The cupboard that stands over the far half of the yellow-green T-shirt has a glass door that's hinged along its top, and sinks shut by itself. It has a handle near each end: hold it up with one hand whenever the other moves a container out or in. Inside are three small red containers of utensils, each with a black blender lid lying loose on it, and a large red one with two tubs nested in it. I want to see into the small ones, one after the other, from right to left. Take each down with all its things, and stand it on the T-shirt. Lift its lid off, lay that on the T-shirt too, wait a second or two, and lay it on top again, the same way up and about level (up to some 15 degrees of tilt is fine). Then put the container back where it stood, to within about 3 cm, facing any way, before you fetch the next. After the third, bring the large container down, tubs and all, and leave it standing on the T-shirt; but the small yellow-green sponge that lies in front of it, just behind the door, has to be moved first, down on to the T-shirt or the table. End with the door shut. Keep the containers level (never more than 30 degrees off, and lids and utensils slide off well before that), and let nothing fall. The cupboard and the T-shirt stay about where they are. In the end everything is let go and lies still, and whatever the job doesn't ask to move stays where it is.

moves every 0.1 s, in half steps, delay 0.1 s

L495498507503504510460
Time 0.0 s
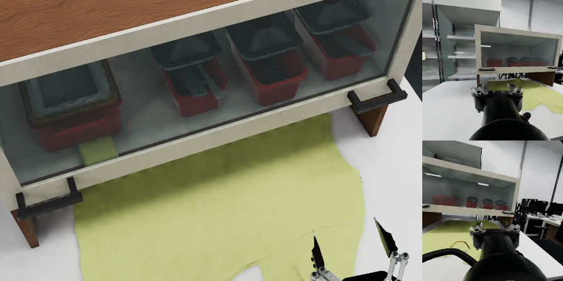C554 R548690351485508599598487516088e600703198 L458698327484508598599499516088e462707164

L490496511505508521460
L478496520510516538468
L472494526512520549487
L464498530511520553500
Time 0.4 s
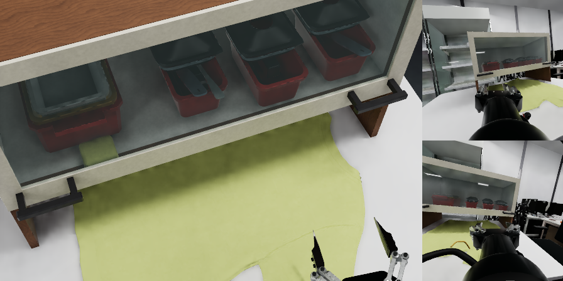C554 R548690351485508599598487516088e600703198 L455695331497496600596527504046e449704166

L466496530513522552500
L464494530513520552500
L462498529513520553500
L466494530513520553500
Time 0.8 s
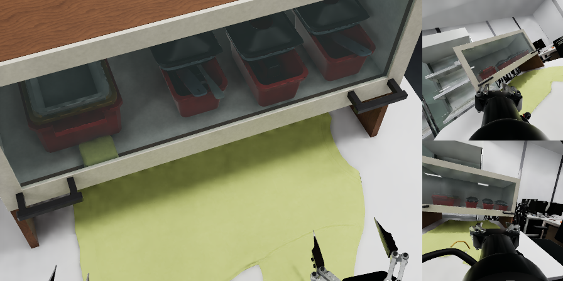C554 R548690351485508599598487516088e600703198 L451693336515488598581558494046e434700172

L461496533513520553500
L463492531515522552500
L461496531513520552500
L463496531513520552500
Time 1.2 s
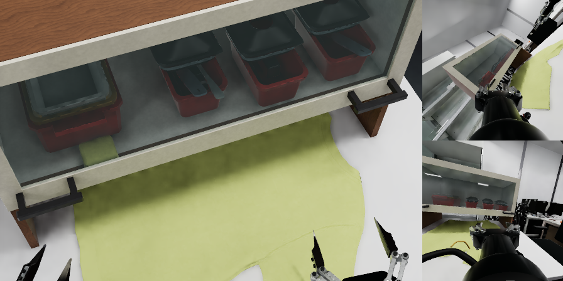C554 R548690351485508599598487516088e600703198 L444691342538488592547588492046e420694183

L465494532513520552500
L464494534513520552500
L466492535513520552500e450464567
L477490545511514540500e456464569
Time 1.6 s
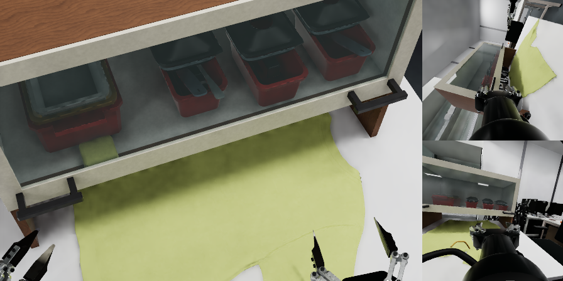C554 R548690351485508599598487516088e600703198 L439689349554497584511599497046e412690195

L494494551508512531500
L519498554504508518500
L527496556502502507500e491492556
L533498546e488484545
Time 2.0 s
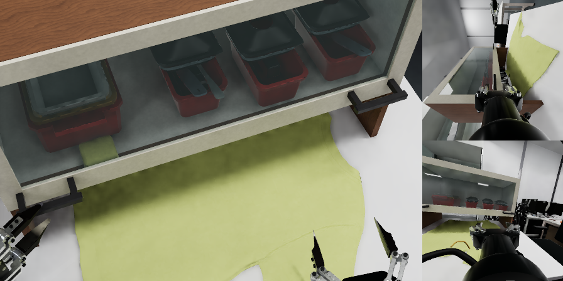C554 R548690351485508599598487516088e600703198 L441689358558501581500600499046e409688206

L528502535
L514502520
L506502506
hold
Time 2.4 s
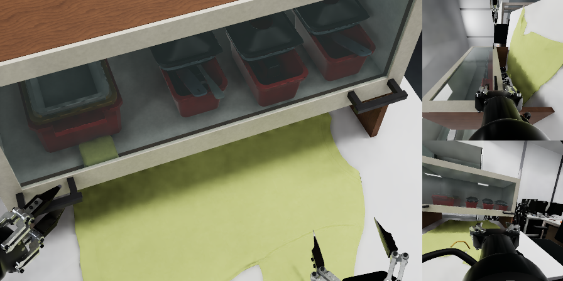C554 R548690351485508599598487516088e600703198 L445689363559501581499600499046e408687211

hold
hold
L499500502500500500460
L499500504500500500460
Re531498515 L499500502500500500467
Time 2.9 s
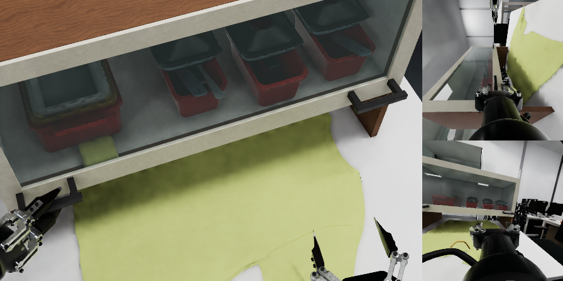C554 R548690351485508599598487516088e600703198 L445689363558501581499600499013e408686211

Re531498515 L502500501500500500487e491488501
L500502500500500500489e491488501
L503502499500500500489
L507500486494500498489
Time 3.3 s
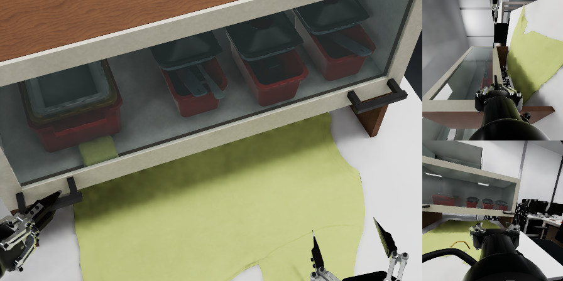C554 R548690351485508598598487516088e604703200 L445688363558501581500600499012e406684209

L513496471487500495490
Re549494528 L521488446478502490490
Re559492536 L528480427471502487490e456424438
L533472420468502489490e453408434
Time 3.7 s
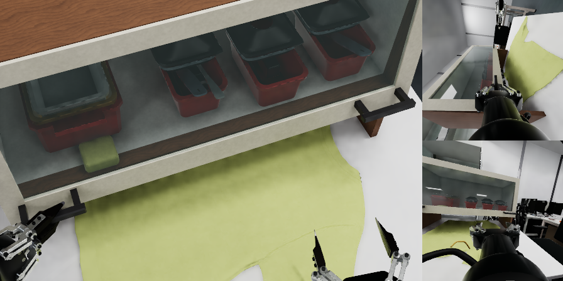C554 R548690351485508599598487516088e608702202 L448687354559510580506598483012e402677203

L532464422468502489490
Re543492528 L531456426468500489490
Re550490533 L528450427468500489490
L527442431468502489490
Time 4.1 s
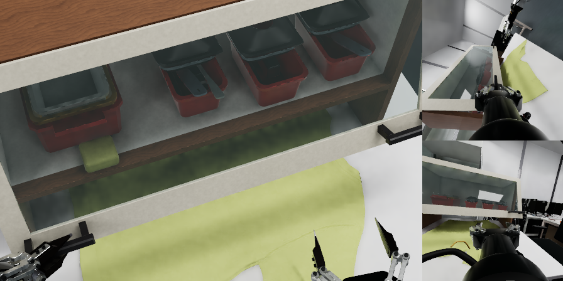C554 R548690351485508598598487516088e612702205 L454681338561525576515590458012e396660191

L526440433468500489490
L524434439470500489490
Re532492522 L523430442470500489490
Re531494522 L521424448471500487490
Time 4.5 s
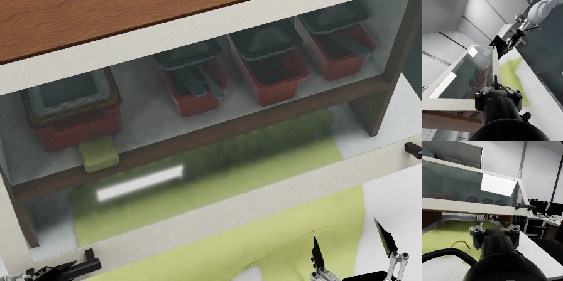C554 R548690351485508599598487516088e614701207 L459671325564538567524573436012e394647185

L519420452472500490490
L515416459472500490490
L513412462470500489490
R506500513499498504500 L511408468471500487490
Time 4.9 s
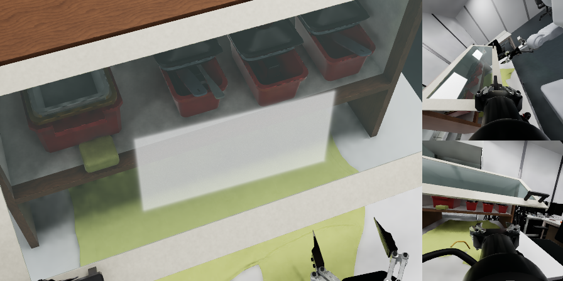C554 R548690352484508598598488517088e618701210 L464655313569549554530549418013e393644189

R510498525496494505500 L512404472472500488490
R522496550495490509500e524502540 L510402478473498486490
R528496570493486514500 L508398484473498486490
R538494590491486514500 L504396489471500485490
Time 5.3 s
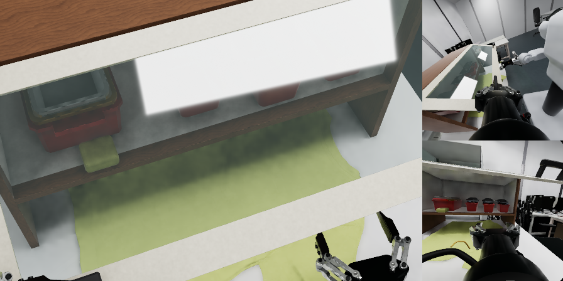C554 R550689360475511596597497525088e620701217 L466641308572554543533527410013e391645199

R541494600491486514500 L503394492471500485490
R541490606492488512500 L501396498473498486490e492350499
R540496608491492507500 L497396501471496487490e504324484
R534494608494496504500 L496408505474496489490e513344488
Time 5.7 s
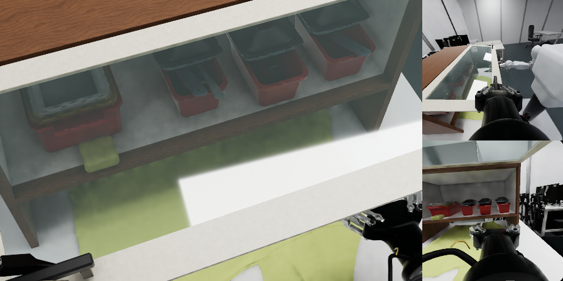C554 R556688381464515592593508535088e624703234 L467626306578555530533505406013e390630207

R527496608494500500500e523486608 L493418508478494490490e518368492
R521496607496504494500e523478612 L493444508489494496490e516412491
R518496609497506490500 L493472508
R511500600497508490500 L496488505
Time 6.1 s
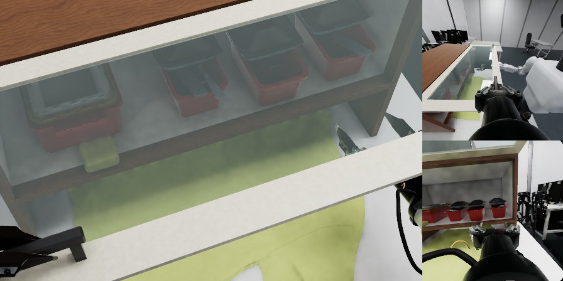C554 R560686402465518592594507534088e625701255 L467617306579556525534494406013e392613206

R511496593498512487500 L496490505
R504500567500508489500e507472570 L496490505e507476486
R503498546500506494500e519468549 L496492505e509472482
R507504522498504495500 L496492505
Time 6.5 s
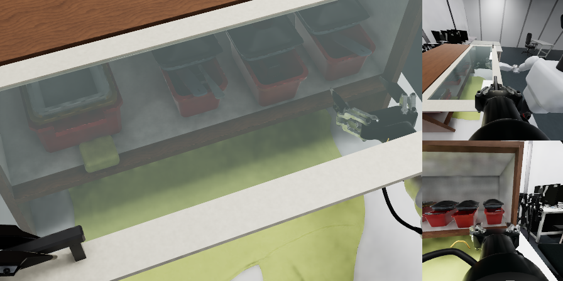C554 R560686417472521594596501528088e624699269 L467617306579556525534494406013e393611205

R504502508 L496492505
R506502502 L496492505
R506502502 L496492505
R506502502 L496492505
R504502501 L497492503
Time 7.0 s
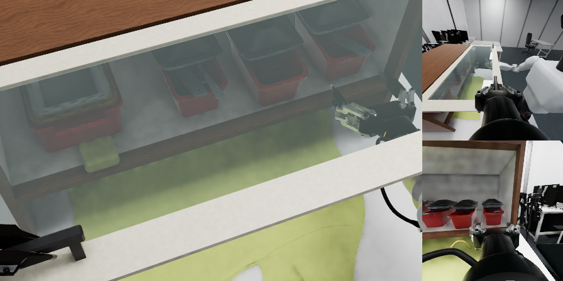C554 R561686417472521594596501528088e625697272 L467617306579556525534494406013e393609204

L497492503
L497494503
L497494503
R497500514 L497494503
R491500526501498498500 L497494503
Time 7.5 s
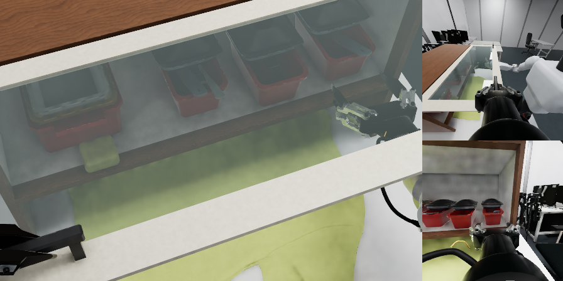C554 R561686418473522594596500528088e625697274 L467617306579556526535494406013e393609204

R483500543 L497494503
R479502554502496501500e493478550 L497494503
R478500556e494474553 L497494503
R485504554 L497494503
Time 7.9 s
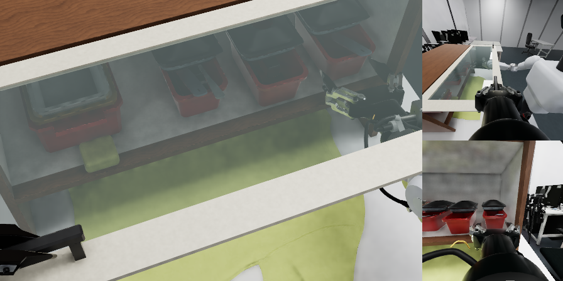C554 R557686428470521593595500530088e622694281 L467617306579556526535494406013e393609204

R484502545500498500500 L497494503
R485502535 L497494503
R493502519 L497494503
R494500504e504492508 L497494503
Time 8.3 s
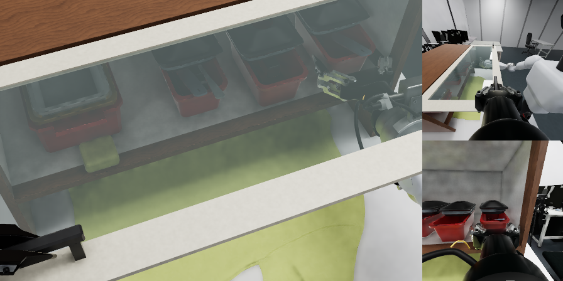C554 R554686435470521593595500531088e620692287 L467617306579556526535494406013e393609204

Re508492503 L497494503
L497494503
L497494503
L497494503
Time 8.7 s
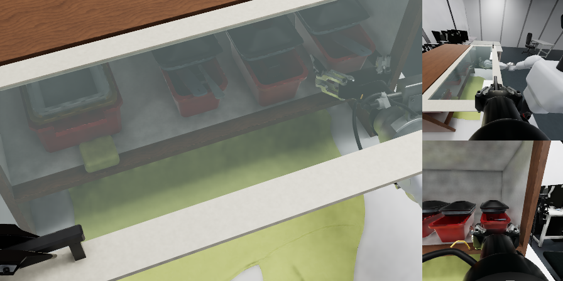C554 R554686435470521593595500531088e620691288 L467617306579556526535494406013e393609204

L497494503
L497494503
R500500500500500500460 L497494503
R500500500500500500460 L497494503
R498500499500500500460 L497494503
R500500500500500500460 L497494503
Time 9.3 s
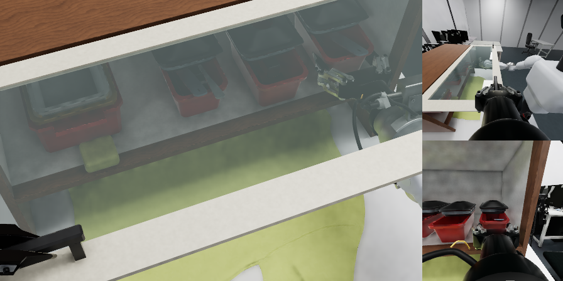C554 R554686435470521593595500531078e620691288 L467617306579556526535494406013e393609204

R500500500500500500460 L497494503
L497494503
L497494503
R502486494 L497494503
R504474489 L497494503
R511472468500498500490 L497494503
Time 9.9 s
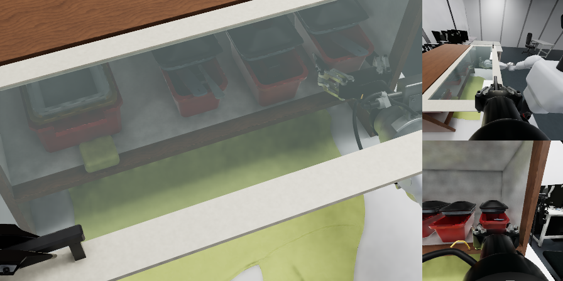C554 R554685434470522593595500531078e623690286 L467617306579556526535494406013e393609204

R520476450e552478468 L497494503
R530484423502496501490e573472443 L497494503
R532486405503494499490 L497494503
R533490395503494499490 L497494503
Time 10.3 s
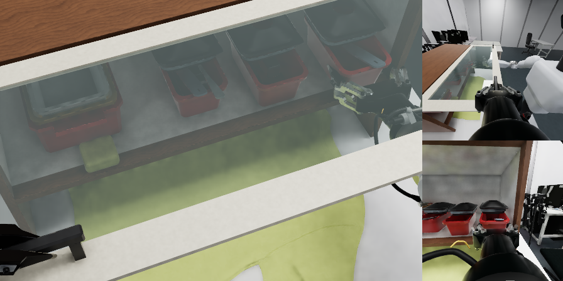C554 R562683417467522592594500533078e635685273 L467617306579556526535494406013e393609204

R535486391502494501490 L497494503
R537488392502494501490 L497494503
R535486391503494499490 L497494503
R521496401e534472404 L497494503
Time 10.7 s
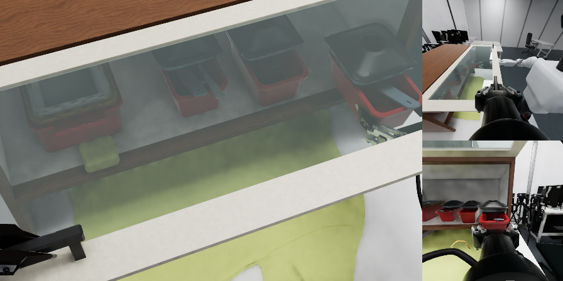C554 R570682396464522591593500536078e646680255 L467617306579556526535494406013e393609204

R508502414500496500490e518486415 L497494503
R482522432 L497494503
R461532448502498501490 L497494503
R433550457 L497494503
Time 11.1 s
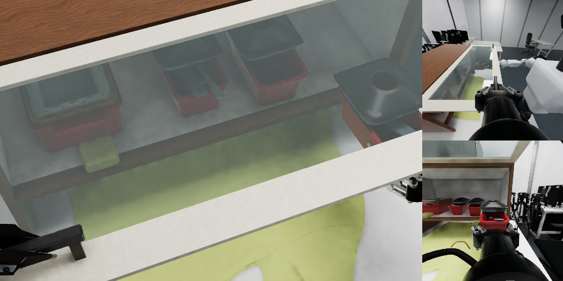C554 R567686384463522590593500538078e647679244 L467617306579556526535494406013e393609204

R418560462 L497494503
R409562463 L497494503
R408560465 L497494503
R408562465 L497494503
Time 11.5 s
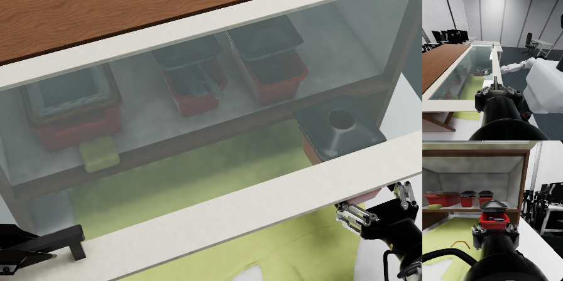C554 R550700376463521590593500538078e642687244 L467617306579556526535494406013e393609204

R413564469 L497494503
R415564470e441562494 L497494503
R417564470e436560490 L497494503
R433554478 L497494503
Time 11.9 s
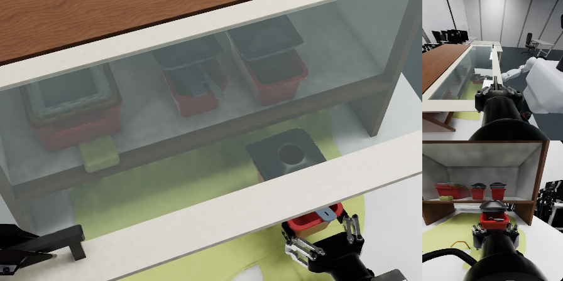C554 R530715369462521590592500538078e630699244 L467617306579556526535494406013e393609204

R451542489 L497494503
R467528514 L497494503
R475526529 L497494503
R491524526 L497494503
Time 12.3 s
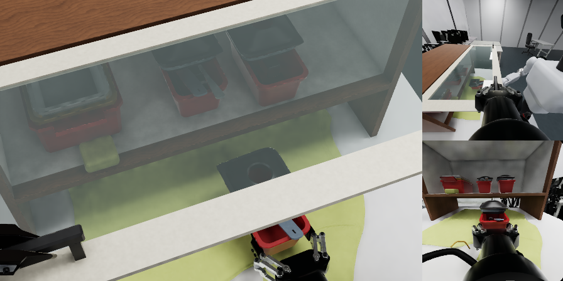C554 R524721371463522590592500538078e624704245 L467617306579556526535494406013e393609204

R495526513 L497494503
R498518506 L497494503
R499502504 L497494503
L497494503
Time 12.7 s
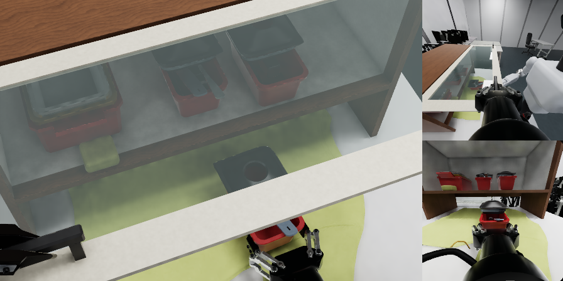C554 R523724372463521590592500538078e622705247 L467617306579556526535494406013e393609204

L497494503
L497494503
L497494503
L497494503
L497494503
R500500500500500500514 L497494503
R500500500500500500511 L497494503
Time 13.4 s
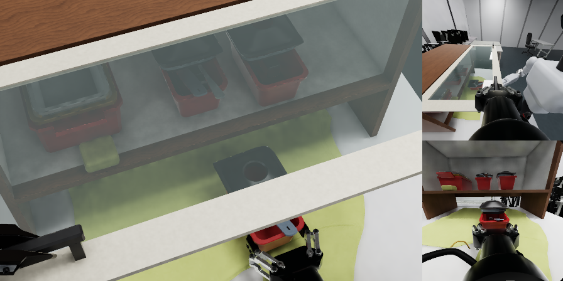C554 R523724372463521590592500538078e622705247 L467617306579556526535494406013e393609204

R500500500500500500509 L497494503
L497494503
L497494503
L497494503
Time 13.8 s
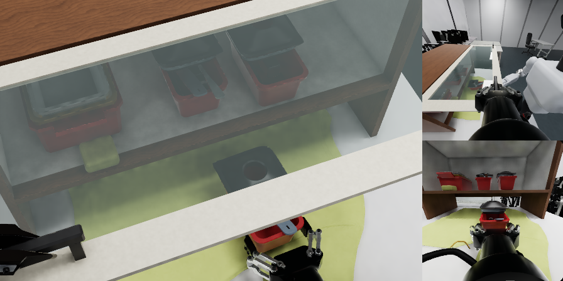C554 R523724372462521590592500538087e623705246 L467617306579556526535494406013e393609204

L497494503
R507500486 L497494503
R512500472 L497494503
R522498444 L497494503
R531494424 L497494503
R531492420 L497494503
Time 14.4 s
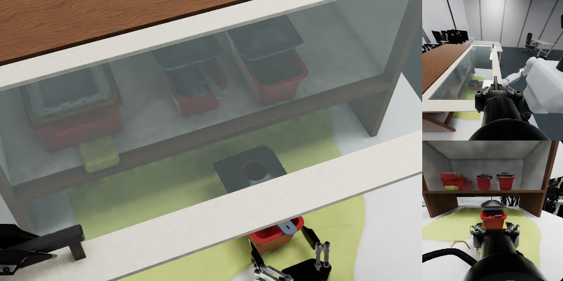C554 R528724362463521590592500538087e627701240 L467617306579556526535494406013e393609204

R529488425 L497494503
R521474446493498502500 L497494503
R513464464486496503500 L497494503
R503430486480496508500 L497494503
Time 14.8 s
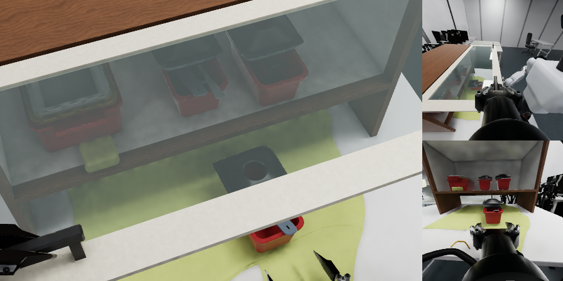C554 R533720351461529588592505539087e635694234 L467617306579556526535494406013e393609204

R497416497471494509500e506494508 L497494503
R494404511476494508500e496508528 L497494503
R495412520478496509500 L497494503
R496440541478496507500 L497494503
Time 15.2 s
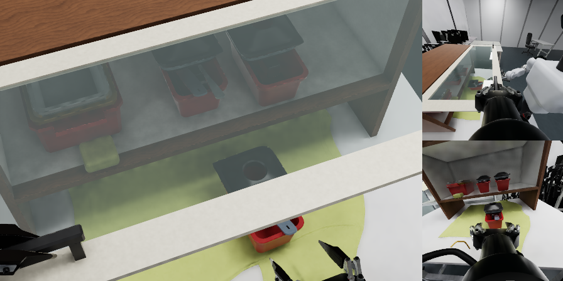C554 R532706353456545578590519540087e635694242 L467617306579556526535494406013e393609204

R495456560482496508500e493506595 L497494503
R501480587480498508500e498492618 L497494503
R505496606477498505500 L497494503
R506500606477500505500 L497494503
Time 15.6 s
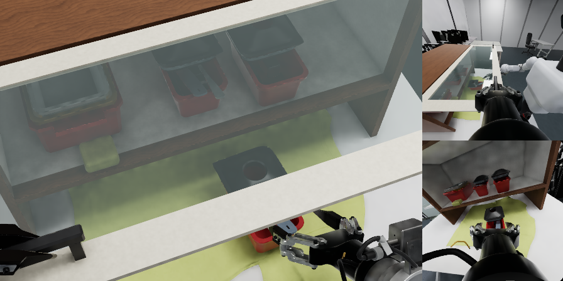C554 R530702367450553569587531539087e634693259 L467617306579556526535494406013e393609204

R505502598478500503500e519430619 L497494503
R506504572485498501500e520436588 L497494503
R511504553492500499500 L497494503
R503506522494500500500 L497494503
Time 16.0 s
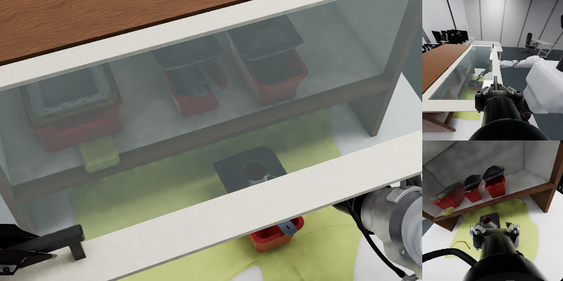C554 R531702382448559562585537536087e635685276 L467617306579556526535494406013e393609204

R504502508e505486510 L497494503
R502504501e509488503 L497494503
L497494503
L497494503
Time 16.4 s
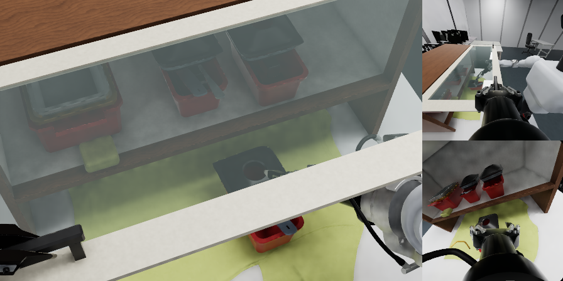C554 R531702383448560561586537536087e635683279 L467617306579556526535494406013e393609204

L497494503
L497494503
L497494503
L497494503
L497494503
L497494503
R494506506500500500475 L497494503
R486514514500500500475 L497494503
R479522522500500500482e497484526 L497494503
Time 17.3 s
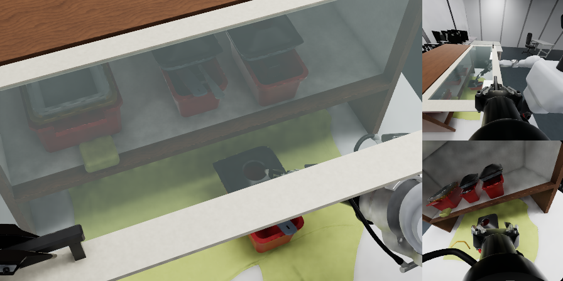C554 R530704384448560561586537536066e634683280 L467617306579556526535494406013e393609204

R476526525e499476533 L497494503
R485524524 L497494503
R484520520 L497494503
R490510511e499486515 L497494503
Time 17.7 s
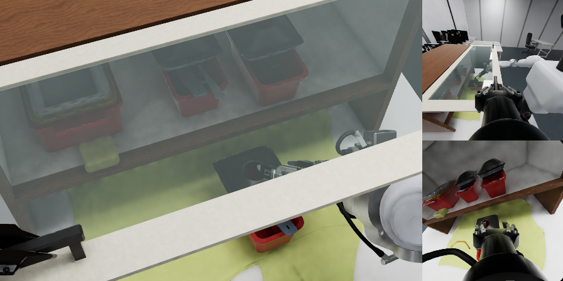C554 R526708389449560561586537536062e633681285 L467617306579556526535494406013e393609204

R495504502e507482509 L497494503
L497494503
L497494503
L497494503
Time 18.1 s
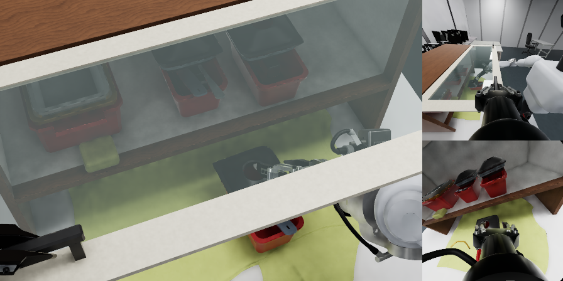C554 R525709389449560561586537536062e633680286 L467617306579556526535494406013e393609204

L497494503
L497494503
L497494503
R500500500500498500460 L497494503
R500500500500498500460 L497494503
R502500501500500500460 L497494503
R502500501500500500460 L497494503
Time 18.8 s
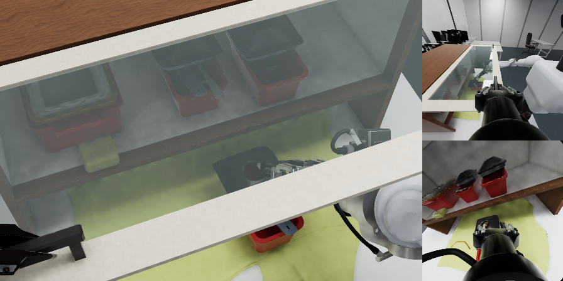C554 R525709389448560561585537536044e633680286 L467617306579556526535494406013e393609204

R502500501500500500460 L497494503
R500500500500500500460 L497494503
L497494503
L497494503
R502484501 L497494503
R504470501 L497494503
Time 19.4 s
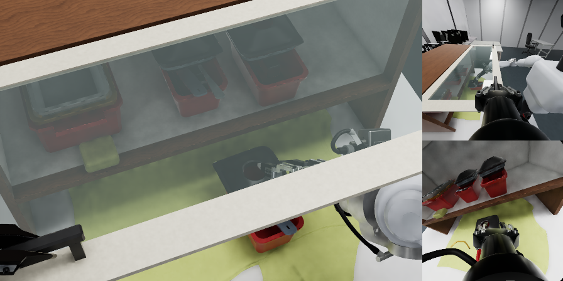C554 R525709389448561560586537536044e634678286 L467617306579556526535494406013e393609204

R521466507e529450508 L497494503
R535472510e544432503 L497494503
R568486518 L497494503
R587496523 L497494503
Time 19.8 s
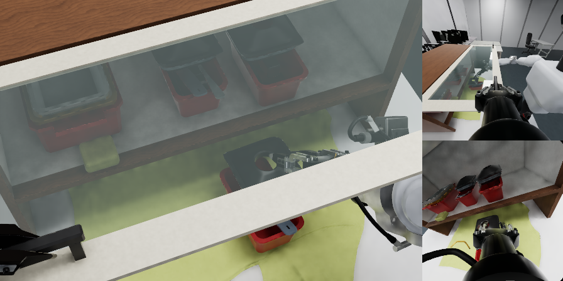C554 R535703392447560560585538537044e642666285 L467617306579556526535494406013e393609204

R604502529 L497494503
R604502529e546418474 L497494503
R585516524e532432482 L497494503
R565528519 L497494503
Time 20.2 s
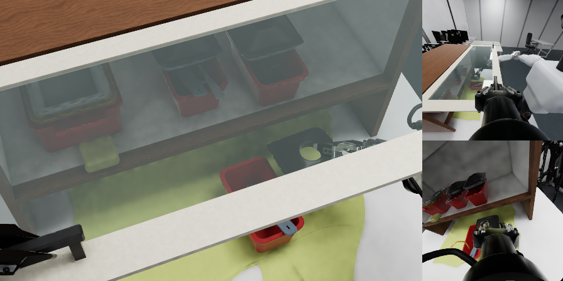C554 R553703397448560561585537537044e649656281 L467617306579556526535494406013e393609204

R532558505 L497494503
R520578505 L497494503
R503582497 L497494503
R503572499 L497494503
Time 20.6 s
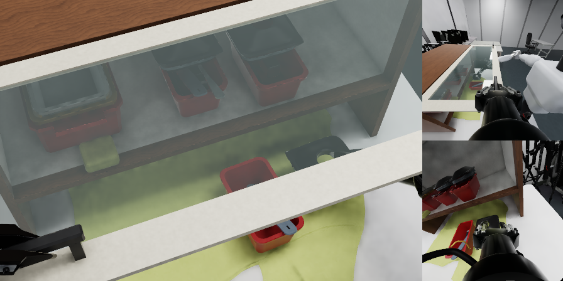C554 R557717398448560561586537536044e649656279 L467617306579556526535494406013e393609204

R500550500 L497494503
R498540499 L497494503
R497516501 L497494503
R498506499e501494504 L497494503
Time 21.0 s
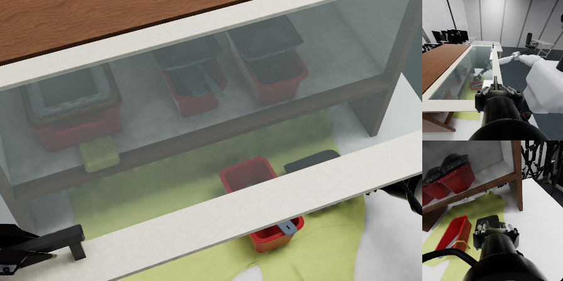C554 R558725398448560561586537536044e648659280 L467617306579556526535494406013e393609204

L497494503
L497494503
L497494503
L497494503
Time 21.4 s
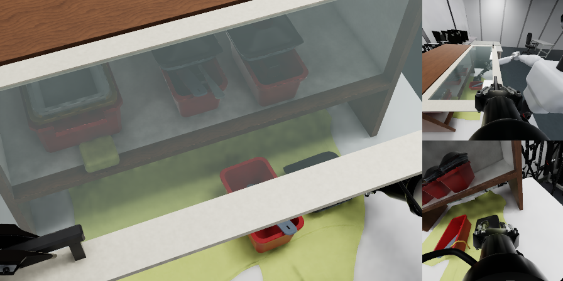C554 R557725398448560561585537536044e648659280 L467617306579556526535494406013e393609204

L497494503
L497494503
R498500499500500500519 L497494503
R498500499500500500519 L497494503
R500500500500500500517 L497494503
R500502500500500500505 L497494503
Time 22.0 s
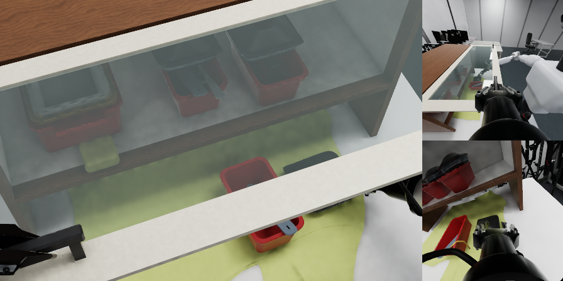C554 R557725398448560561585537536061e648658280 L467617306579556526535494406013e393609204

R500502500 L497494503
R501500498 L497494503
R500500500 L497494503
R508490488 L497494503
R517480476 L497494503
R521472471 L497494503
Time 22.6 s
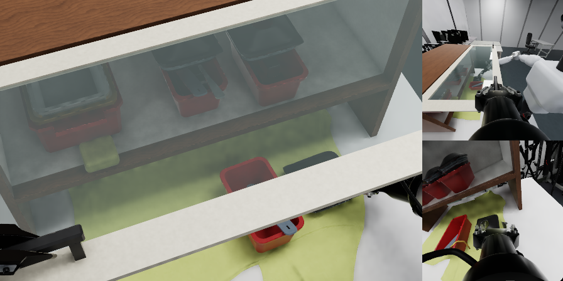C554 R560723396448560561586537536061e650655279 L467617306579556526535494406013e393609204

R517472470 L497494503
R509484482 L497494503
R498496493 L497494503
R495500496 L497494503
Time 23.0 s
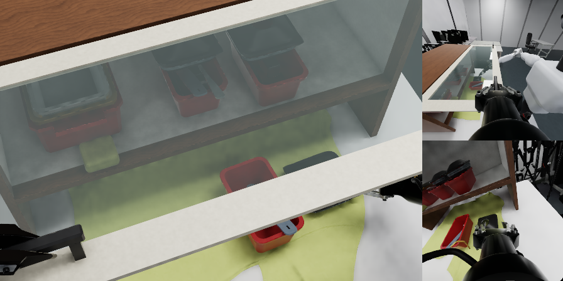C554 R563720393448560561586537536061e653648276 L467617306579556526535494406013e393609204

R497500497 L497494503
R497500497 L497494503
R497500497 L497494503
L497494503
L497494503
L497494503
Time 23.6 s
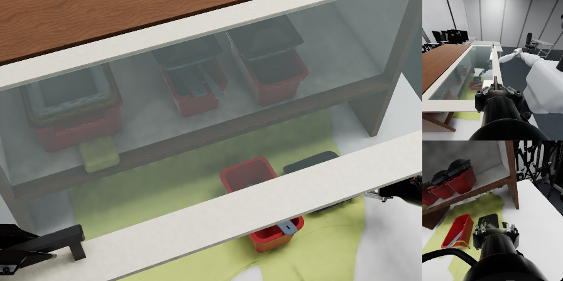C554 R562720392448560561585537536061e653648276 L467617306579556526535494406013e393609204

L497494503
L497494503
L497494503
L497494503
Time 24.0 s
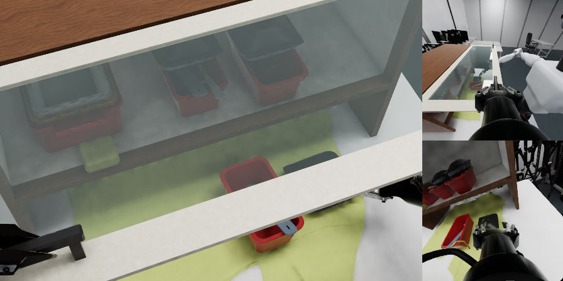C554 R562720392448560561585537536061e653648276 L467617306579556526535494406013e393609204

L497494503
L497494503
L497494503
L497494503
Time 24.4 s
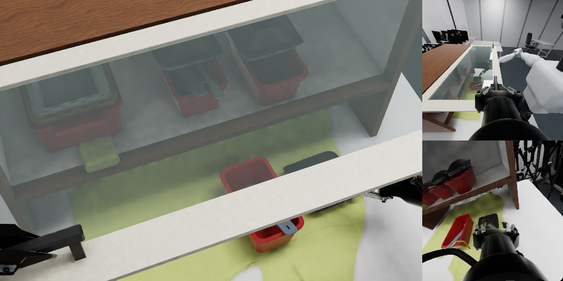C554 R562720392448560561585537536061e653648276 L467617306579556526535494406013e393609204

L497494503
R495504507 L497494503
R489510513 L497494503
R486520522 L497494503
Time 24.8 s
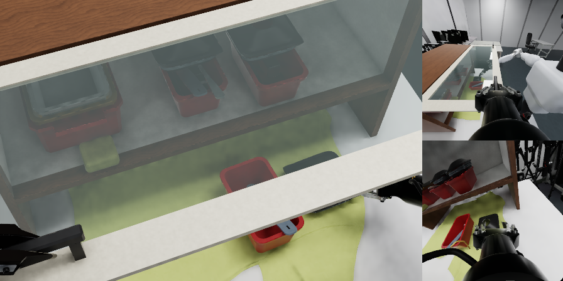C554 R560721394448560561585537537061e651651278 L467617306579556526535494406013e393609204

R484526528 L497494503
R487522525 L497494503
R491516520 L497494503
R498510512 L497494503
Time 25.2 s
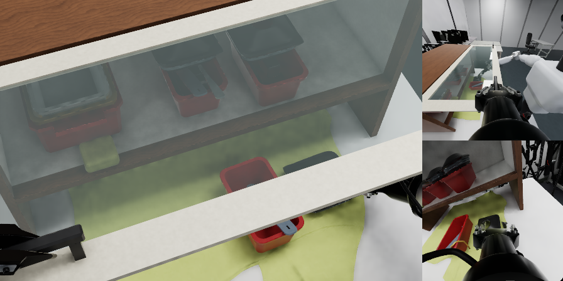C554 R557724397448560561585537537061e649658280 L467617306579556526535494406013e393609204

R501506504 L497494503
R503502503 L497494503
R503502503 L497494503
R503504503 L497494503
R501504503 L497494503
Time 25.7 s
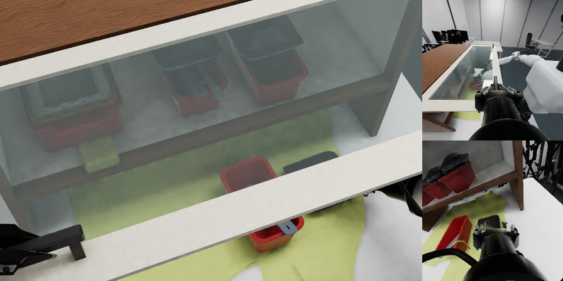C554 R557725398448560561585537536061e648659280 L467617306579556526535494406013e393609204

L497494503
L497494503
L497494503
R502500501500500500460 L497494503
R500500500500500500460 L497494503
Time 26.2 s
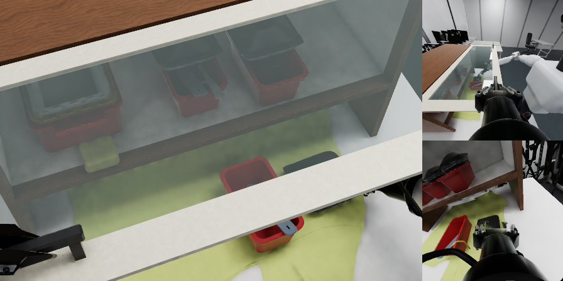C554 R557725398448560561585537536050e648659280 L467617306579556526535494406013e393609204

R500500500500500500460 L497494503
R500500500500500500460 L497494503
R500500500500500500460 L497494503
R500500500500500500460 L497494503
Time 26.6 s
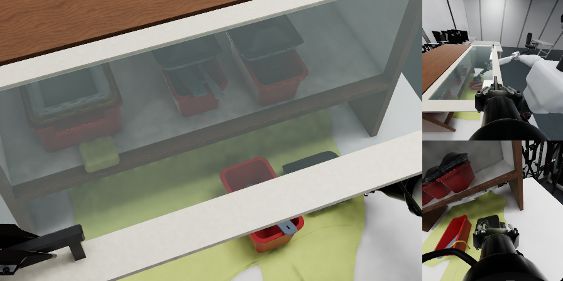C554 R557725398448560561585537536044e648659280 L467617306579556526535494406013e393609204

L497494503
L497494503
R500484500 L497494503
R500468500 L497494503
R499432502 L497494503
R497408501 L497494503
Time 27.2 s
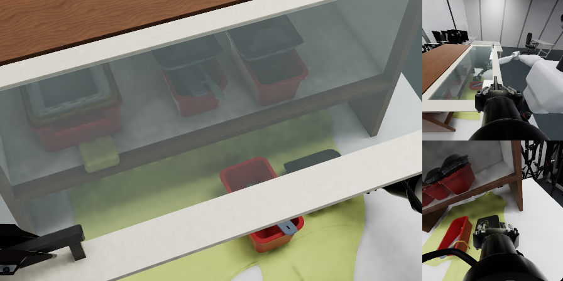C554 R558717398449561560586537535044e649655280 L467617306579556526535494406013e393609204

R491406501 L497494503
R484418496 L497494503
R464444489 L497494503
R447462487 L497494503
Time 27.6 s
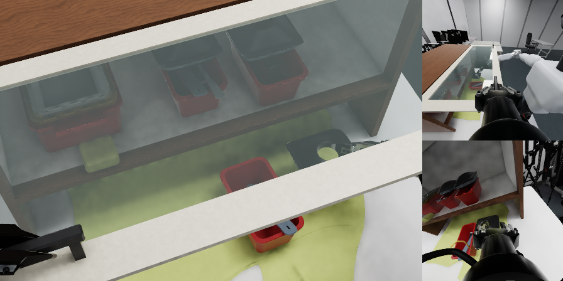C554 R554703397449560561586537535044e649654281 L467617306579556526535494406013e393609204

R415488476 L497494503
R399496472e469540533 L497494503
R391502465e463540538 L497494503
R396498469 L497494503
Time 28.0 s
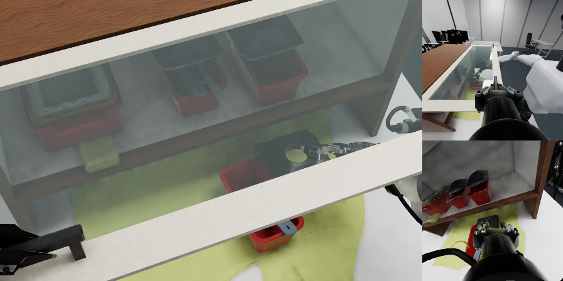C554 R535704392449561561586537535044e643661286 L467617306579556526535494406013e393609204

R420504475 L497494503
R442510484 L497494503
R474518495 L497494503
R487524495e498494506 L497494503
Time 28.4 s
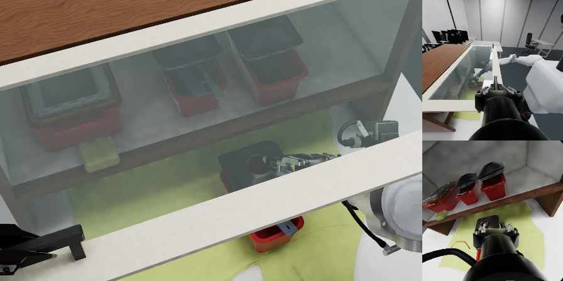C554 R525706389448560561585537536044e639666290 L467617306579556526535494406013e393609204

R498516499e502488505 L497494503
R502506501 L497494503
L497494503
L497494503
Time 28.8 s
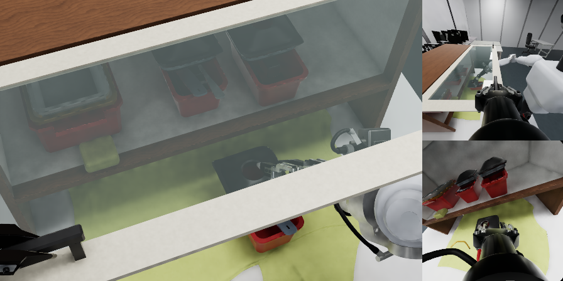C554 R525708389448560561585537536044e638666291 L467617306579556526535494406013e393609204

L497494503
L497494503
L497494503
L497494503
L497494503
L497494503
L497494503
R500500500500500500519 L497494503
R500500500500500500519 L497494503
R500500500500500500517 L497494503
R500500500500500500505 L497494503
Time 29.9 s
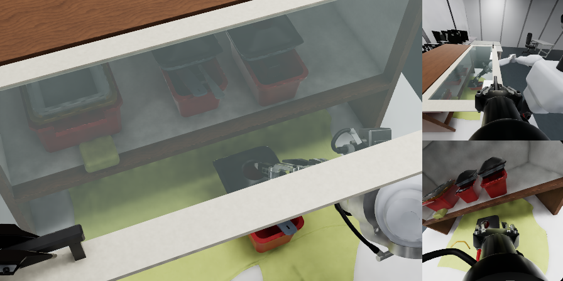C554 R525708389448560561585537536061e639666291 L467617306579556526535494406013e393609204

L497494503
L497494503
L497494503
R508490490 L497494503
R515482482 L497494503
R521470465 L497494503
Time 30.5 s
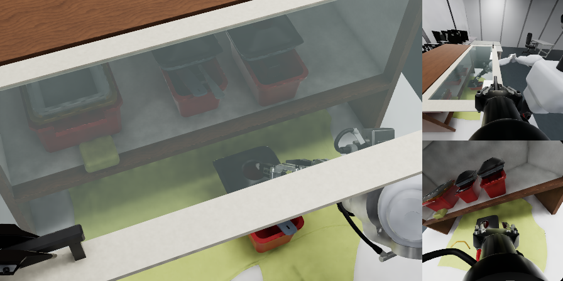C554 R528706387448560561586537536061e642662288 L467617306579556526535494406013e393609204

R525466454 L497494503
R518476438510500497500 L497494503
R507490426517500495500 L497494503
R496502399517498493500 L497494503
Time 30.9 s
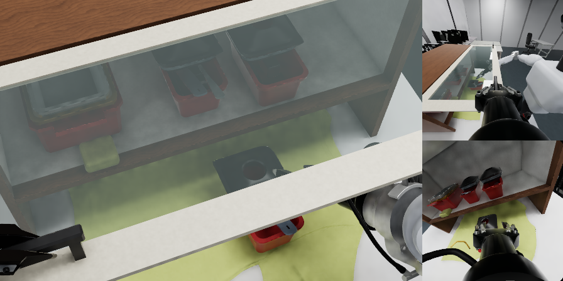C554 R532702378450556566587534537061e648654283 L467617306579556526535494406013e393609204

R500504387522500493500 L497494503
R496506382521500495500 L497494503
R498508382519500494500 L497494503
R495518407519500494500 L497494503
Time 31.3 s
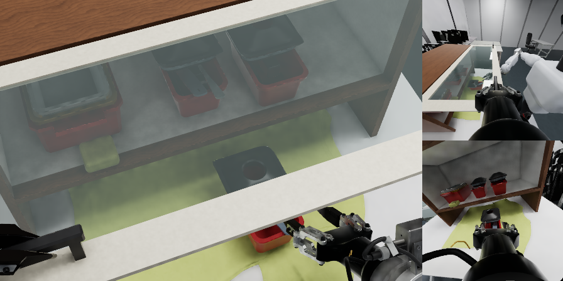C554 R534701358455546577589522539061e652649277 L467617306579556526535494406013e393609204

R493532430517500495500 L497494503
R495556460519504494500 L497494503
R497574478524504494500 L497494503
R501592490524506494500 L497494503
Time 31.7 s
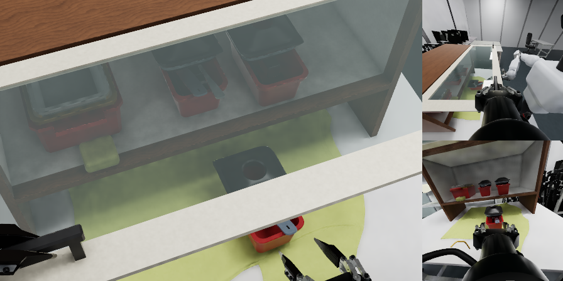C554 R533711349458530586591509541061e650660274 L467617306579556526535494406013e393609204

R504596499524506492500 L497494503
R504576501518506492500 L497494503
R508556501511504493500e481552476 L497494503
R502524501505502498500e492526482 L497494503
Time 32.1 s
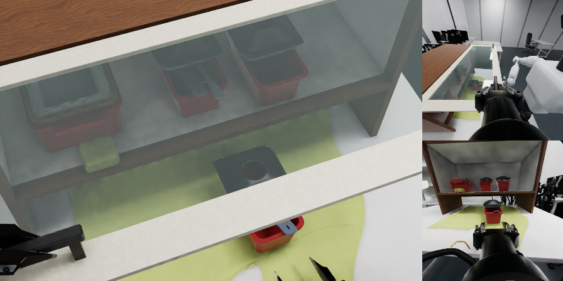C554 R533724349462521590592500539061e645673271 L467617306579556526535494406013e393609204

R504512501 L497494503
L497494503
L497494503
L497494503
L497494503
L497494503
L497494503
R493500513500500500526 L497494503
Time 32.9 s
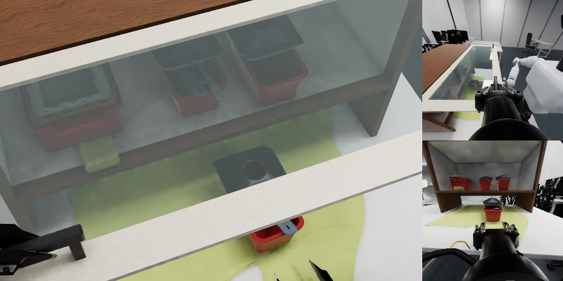C554 R533725349463522590592500538066e644676271 L467617306579556526535494406013e393609204

R489498526500498500526 L497494503
R484496539502498501518 L497494503
R481498546 L497494503
R476500555 L497494503
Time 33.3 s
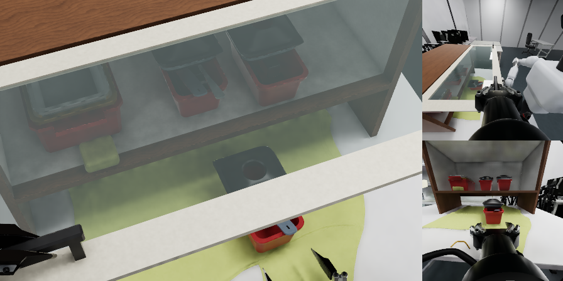C554 R530724356462521590592500539087e642678272 L467617306579556526535494406013e393609204

R474500565 L497494503
R475498563 L497494503
R479498558 L497494503
R482500545 L497494503
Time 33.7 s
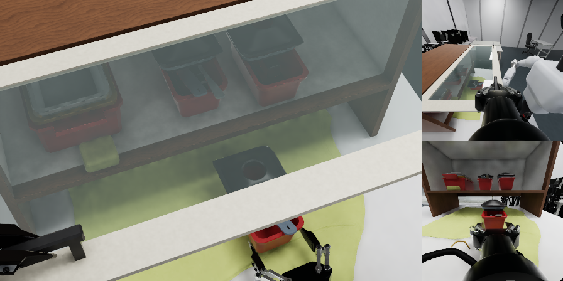C554 R524724369462521590592500539087e637683276 L467617306579556526535494406013e393609204

R487500538e484518503 L497494503
R491500520e492512497 L497494503
R500500506 L497494503
L497494503
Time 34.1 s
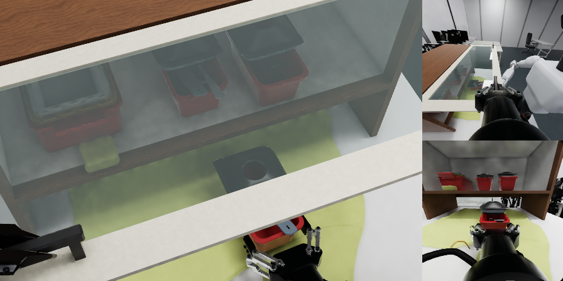C554 R523724373462521590592500539087e634685277 L467617306579556526535494406013e393609204

L497494503
L497494503
L497494503
L497494503
L497494503
L497494503
R500500500500498500460 L497494503
R500500500500498500460 L497494503
R502500501500500500460 L497494503
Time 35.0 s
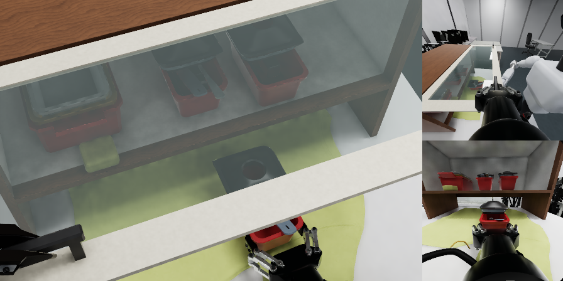C554 R523724373461521590592500540078e635685277 L467617306579556526535494406013e393609204

R500500500500500500460 L497494503
R500500500500500500460 L497494503
L497494503
L497494503
R501488496 L497494503
R503476492 L497494503
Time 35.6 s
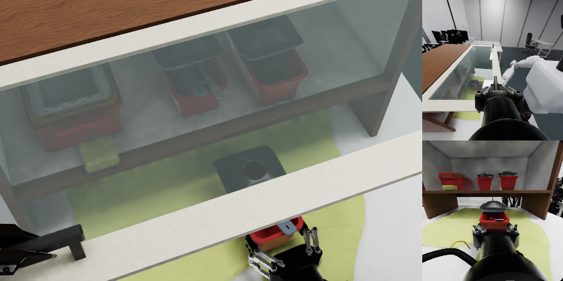C554 R523724372461522590592500540078e636683277 L467617306579556526535494406013e393609204

R508468477 L497494503
R515464465 L497494503
R527460478 L497494503
R534452500 L497494503
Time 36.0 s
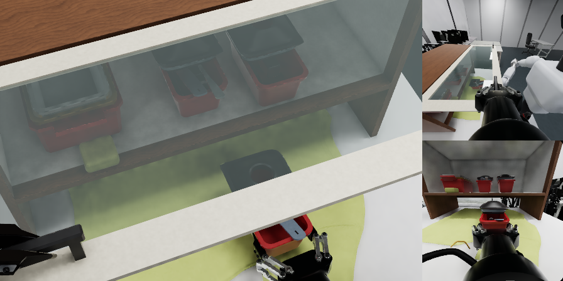C554 R529718368462522590592500539078e642675276 L467617306579556526535494406013e393609204

R553434519 L497494503
R567424526 L497494503
R576416531 L497494503
R575416529e545384488 L497494503
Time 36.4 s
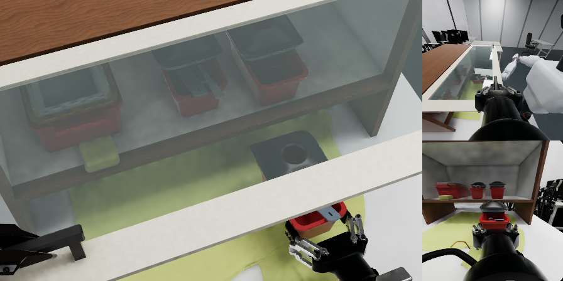C554 R542707373462522590592500539078e649659275 L467617306579556526535494406013e393609204

R573416528e534374487 L497494503
R573418528502500501490 L497494503
R574420531 L497494503
R574420531 L497494503
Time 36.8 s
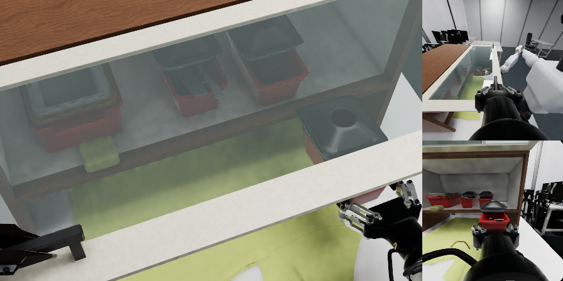C554 R561690380462522590592501539078e655629273 L467617306579556526535494406013e393609204

R560432539 L497494503
R547444547 L497494503
R520462562 L497494503
R501472579 L497494503
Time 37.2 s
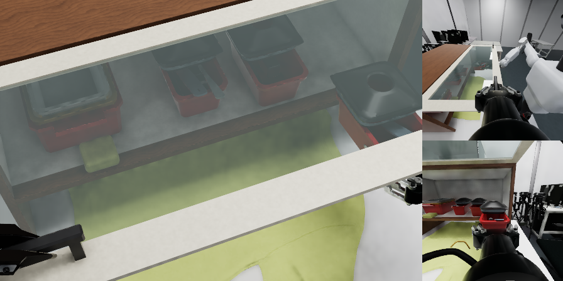C554 R568682390462523589592500539078e654624272 L467617306579556526535494406013e393609204

R479486594 L497494503
R468488607 L497494503
R466490613505504504490 L497494503
R468488614505504504490 L497494503
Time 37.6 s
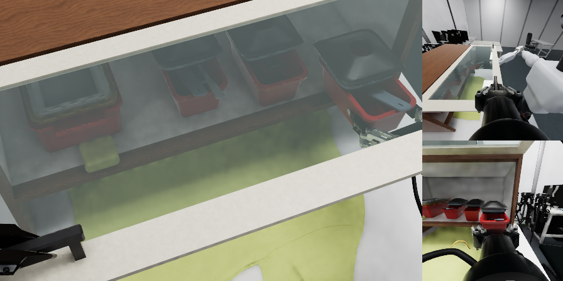C554 R560683411462523590592499539078e650651278 L467617306579556526535494406013e393609204

R466490613 L497494503
R468492612 L497494503
R473494592 L497494503
R480496574 L497494503
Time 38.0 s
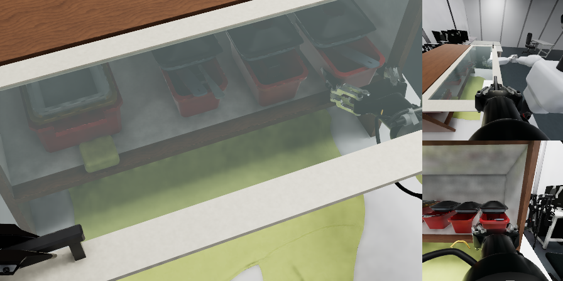C554 R553683430462522590592500539078e638670288 L467617306579556526535494406013e393609204

R490508545 L497494503
R496518522e478524509 L497494503
R499510508e487516500 L497494503
L497494503
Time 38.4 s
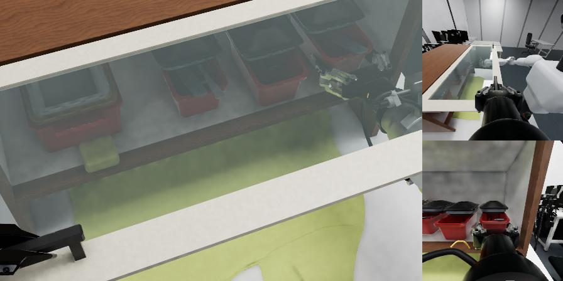C554 R552685435462521590592500539078e633674292 L467617306579556526535494406013e393609204

L497494503
L497494503
L497494503
L497494503
L497494503
L497494503
R500500500500500500514 L497494503
R500500500500500500511 L497494503
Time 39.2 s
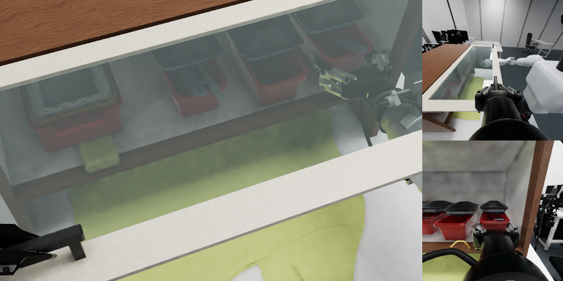C554 R553685435462521590592500539081e632674292 L467617306579556526535494406013e393609204

R500500500500500500509 L497494503
L497494503
L497494503
L497494503
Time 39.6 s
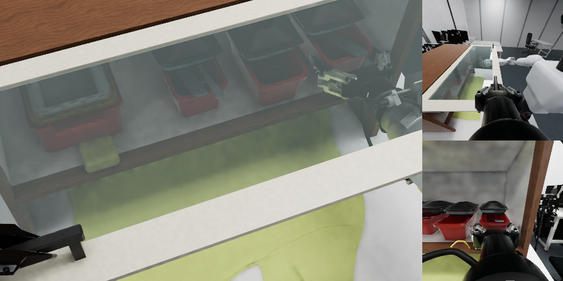C554 R553685434462521590592500539087e634673290 L467617306579556526535494406013e393609204

L497494503
R506500483 L497494503
R512500466 L497494503
R523496436 L497494503
R529494413 L497494503
R526496409 L497494503
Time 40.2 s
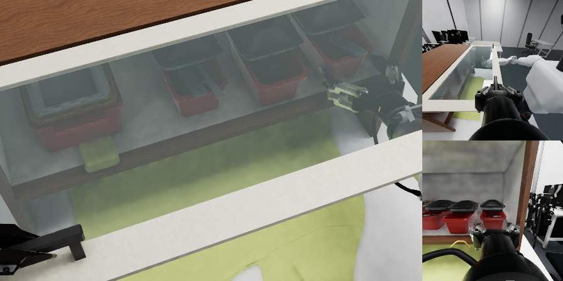C554 R559685422463521591593500538087e642668283 L467617306579556526535494406013e393609204

R518496413 L497494503
R495498432e530472464 L497494503
R469500451e506504483 L497494503
R431500462499500502500 L497494503
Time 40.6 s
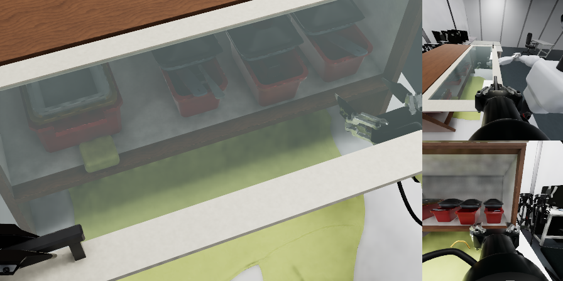C554 R559685410463521590593500538087e647664277 L467617306579556526535494406013e393609204

R403498467 L497494503
R384496467499500502500 L497494503
R391496472 L497494503
R415494476 L497494503
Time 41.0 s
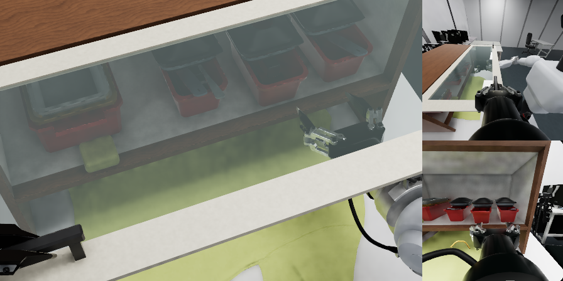C554 R537686404465522591593500536087e638677281 L467617306579556526535494406013e393609204

R442494484e462542512 L497494503
R473494492e477526505 L497494503
R491496497 L497494503
R502496501 L497494503
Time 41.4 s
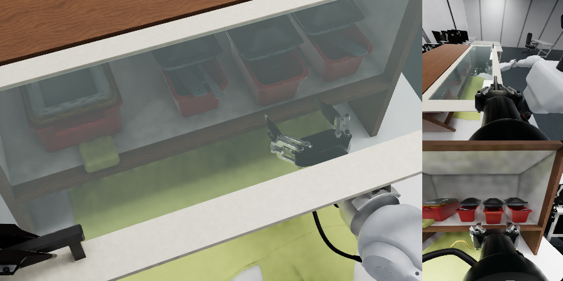C554 R532686403464522591593500537087e633683283 L467617306579556526535494406013e393609204

L497494503
L497494503
L497494503
L497494503
L497494503
R493498513502502501500 L497494503
R489498526 L497494503
R479504546500504500500 L497494503
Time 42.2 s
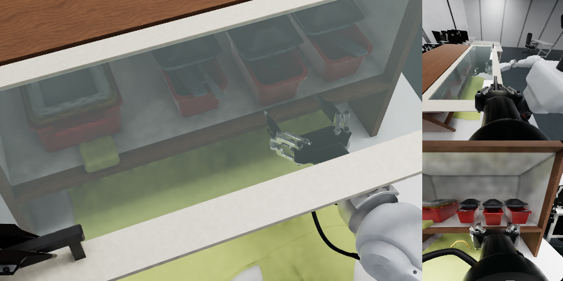C554 R530685406465520591593500536087e629684286 L467617306579556526535494406013e393609204

R477504560 L497494503
R478504560 L497494503
R484504558 L497494503
R485504548 L497494503
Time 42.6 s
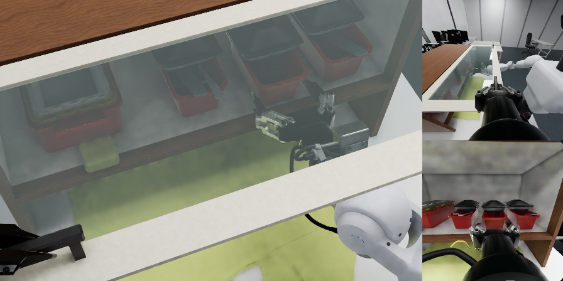C554 R526685418466520592594500535087e622686292 L467617306579556526535494406013e393609204

R488504540 L497494503
R494504521 L497494503
R497506508 L497494503
R497504501 L497494503
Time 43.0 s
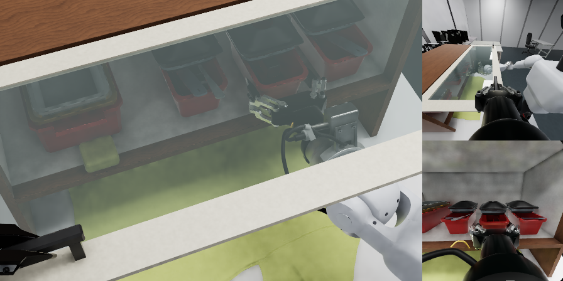C554 R525685421466520592594500534087e619687295 L467617306579556526535494406013e393609204

R497504501 L497494503
L497494503
L497494503
L497494503
L497494503
L497494503
R500500500500502500460 L497494503
R500500500500502500460 L497494503
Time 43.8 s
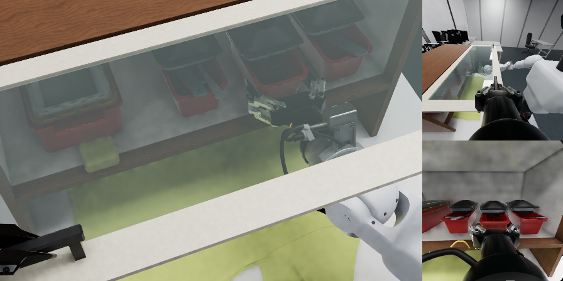C554 R525686421467521592594500534078e619687295 L467617306579556526535494406013e393609204

R501500498500500500460 L497494503
R501500498500500500460 L497494503
R500500500500500500460 L497494503
L497494503
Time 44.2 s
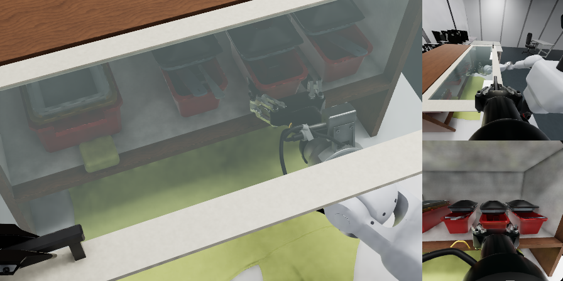C554 R525686421467521592594500534078e619687294 L467617306579556526535494406013e393609204

L497494503
R503486492 L497494503
R505474487 L497494503
R512472466 L497494503
R519474452 L497494503
R527484425502496501490 L497494503
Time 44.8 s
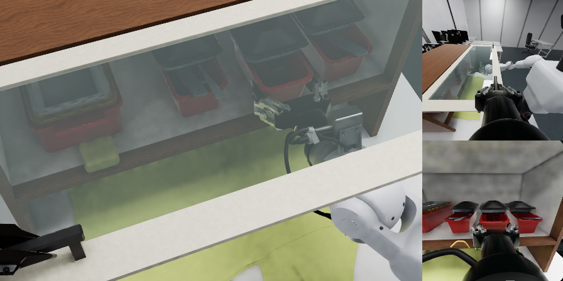C554 R528683413467522592594500534078e626684289 L467617306579556526535494406013e393609204

R534484406e575470444 L497494503
R537484396 L497494503
R531484390502494501490 L497494503
R530486392502494501490 L497494503
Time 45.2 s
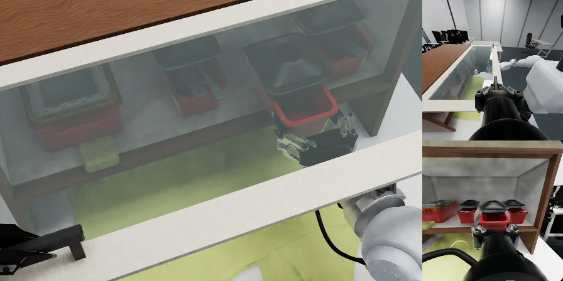C554 R535683395465522591593500536078e638677280 L467617306579556526535494406013e393609204

R533486395 L497494503
R520502409502496501490 L497494503
R506516424e533466456 L497494503
R489546447e504520465 L497494503
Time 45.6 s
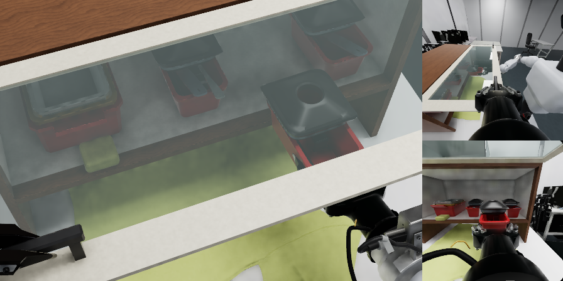C554 R540685375463521591593499538078e648670269 L467617306579556526535494406013e393609204

R475562463 L497494503
R465586475 L497494503
R459596483 L497494503
R457602484 L497494503
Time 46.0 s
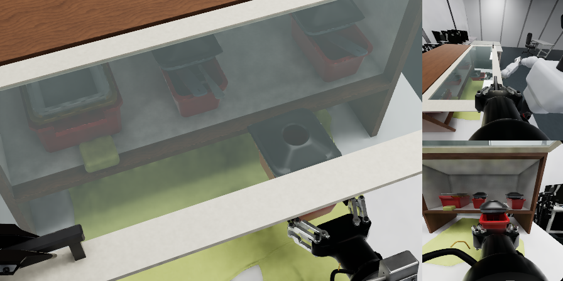C554 R532703369462521590592500538078e643680264 L467617306579556526535494406013e393609204

R460598488 L497494503
R466582494e457560478 L497494503
R473564499e462548480 L497494503
R481544517 L497494503
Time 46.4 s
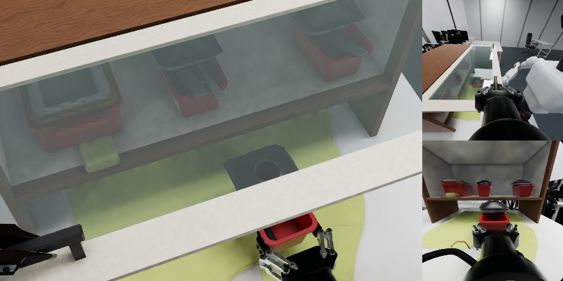C554 R525717368463521590592500538078e636691262 L467617306579556526535494406013e393609204

R484532533 L497494503
R491520531 L497494503
R496524516 L497494503
R500516506 L497494503
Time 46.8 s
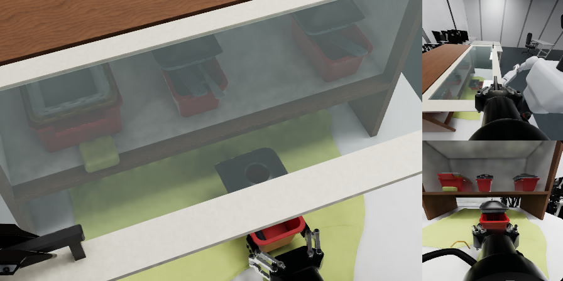C554 R523724372463521590592500538078e631695262 L467617306579556526535494406013e393609204

R501502504 L497494503
L497494503
L497494503
L497494503
L497494503
L497494503
L497494503
R499500502500498500514 L497494503
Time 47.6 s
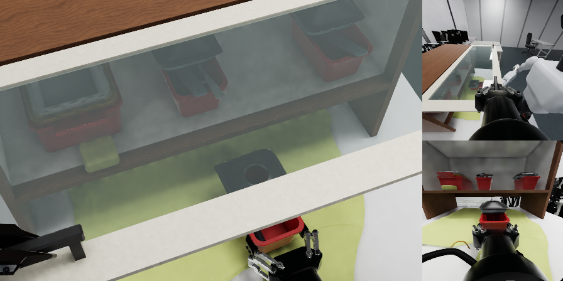C554 R523724372463521590593500538078e631696262 L467617306579556526535494406013e393609204

R500500500500498500510 L497494503
R502500501500500500509 L497494503
L497494503
L497494503
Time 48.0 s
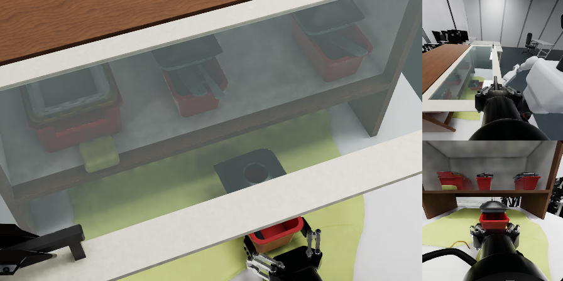C554 R523724372462521590592500538087e631695262 L467617306579556526535494406013e393609204

L497494503
L497494503
R505500485 L497494503
R510498472 L497494503
R520496444 L497494503
R527494425 L497494503
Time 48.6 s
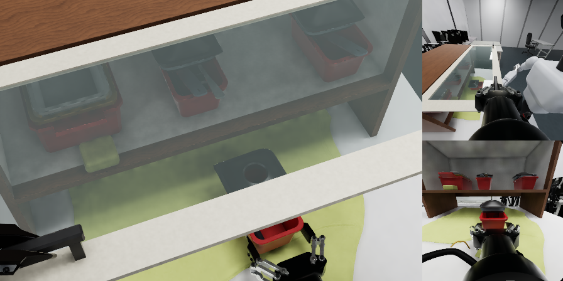C554 R526724367463520591593500538087e635693259 L467617306579556526535494406013e393609204

R527494418 L497494503
R526490422497498501500 L497494503
R518476445490498503500 L497494503
R508462465486496503500e530462487 L497494503
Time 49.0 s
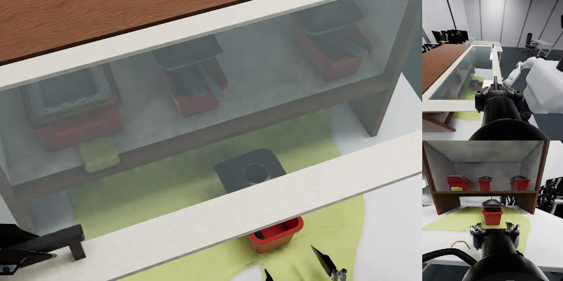C554 R532723352463524590592502538087e643684255 L467617306579556526535494406013e393609204

R500430487480496508500e530454504 L497494503
R496416494471494509500 L497494503
R490404509475494510500 L497494503
R489414517478494509500 L497494503
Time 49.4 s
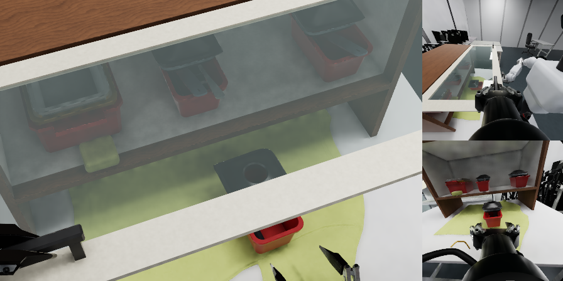C554 R533709352458541581591516539087e648675259 L467617306579556526535494406013e393609204

R495442538478494507500 L497494503
R494458559482496508500 L497494503
R501480587480498508500e476522544 L497494503
R500490606476496506500 L497494503
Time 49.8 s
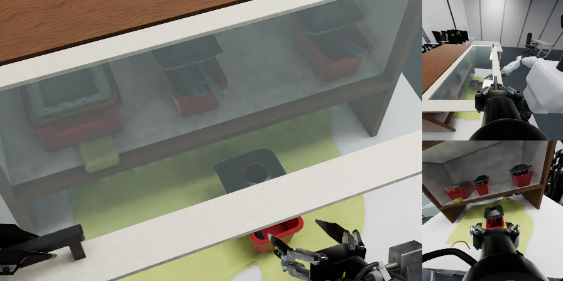C554 R531703361452551571588527539087e647673267 L467617306579556526535494406013e393609204

R503492610479498505500 L497494503
R504494601481500506500 L497494503
R500500570483500505500e484480558 L497494503
R503498552490500503500e498464548 L497494503
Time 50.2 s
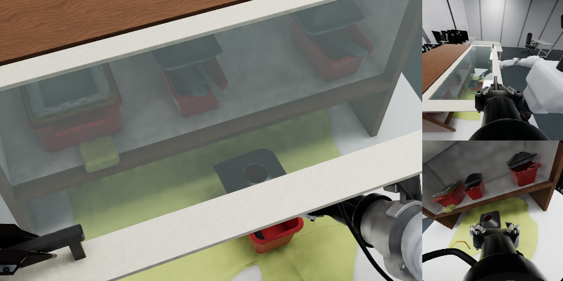C554 R530702380448559562585537536087e641675278 L467617306579556526535494406013e393609204

R506500525 L497494503
R504504508 L497494503
L497494503
L497494503
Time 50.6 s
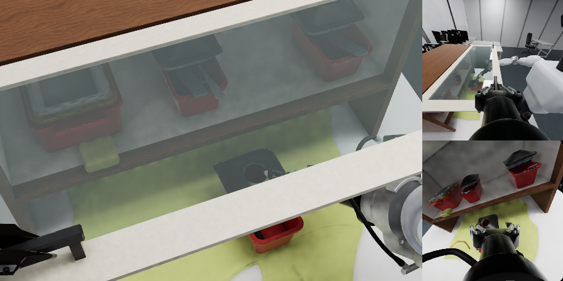C554 R531703383448560561585538536087e641673282 L467617306579556526535494406013e393609204

L497494503
L497494503
L497494503
L497494503
R494506506500500500475 L497494503
R489512513500500500475 L497494503
R481520519500500500483e489494524 L497494503
R477526524e487490529 L497494503
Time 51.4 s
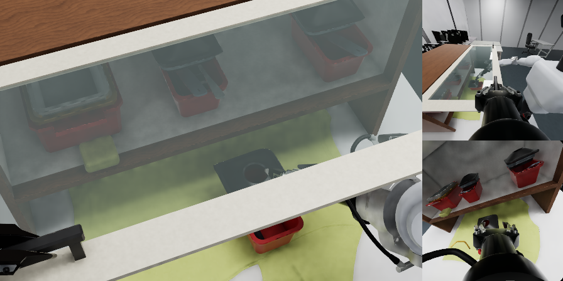C554 R528706385448560561585537536063e638674284 L467617306579556526535494406013e393609204

R482522521 L497494503
R485518518 L497494503
R490508509 L497494503
R497504503e501488509 L497494503
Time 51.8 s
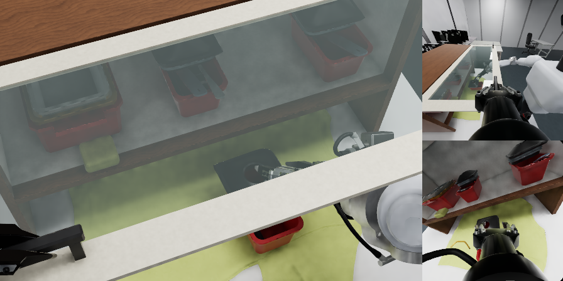C554 R526708388448560561586537536063e637674287 L467617306579556526535494406013e393609204

Re504486506 L497494503
L497494503
L497494503
L497494503
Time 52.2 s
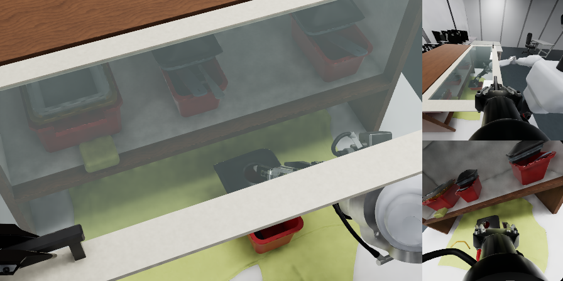C554 R525708388448560561586537536063e637673288 L467617306579556526535494406013e393609204

L497494503
L497494503
R500500500499502502460 L497494503
R500500500500502500460 L497494503
R501500498498500499460 L497494503
R499498497500500500460 L497494503
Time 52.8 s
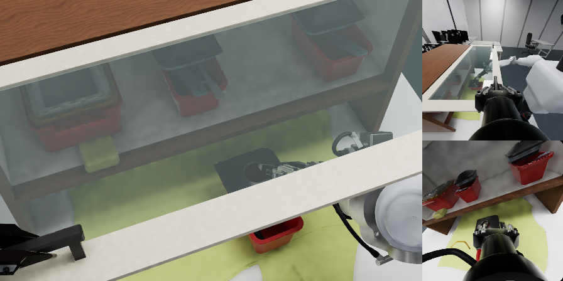C554 R525709388449560561586537535044e637673288 L467617306579556526535494406013e393609204

R498500499500500500460 L497494503
R498500499500500500460 L497494503
L497494503
L497494503
R502486501 L497494503
R504470501 L497494503
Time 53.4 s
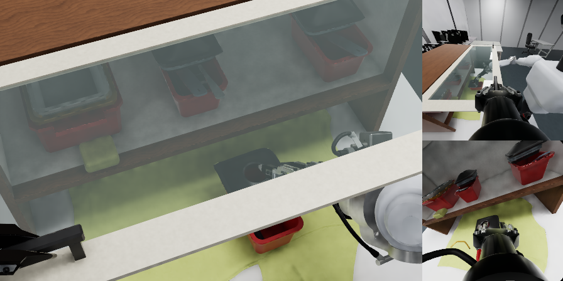C554 R525708388449560561586538535044e638671288 L467617306579556526535494406013e393609204

R523466508 L497494503
R540472514e531446496 L497494503
R570488523e546430485 L497494503
R592498533 L497494503
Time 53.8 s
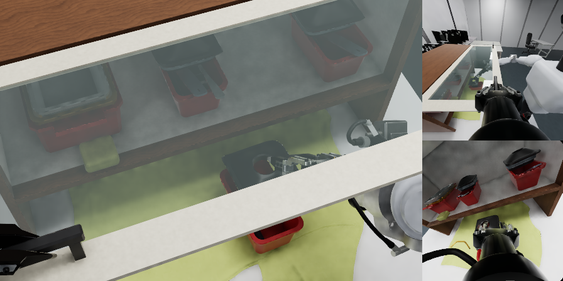C554 R532703390447560561585538536044e642664286 L467617306579556526535494406013e393609204

R605504538 L497494503
R607504538 L497494503
R588516532 L497494503
R568530524 L497494503
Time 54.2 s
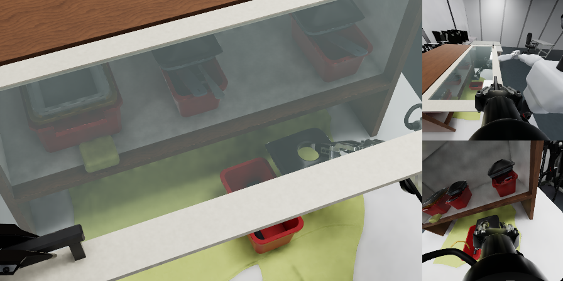C554 R553705397448560561585538536044e649654281 L467617306579556526535494406013e393609204

R538556512 L497494503
R525578507e497508501 L497494503
R509582499 L497494503
R506572502 L497494503
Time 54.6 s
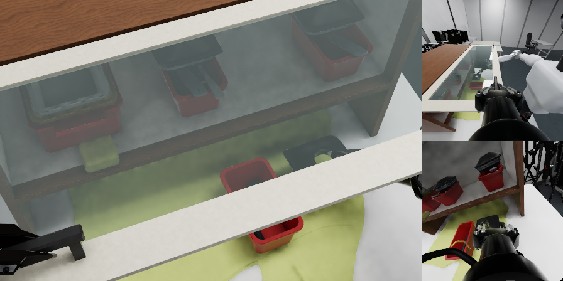C554 R556718398448560561586537536044e649654281 L467617306579556526535494406013e393609204

R503550503 L497494503
R504540499 L497494503
R503516503 L497494503
R504506501 L497494503
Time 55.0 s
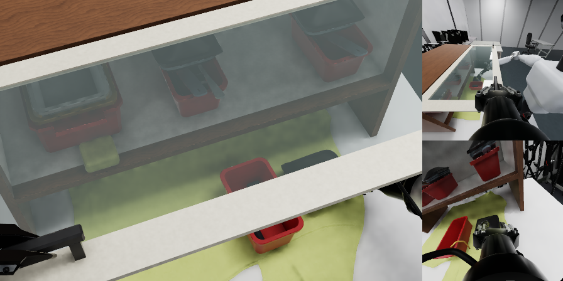C554 R556725398449560561586537535044e648657281 L467617306579556526535494406013e393609204

L497494503
L497494503
L497494503
L497494503
L497494503
L497494503
L497494503
L497494503
R502500501500500500519 L497494503
R500500500500500500519 L497494503
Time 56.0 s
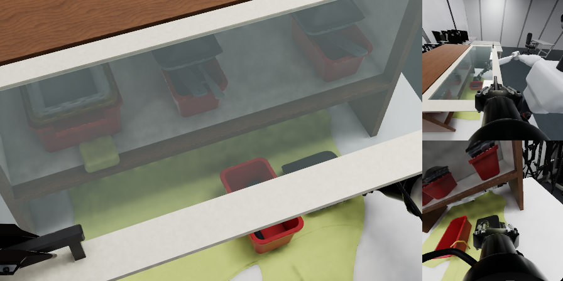C554 R557725398449560561586537535045e648657281 L467617306579556526535494406013e393609204

R500500500500500500516 L497494503
R500502500500500500505 L497494503
L497494503
L497494503
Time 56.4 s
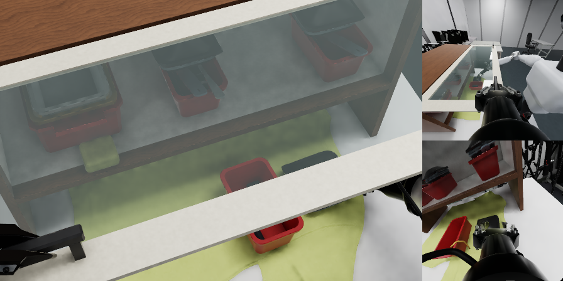C554 R557725398449560561586537535061e649655280 L467617306579556526535494406013e393609204

L497494503
R508490488 L497494503
R518478479 L497494503
R520470473 L497494503
R517472470 L497494503
R507486479 L497494503
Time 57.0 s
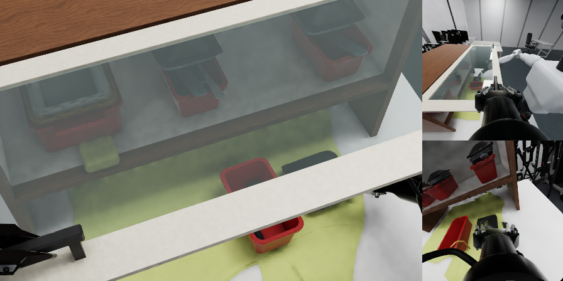C554 R562720394449560562586537535061e652650278 L467617306579556526535494406013e393609204

R496494492 L497494503
R493500495 L497494503
R495500496 L497494503
R495498496 L497494503
R494498498 L497494503
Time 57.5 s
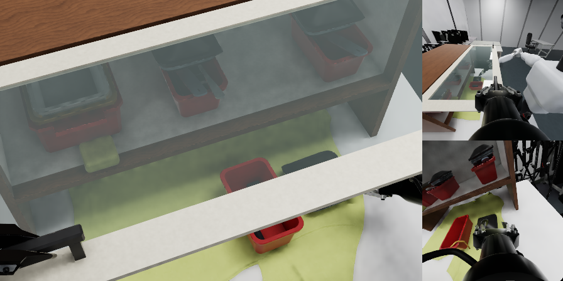C554 R562720393449560562586537535061e653647277 L467617306579556526535494406013e393609204

L497494503
L497494503
L497494503
L497494503
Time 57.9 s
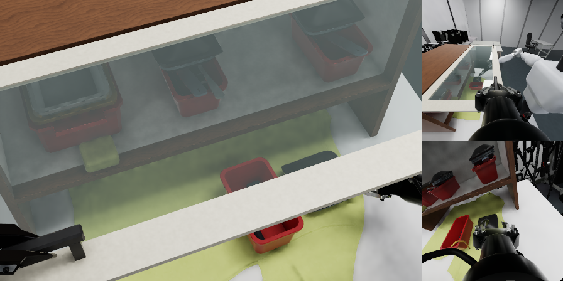C554 R562719393449560561586537535061e653647277 L467617306579556526535494406013e393609204

L497494503
L497494503
L497494503
L497494503
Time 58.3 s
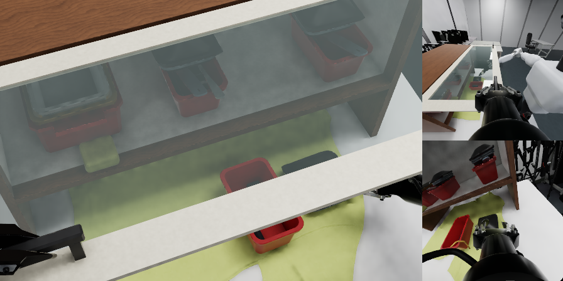C554 R562719393449560561586537535061e652647277 L467617306579556526535494406013e393609204

L497494503
L497494503
L497494503
L497494503
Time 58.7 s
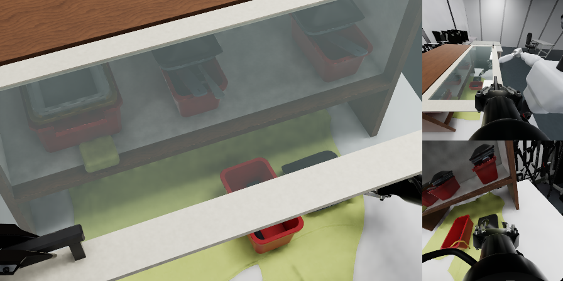C554 R562719393449560561586537535061e652648277 L467617306579556526535494406013e393609204

R494506504 L497494503
R490512511 L497494503
R487520519 L497494503
R487524525 L497494503
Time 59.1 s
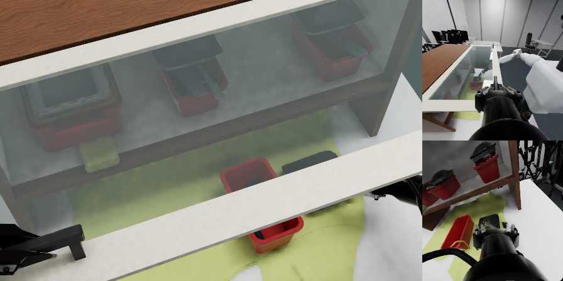C554 R559721395448560561586537536061e651652279 L467617306579556526535494406013e393609204

R486522521 L497494503
R493518519 L497494503
R498510512 L497494503
R504506506 L497494503
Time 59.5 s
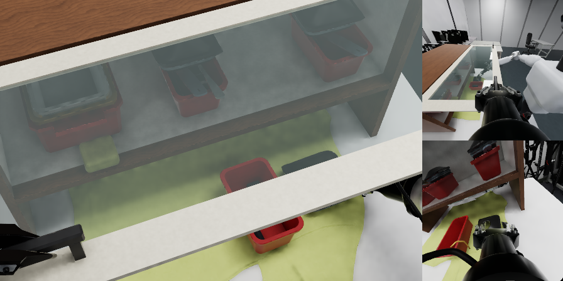C554 R556725398448560561585538536061e648657281 L467617306579556526535494406013e393609204

R506502502 L497494503
R506502502 L497494503
R504502501 L497494503
R504502501 L497494503
R504502501 L497494503
R504502501 L497494503
L497494503
L497494503
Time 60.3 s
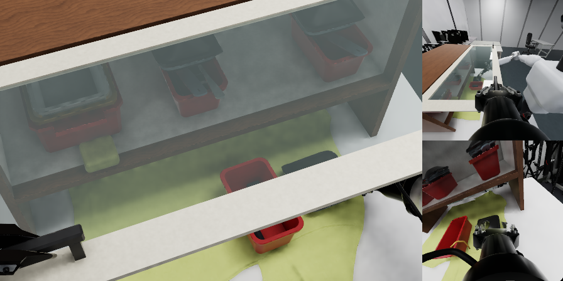C554 R556725398449560561586538535061e648658281 L467617306579556526535494406013e393609204

L497494503
R500500500500500500460 L497494503
R500500500500500500460 L497494503
R500500500500500500460 L497494503
R500500500500500500460 L497494503
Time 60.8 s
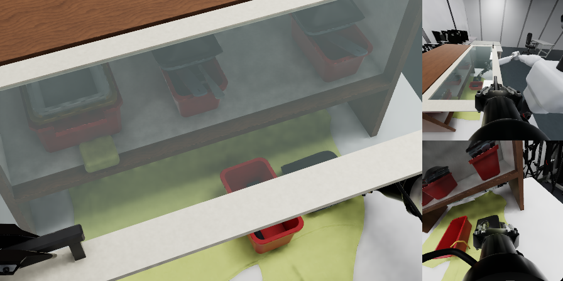C554 R556725398449560561586538535044e648658281 L467617306579556526535494406013e393609204

R500500500500500500460 L497494503
R500500500500500500460 L497494503
L497494503
L497494503
R500484500 L497494503
R500468500 L497494503
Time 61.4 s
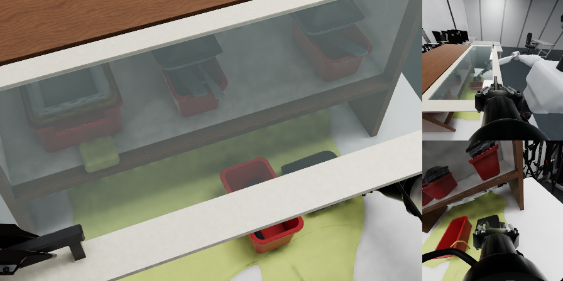C554 R557724398449560561586537535044e649656281 L467617306579556526535494406013e393609204

R497434501 L497494503
R496408501 L497494503
R489406500 L497494503
R482416498 L497494503
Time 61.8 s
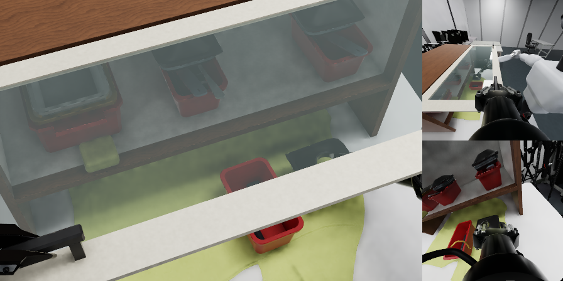C554 R557708398449561561586537534044e650652281 L467617306579556526535494406013e393609204

R462444488 L497494503
R448462486 L497494503
R417486470 L497494503
R400496466 L497494503
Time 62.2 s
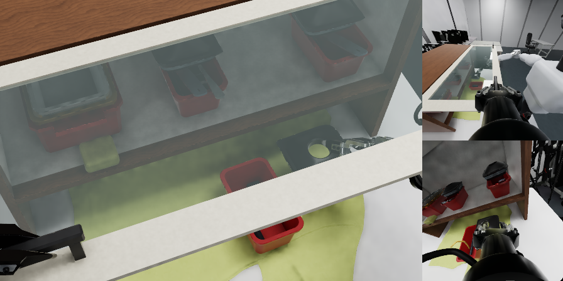C554 R549703396450561562587536534044e648654283 L467617306579556526535494406013e393609204

R390500463 L497494503
R396498465 L497494503
R420502474e470526530 L497494503
R443510482e479512522 L497494503
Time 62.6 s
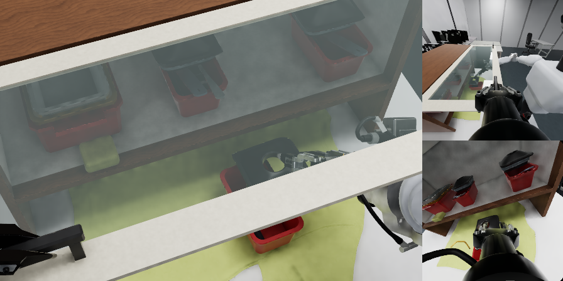C554 R528705389449560562586537535044e641664289 L467617306579556526535494406013e393609204

R472518490 L497494503
R484522492 L497494503
R492514497 L497494503
R494506498 L497494503
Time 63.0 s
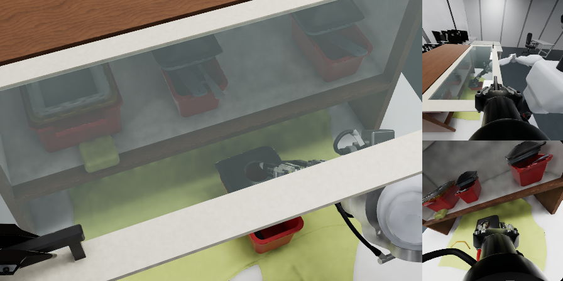C554 R526708388449560562586537535044e639665290 L467617306579556526535494406013e393609204

L497494503
L497494503
L497494503
L497494503
L497494503
L497494503
R500500500500500500519 L497494503
R500500500500500500518 L497494503
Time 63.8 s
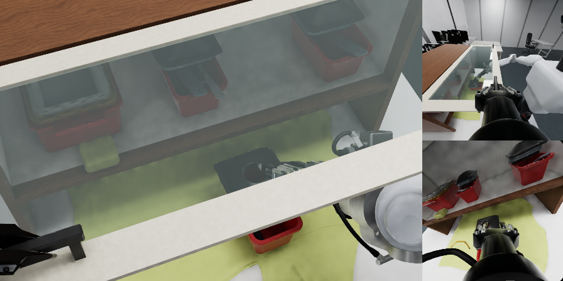C554 R525708388449560561586537535045e639666290 L467617306579556526535494406013e393609204

R500500500500500500516 L497494503
R500500500500500500505 L497494503
L497494503
L497494503
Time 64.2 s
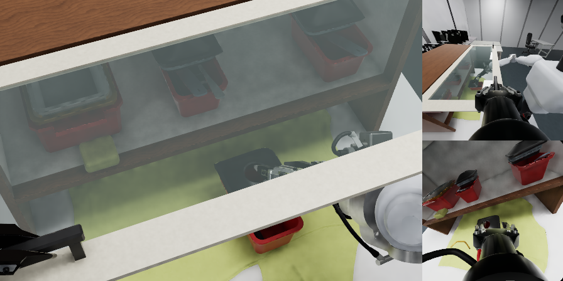C554 R525708388449560561586537535061e640665290 L467617306579556526535494406013e393609204

L497494503
R510490491 L497494503
R517482483 L497494503
R524468468 L497494503
R526464456 L497494503
R517474440510500497500 L497494503
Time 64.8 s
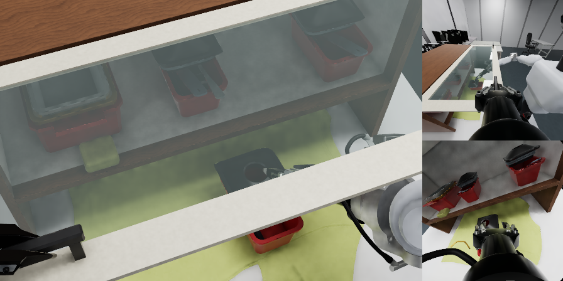C554 R531703382450559563586537535061e645658285 L467617306579556526535494406013e393609204

R508486431517500495500 L497494503
R499500402519500494500 L497494503
R502502393522502493500 L497494503
R496506382519498494500 L497494503
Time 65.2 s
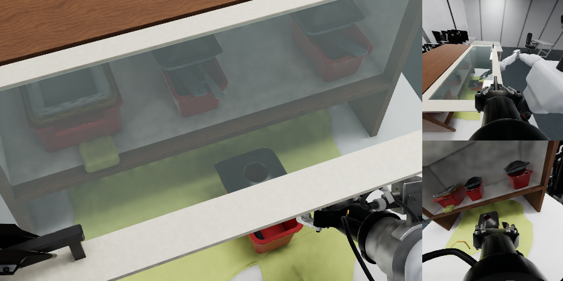C554 R534701365454550573589527537061e651650279 L467617306579556526535494406013e393609204

R497504389519498494500 L497494503
R497518414519500494500 L497494503
R496530435519502494500 L497494503
R497556461522502493500 L497494503
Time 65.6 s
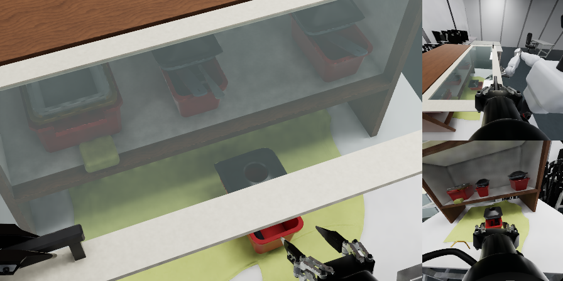C554 R534704350457538582590515540061e651654275 L467617306579556526535494406013e393609204

R495574479524502494500 L497494503
R504592495524506492500 L497494503
R504592499524506492500 L497494503
R506574502517504493500e476572472 L497494503
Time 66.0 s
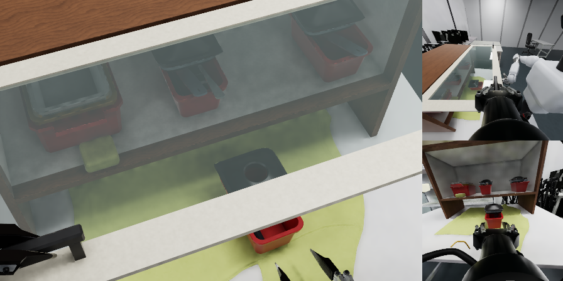C554 R532718349460524589592505540061e648667273 L467617306579556526535494406013e393609204

R508554503511504493500e483548475 L497494503
R505524504505502498500 L497494503
R504510501 L497494503
L497494503
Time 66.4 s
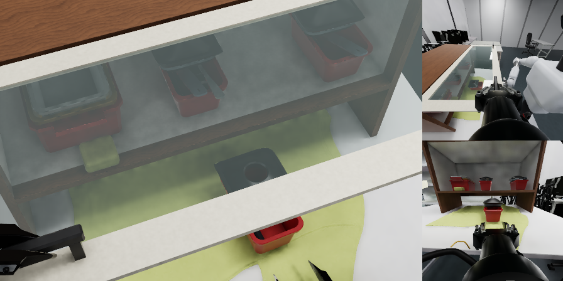C554 R533724349462521590592501539061e645675270 L467617306579556526535494406013e393609204

L497494503
L497494503
L497494503
L497494503
L497494503
R493498514501500498526 L497494503
R486498527501500498526 L497494503
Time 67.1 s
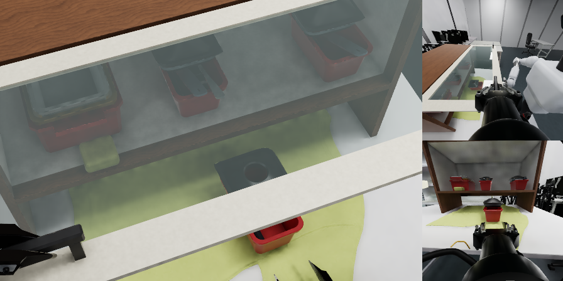C554 R533725349462522590592500539070e644676270 L467617306579556526535494406013e393609204

R480496539502500501517 L497494503
R479498546 L497494503
R475498557 L497494503
R473496565500498500500 L497494503
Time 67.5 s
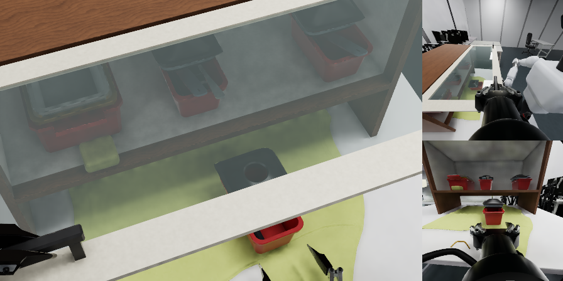C554 R529725358462522590592500539087e641679273 L467617306579556526535494406013e393609204

R473496563 L497494503
R477496558e473528511 L497494503
R480498544e476526506 L497494503
R487498538 L497494503
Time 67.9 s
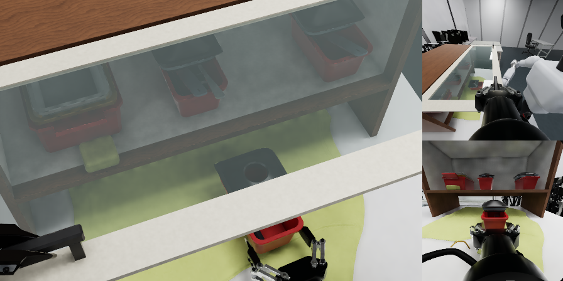C554 R523725370461522589592500540087e636684276 L467617306579556526535494406013e393609204

R493498521 L497494503
R497498508 L497494503
L497494503
L497494503
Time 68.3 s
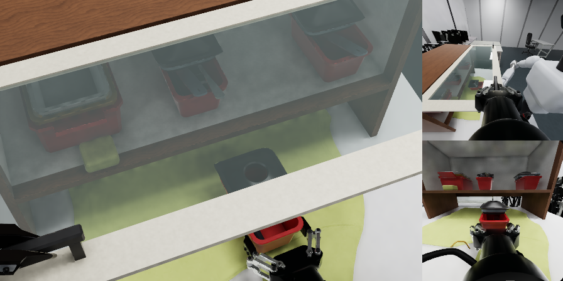C554 R523724372461522590592500540087e635685277 L467617306579556526535494406013e393609204

L497494503
L497494503
L497494503
L497494503
R500500500500500500460 L497494503
R500500500500500500460 L497494503
R500500500500500500460 L497494503
R500500500500500500460 L497494503
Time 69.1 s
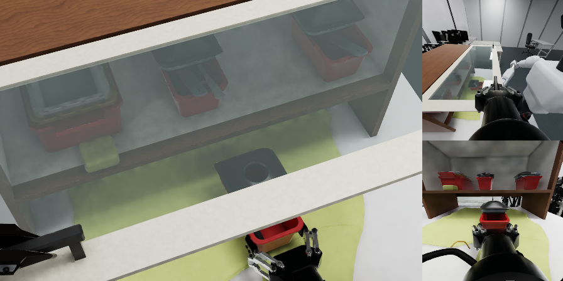C554 R523724372461522590592500540078e635685277 L467617306579556526535494406013e393609204

R500500500500500500460 L497494503
L497494503
L497494503
R501488496 L497494503
R502474494 L497494503
R510466478 L497494503
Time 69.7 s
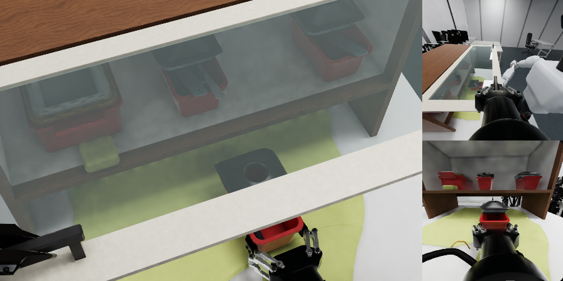C554 R524722371462523589592500540078e637683276 L467617306579556526535494406013e393609204

R515460465 L497494503
R520450475 L497494503
R523434495 L497494503
R536408513 L497494503
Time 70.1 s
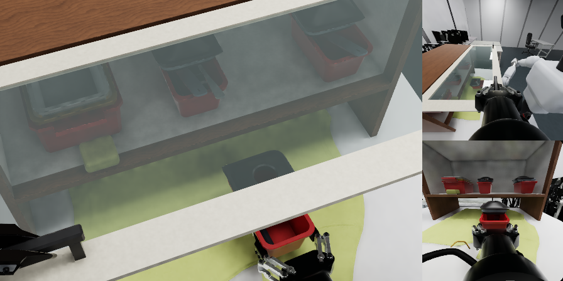C554 R529713368462523589592500539078e643674276 L467617306579556526535494406013e393609204

R541394515504502501490e542430496 L497494503
R543380517e543420494 L497494503
R542384513 L497494503
R538392520 L497494503
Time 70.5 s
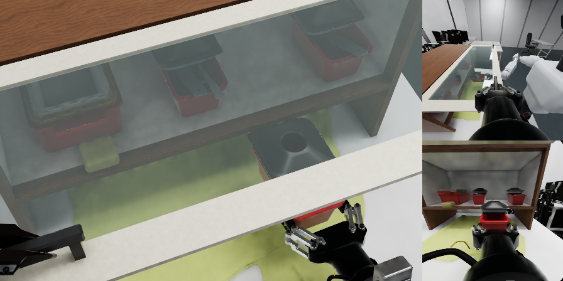C554 R538695372463523590593500538078e649661275 L467617306579556526535494406013e393609204

R529400525 L497494503
R512426543 L497494503
R497446556 L497494503
R481476582 L497494503
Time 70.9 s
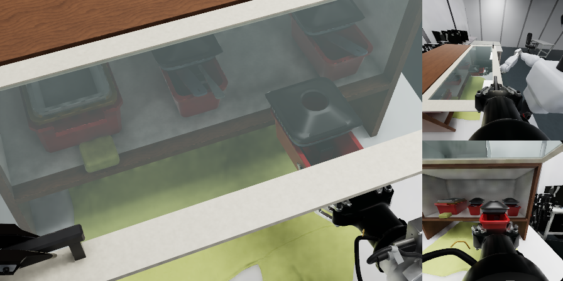C554 R541682379462523590592500539078e650654277 L467617306579556526535494406013e393609204

R472488602 L497494503
R468496612e433606546 L497494503
R468498614e425592550 L497494503
R468500614 L497494503
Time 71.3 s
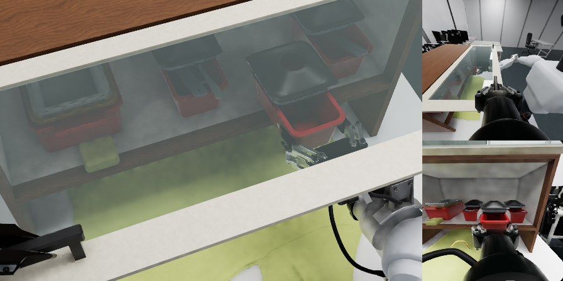C554 R533682400461522589592500540078e640669285 L467617306579556526535494406013e393609204

R470500614 L497494503
R475502593 L497494503
R484502575 L497494503
R492510546 L497494503
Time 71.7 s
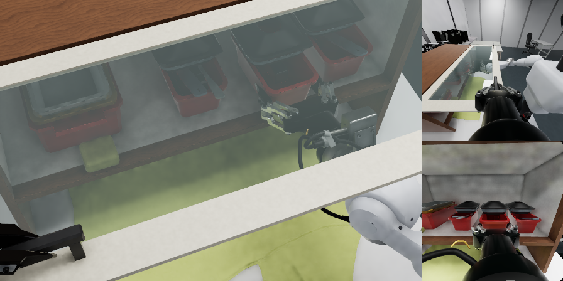C554 R526684420462522590592500539078e627679295 L467617306579556526535494406013e393609204

R498518525e479516505 L497494503
R499512508e490514499 L497494503
L497494503
L497494503
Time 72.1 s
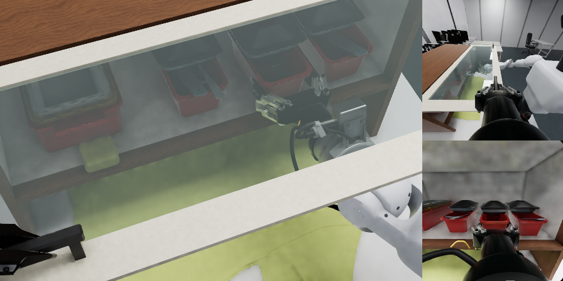C554 R526685422462521590592500539078e624680296 L467617306579556526535494406013e393609204

L497494503
L497494503
L497494503
L497494503
L497494503
R502500501500502500514 L497494503
R502500501500502500510 L497494503
R500498500500500500509 L497494503
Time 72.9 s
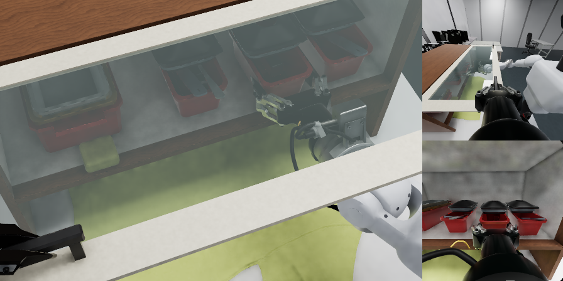C554 R526685422463521590592500538086e624681296 L467617306579556526535494406013e393609204

L497494503
L497494503
L497494503
L497494503
R505498487 L497494503
R510498472 L497494503
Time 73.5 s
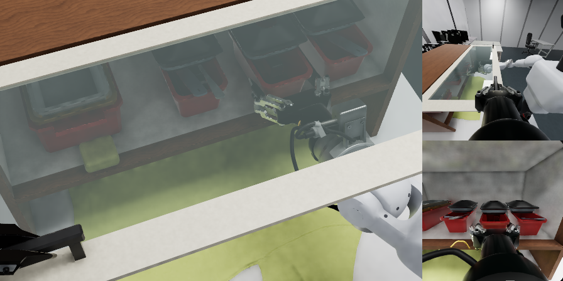C554 R527685420463521590592500538087e627680294 L467617306579556526535494406013e393609204

R520500444 L497494503
R528498423 L497494503
R523498417 L497494503
R518496419 L497494503
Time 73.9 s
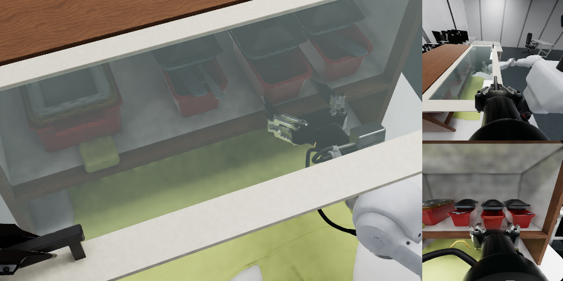C554 R532685408463521591593500538087e633678288 L467617306579556526535494406013e393609204

R497498437e522500469 L497494503
R477498451e497520484 L497494503
R442500460 L497494503
R419500465499502502500 L497494503
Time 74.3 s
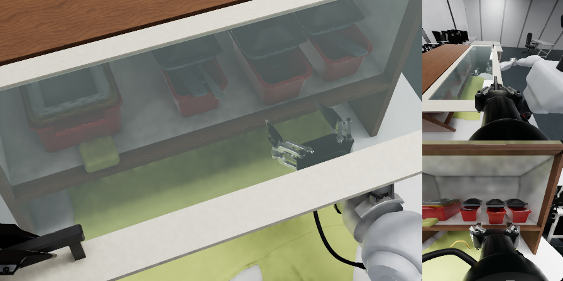C554 R527685397464521591593499537087e631682285 L467617306579556526535494406013e393609204

R399500462 L497494503
R395500462 L497494503
R409500469 L497494503
R425502479500500500500 L497494503
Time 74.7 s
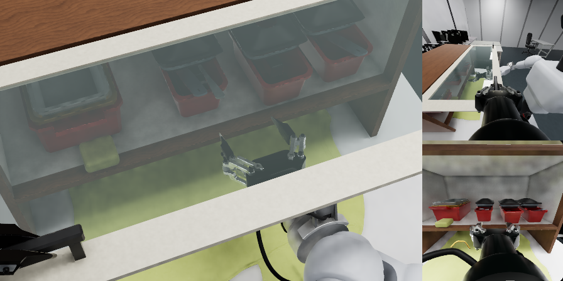C554 R509685391464521591593500537087e619690290 L467617306579556526535494406013e393609204

R448504509 L497494503
R458506528 L497494503
R477504541 L497494503
R483506536 L497494503
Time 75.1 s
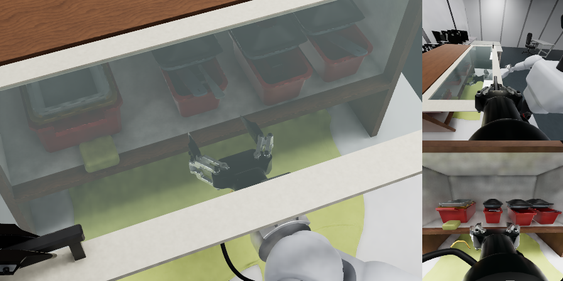C554 R500685395464521591593500537087e609693294 L467617306579556526535494406013e393609204

R494504523 L497494503
R497506508e499492510 L497494503
R498504499e502492507 L497494503
L497494503
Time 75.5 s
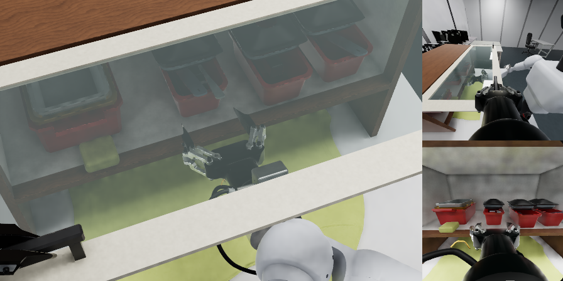C554 R499685397464521591593500537087e608693296 L467617306579556526535494406013e393609204

L497494503
L497494503
L497494503
L497494503
R495502515 L497494503
R490502528 L497494503
R482500545500502500500 L497494503
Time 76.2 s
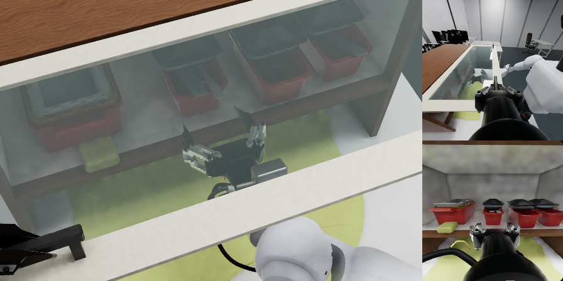C554 R498686401465521591593500536087e605692299 L467617306579556526535494406013e393609204

R475500557 L497494503
R477502560 L497494503
R482502557 L497494503
R484502545 L497494503
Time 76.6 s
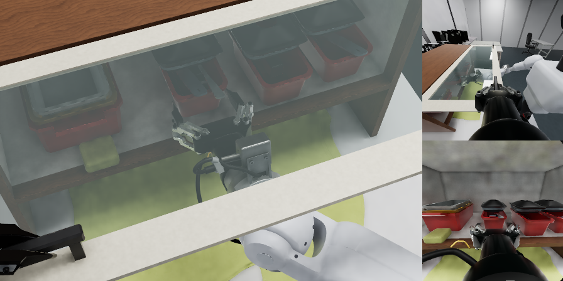C554 R494686412465521591593500536087e599691303 L467617306579556526535494406013e393609204

R485500537 L497494503
R491502518 L497494503
R496500505 L497494503
L497494503
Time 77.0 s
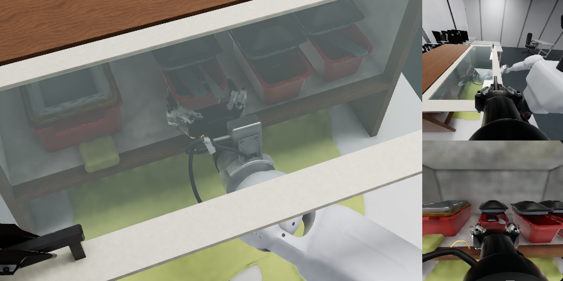C554 R492686416465521591594500535087e596690305 L467617306579556526535494406013e393609204

L497494503
L497494503
L497494503
L497494503
L497494503
L497494503
R500500500500500500460 L497494503
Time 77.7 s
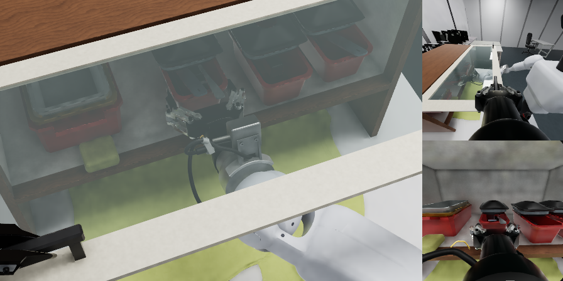C554 R492686416465521591593500536083e596690305 L467617306579556526535494406013e393609204

R500500500500500500460 L497494503
R500500500500500500460 L497494503
R500500500500500500460 L497494503
R500500500500500500460 L497494503
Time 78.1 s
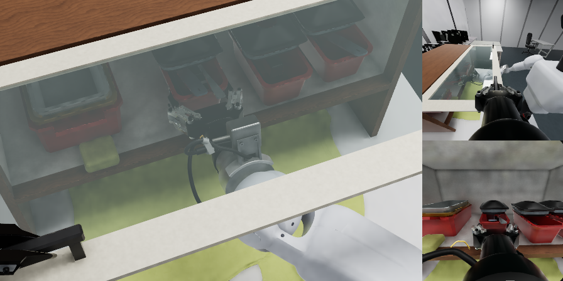C554 R492686416465521591593500536078e596690305 L467617306579556526535494406013e393609204

L497494503
L497494503
R502488494 L497494503
R505474487 L497494503
R513472464 L497494503
R521474448 L497494503
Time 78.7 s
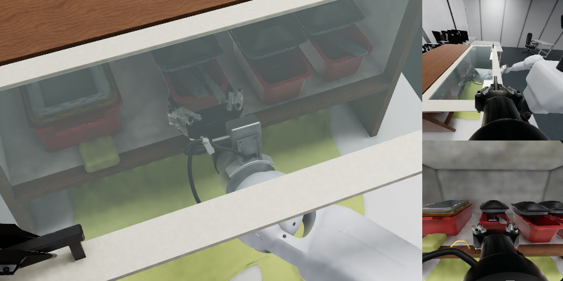C554 R493684413466522591594499535078e599690303 L467617306579556526535494406013e393609204

R528482421 L497494503
R533482401501498503490e565500466 L497494503
R535482391e571496462 L497494503
R534482387503496503490 L497494503
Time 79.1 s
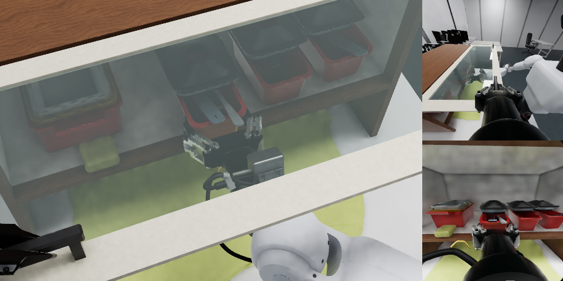C554 R502683392466523591594500535078e611691296 L467617306579556526535494406013e393609204

R533484384503494503490 L497494503
R536484388 L497494503
R535488398 L497494503
R529496406 L497494503
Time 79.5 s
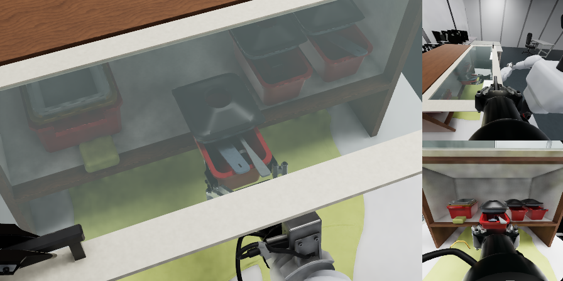C554 R510683371464522591593500537078e622690287 L467617306579556526535494406013e393609204

R521524431500496500490 L497494503
R513546452 L497494503
R509578476 L497494503
R504598489 L497494503
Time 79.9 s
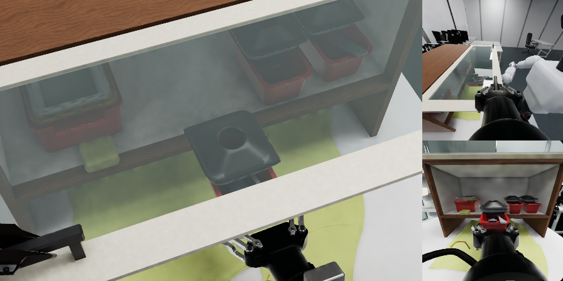C554 R511691362462521590592501539078e628690280 L467617306579556526535494406013e393609204

R506616500 L497494503
R506614502e495528460 L497494503
R501596504e489528466 L497494503
R504576508 L497494503
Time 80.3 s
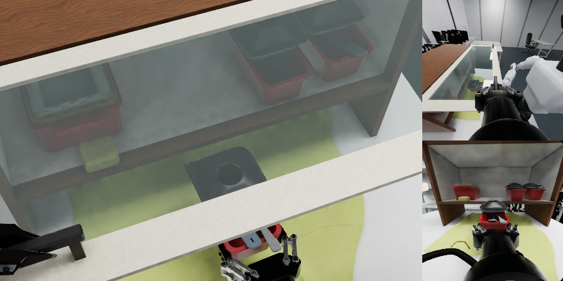C554 R512716362462522590592500539078e628693274 L467617306579556526535494406013e393609204

R496546524 L497494503
R489534536 L497494503
R491522531 L497494503
R498522516 L497494503
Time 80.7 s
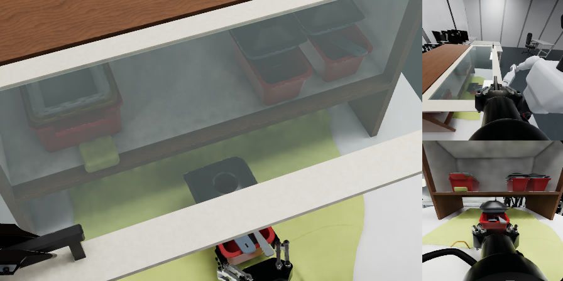C554 R510723367463522590592500538078e625696274 L467617306579556526535494406013e393609204

R500512506 L497494503
L497494503
L497494503
L497494503
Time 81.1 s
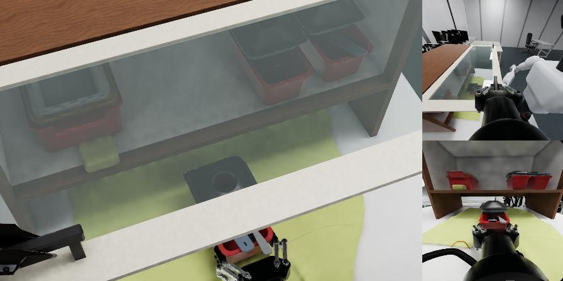C554 R510724368462521590592500538078e624697274 L467617306579556526535494406013e393609204

L497494503
L497494503
L497494503
L497494503
R500500500500500500514 L497494503
R500500500500500500510 L497494503
R500500500500500500509 L497494503
L497494503
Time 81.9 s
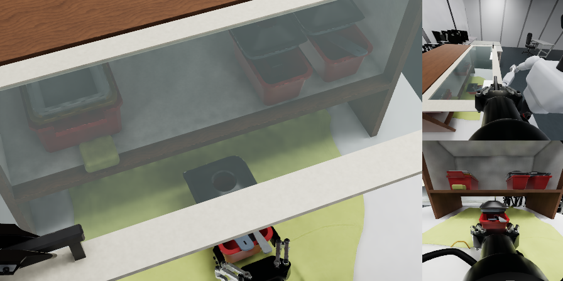C554 R510725368463522590592500538087e625697274 L467617306579556526535494406013e393609204

L497494503
L497494503
L497494503
R505498485 L497494503
R510498472 L497494503
R522498444 L497494503
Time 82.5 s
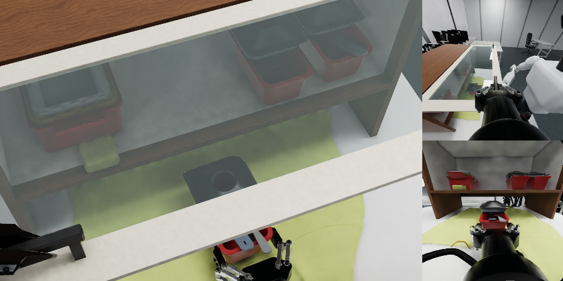C554 R511724366463521590592500538087e627696272 L467617306579556526535494406013e393609204

R530496423 L497494503
R530496417 L497494503
R526492422497498501500 L497494503
R518478445492498504500e532478471 L497494503
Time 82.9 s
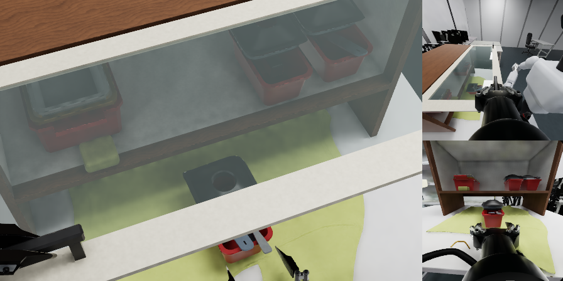C554 R518723351463522590592500538087e633691267 L467617306579556526535494406013e393609204

R511464464485498505500e528478482 L497494503
R505434485478496507500 L497494503
R499414496473494510500 L497494503
R494404511474494512500 L497494503
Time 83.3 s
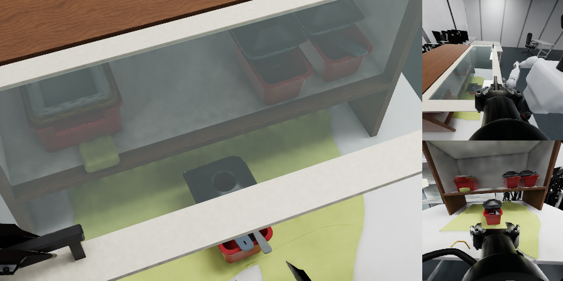C554 R520713346459538583591513539087e639685268 L467617306579556526535494406013e393609204

R491416518477494511500 L497494503
R494438540480496508500e497488526 L497494503
R496460558481496506500e490496528 L497494503
R499480587478498507500 L497494503
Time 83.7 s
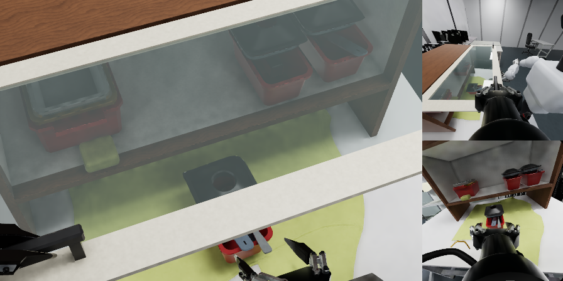C554 R518703352454548574589524540087e639681274 L467617306579556526535494406013e393609204

R502490607476498506500 L497494503
R503494610478500507500 L497494503
R506496602481500506500 L497494503
R503500573485500505500e488474547 L497494503
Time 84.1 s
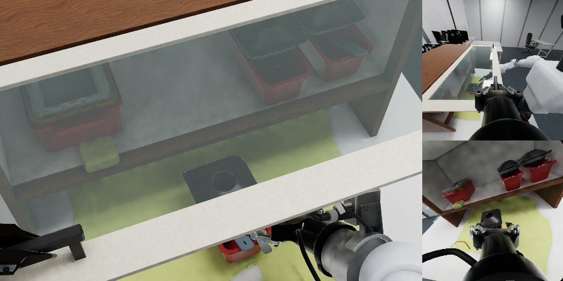C554 R517703371449558563586535537087e635680283 L467617306579556526535494406013e393609204

R506498553490502503500e499466538 L497494503
R506502525 L497494503
R505502510 L497494503
L497494503
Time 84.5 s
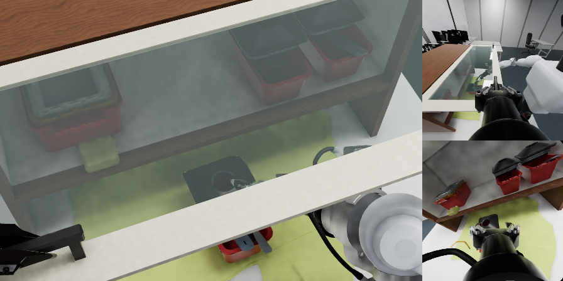C554 R517702378449560561586538535087e633678288 L467617306579556526535494406013e393609204

L497494503
L497494503
L497494503
L497494503
L497494503
L497494503
R494506506500500500475 L497494503
R489512513500500500475 L497494503
R480520520500500500483e488494521 L497494503
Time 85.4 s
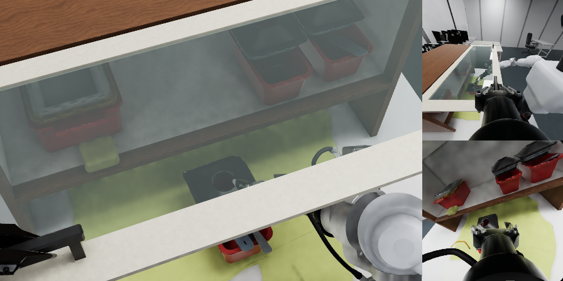C554 R517704379449560561586537535066e632677289 L467617306579556526535494406013e393609204

R476524525e486490527 L497494503
R483520524 L497494503
R484516520 L497494503
R490506511 L497494503
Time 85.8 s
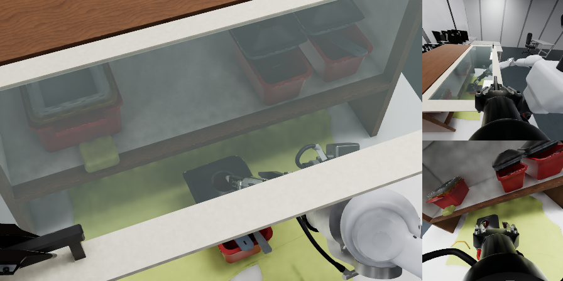C554 R513709384449560561586537535063e630677293 L467617306579556526535494406013e393609204

R494500504e500492506 L497494503
R497496501e504490506 L497494503
L497494503
L497494503
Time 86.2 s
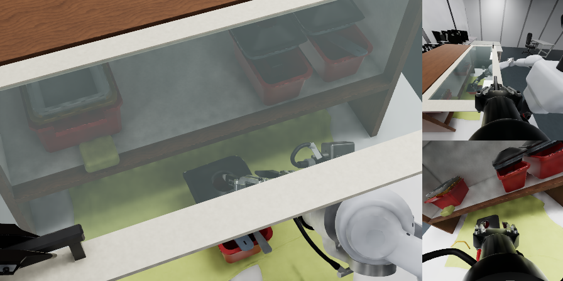C554 R512709384449560561586537535063e629677294 L467617306579556526535494406013e393609204

L497494503
L497494503
L497494503
R498500499500498500460 L497494503
R498500499500498500460 L497494503
R502502501500500500460 L497494503
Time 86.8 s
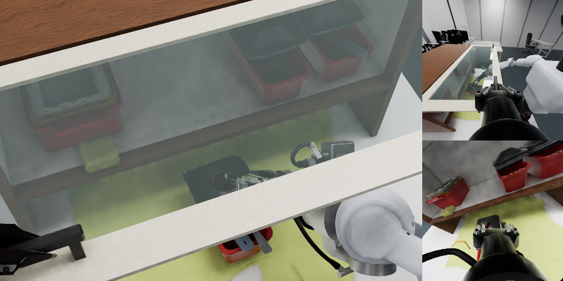C554 R512708384448560561586537536044e629677294 L467617306579556526535494406013e393609204

R502500501500500500460 L497494503
R502500501500500500460 L497494503
R500500500500500500460 L497494503
L497494503
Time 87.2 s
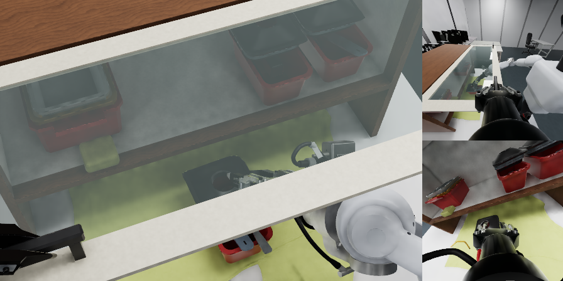C554 R512708384448560561586538535044e630676294 L467617306579556526535494406013e393609204

L497494503
R502486501 L497494503
R504472501 L497494503
R521466507 L497494503
R534470512e533456497 L497494503
R565484521e550440484 L497494503
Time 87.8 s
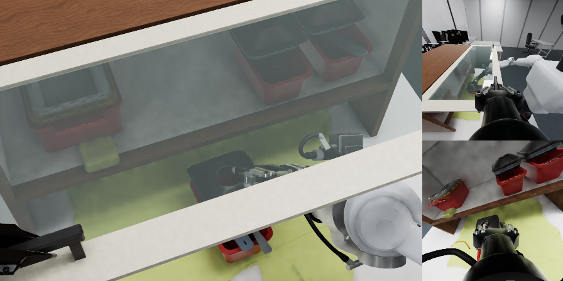C554 R517704386448560561586538535044e633672292 L467617306579556526535494406013e393609204

R585494528 L497494503
R600502534 L497494503
R602502535 L497494503
R583516530 L497494503
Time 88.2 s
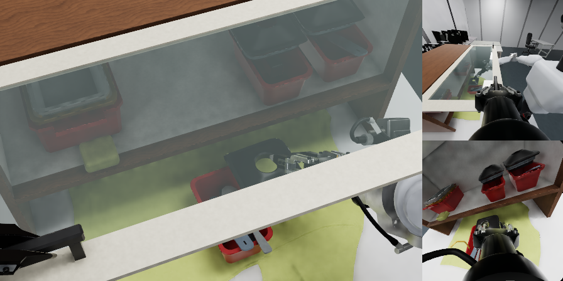C554 R537703392448560561585538536044e643661287 L467617306579556526535494406013e393609204

R562528522 L497494503
R533556510 L497494503
R521576507 L497494503
R505582498e496514501 L497494503
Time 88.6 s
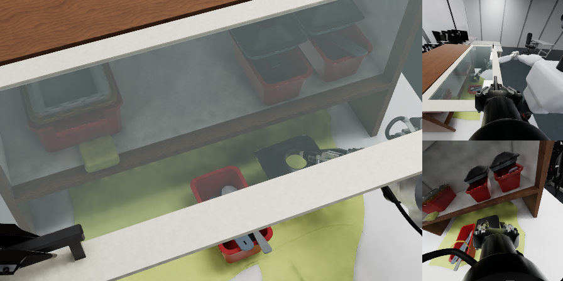C554 R543713395448560561586537536044e646658284 L467617306579556526535494406013e393609204

R503572499e492516504 L497494503
R500550500 L497494503
R500538500 L497494503
R497518501 L497494503
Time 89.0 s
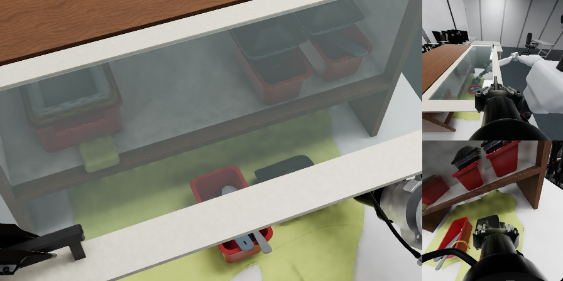C554 R544724394449560561586537536044e645661284 L467617306579556526535494406013e393609204

R498506499 L497494503
L497494503
L497494503
L497494503
L497494503
L497494503
L497494503
R498500499500500500519 L497494503
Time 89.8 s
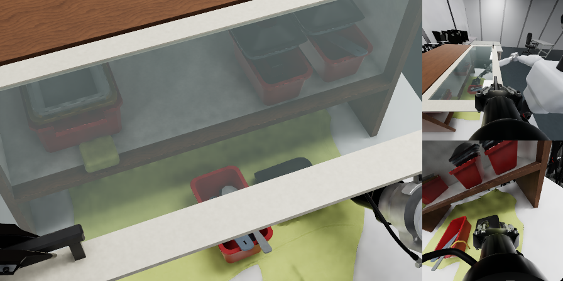C554 R544725394449560561586537535044e645661284 L467617306579556526535494406013e393609204

R498500499500500500519 L497494503
R498500499500500500516 L497494503
R500500500500500500505 L497494503
L497494503
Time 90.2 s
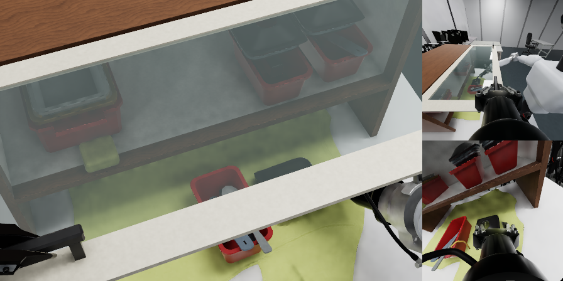C554 R544725394448560561586537535061e645661284 L467617306579556526535494406013e393609204

L497494503
L497494503
R508488488 L497494503
R518478479 L497494503
R524472475 L497494503
R521472471 L497494503
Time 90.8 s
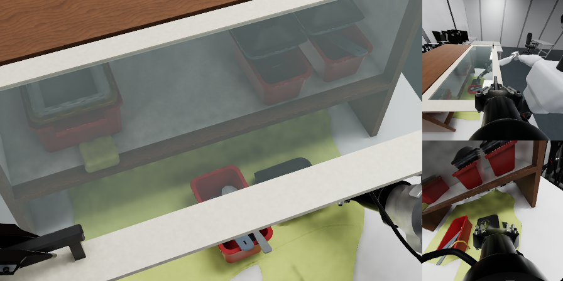C554 R547722391449560561586537535062e648657282 L467617306579556526535494406013e393609204

R509484482 L497494503
R500494494 L497494503
L497494503
L497494503
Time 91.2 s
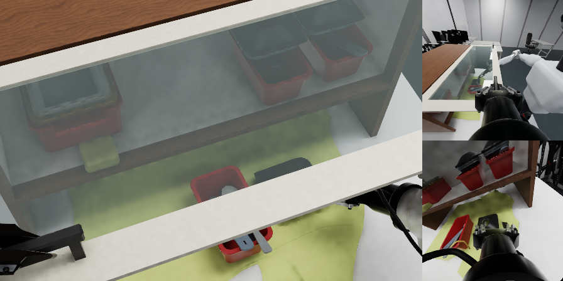C554 R548720389448560561586537535062e650653280 L467617306579556526535494406013e393609204

L497494503
L497494503
L497494503
L497494503
L497494503
L497494503
L497494503
L497494503
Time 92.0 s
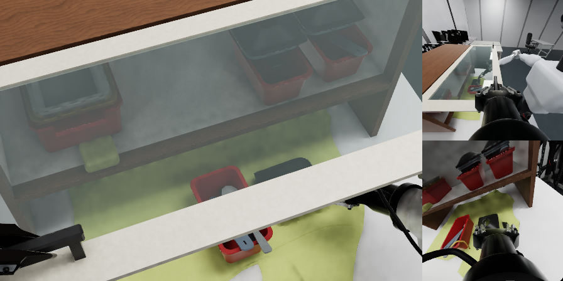C554 R548720389448560561586537535062e650653280 L467617306579556526535494406013e393609204

L497494503
L497494503
L497494503
L497494503
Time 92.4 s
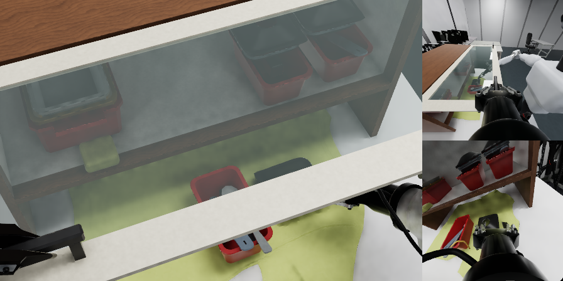C554 R548720389448560561586537535062e650653280 L467617306579556526535494406013e393609204

L497494503
L497494503
R495504507 L497494503
R491510514 L497494503
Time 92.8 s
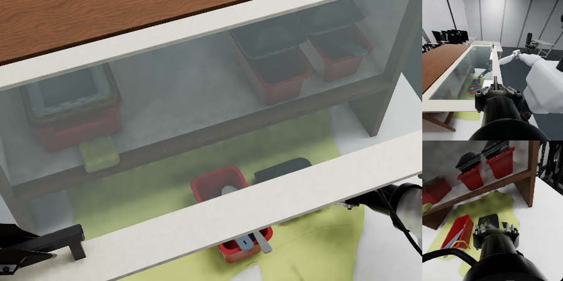C554 R547720389448560561585538536062e649655281 L467617306579556526535494406013e393609204

R486520521 L497494503
R484526526 L497494503
R487522523 L497494503
R491516520 L497494503
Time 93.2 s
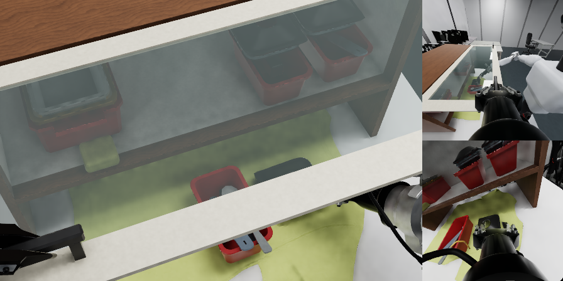C554 R544723393448560561585538536062e646659283 L467617306579556526535494406013e393609204

R497510514 L497494503
R500506506 L497494503
R503502503 L497494503
L497494503
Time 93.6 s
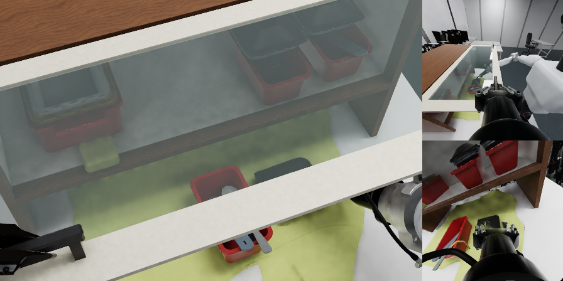C554 R544724394448560561585538536062e645661284 L467617306579556526535494406013e393609204

L497494503
L497494503
L497494503
L497494503
L497494503
R500502500500502500460 L497494503
R500500500500502500460 L497494503
R498500499500500500460 L497494503
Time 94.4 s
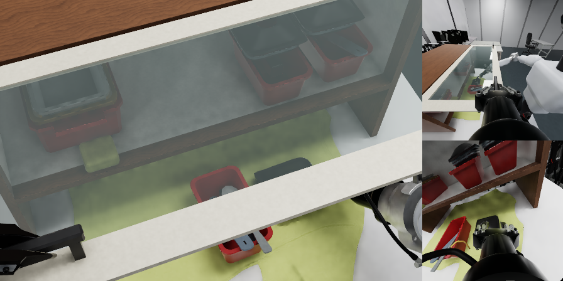C554 R544725395449560562586537535044e645662284 L467617306579556526535494406013e393609204

R499500497500500500460 L497494503
R499500497500500500460 L497494503
R498500499500500500460 L497494503
L497494503
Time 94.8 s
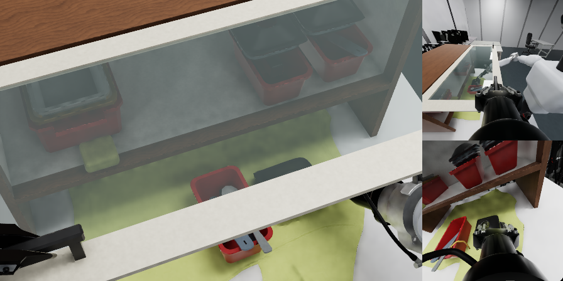C554 R544725395449560562586537535044e645661284 L467617306579556526535494406013e393609204

L497494503
R500484500 L497494503
R500468500 L497494503
R499434502 L497494503
R501408504 L497494503
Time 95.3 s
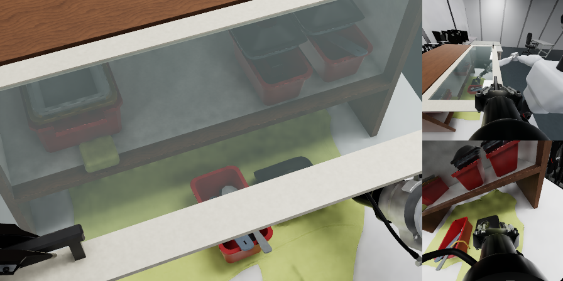C554 R544720394449561561586537534044e645660284 L467617306579556526535494406013e393609204

R492404504 L497494503
R487416500 L497494503
R467444490 L497494503
R452464487 L497494503
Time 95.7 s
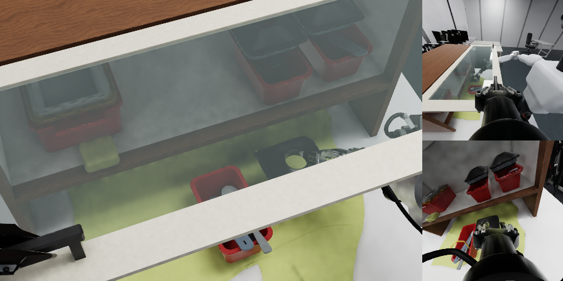C554 R542704394450561562587537534044e645658286 L467617306579556526535494406013e393609204

R420486474 L497494503
R403496469 L497494503
R396500465 L497494503
R401498469e450540539 L497494503
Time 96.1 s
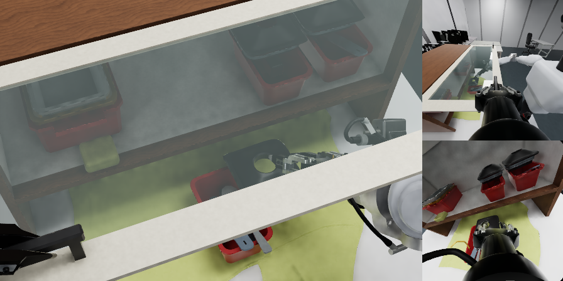C554 R524704388450561562586537534044e639665291 L467617306579556526535494406013e393609204

R425504477e462524529 L497494503
R448510484 L497494503
R477520494 L497494503
R488524498 L497494503
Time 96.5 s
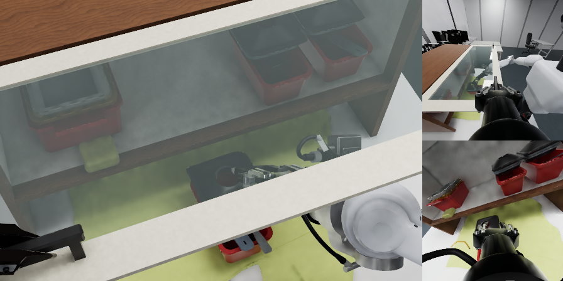C554 R513706384449560562586537535044e632670296 L467617306579556526535494406013e393609204

R497516501 L497494503
R499506502 L497494503
L497494503
L497494503
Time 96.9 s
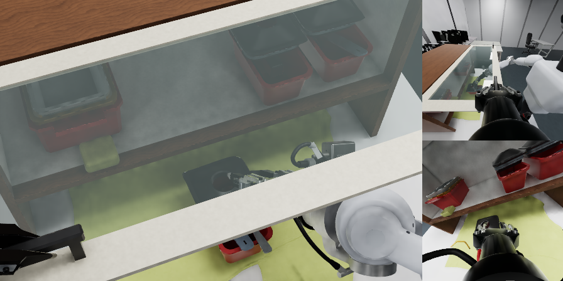C554 R512708384449560562586537535044e631671296 L467617306579556526535494406013e393609204

L497494503
L497494503
L497494503
L497494503
R502500501500498500519 L497494503
R500500500500498500519 L497494503
R504500501500500500516 L497494503
R502500501500500500505 L497494503
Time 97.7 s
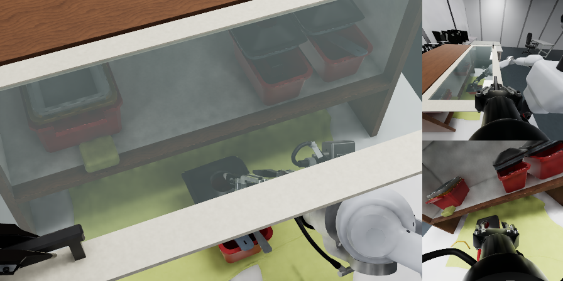C554 R512708384448560561586538535061e632671296 L467617306579556526535494406013e393609204

L497494503
L497494503
L497494503
R507490492 L497494503
R515482482 L497494503
R521470465 L497494503
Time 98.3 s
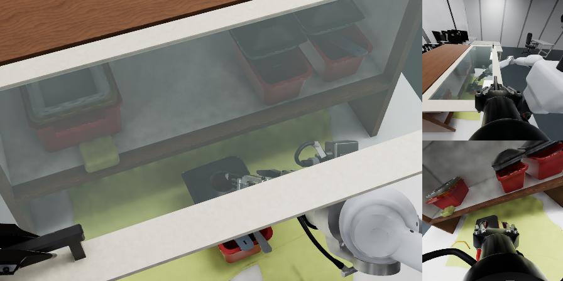C554 R515706382449560561586537535061e635668294 L467617306579556526535494406013e393609204

R525464454503500499500 L497494503
R517474440510500497500 L497494503
R505486427516500497500 L497494503
R499500402518500496500 L497494503
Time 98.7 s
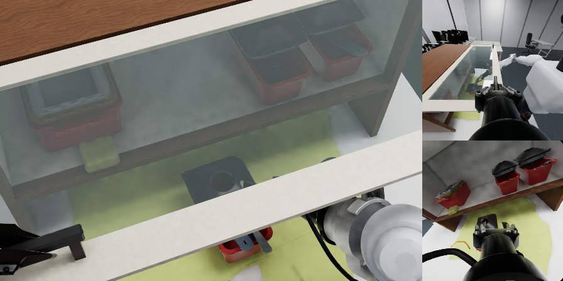C554 R520702373451557566587533536061e640665289 L467617306579556526535494406013e393609204

R499502389521500495500 L497494503
R497504384521498495500 L497494503
R497504389521500495500 L497494503
R496518409519500494500e499536472 L497494503
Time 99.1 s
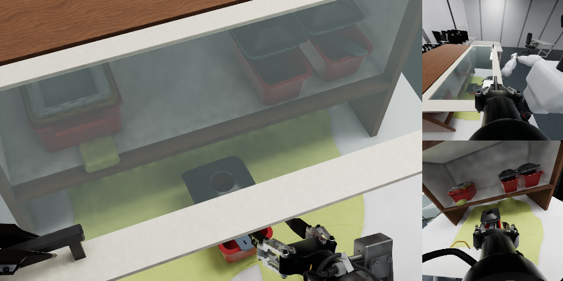C554 R522701354456545577590522539061e644665283 L467617306579556526535494406013e393609204

R491530429517500495500 L497494503
R497556461519504494500 L497494503
R495574479524502494500 L497494503
R500592494524504492500 L497494503
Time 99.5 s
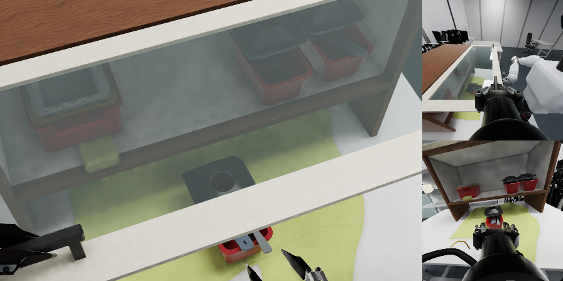C554 R520711345458530586591509541061e641676277 L467617306579556526535494406013e393609204

R503596499525506490500 L497494503
R504576499518506492500 L497494503
R504556499510504495500 L497494503
R499524502 L497494503
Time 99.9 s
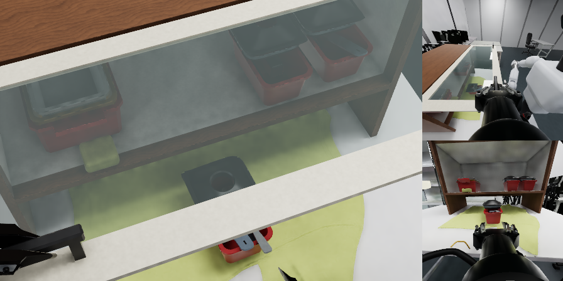C554 R520723345462521590592501539061e637684274 L467617306579556526535494406013e393609204

R500512500 L497494503
L497494503
L497494503
L497494503
L497494503
L497494503
L497494503
R493498513500500500526 L497494503
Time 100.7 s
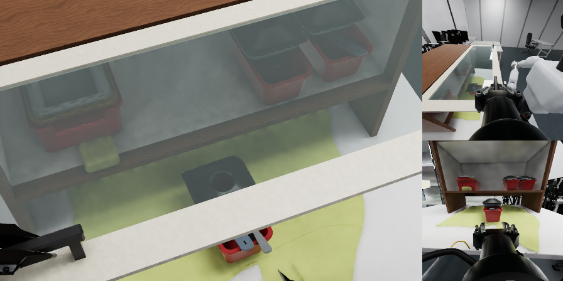C554 R520724345462521590592500538061e635686274 L467617306579556526535494406013e393609204

R489498526500498500526 L497494503
R484498539501498498518 L497494503
R481500546 L497494503
R475498557 L497494503
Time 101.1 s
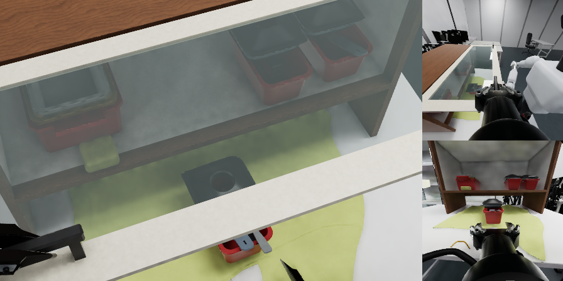C554 R517724351462522590592500539087e633687277 L467617306579556526535494406013e393609204

R474498565 L497494503
R477498564 L497494503
R479498558e475518510 L497494503
R483500547e479516505 L497494503
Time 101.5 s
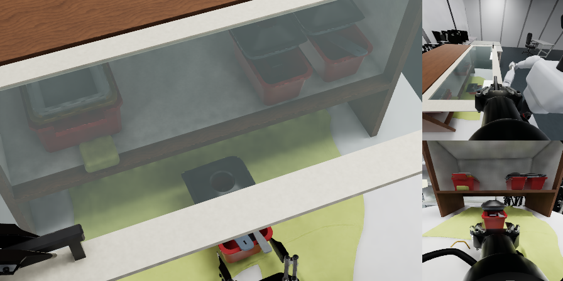C554 R511724363461521590592500540087e628689281 L467617306579556526535494406013e393609204

R488500538 L497494503
R494502521 L497494503
R499500508 L497494503
L497494503
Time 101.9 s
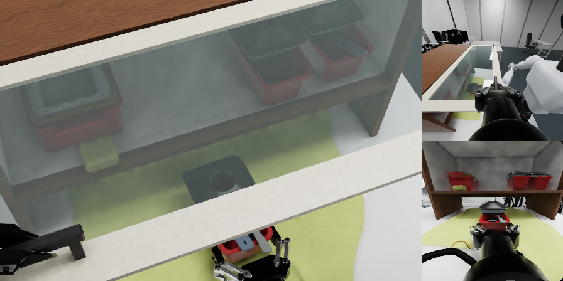C554 R510724368462521590592500539087e626691282 L467617306579556526535494406013e393609204

L497494503
L497494503
L497494503
L497494503
L497494503
R500500500500500500460 L497494503
R500500500500500500460 L497494503
R500500500500500500460 L497494503
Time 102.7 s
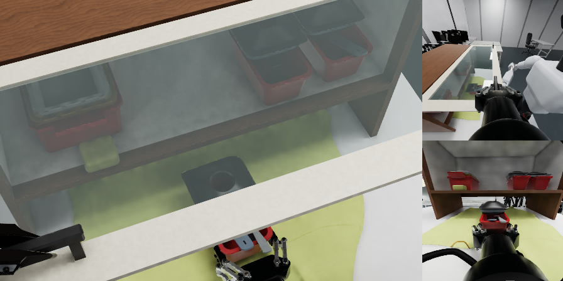C554 R510724368462521590592500539078e626691282 L467617306579556526535494406013e393609204

R500500500500500500460 L497494503
R500500500500500500460 L497494503
L497494503
L497494503
R501488496 L497494503
R503474492 L497494503
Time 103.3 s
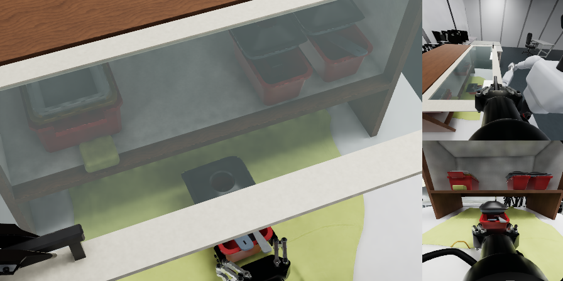C554 R510724368462522590592500539078e626691281 L467617306579556526535494406013e393609204

R509466476 L497494503
R513460462 L497494503
R507444469 L497494503
R502426482 L497494503
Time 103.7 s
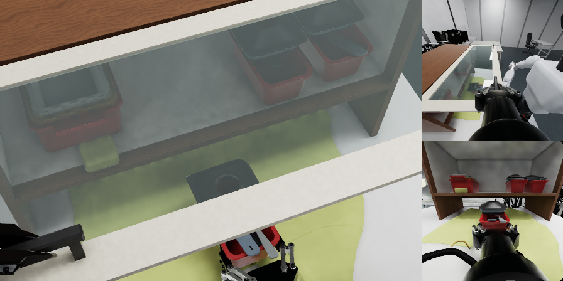C554 R513719362462523590592499539078e629688281 L467617306579556526535494406013e393609204

R499394496 L497494503
R498376499e506488506 L497494503
R496364501504500506490e500494506 L497494503
R498368499504500506490 L497494503
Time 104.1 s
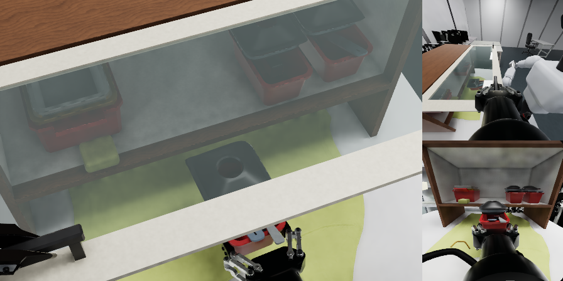C554 R513696362462523590592500539078e630685284 L467617306579556526535494406013e393609204

R491388514 L497494503
R488406528 L497494503
R480442555 L497494503
R470460577e454516534 L497494503
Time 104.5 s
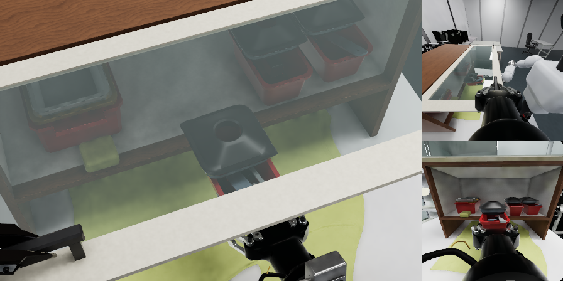C554 R509681369461522589592500540078e625686289 L467617306579556526535494406013e393609204

R469486599e446518538 L497494503
R467496611 L497494503
R467502616 L497494503
R467502616 L497494503
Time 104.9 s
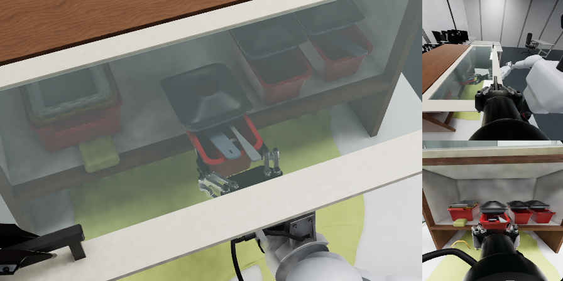C554 R501681388461522589592501540078e616687296 L467617306579556526535494406013e393609204

R465502615 L497494503
R468500614 L497494503
R474500595 L497494503
R481500578 L497494503
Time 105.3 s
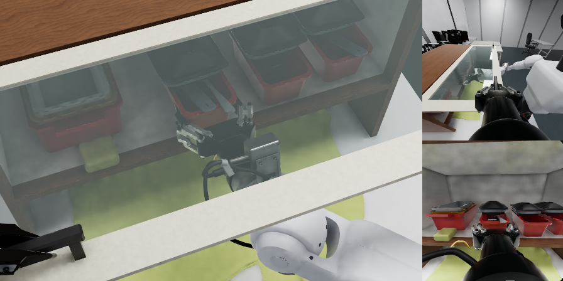C554 R494683409461522590592500540078e605687304 L467617306579556526535494406013e393609204

R488510547 L497494503
R498516525 L497494503
R499510510 L497494503
L497494503
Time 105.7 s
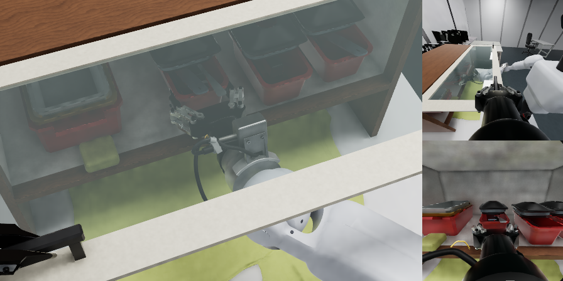C554 R492685416462521590592500539078e600686307 L467617306579556526535494406013e393609204

L497494503
L497494503
L497494503
L497494503
L497494503
L497494503
R500500500500500500514 L497494503
R500500500500500500510 L497494503
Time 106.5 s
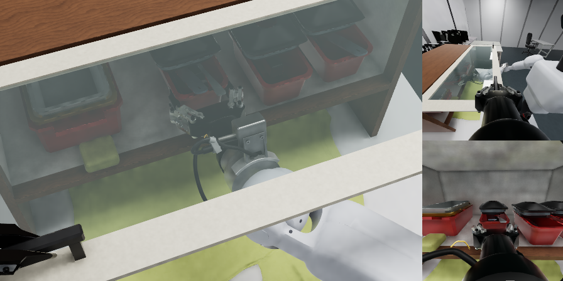C554 R492685416462521590592500539082e600686307 L467617306579556526535494406013e393609204

R500500500500500500509 L497494503
L497494503
L497494503
L497494503
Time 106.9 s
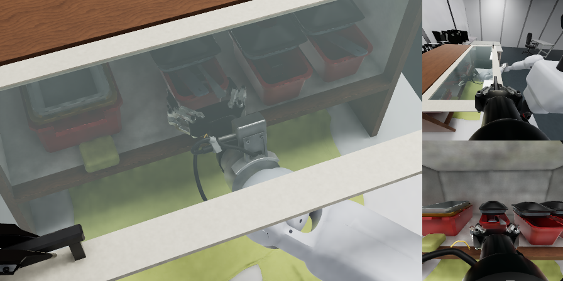C554 R492685415462521590592500539087e602686306 L467617306579556526535494406013e393609204

L497494503
R508500484 L497494503
R514500467 L497494503
R525498437 L497494503
R531496413 L497494503
R524496409 L497494503
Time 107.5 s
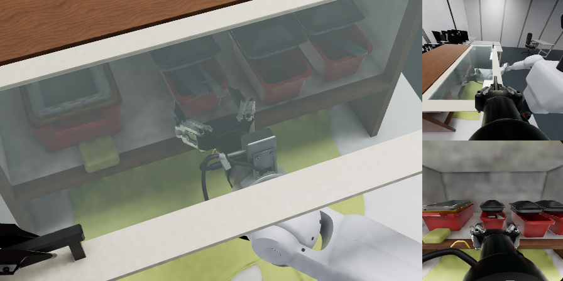C554 R498685403463521590592500538087e607688302 L467617306579556526535494406013e393609204

R518494415 L497494503
R490496428494500498500 L497494503
R463496438492502497500 L497494503
R428490434490500499500 L497494503
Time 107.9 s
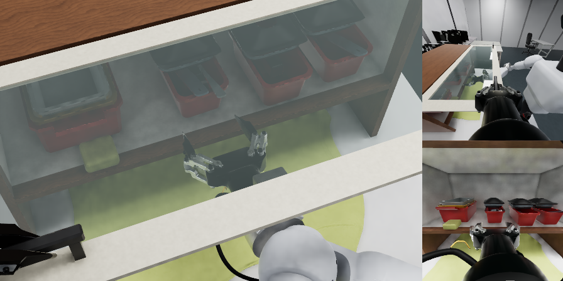C554 R495685389465526590593500537087e604692299 L467617306579556526535494406013e393609204

R413496428487500495500 L497494503
R400494430489500496500 L497494503
R398500434489500496500e388510522 L497494503
R404510447491500497500e398498523 L497494503
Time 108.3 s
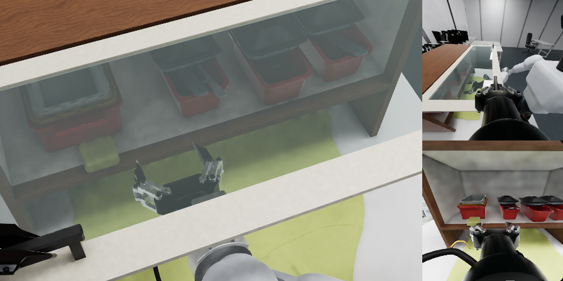C554 R477685376466534588593501536087e587696301 L467617306579556526535494406013e393609204

R407510456495500496500 L497494503
R432514469495502496500 L497494503
R454510479 L497494503
R481506493e486480521 L497494503
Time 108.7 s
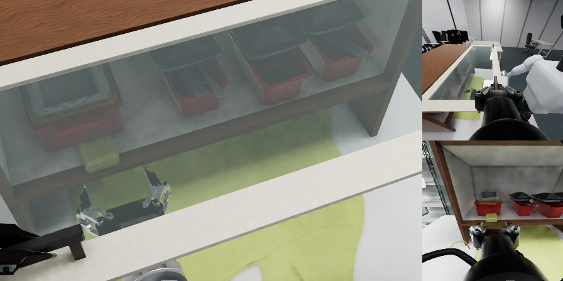C554 R463687369467537587594500535087e571696303 L467617306579556526535494406013e393609204

R494504498e503480520 L497494503
R504498506 L497494503
R504502501 L497494503
R504502501 L497494503
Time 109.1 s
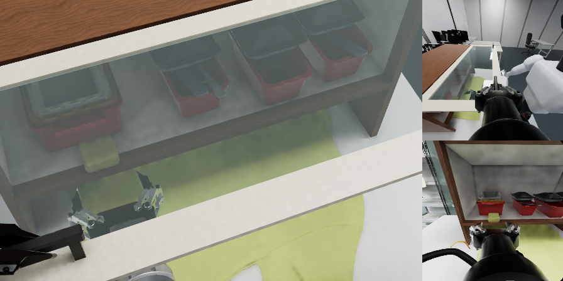C554 R462687369467537587594500535087e570694305 L467617306579556526535494406013e393609204

R504502501 L497494503
L497494503
L497494503
L497494503
L497494503
R496504511498500499489 L497494503
R491508520498500499489 L497494503
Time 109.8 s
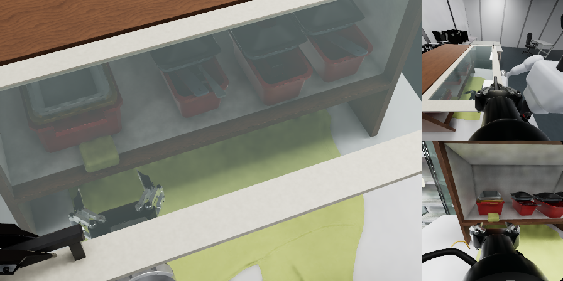C554 R461688370467538587594500535081e570692307 L467617306579556526535494406013e393609204

R486510540499500502492e501472526 L497494503
R480512550e501466532 L497494503
R484510558 L497494503
R482512551 L497494503
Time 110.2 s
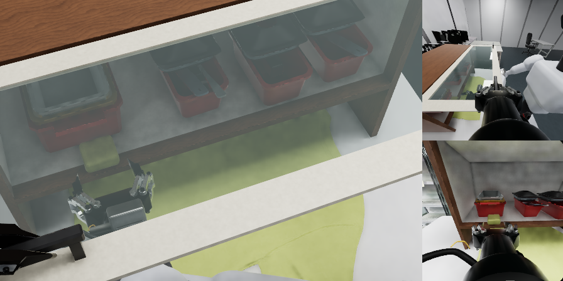C554 R458690379467538586593501536077e570688310 L467617306579555526535494406013e393609204

R485508541 L497494503
R489506532e496472522 L497494503
R492502516e500478517 L497494503
R499496508 L497494503
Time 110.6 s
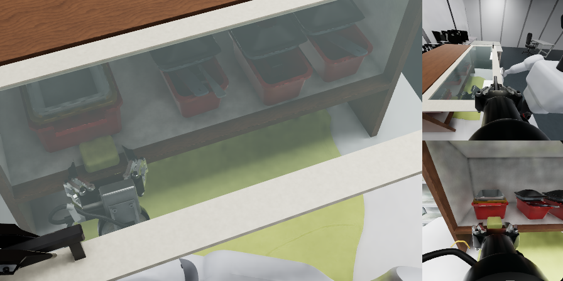C554 R456691384467538587594501535077e568685312 L467617306579555526535494406013e393609204

L497494503
L497494503
L497494503
L497494503
L497494503
L497494503
R499500502500500500461 L497494503
R500500500500500500461 L497494503
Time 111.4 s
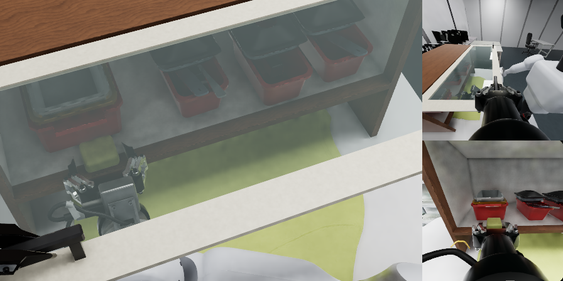C554 R456691385467538586594501535065e568685313 L467617306579555526535494406013e393609204

R500500500500500500473 L497494503
R500500500500500500491 L497494503
R500500500500500500493 L497494503
R500500500500500500493 L497494503
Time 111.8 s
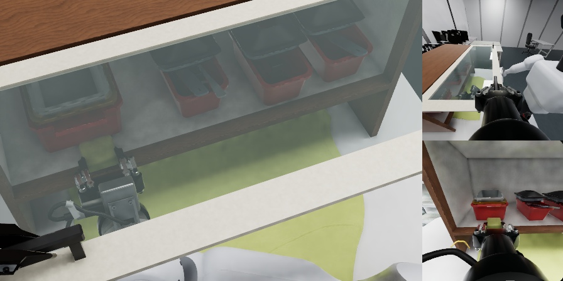C554 R456691385467538587594501535045e569685313 L467617306579555526535494406013e393609204

R500500500500500500493 L497494503
L497494503
L497494503
R503490492 L497494503
R505480485 L497494503
R511480464 L497494503
R519488447e519500500 L497494503
R525498424e528510493 L497494503
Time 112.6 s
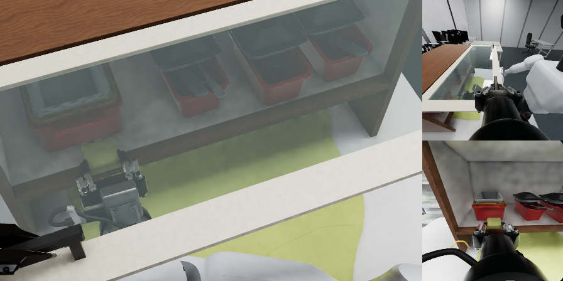C554 R459689379468538587594500535045e570686312 L467617306579555526535494406013e393609204

R530498411 L497494503
R534512423 L497494503
R538524448 L497494503
R551544482 L497494503
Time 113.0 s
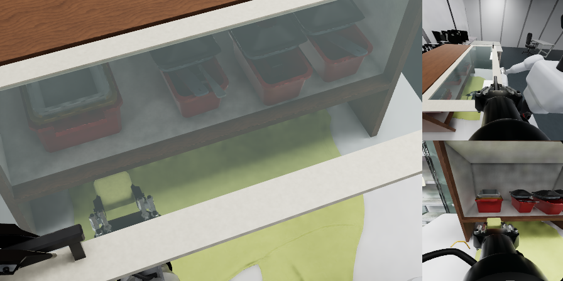C554 R468692365467538587594500535045e580690308 L467617306579555526535494406013e393609204

R558560499 L497494503
R567574515e583526459 L497494503
R567578522e583526453 L497494503
R572584526 L497494503
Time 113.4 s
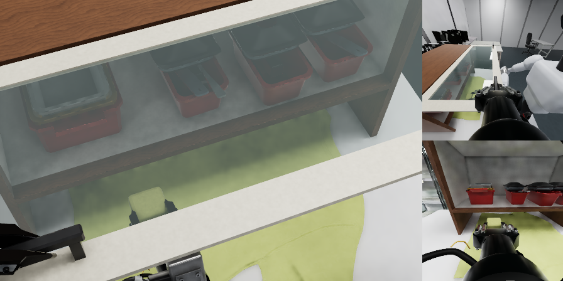C554 R481707368466537586593501536045e595692303 L467617306579555526535494406013e393609204

R573580528 L497494503
R571580528 L497494503
R568580524e562500465 L497494503
R553564519e543504469 L497494503
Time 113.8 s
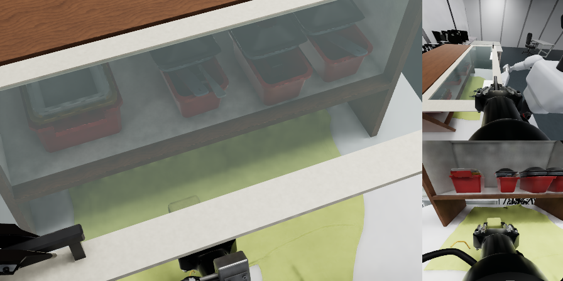C554 R493720373466537586593501536045e607692298 L467617306579555526535494406013e393609204

R540552514 L497494503
R518536509 L497494503
R509534503 L497494503
R503520499 L497494503
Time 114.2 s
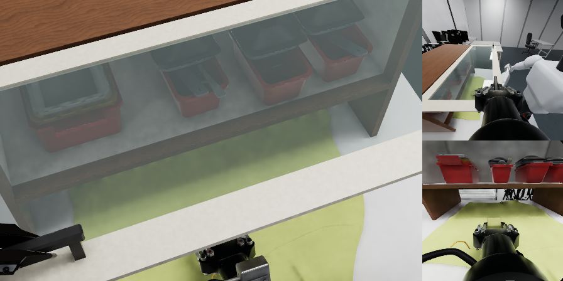C554 R498729375467538587594500535045e611692294 L467617306579555526535494406013e393609204

R498508499 L497494503
L497494503
L497494503
L497494503
L497494503
L497494503
L497494503
R500500500500498500523 L497494503
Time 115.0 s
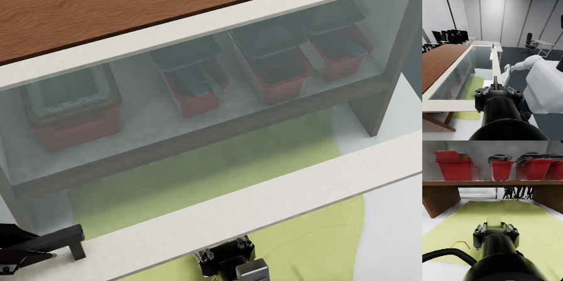C554 R498730375467538587594500535045e611693294 L467617306579555526535494406013e393609204

R500500500501498498523 L497494503
R504500499501500498517 L497494503
L497494503
L497494503
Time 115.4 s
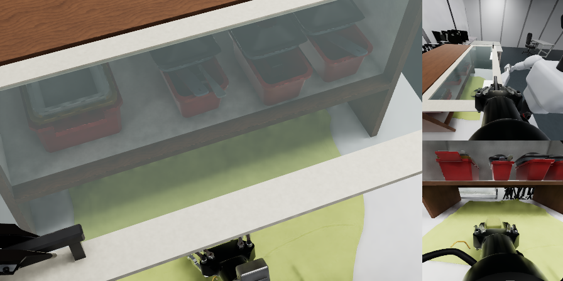C554 R498730375467538586593500536067e612692294 L467617306579555526535494406013e393609204

L497494503
L497494503
R501484496501498496500 L497494503
R503468492503496492500 L497494503
R496440488508492484500 L497494503
R492422482513488475500 L497494503
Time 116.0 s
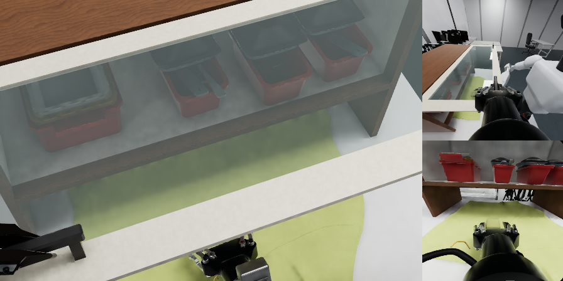C554 R499725373467539586592492538067e612690296 L467617306579555526535494406013e393609204

R468418482518480466500 L497494503
R451424482522476457500 L497494503
R440424485524476451500 L497494503
R434424483525474449500 L497494503
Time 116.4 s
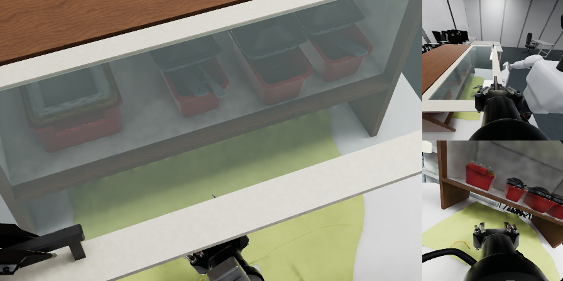C554 R491710370466537587577457548067e606679307 L467617306579555526535494406013e393609204

R433422485525472449500 L497494503
R434420487527472448500e407268635 L497494503
R432408499530472447500 L497494503
R430408505530472447500 L497494503
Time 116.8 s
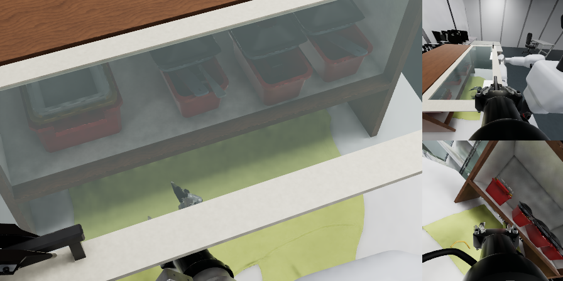C554 R475694366462537585539423551067e585638324 L467616306579555527535495406012e393609204

R430402524529474449500e365232498 L497494503
R425400532529474449500e359238449 L497504497
R428394542530478458500 L497518484494502500490
R443410546524484462500 L498512493
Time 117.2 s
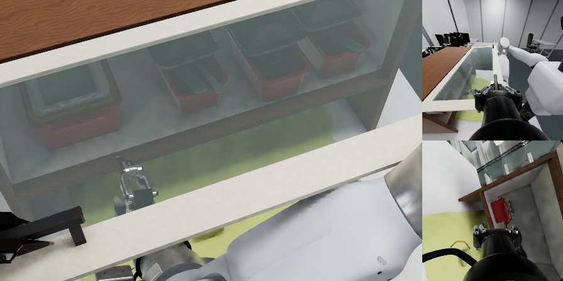C554 R466687366460540582510412547067e568605326 L466614308579554528536497407013e393609205

R500500500500500500500 L499502496
R500500500500500500500 L502520488494502500490
R478516484498488482500 L500508494
R499508497502496494500 L499500496
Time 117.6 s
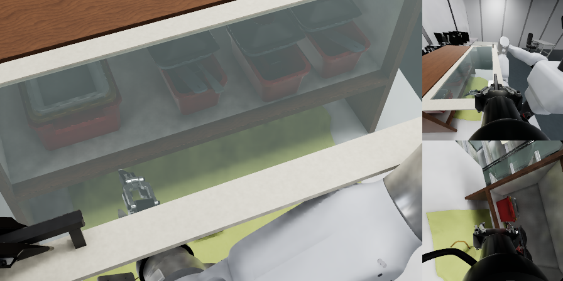C554 R466691364460544580504413549067e567605326 L466615307579555527535496407012e393609205

R501498503 L500504494
R501500498 L500504494
L499502496
L501500496
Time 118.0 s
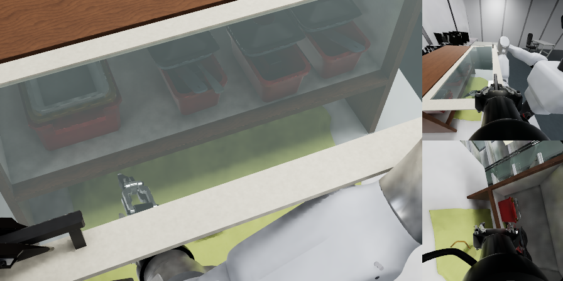C554 R466692364460543580504413549067e567604325 L466616307579555527535495407012e393609204

Re493488495 L501500496
R505496493501496504500 L499500496
R508490484502490507500e515480493 L499502496
R522496469495488513500 L501502496
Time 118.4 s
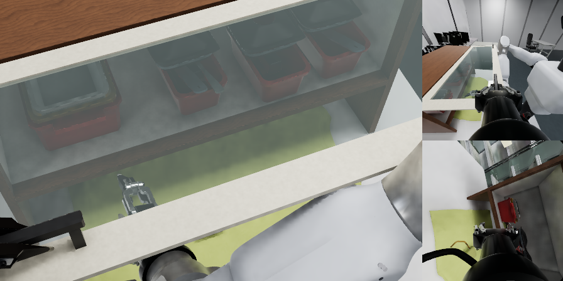C554 R467690362454541579506413549067e571603325 L466616307579555527535495407012e393609204

R527496461493486521500 L501500496
R528502457486488527500e555488494 L499498496
R528504457483490530500e555494494 L501498496
R526496463477494534500 L501498498
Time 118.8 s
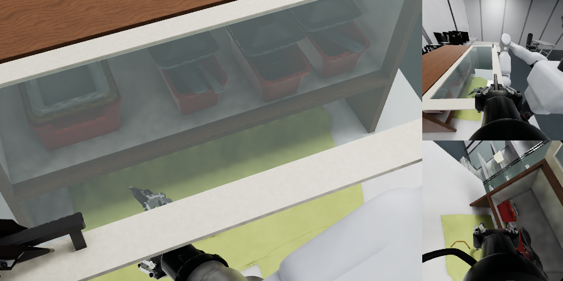C554 R472688354439536571520421558067e583603324 L466616307579555527535495407012e393609204

R527498465469500538500 L501496498
R518496473464504540500 L501496498
R511498476462506540500e580556497 L501496496
R510494484457510542500e576564495 L501496496
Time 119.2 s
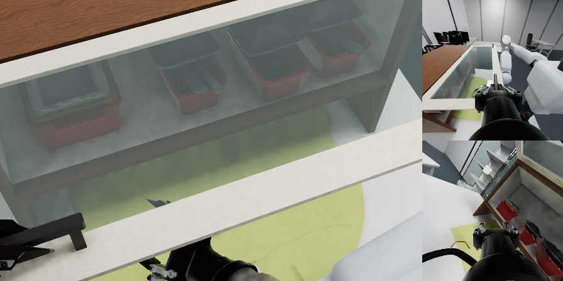C554 R475686350431534565540443572067e597609323 L466616307579555527535495407012e393609204

R508496484452514544500 L501496498
R504494489450516544500 L501496498
R502496488448516543500 L501496496
R501492496450522544500e539560491 L501496496
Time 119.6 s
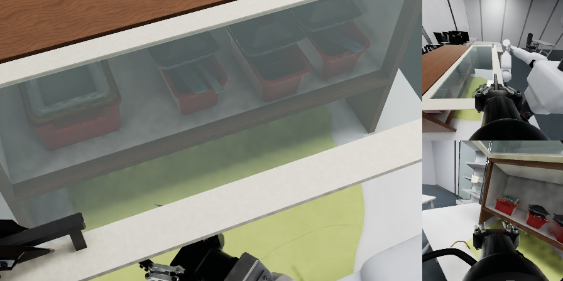C554 R476684348428533561563495578067e609622322 L466616307579555527535495407012e393609204

R497492497449524541500e527562495 L501496498
R491492501449526541500 L501496498
R484486509451530542500 L501496496
R483488513452532540500 L501496496
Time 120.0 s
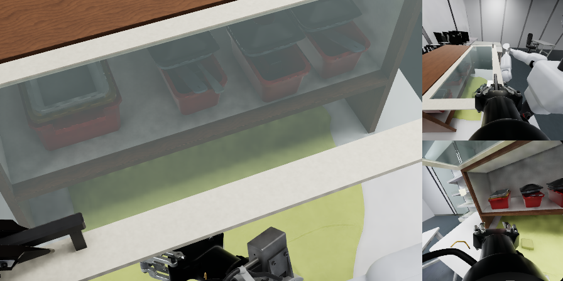C554 R475683349430534563571537560067e612632321 L466616307579555527535495407012e393609204

R482486515456532540500 L501496498
R481488519458532540500e480576503 L501496498
R480488520460532541500e477592500 L501496496
R484492520468526531500 L501496496
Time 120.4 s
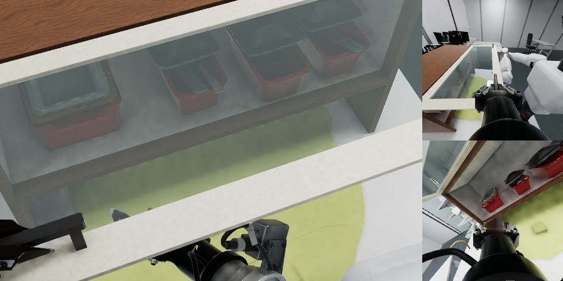C554 R472679353435534568565572526067e607643323 L466616307579555527535495407012e393609204

R486494514477520522500 L501496498
R493496508490510511500e487542495 L501496498
R497504501e498532493 L501496498
R502508501 L501496496
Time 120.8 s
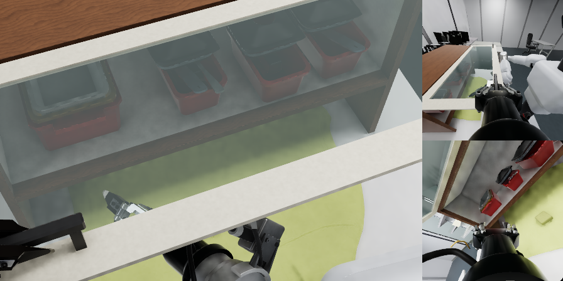C554 R470678355437535570559579514067e604651322 L466616307579555527535495407012e393609204

L501496496
L501496498
L501496498
L501496498
L501496496
L501496496
R496498505494506506472 L501496498
R490494511489512513472 L501496498
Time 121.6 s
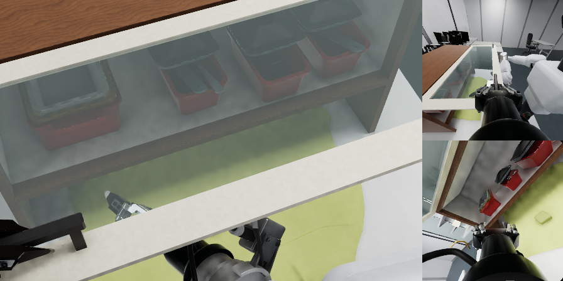C554 R470678356439535571557582509051e602656322 L466616307579555527535495407012e393609204

R481486523482518519481e466560494 L501496496
R478484532476522525500e453584488 L501496496
R478484539475526529500 L501496498
R476484542477526528500 L501496498
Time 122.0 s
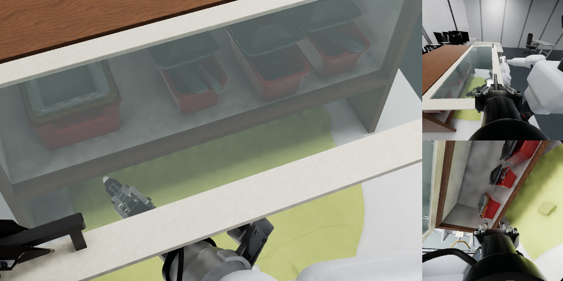C554 R466675361443535574543590490040e594667320 L466616307579555527535495407012e393609204

R474486544478522526500 L501496498
R476488549480522525500 L501496496
R477488553483522524500e421574459 L501496496
R475494551484518522500e421562459 L501496498
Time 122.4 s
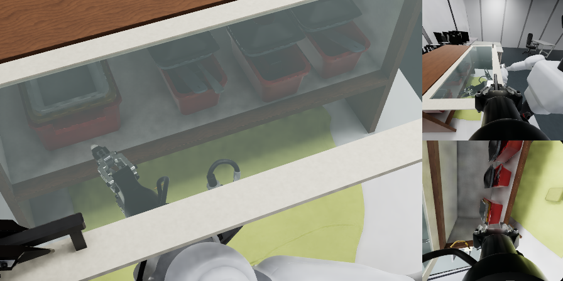C554 R460671370448535578523593473040e580683314 L466616307579555527535495407012e393609204

R483496543488514517500 L501496498
R489496532492510512500 L501496496
R494496517496504505500e471520481 L501496496
R498498506e483518483 L501496498
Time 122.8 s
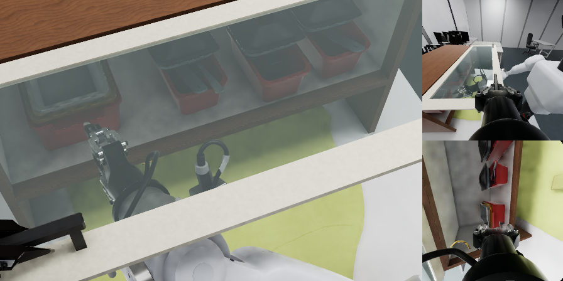C554 R457669377451535580513593466040e571689309 L466616307579555527535495407012e393609204

R501504498 L501496498
R500500500 L501496498
L501496496
L501496496
L501496498
L501496498
R491506514500500500488 L501496498
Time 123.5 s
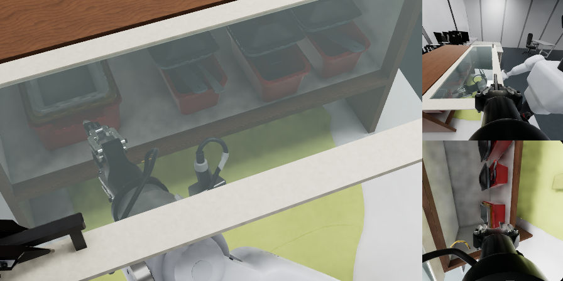C554 R457670378451536579513593466038e568692307 L466616307579555527535495407012e393609204

R482512526500500500488 L501496496
R481520536500500500492e466524475 L501496496
R478520539e461524471 L501496498
R481524536 L501496498
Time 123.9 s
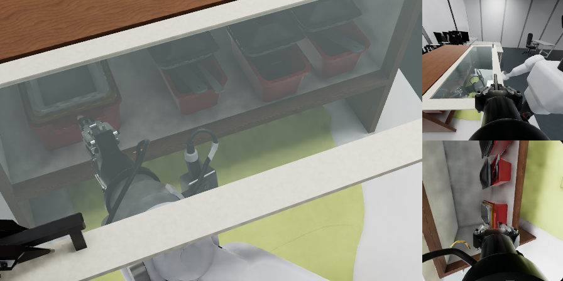C554 R453673383450535579513593467029e564693305 L466616307579555527535495407012e393609204

R484518533 L501496498
R491508518 L501496496
R498504506 L501496496
R497498501 L501496498
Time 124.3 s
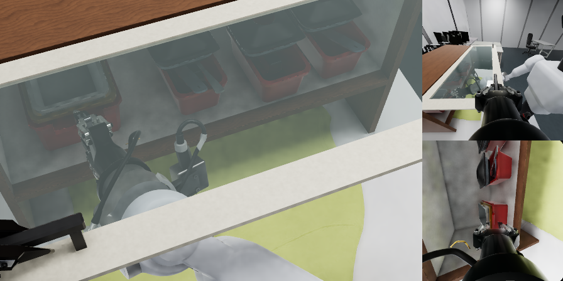C554 R451675387451536579513593466029e561694304 L466616307579555527535495407012e393609204

L501496498
L501496498
L501496496
L501496496
L501496498
L501496498
L501496498
R500500500500500500471 L501496496
R500500500500500500471 L501496496
R500500500500500500483 L501496498
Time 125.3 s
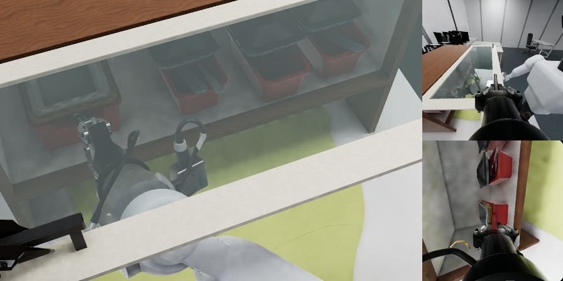C554 R451675387451536579513593466007e561694304 L466616307579555527535495407012e393609204

R502498501500500500494 L501496498
R502498501500500500494 L501496498
R502498501500500500494 L501496496
L501496496
L501496498
L501496498
L501496498
R503488492 L501496496
R505478487 L501496496
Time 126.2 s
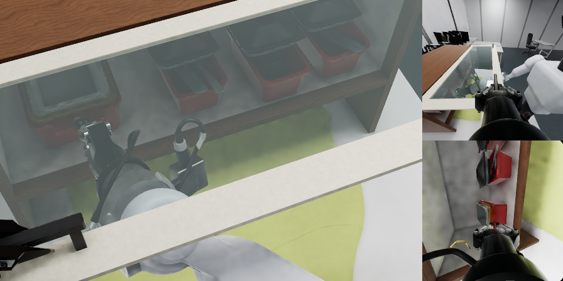C554 R451675386451537579513592464007e562694304 L466616307579555527535495407012e393609204

R508476471 L501496498
R512476460 L501496498
R520484439e509526474 L501496498
R525488424e511536464 L501496498
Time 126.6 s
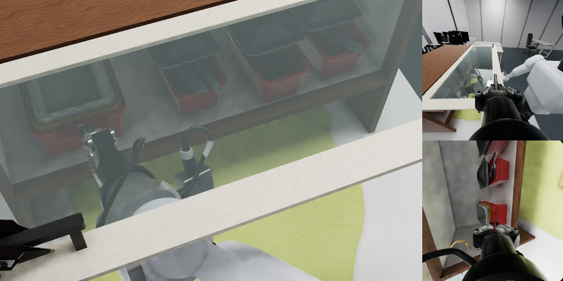C554 R455673380452537579514593465007e564695303 L466616307579555527535495407012e393609204

R527488408 L501496496
R529486402 L501496496
R533488403504492501494e519542447 L501496498
R533488403504488501494e515550433 L501496498
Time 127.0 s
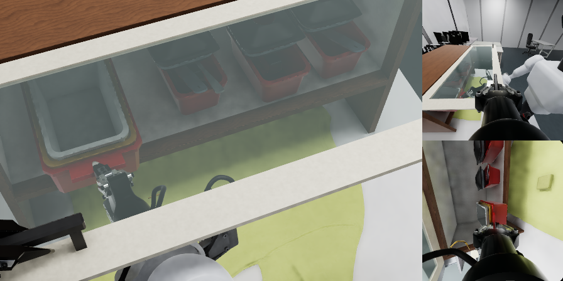C554 R463673359450537578516593466007e569703295 L466616307579555527535495407012e393609204

R537488403501486504494 L501496498
R540486406502484505494 L501496496
R542488407503482503494e546532444 L501496496
R541490404502482501494e539532438 L501496498
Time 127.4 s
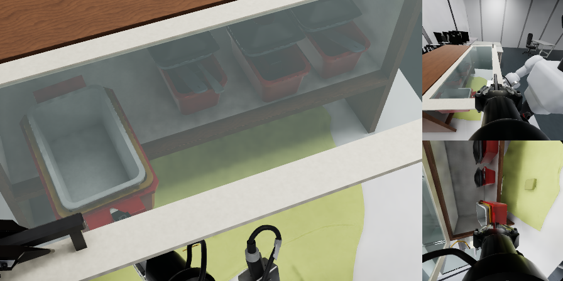C554 R471673339441537571519593467007e578709284 L466616307579555527535495407012e393609204

R541490410501484503494 L501496498
R540490417503484503494 L501496498
R532504433501486503494 L501496498
R527514448501490503494e550516437 L501496496
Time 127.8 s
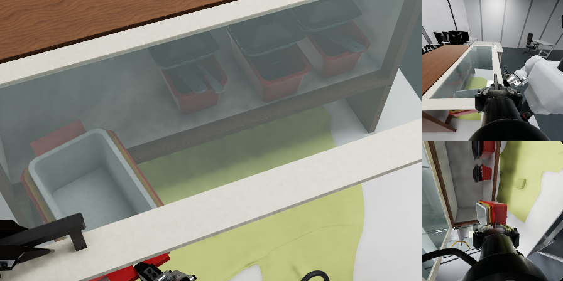C554 R478674326434537565521593469007e587713274 L466616307579555527535495407012e393609204

R522536468500496500494e551516423 L501496496
R520554480 L501496498
R512534491e549494475 L501496498e501500498
R510552497496502499494 L501496498
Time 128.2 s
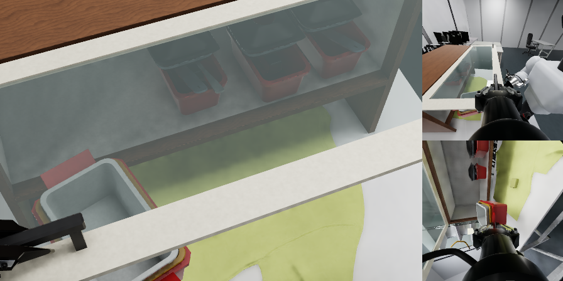C554 R482683321433538564523592469007e599714262 L466616307579555527535495407012e393609204

R511574504 L501496498
R516600504495504496494e554494413 L501496498
R517596506495504496494e537496415 L501496498
R511572510 L501496498
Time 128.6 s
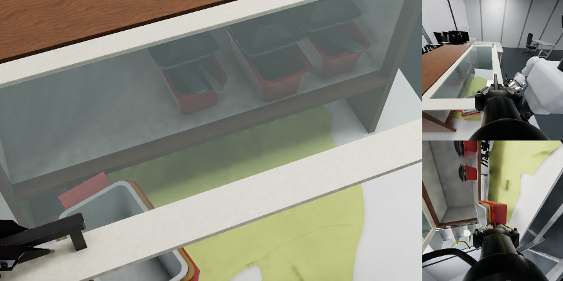C554 R484699322435539565522592467007e609712253 L466616307579555527535495407012e393609204

R510558514499504497494 L501496498
R500536530e491506484 L501496498
R493522544500504500494e476512496 L501496498
R489510560 L501496498
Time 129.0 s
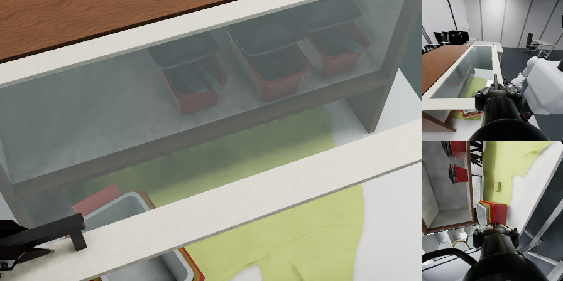C554 R485708327437542565523591465007e610712248 L466616307579555527535495407012e393609204

R486506567501504503494 L501496498
R490504558 L501496498
R491506543502504501494 L501496498
R491512524 L501496498
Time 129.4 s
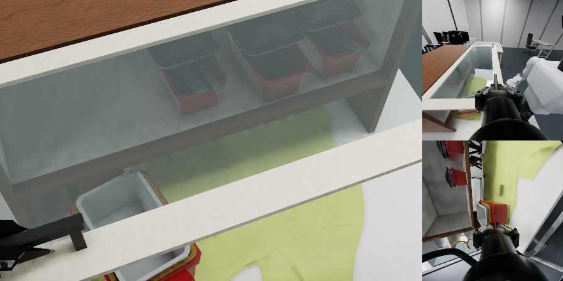C554 R483711338438541567522591464007e606714251 L466617307579555527535495407012e393609204

R493516513 L501496498
R497510503 L501496498
L501496498
R497494501 L501496498
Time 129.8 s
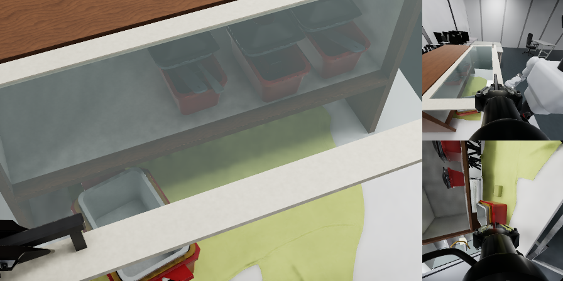C554 R483713339439541567522591464007e605714252 L466617307579555527535495407012e393609204

R497494501 L501496498
R497494501 L501496498
R498496499 L501496498
L501496498
L501496498
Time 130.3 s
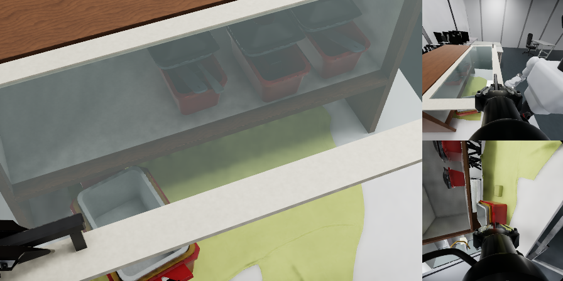C554 R483713339438541567522591465007e605714251 L466617307579555527535495407012e393610204

L501496498
R498502499500500500534 L501512498508500503490
R498504499500500500534 L501530498513500505490
R501510498498500499526 L502560501526500509490
R501514496497500497508 L501584504536500513490
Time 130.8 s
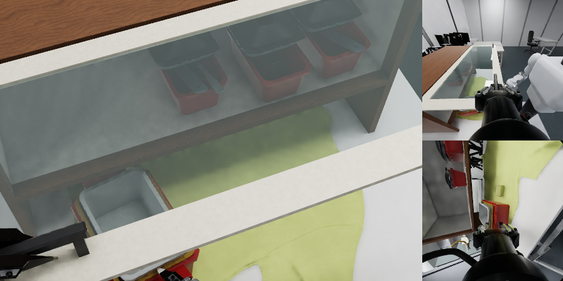C554 R482712340438539568520592466039e605714251 L466625307577555534534510407013e393616197

R511510487 L498602512540498514490
R518502479 L495606520541498515490
R532494465 L491606531541498515490
R542488453 L488602538541498515490
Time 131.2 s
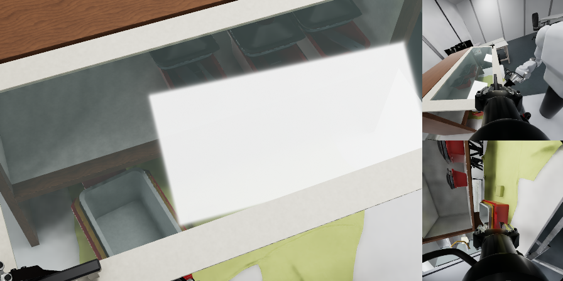C554 R487709335438539568521592466040e608713249 L465646311571550550531542414013e393625187

R534490457 L485596548541496515490
R526496469 L485592554542496513490
R514506484e512494479 L483582560542498513490
R506512494e502500484 L481576563542498513490
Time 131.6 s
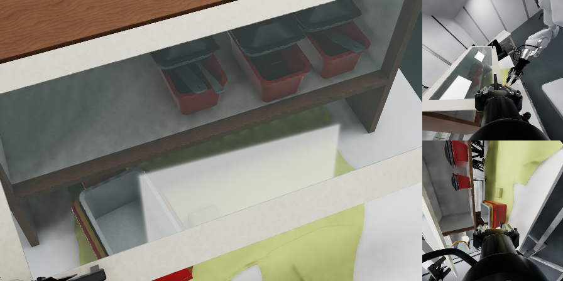C554 R491706331438539568521592466040e613711245 L461666322565541565524569432013e393629186

R501514496 L479568571542498513490
R503514497 L477564575542500513490
R502514494 L474556580542500513490
R502514494 L473550582542500513490e486518586
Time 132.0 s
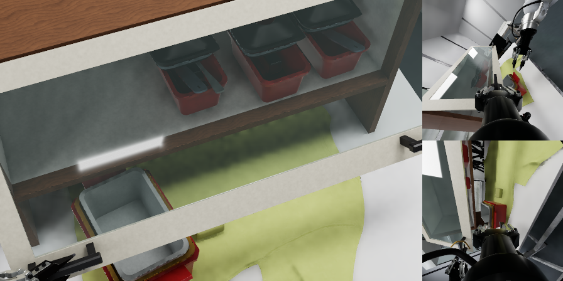C554 R491707331438540568521591465040e612711244 L454680337560526575515589457012e391630197

R501510496 L471544587542500513490e490532594
R501508498 L469540591541500515490
R501506498 L471532592540500514490
R500506500 L472526590538502513490
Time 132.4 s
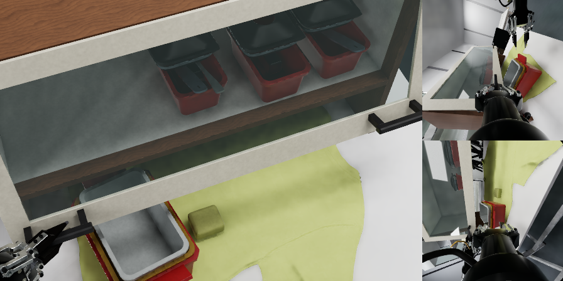C554 R491707330438541568521591465040e613711244 L448687353558511580506598482012e390634213

L480516567528502510490
L488510547519500507490
L498504523509500503490
L504502506
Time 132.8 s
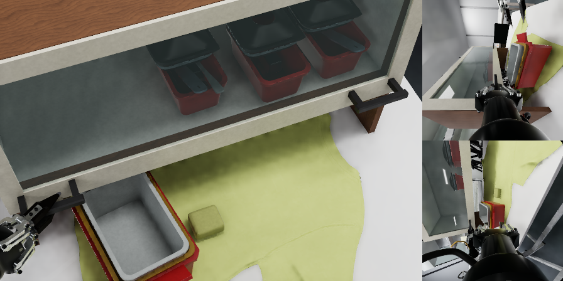C554 R491708330439541568522591465040e613711244 L444688363558502582500600497012e391639225

L507502498
L507502498
L507502498
L509502499
L507502498
L507502498
L507502498500502500534
L507502498500502500534
L504502499500502500527
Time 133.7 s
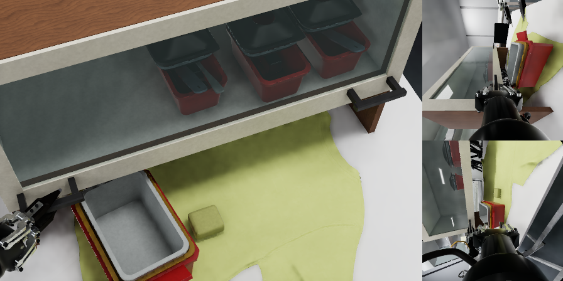C554 R491708330439541568522591465040e613711244 L445689363559502581500600497036e392639226

L498500499500500500509
hold
hold
hold
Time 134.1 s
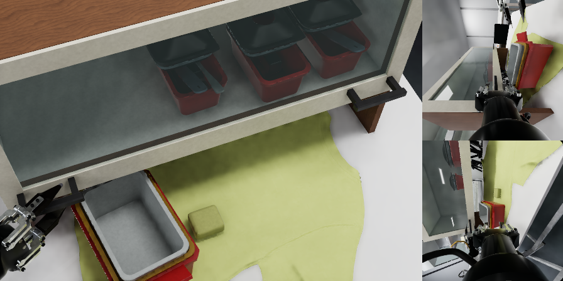C554 R491708330439541568522591465040e613711244 L445689363559502581500600497044e392639225

hold
L488500487
L480500474
L463502455502500501500
L453502441
L456504450502500501500
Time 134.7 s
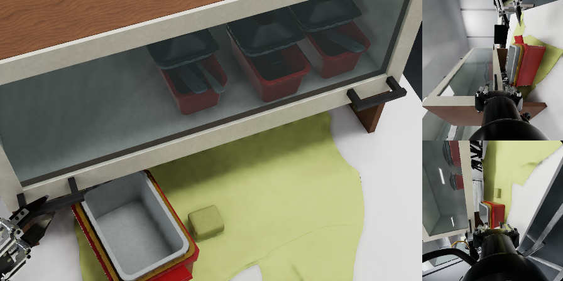C554 R491708330439541568522591465040e613711244 L437688354559501581499600499044e391638218

L470504464
L487502483
L494504494
hold
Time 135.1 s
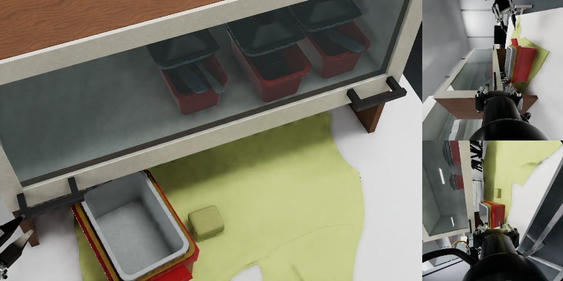C554 R491708330439541568522591465040e613711244 L434688350559501581499600500044e390638214

hold
hold
hold
hold
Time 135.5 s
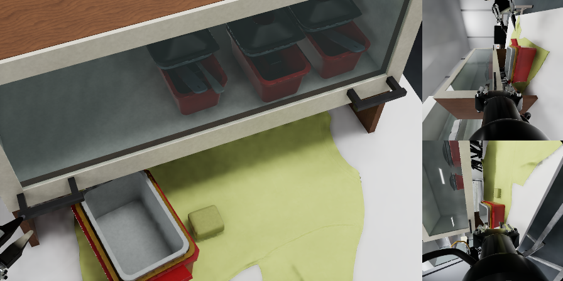C554 R491708330439541568522591465040e613711244 L434689350559501581499600499044e390638214

hold
hold
hold
hold
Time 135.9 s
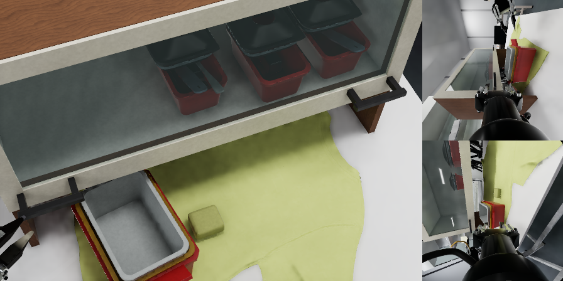C554 R491708330439541568522591465040e613711244 L434689350559501581499600499044e390638214

hold
hold
hold
hold
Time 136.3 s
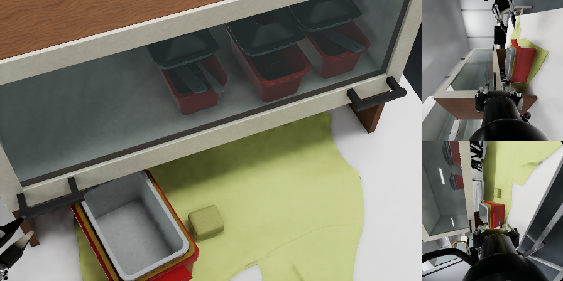C554 R491708330439541568522591465040e613711244 L434689350559501581499600499044e390638214

hold
hold
hold
hold
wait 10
done
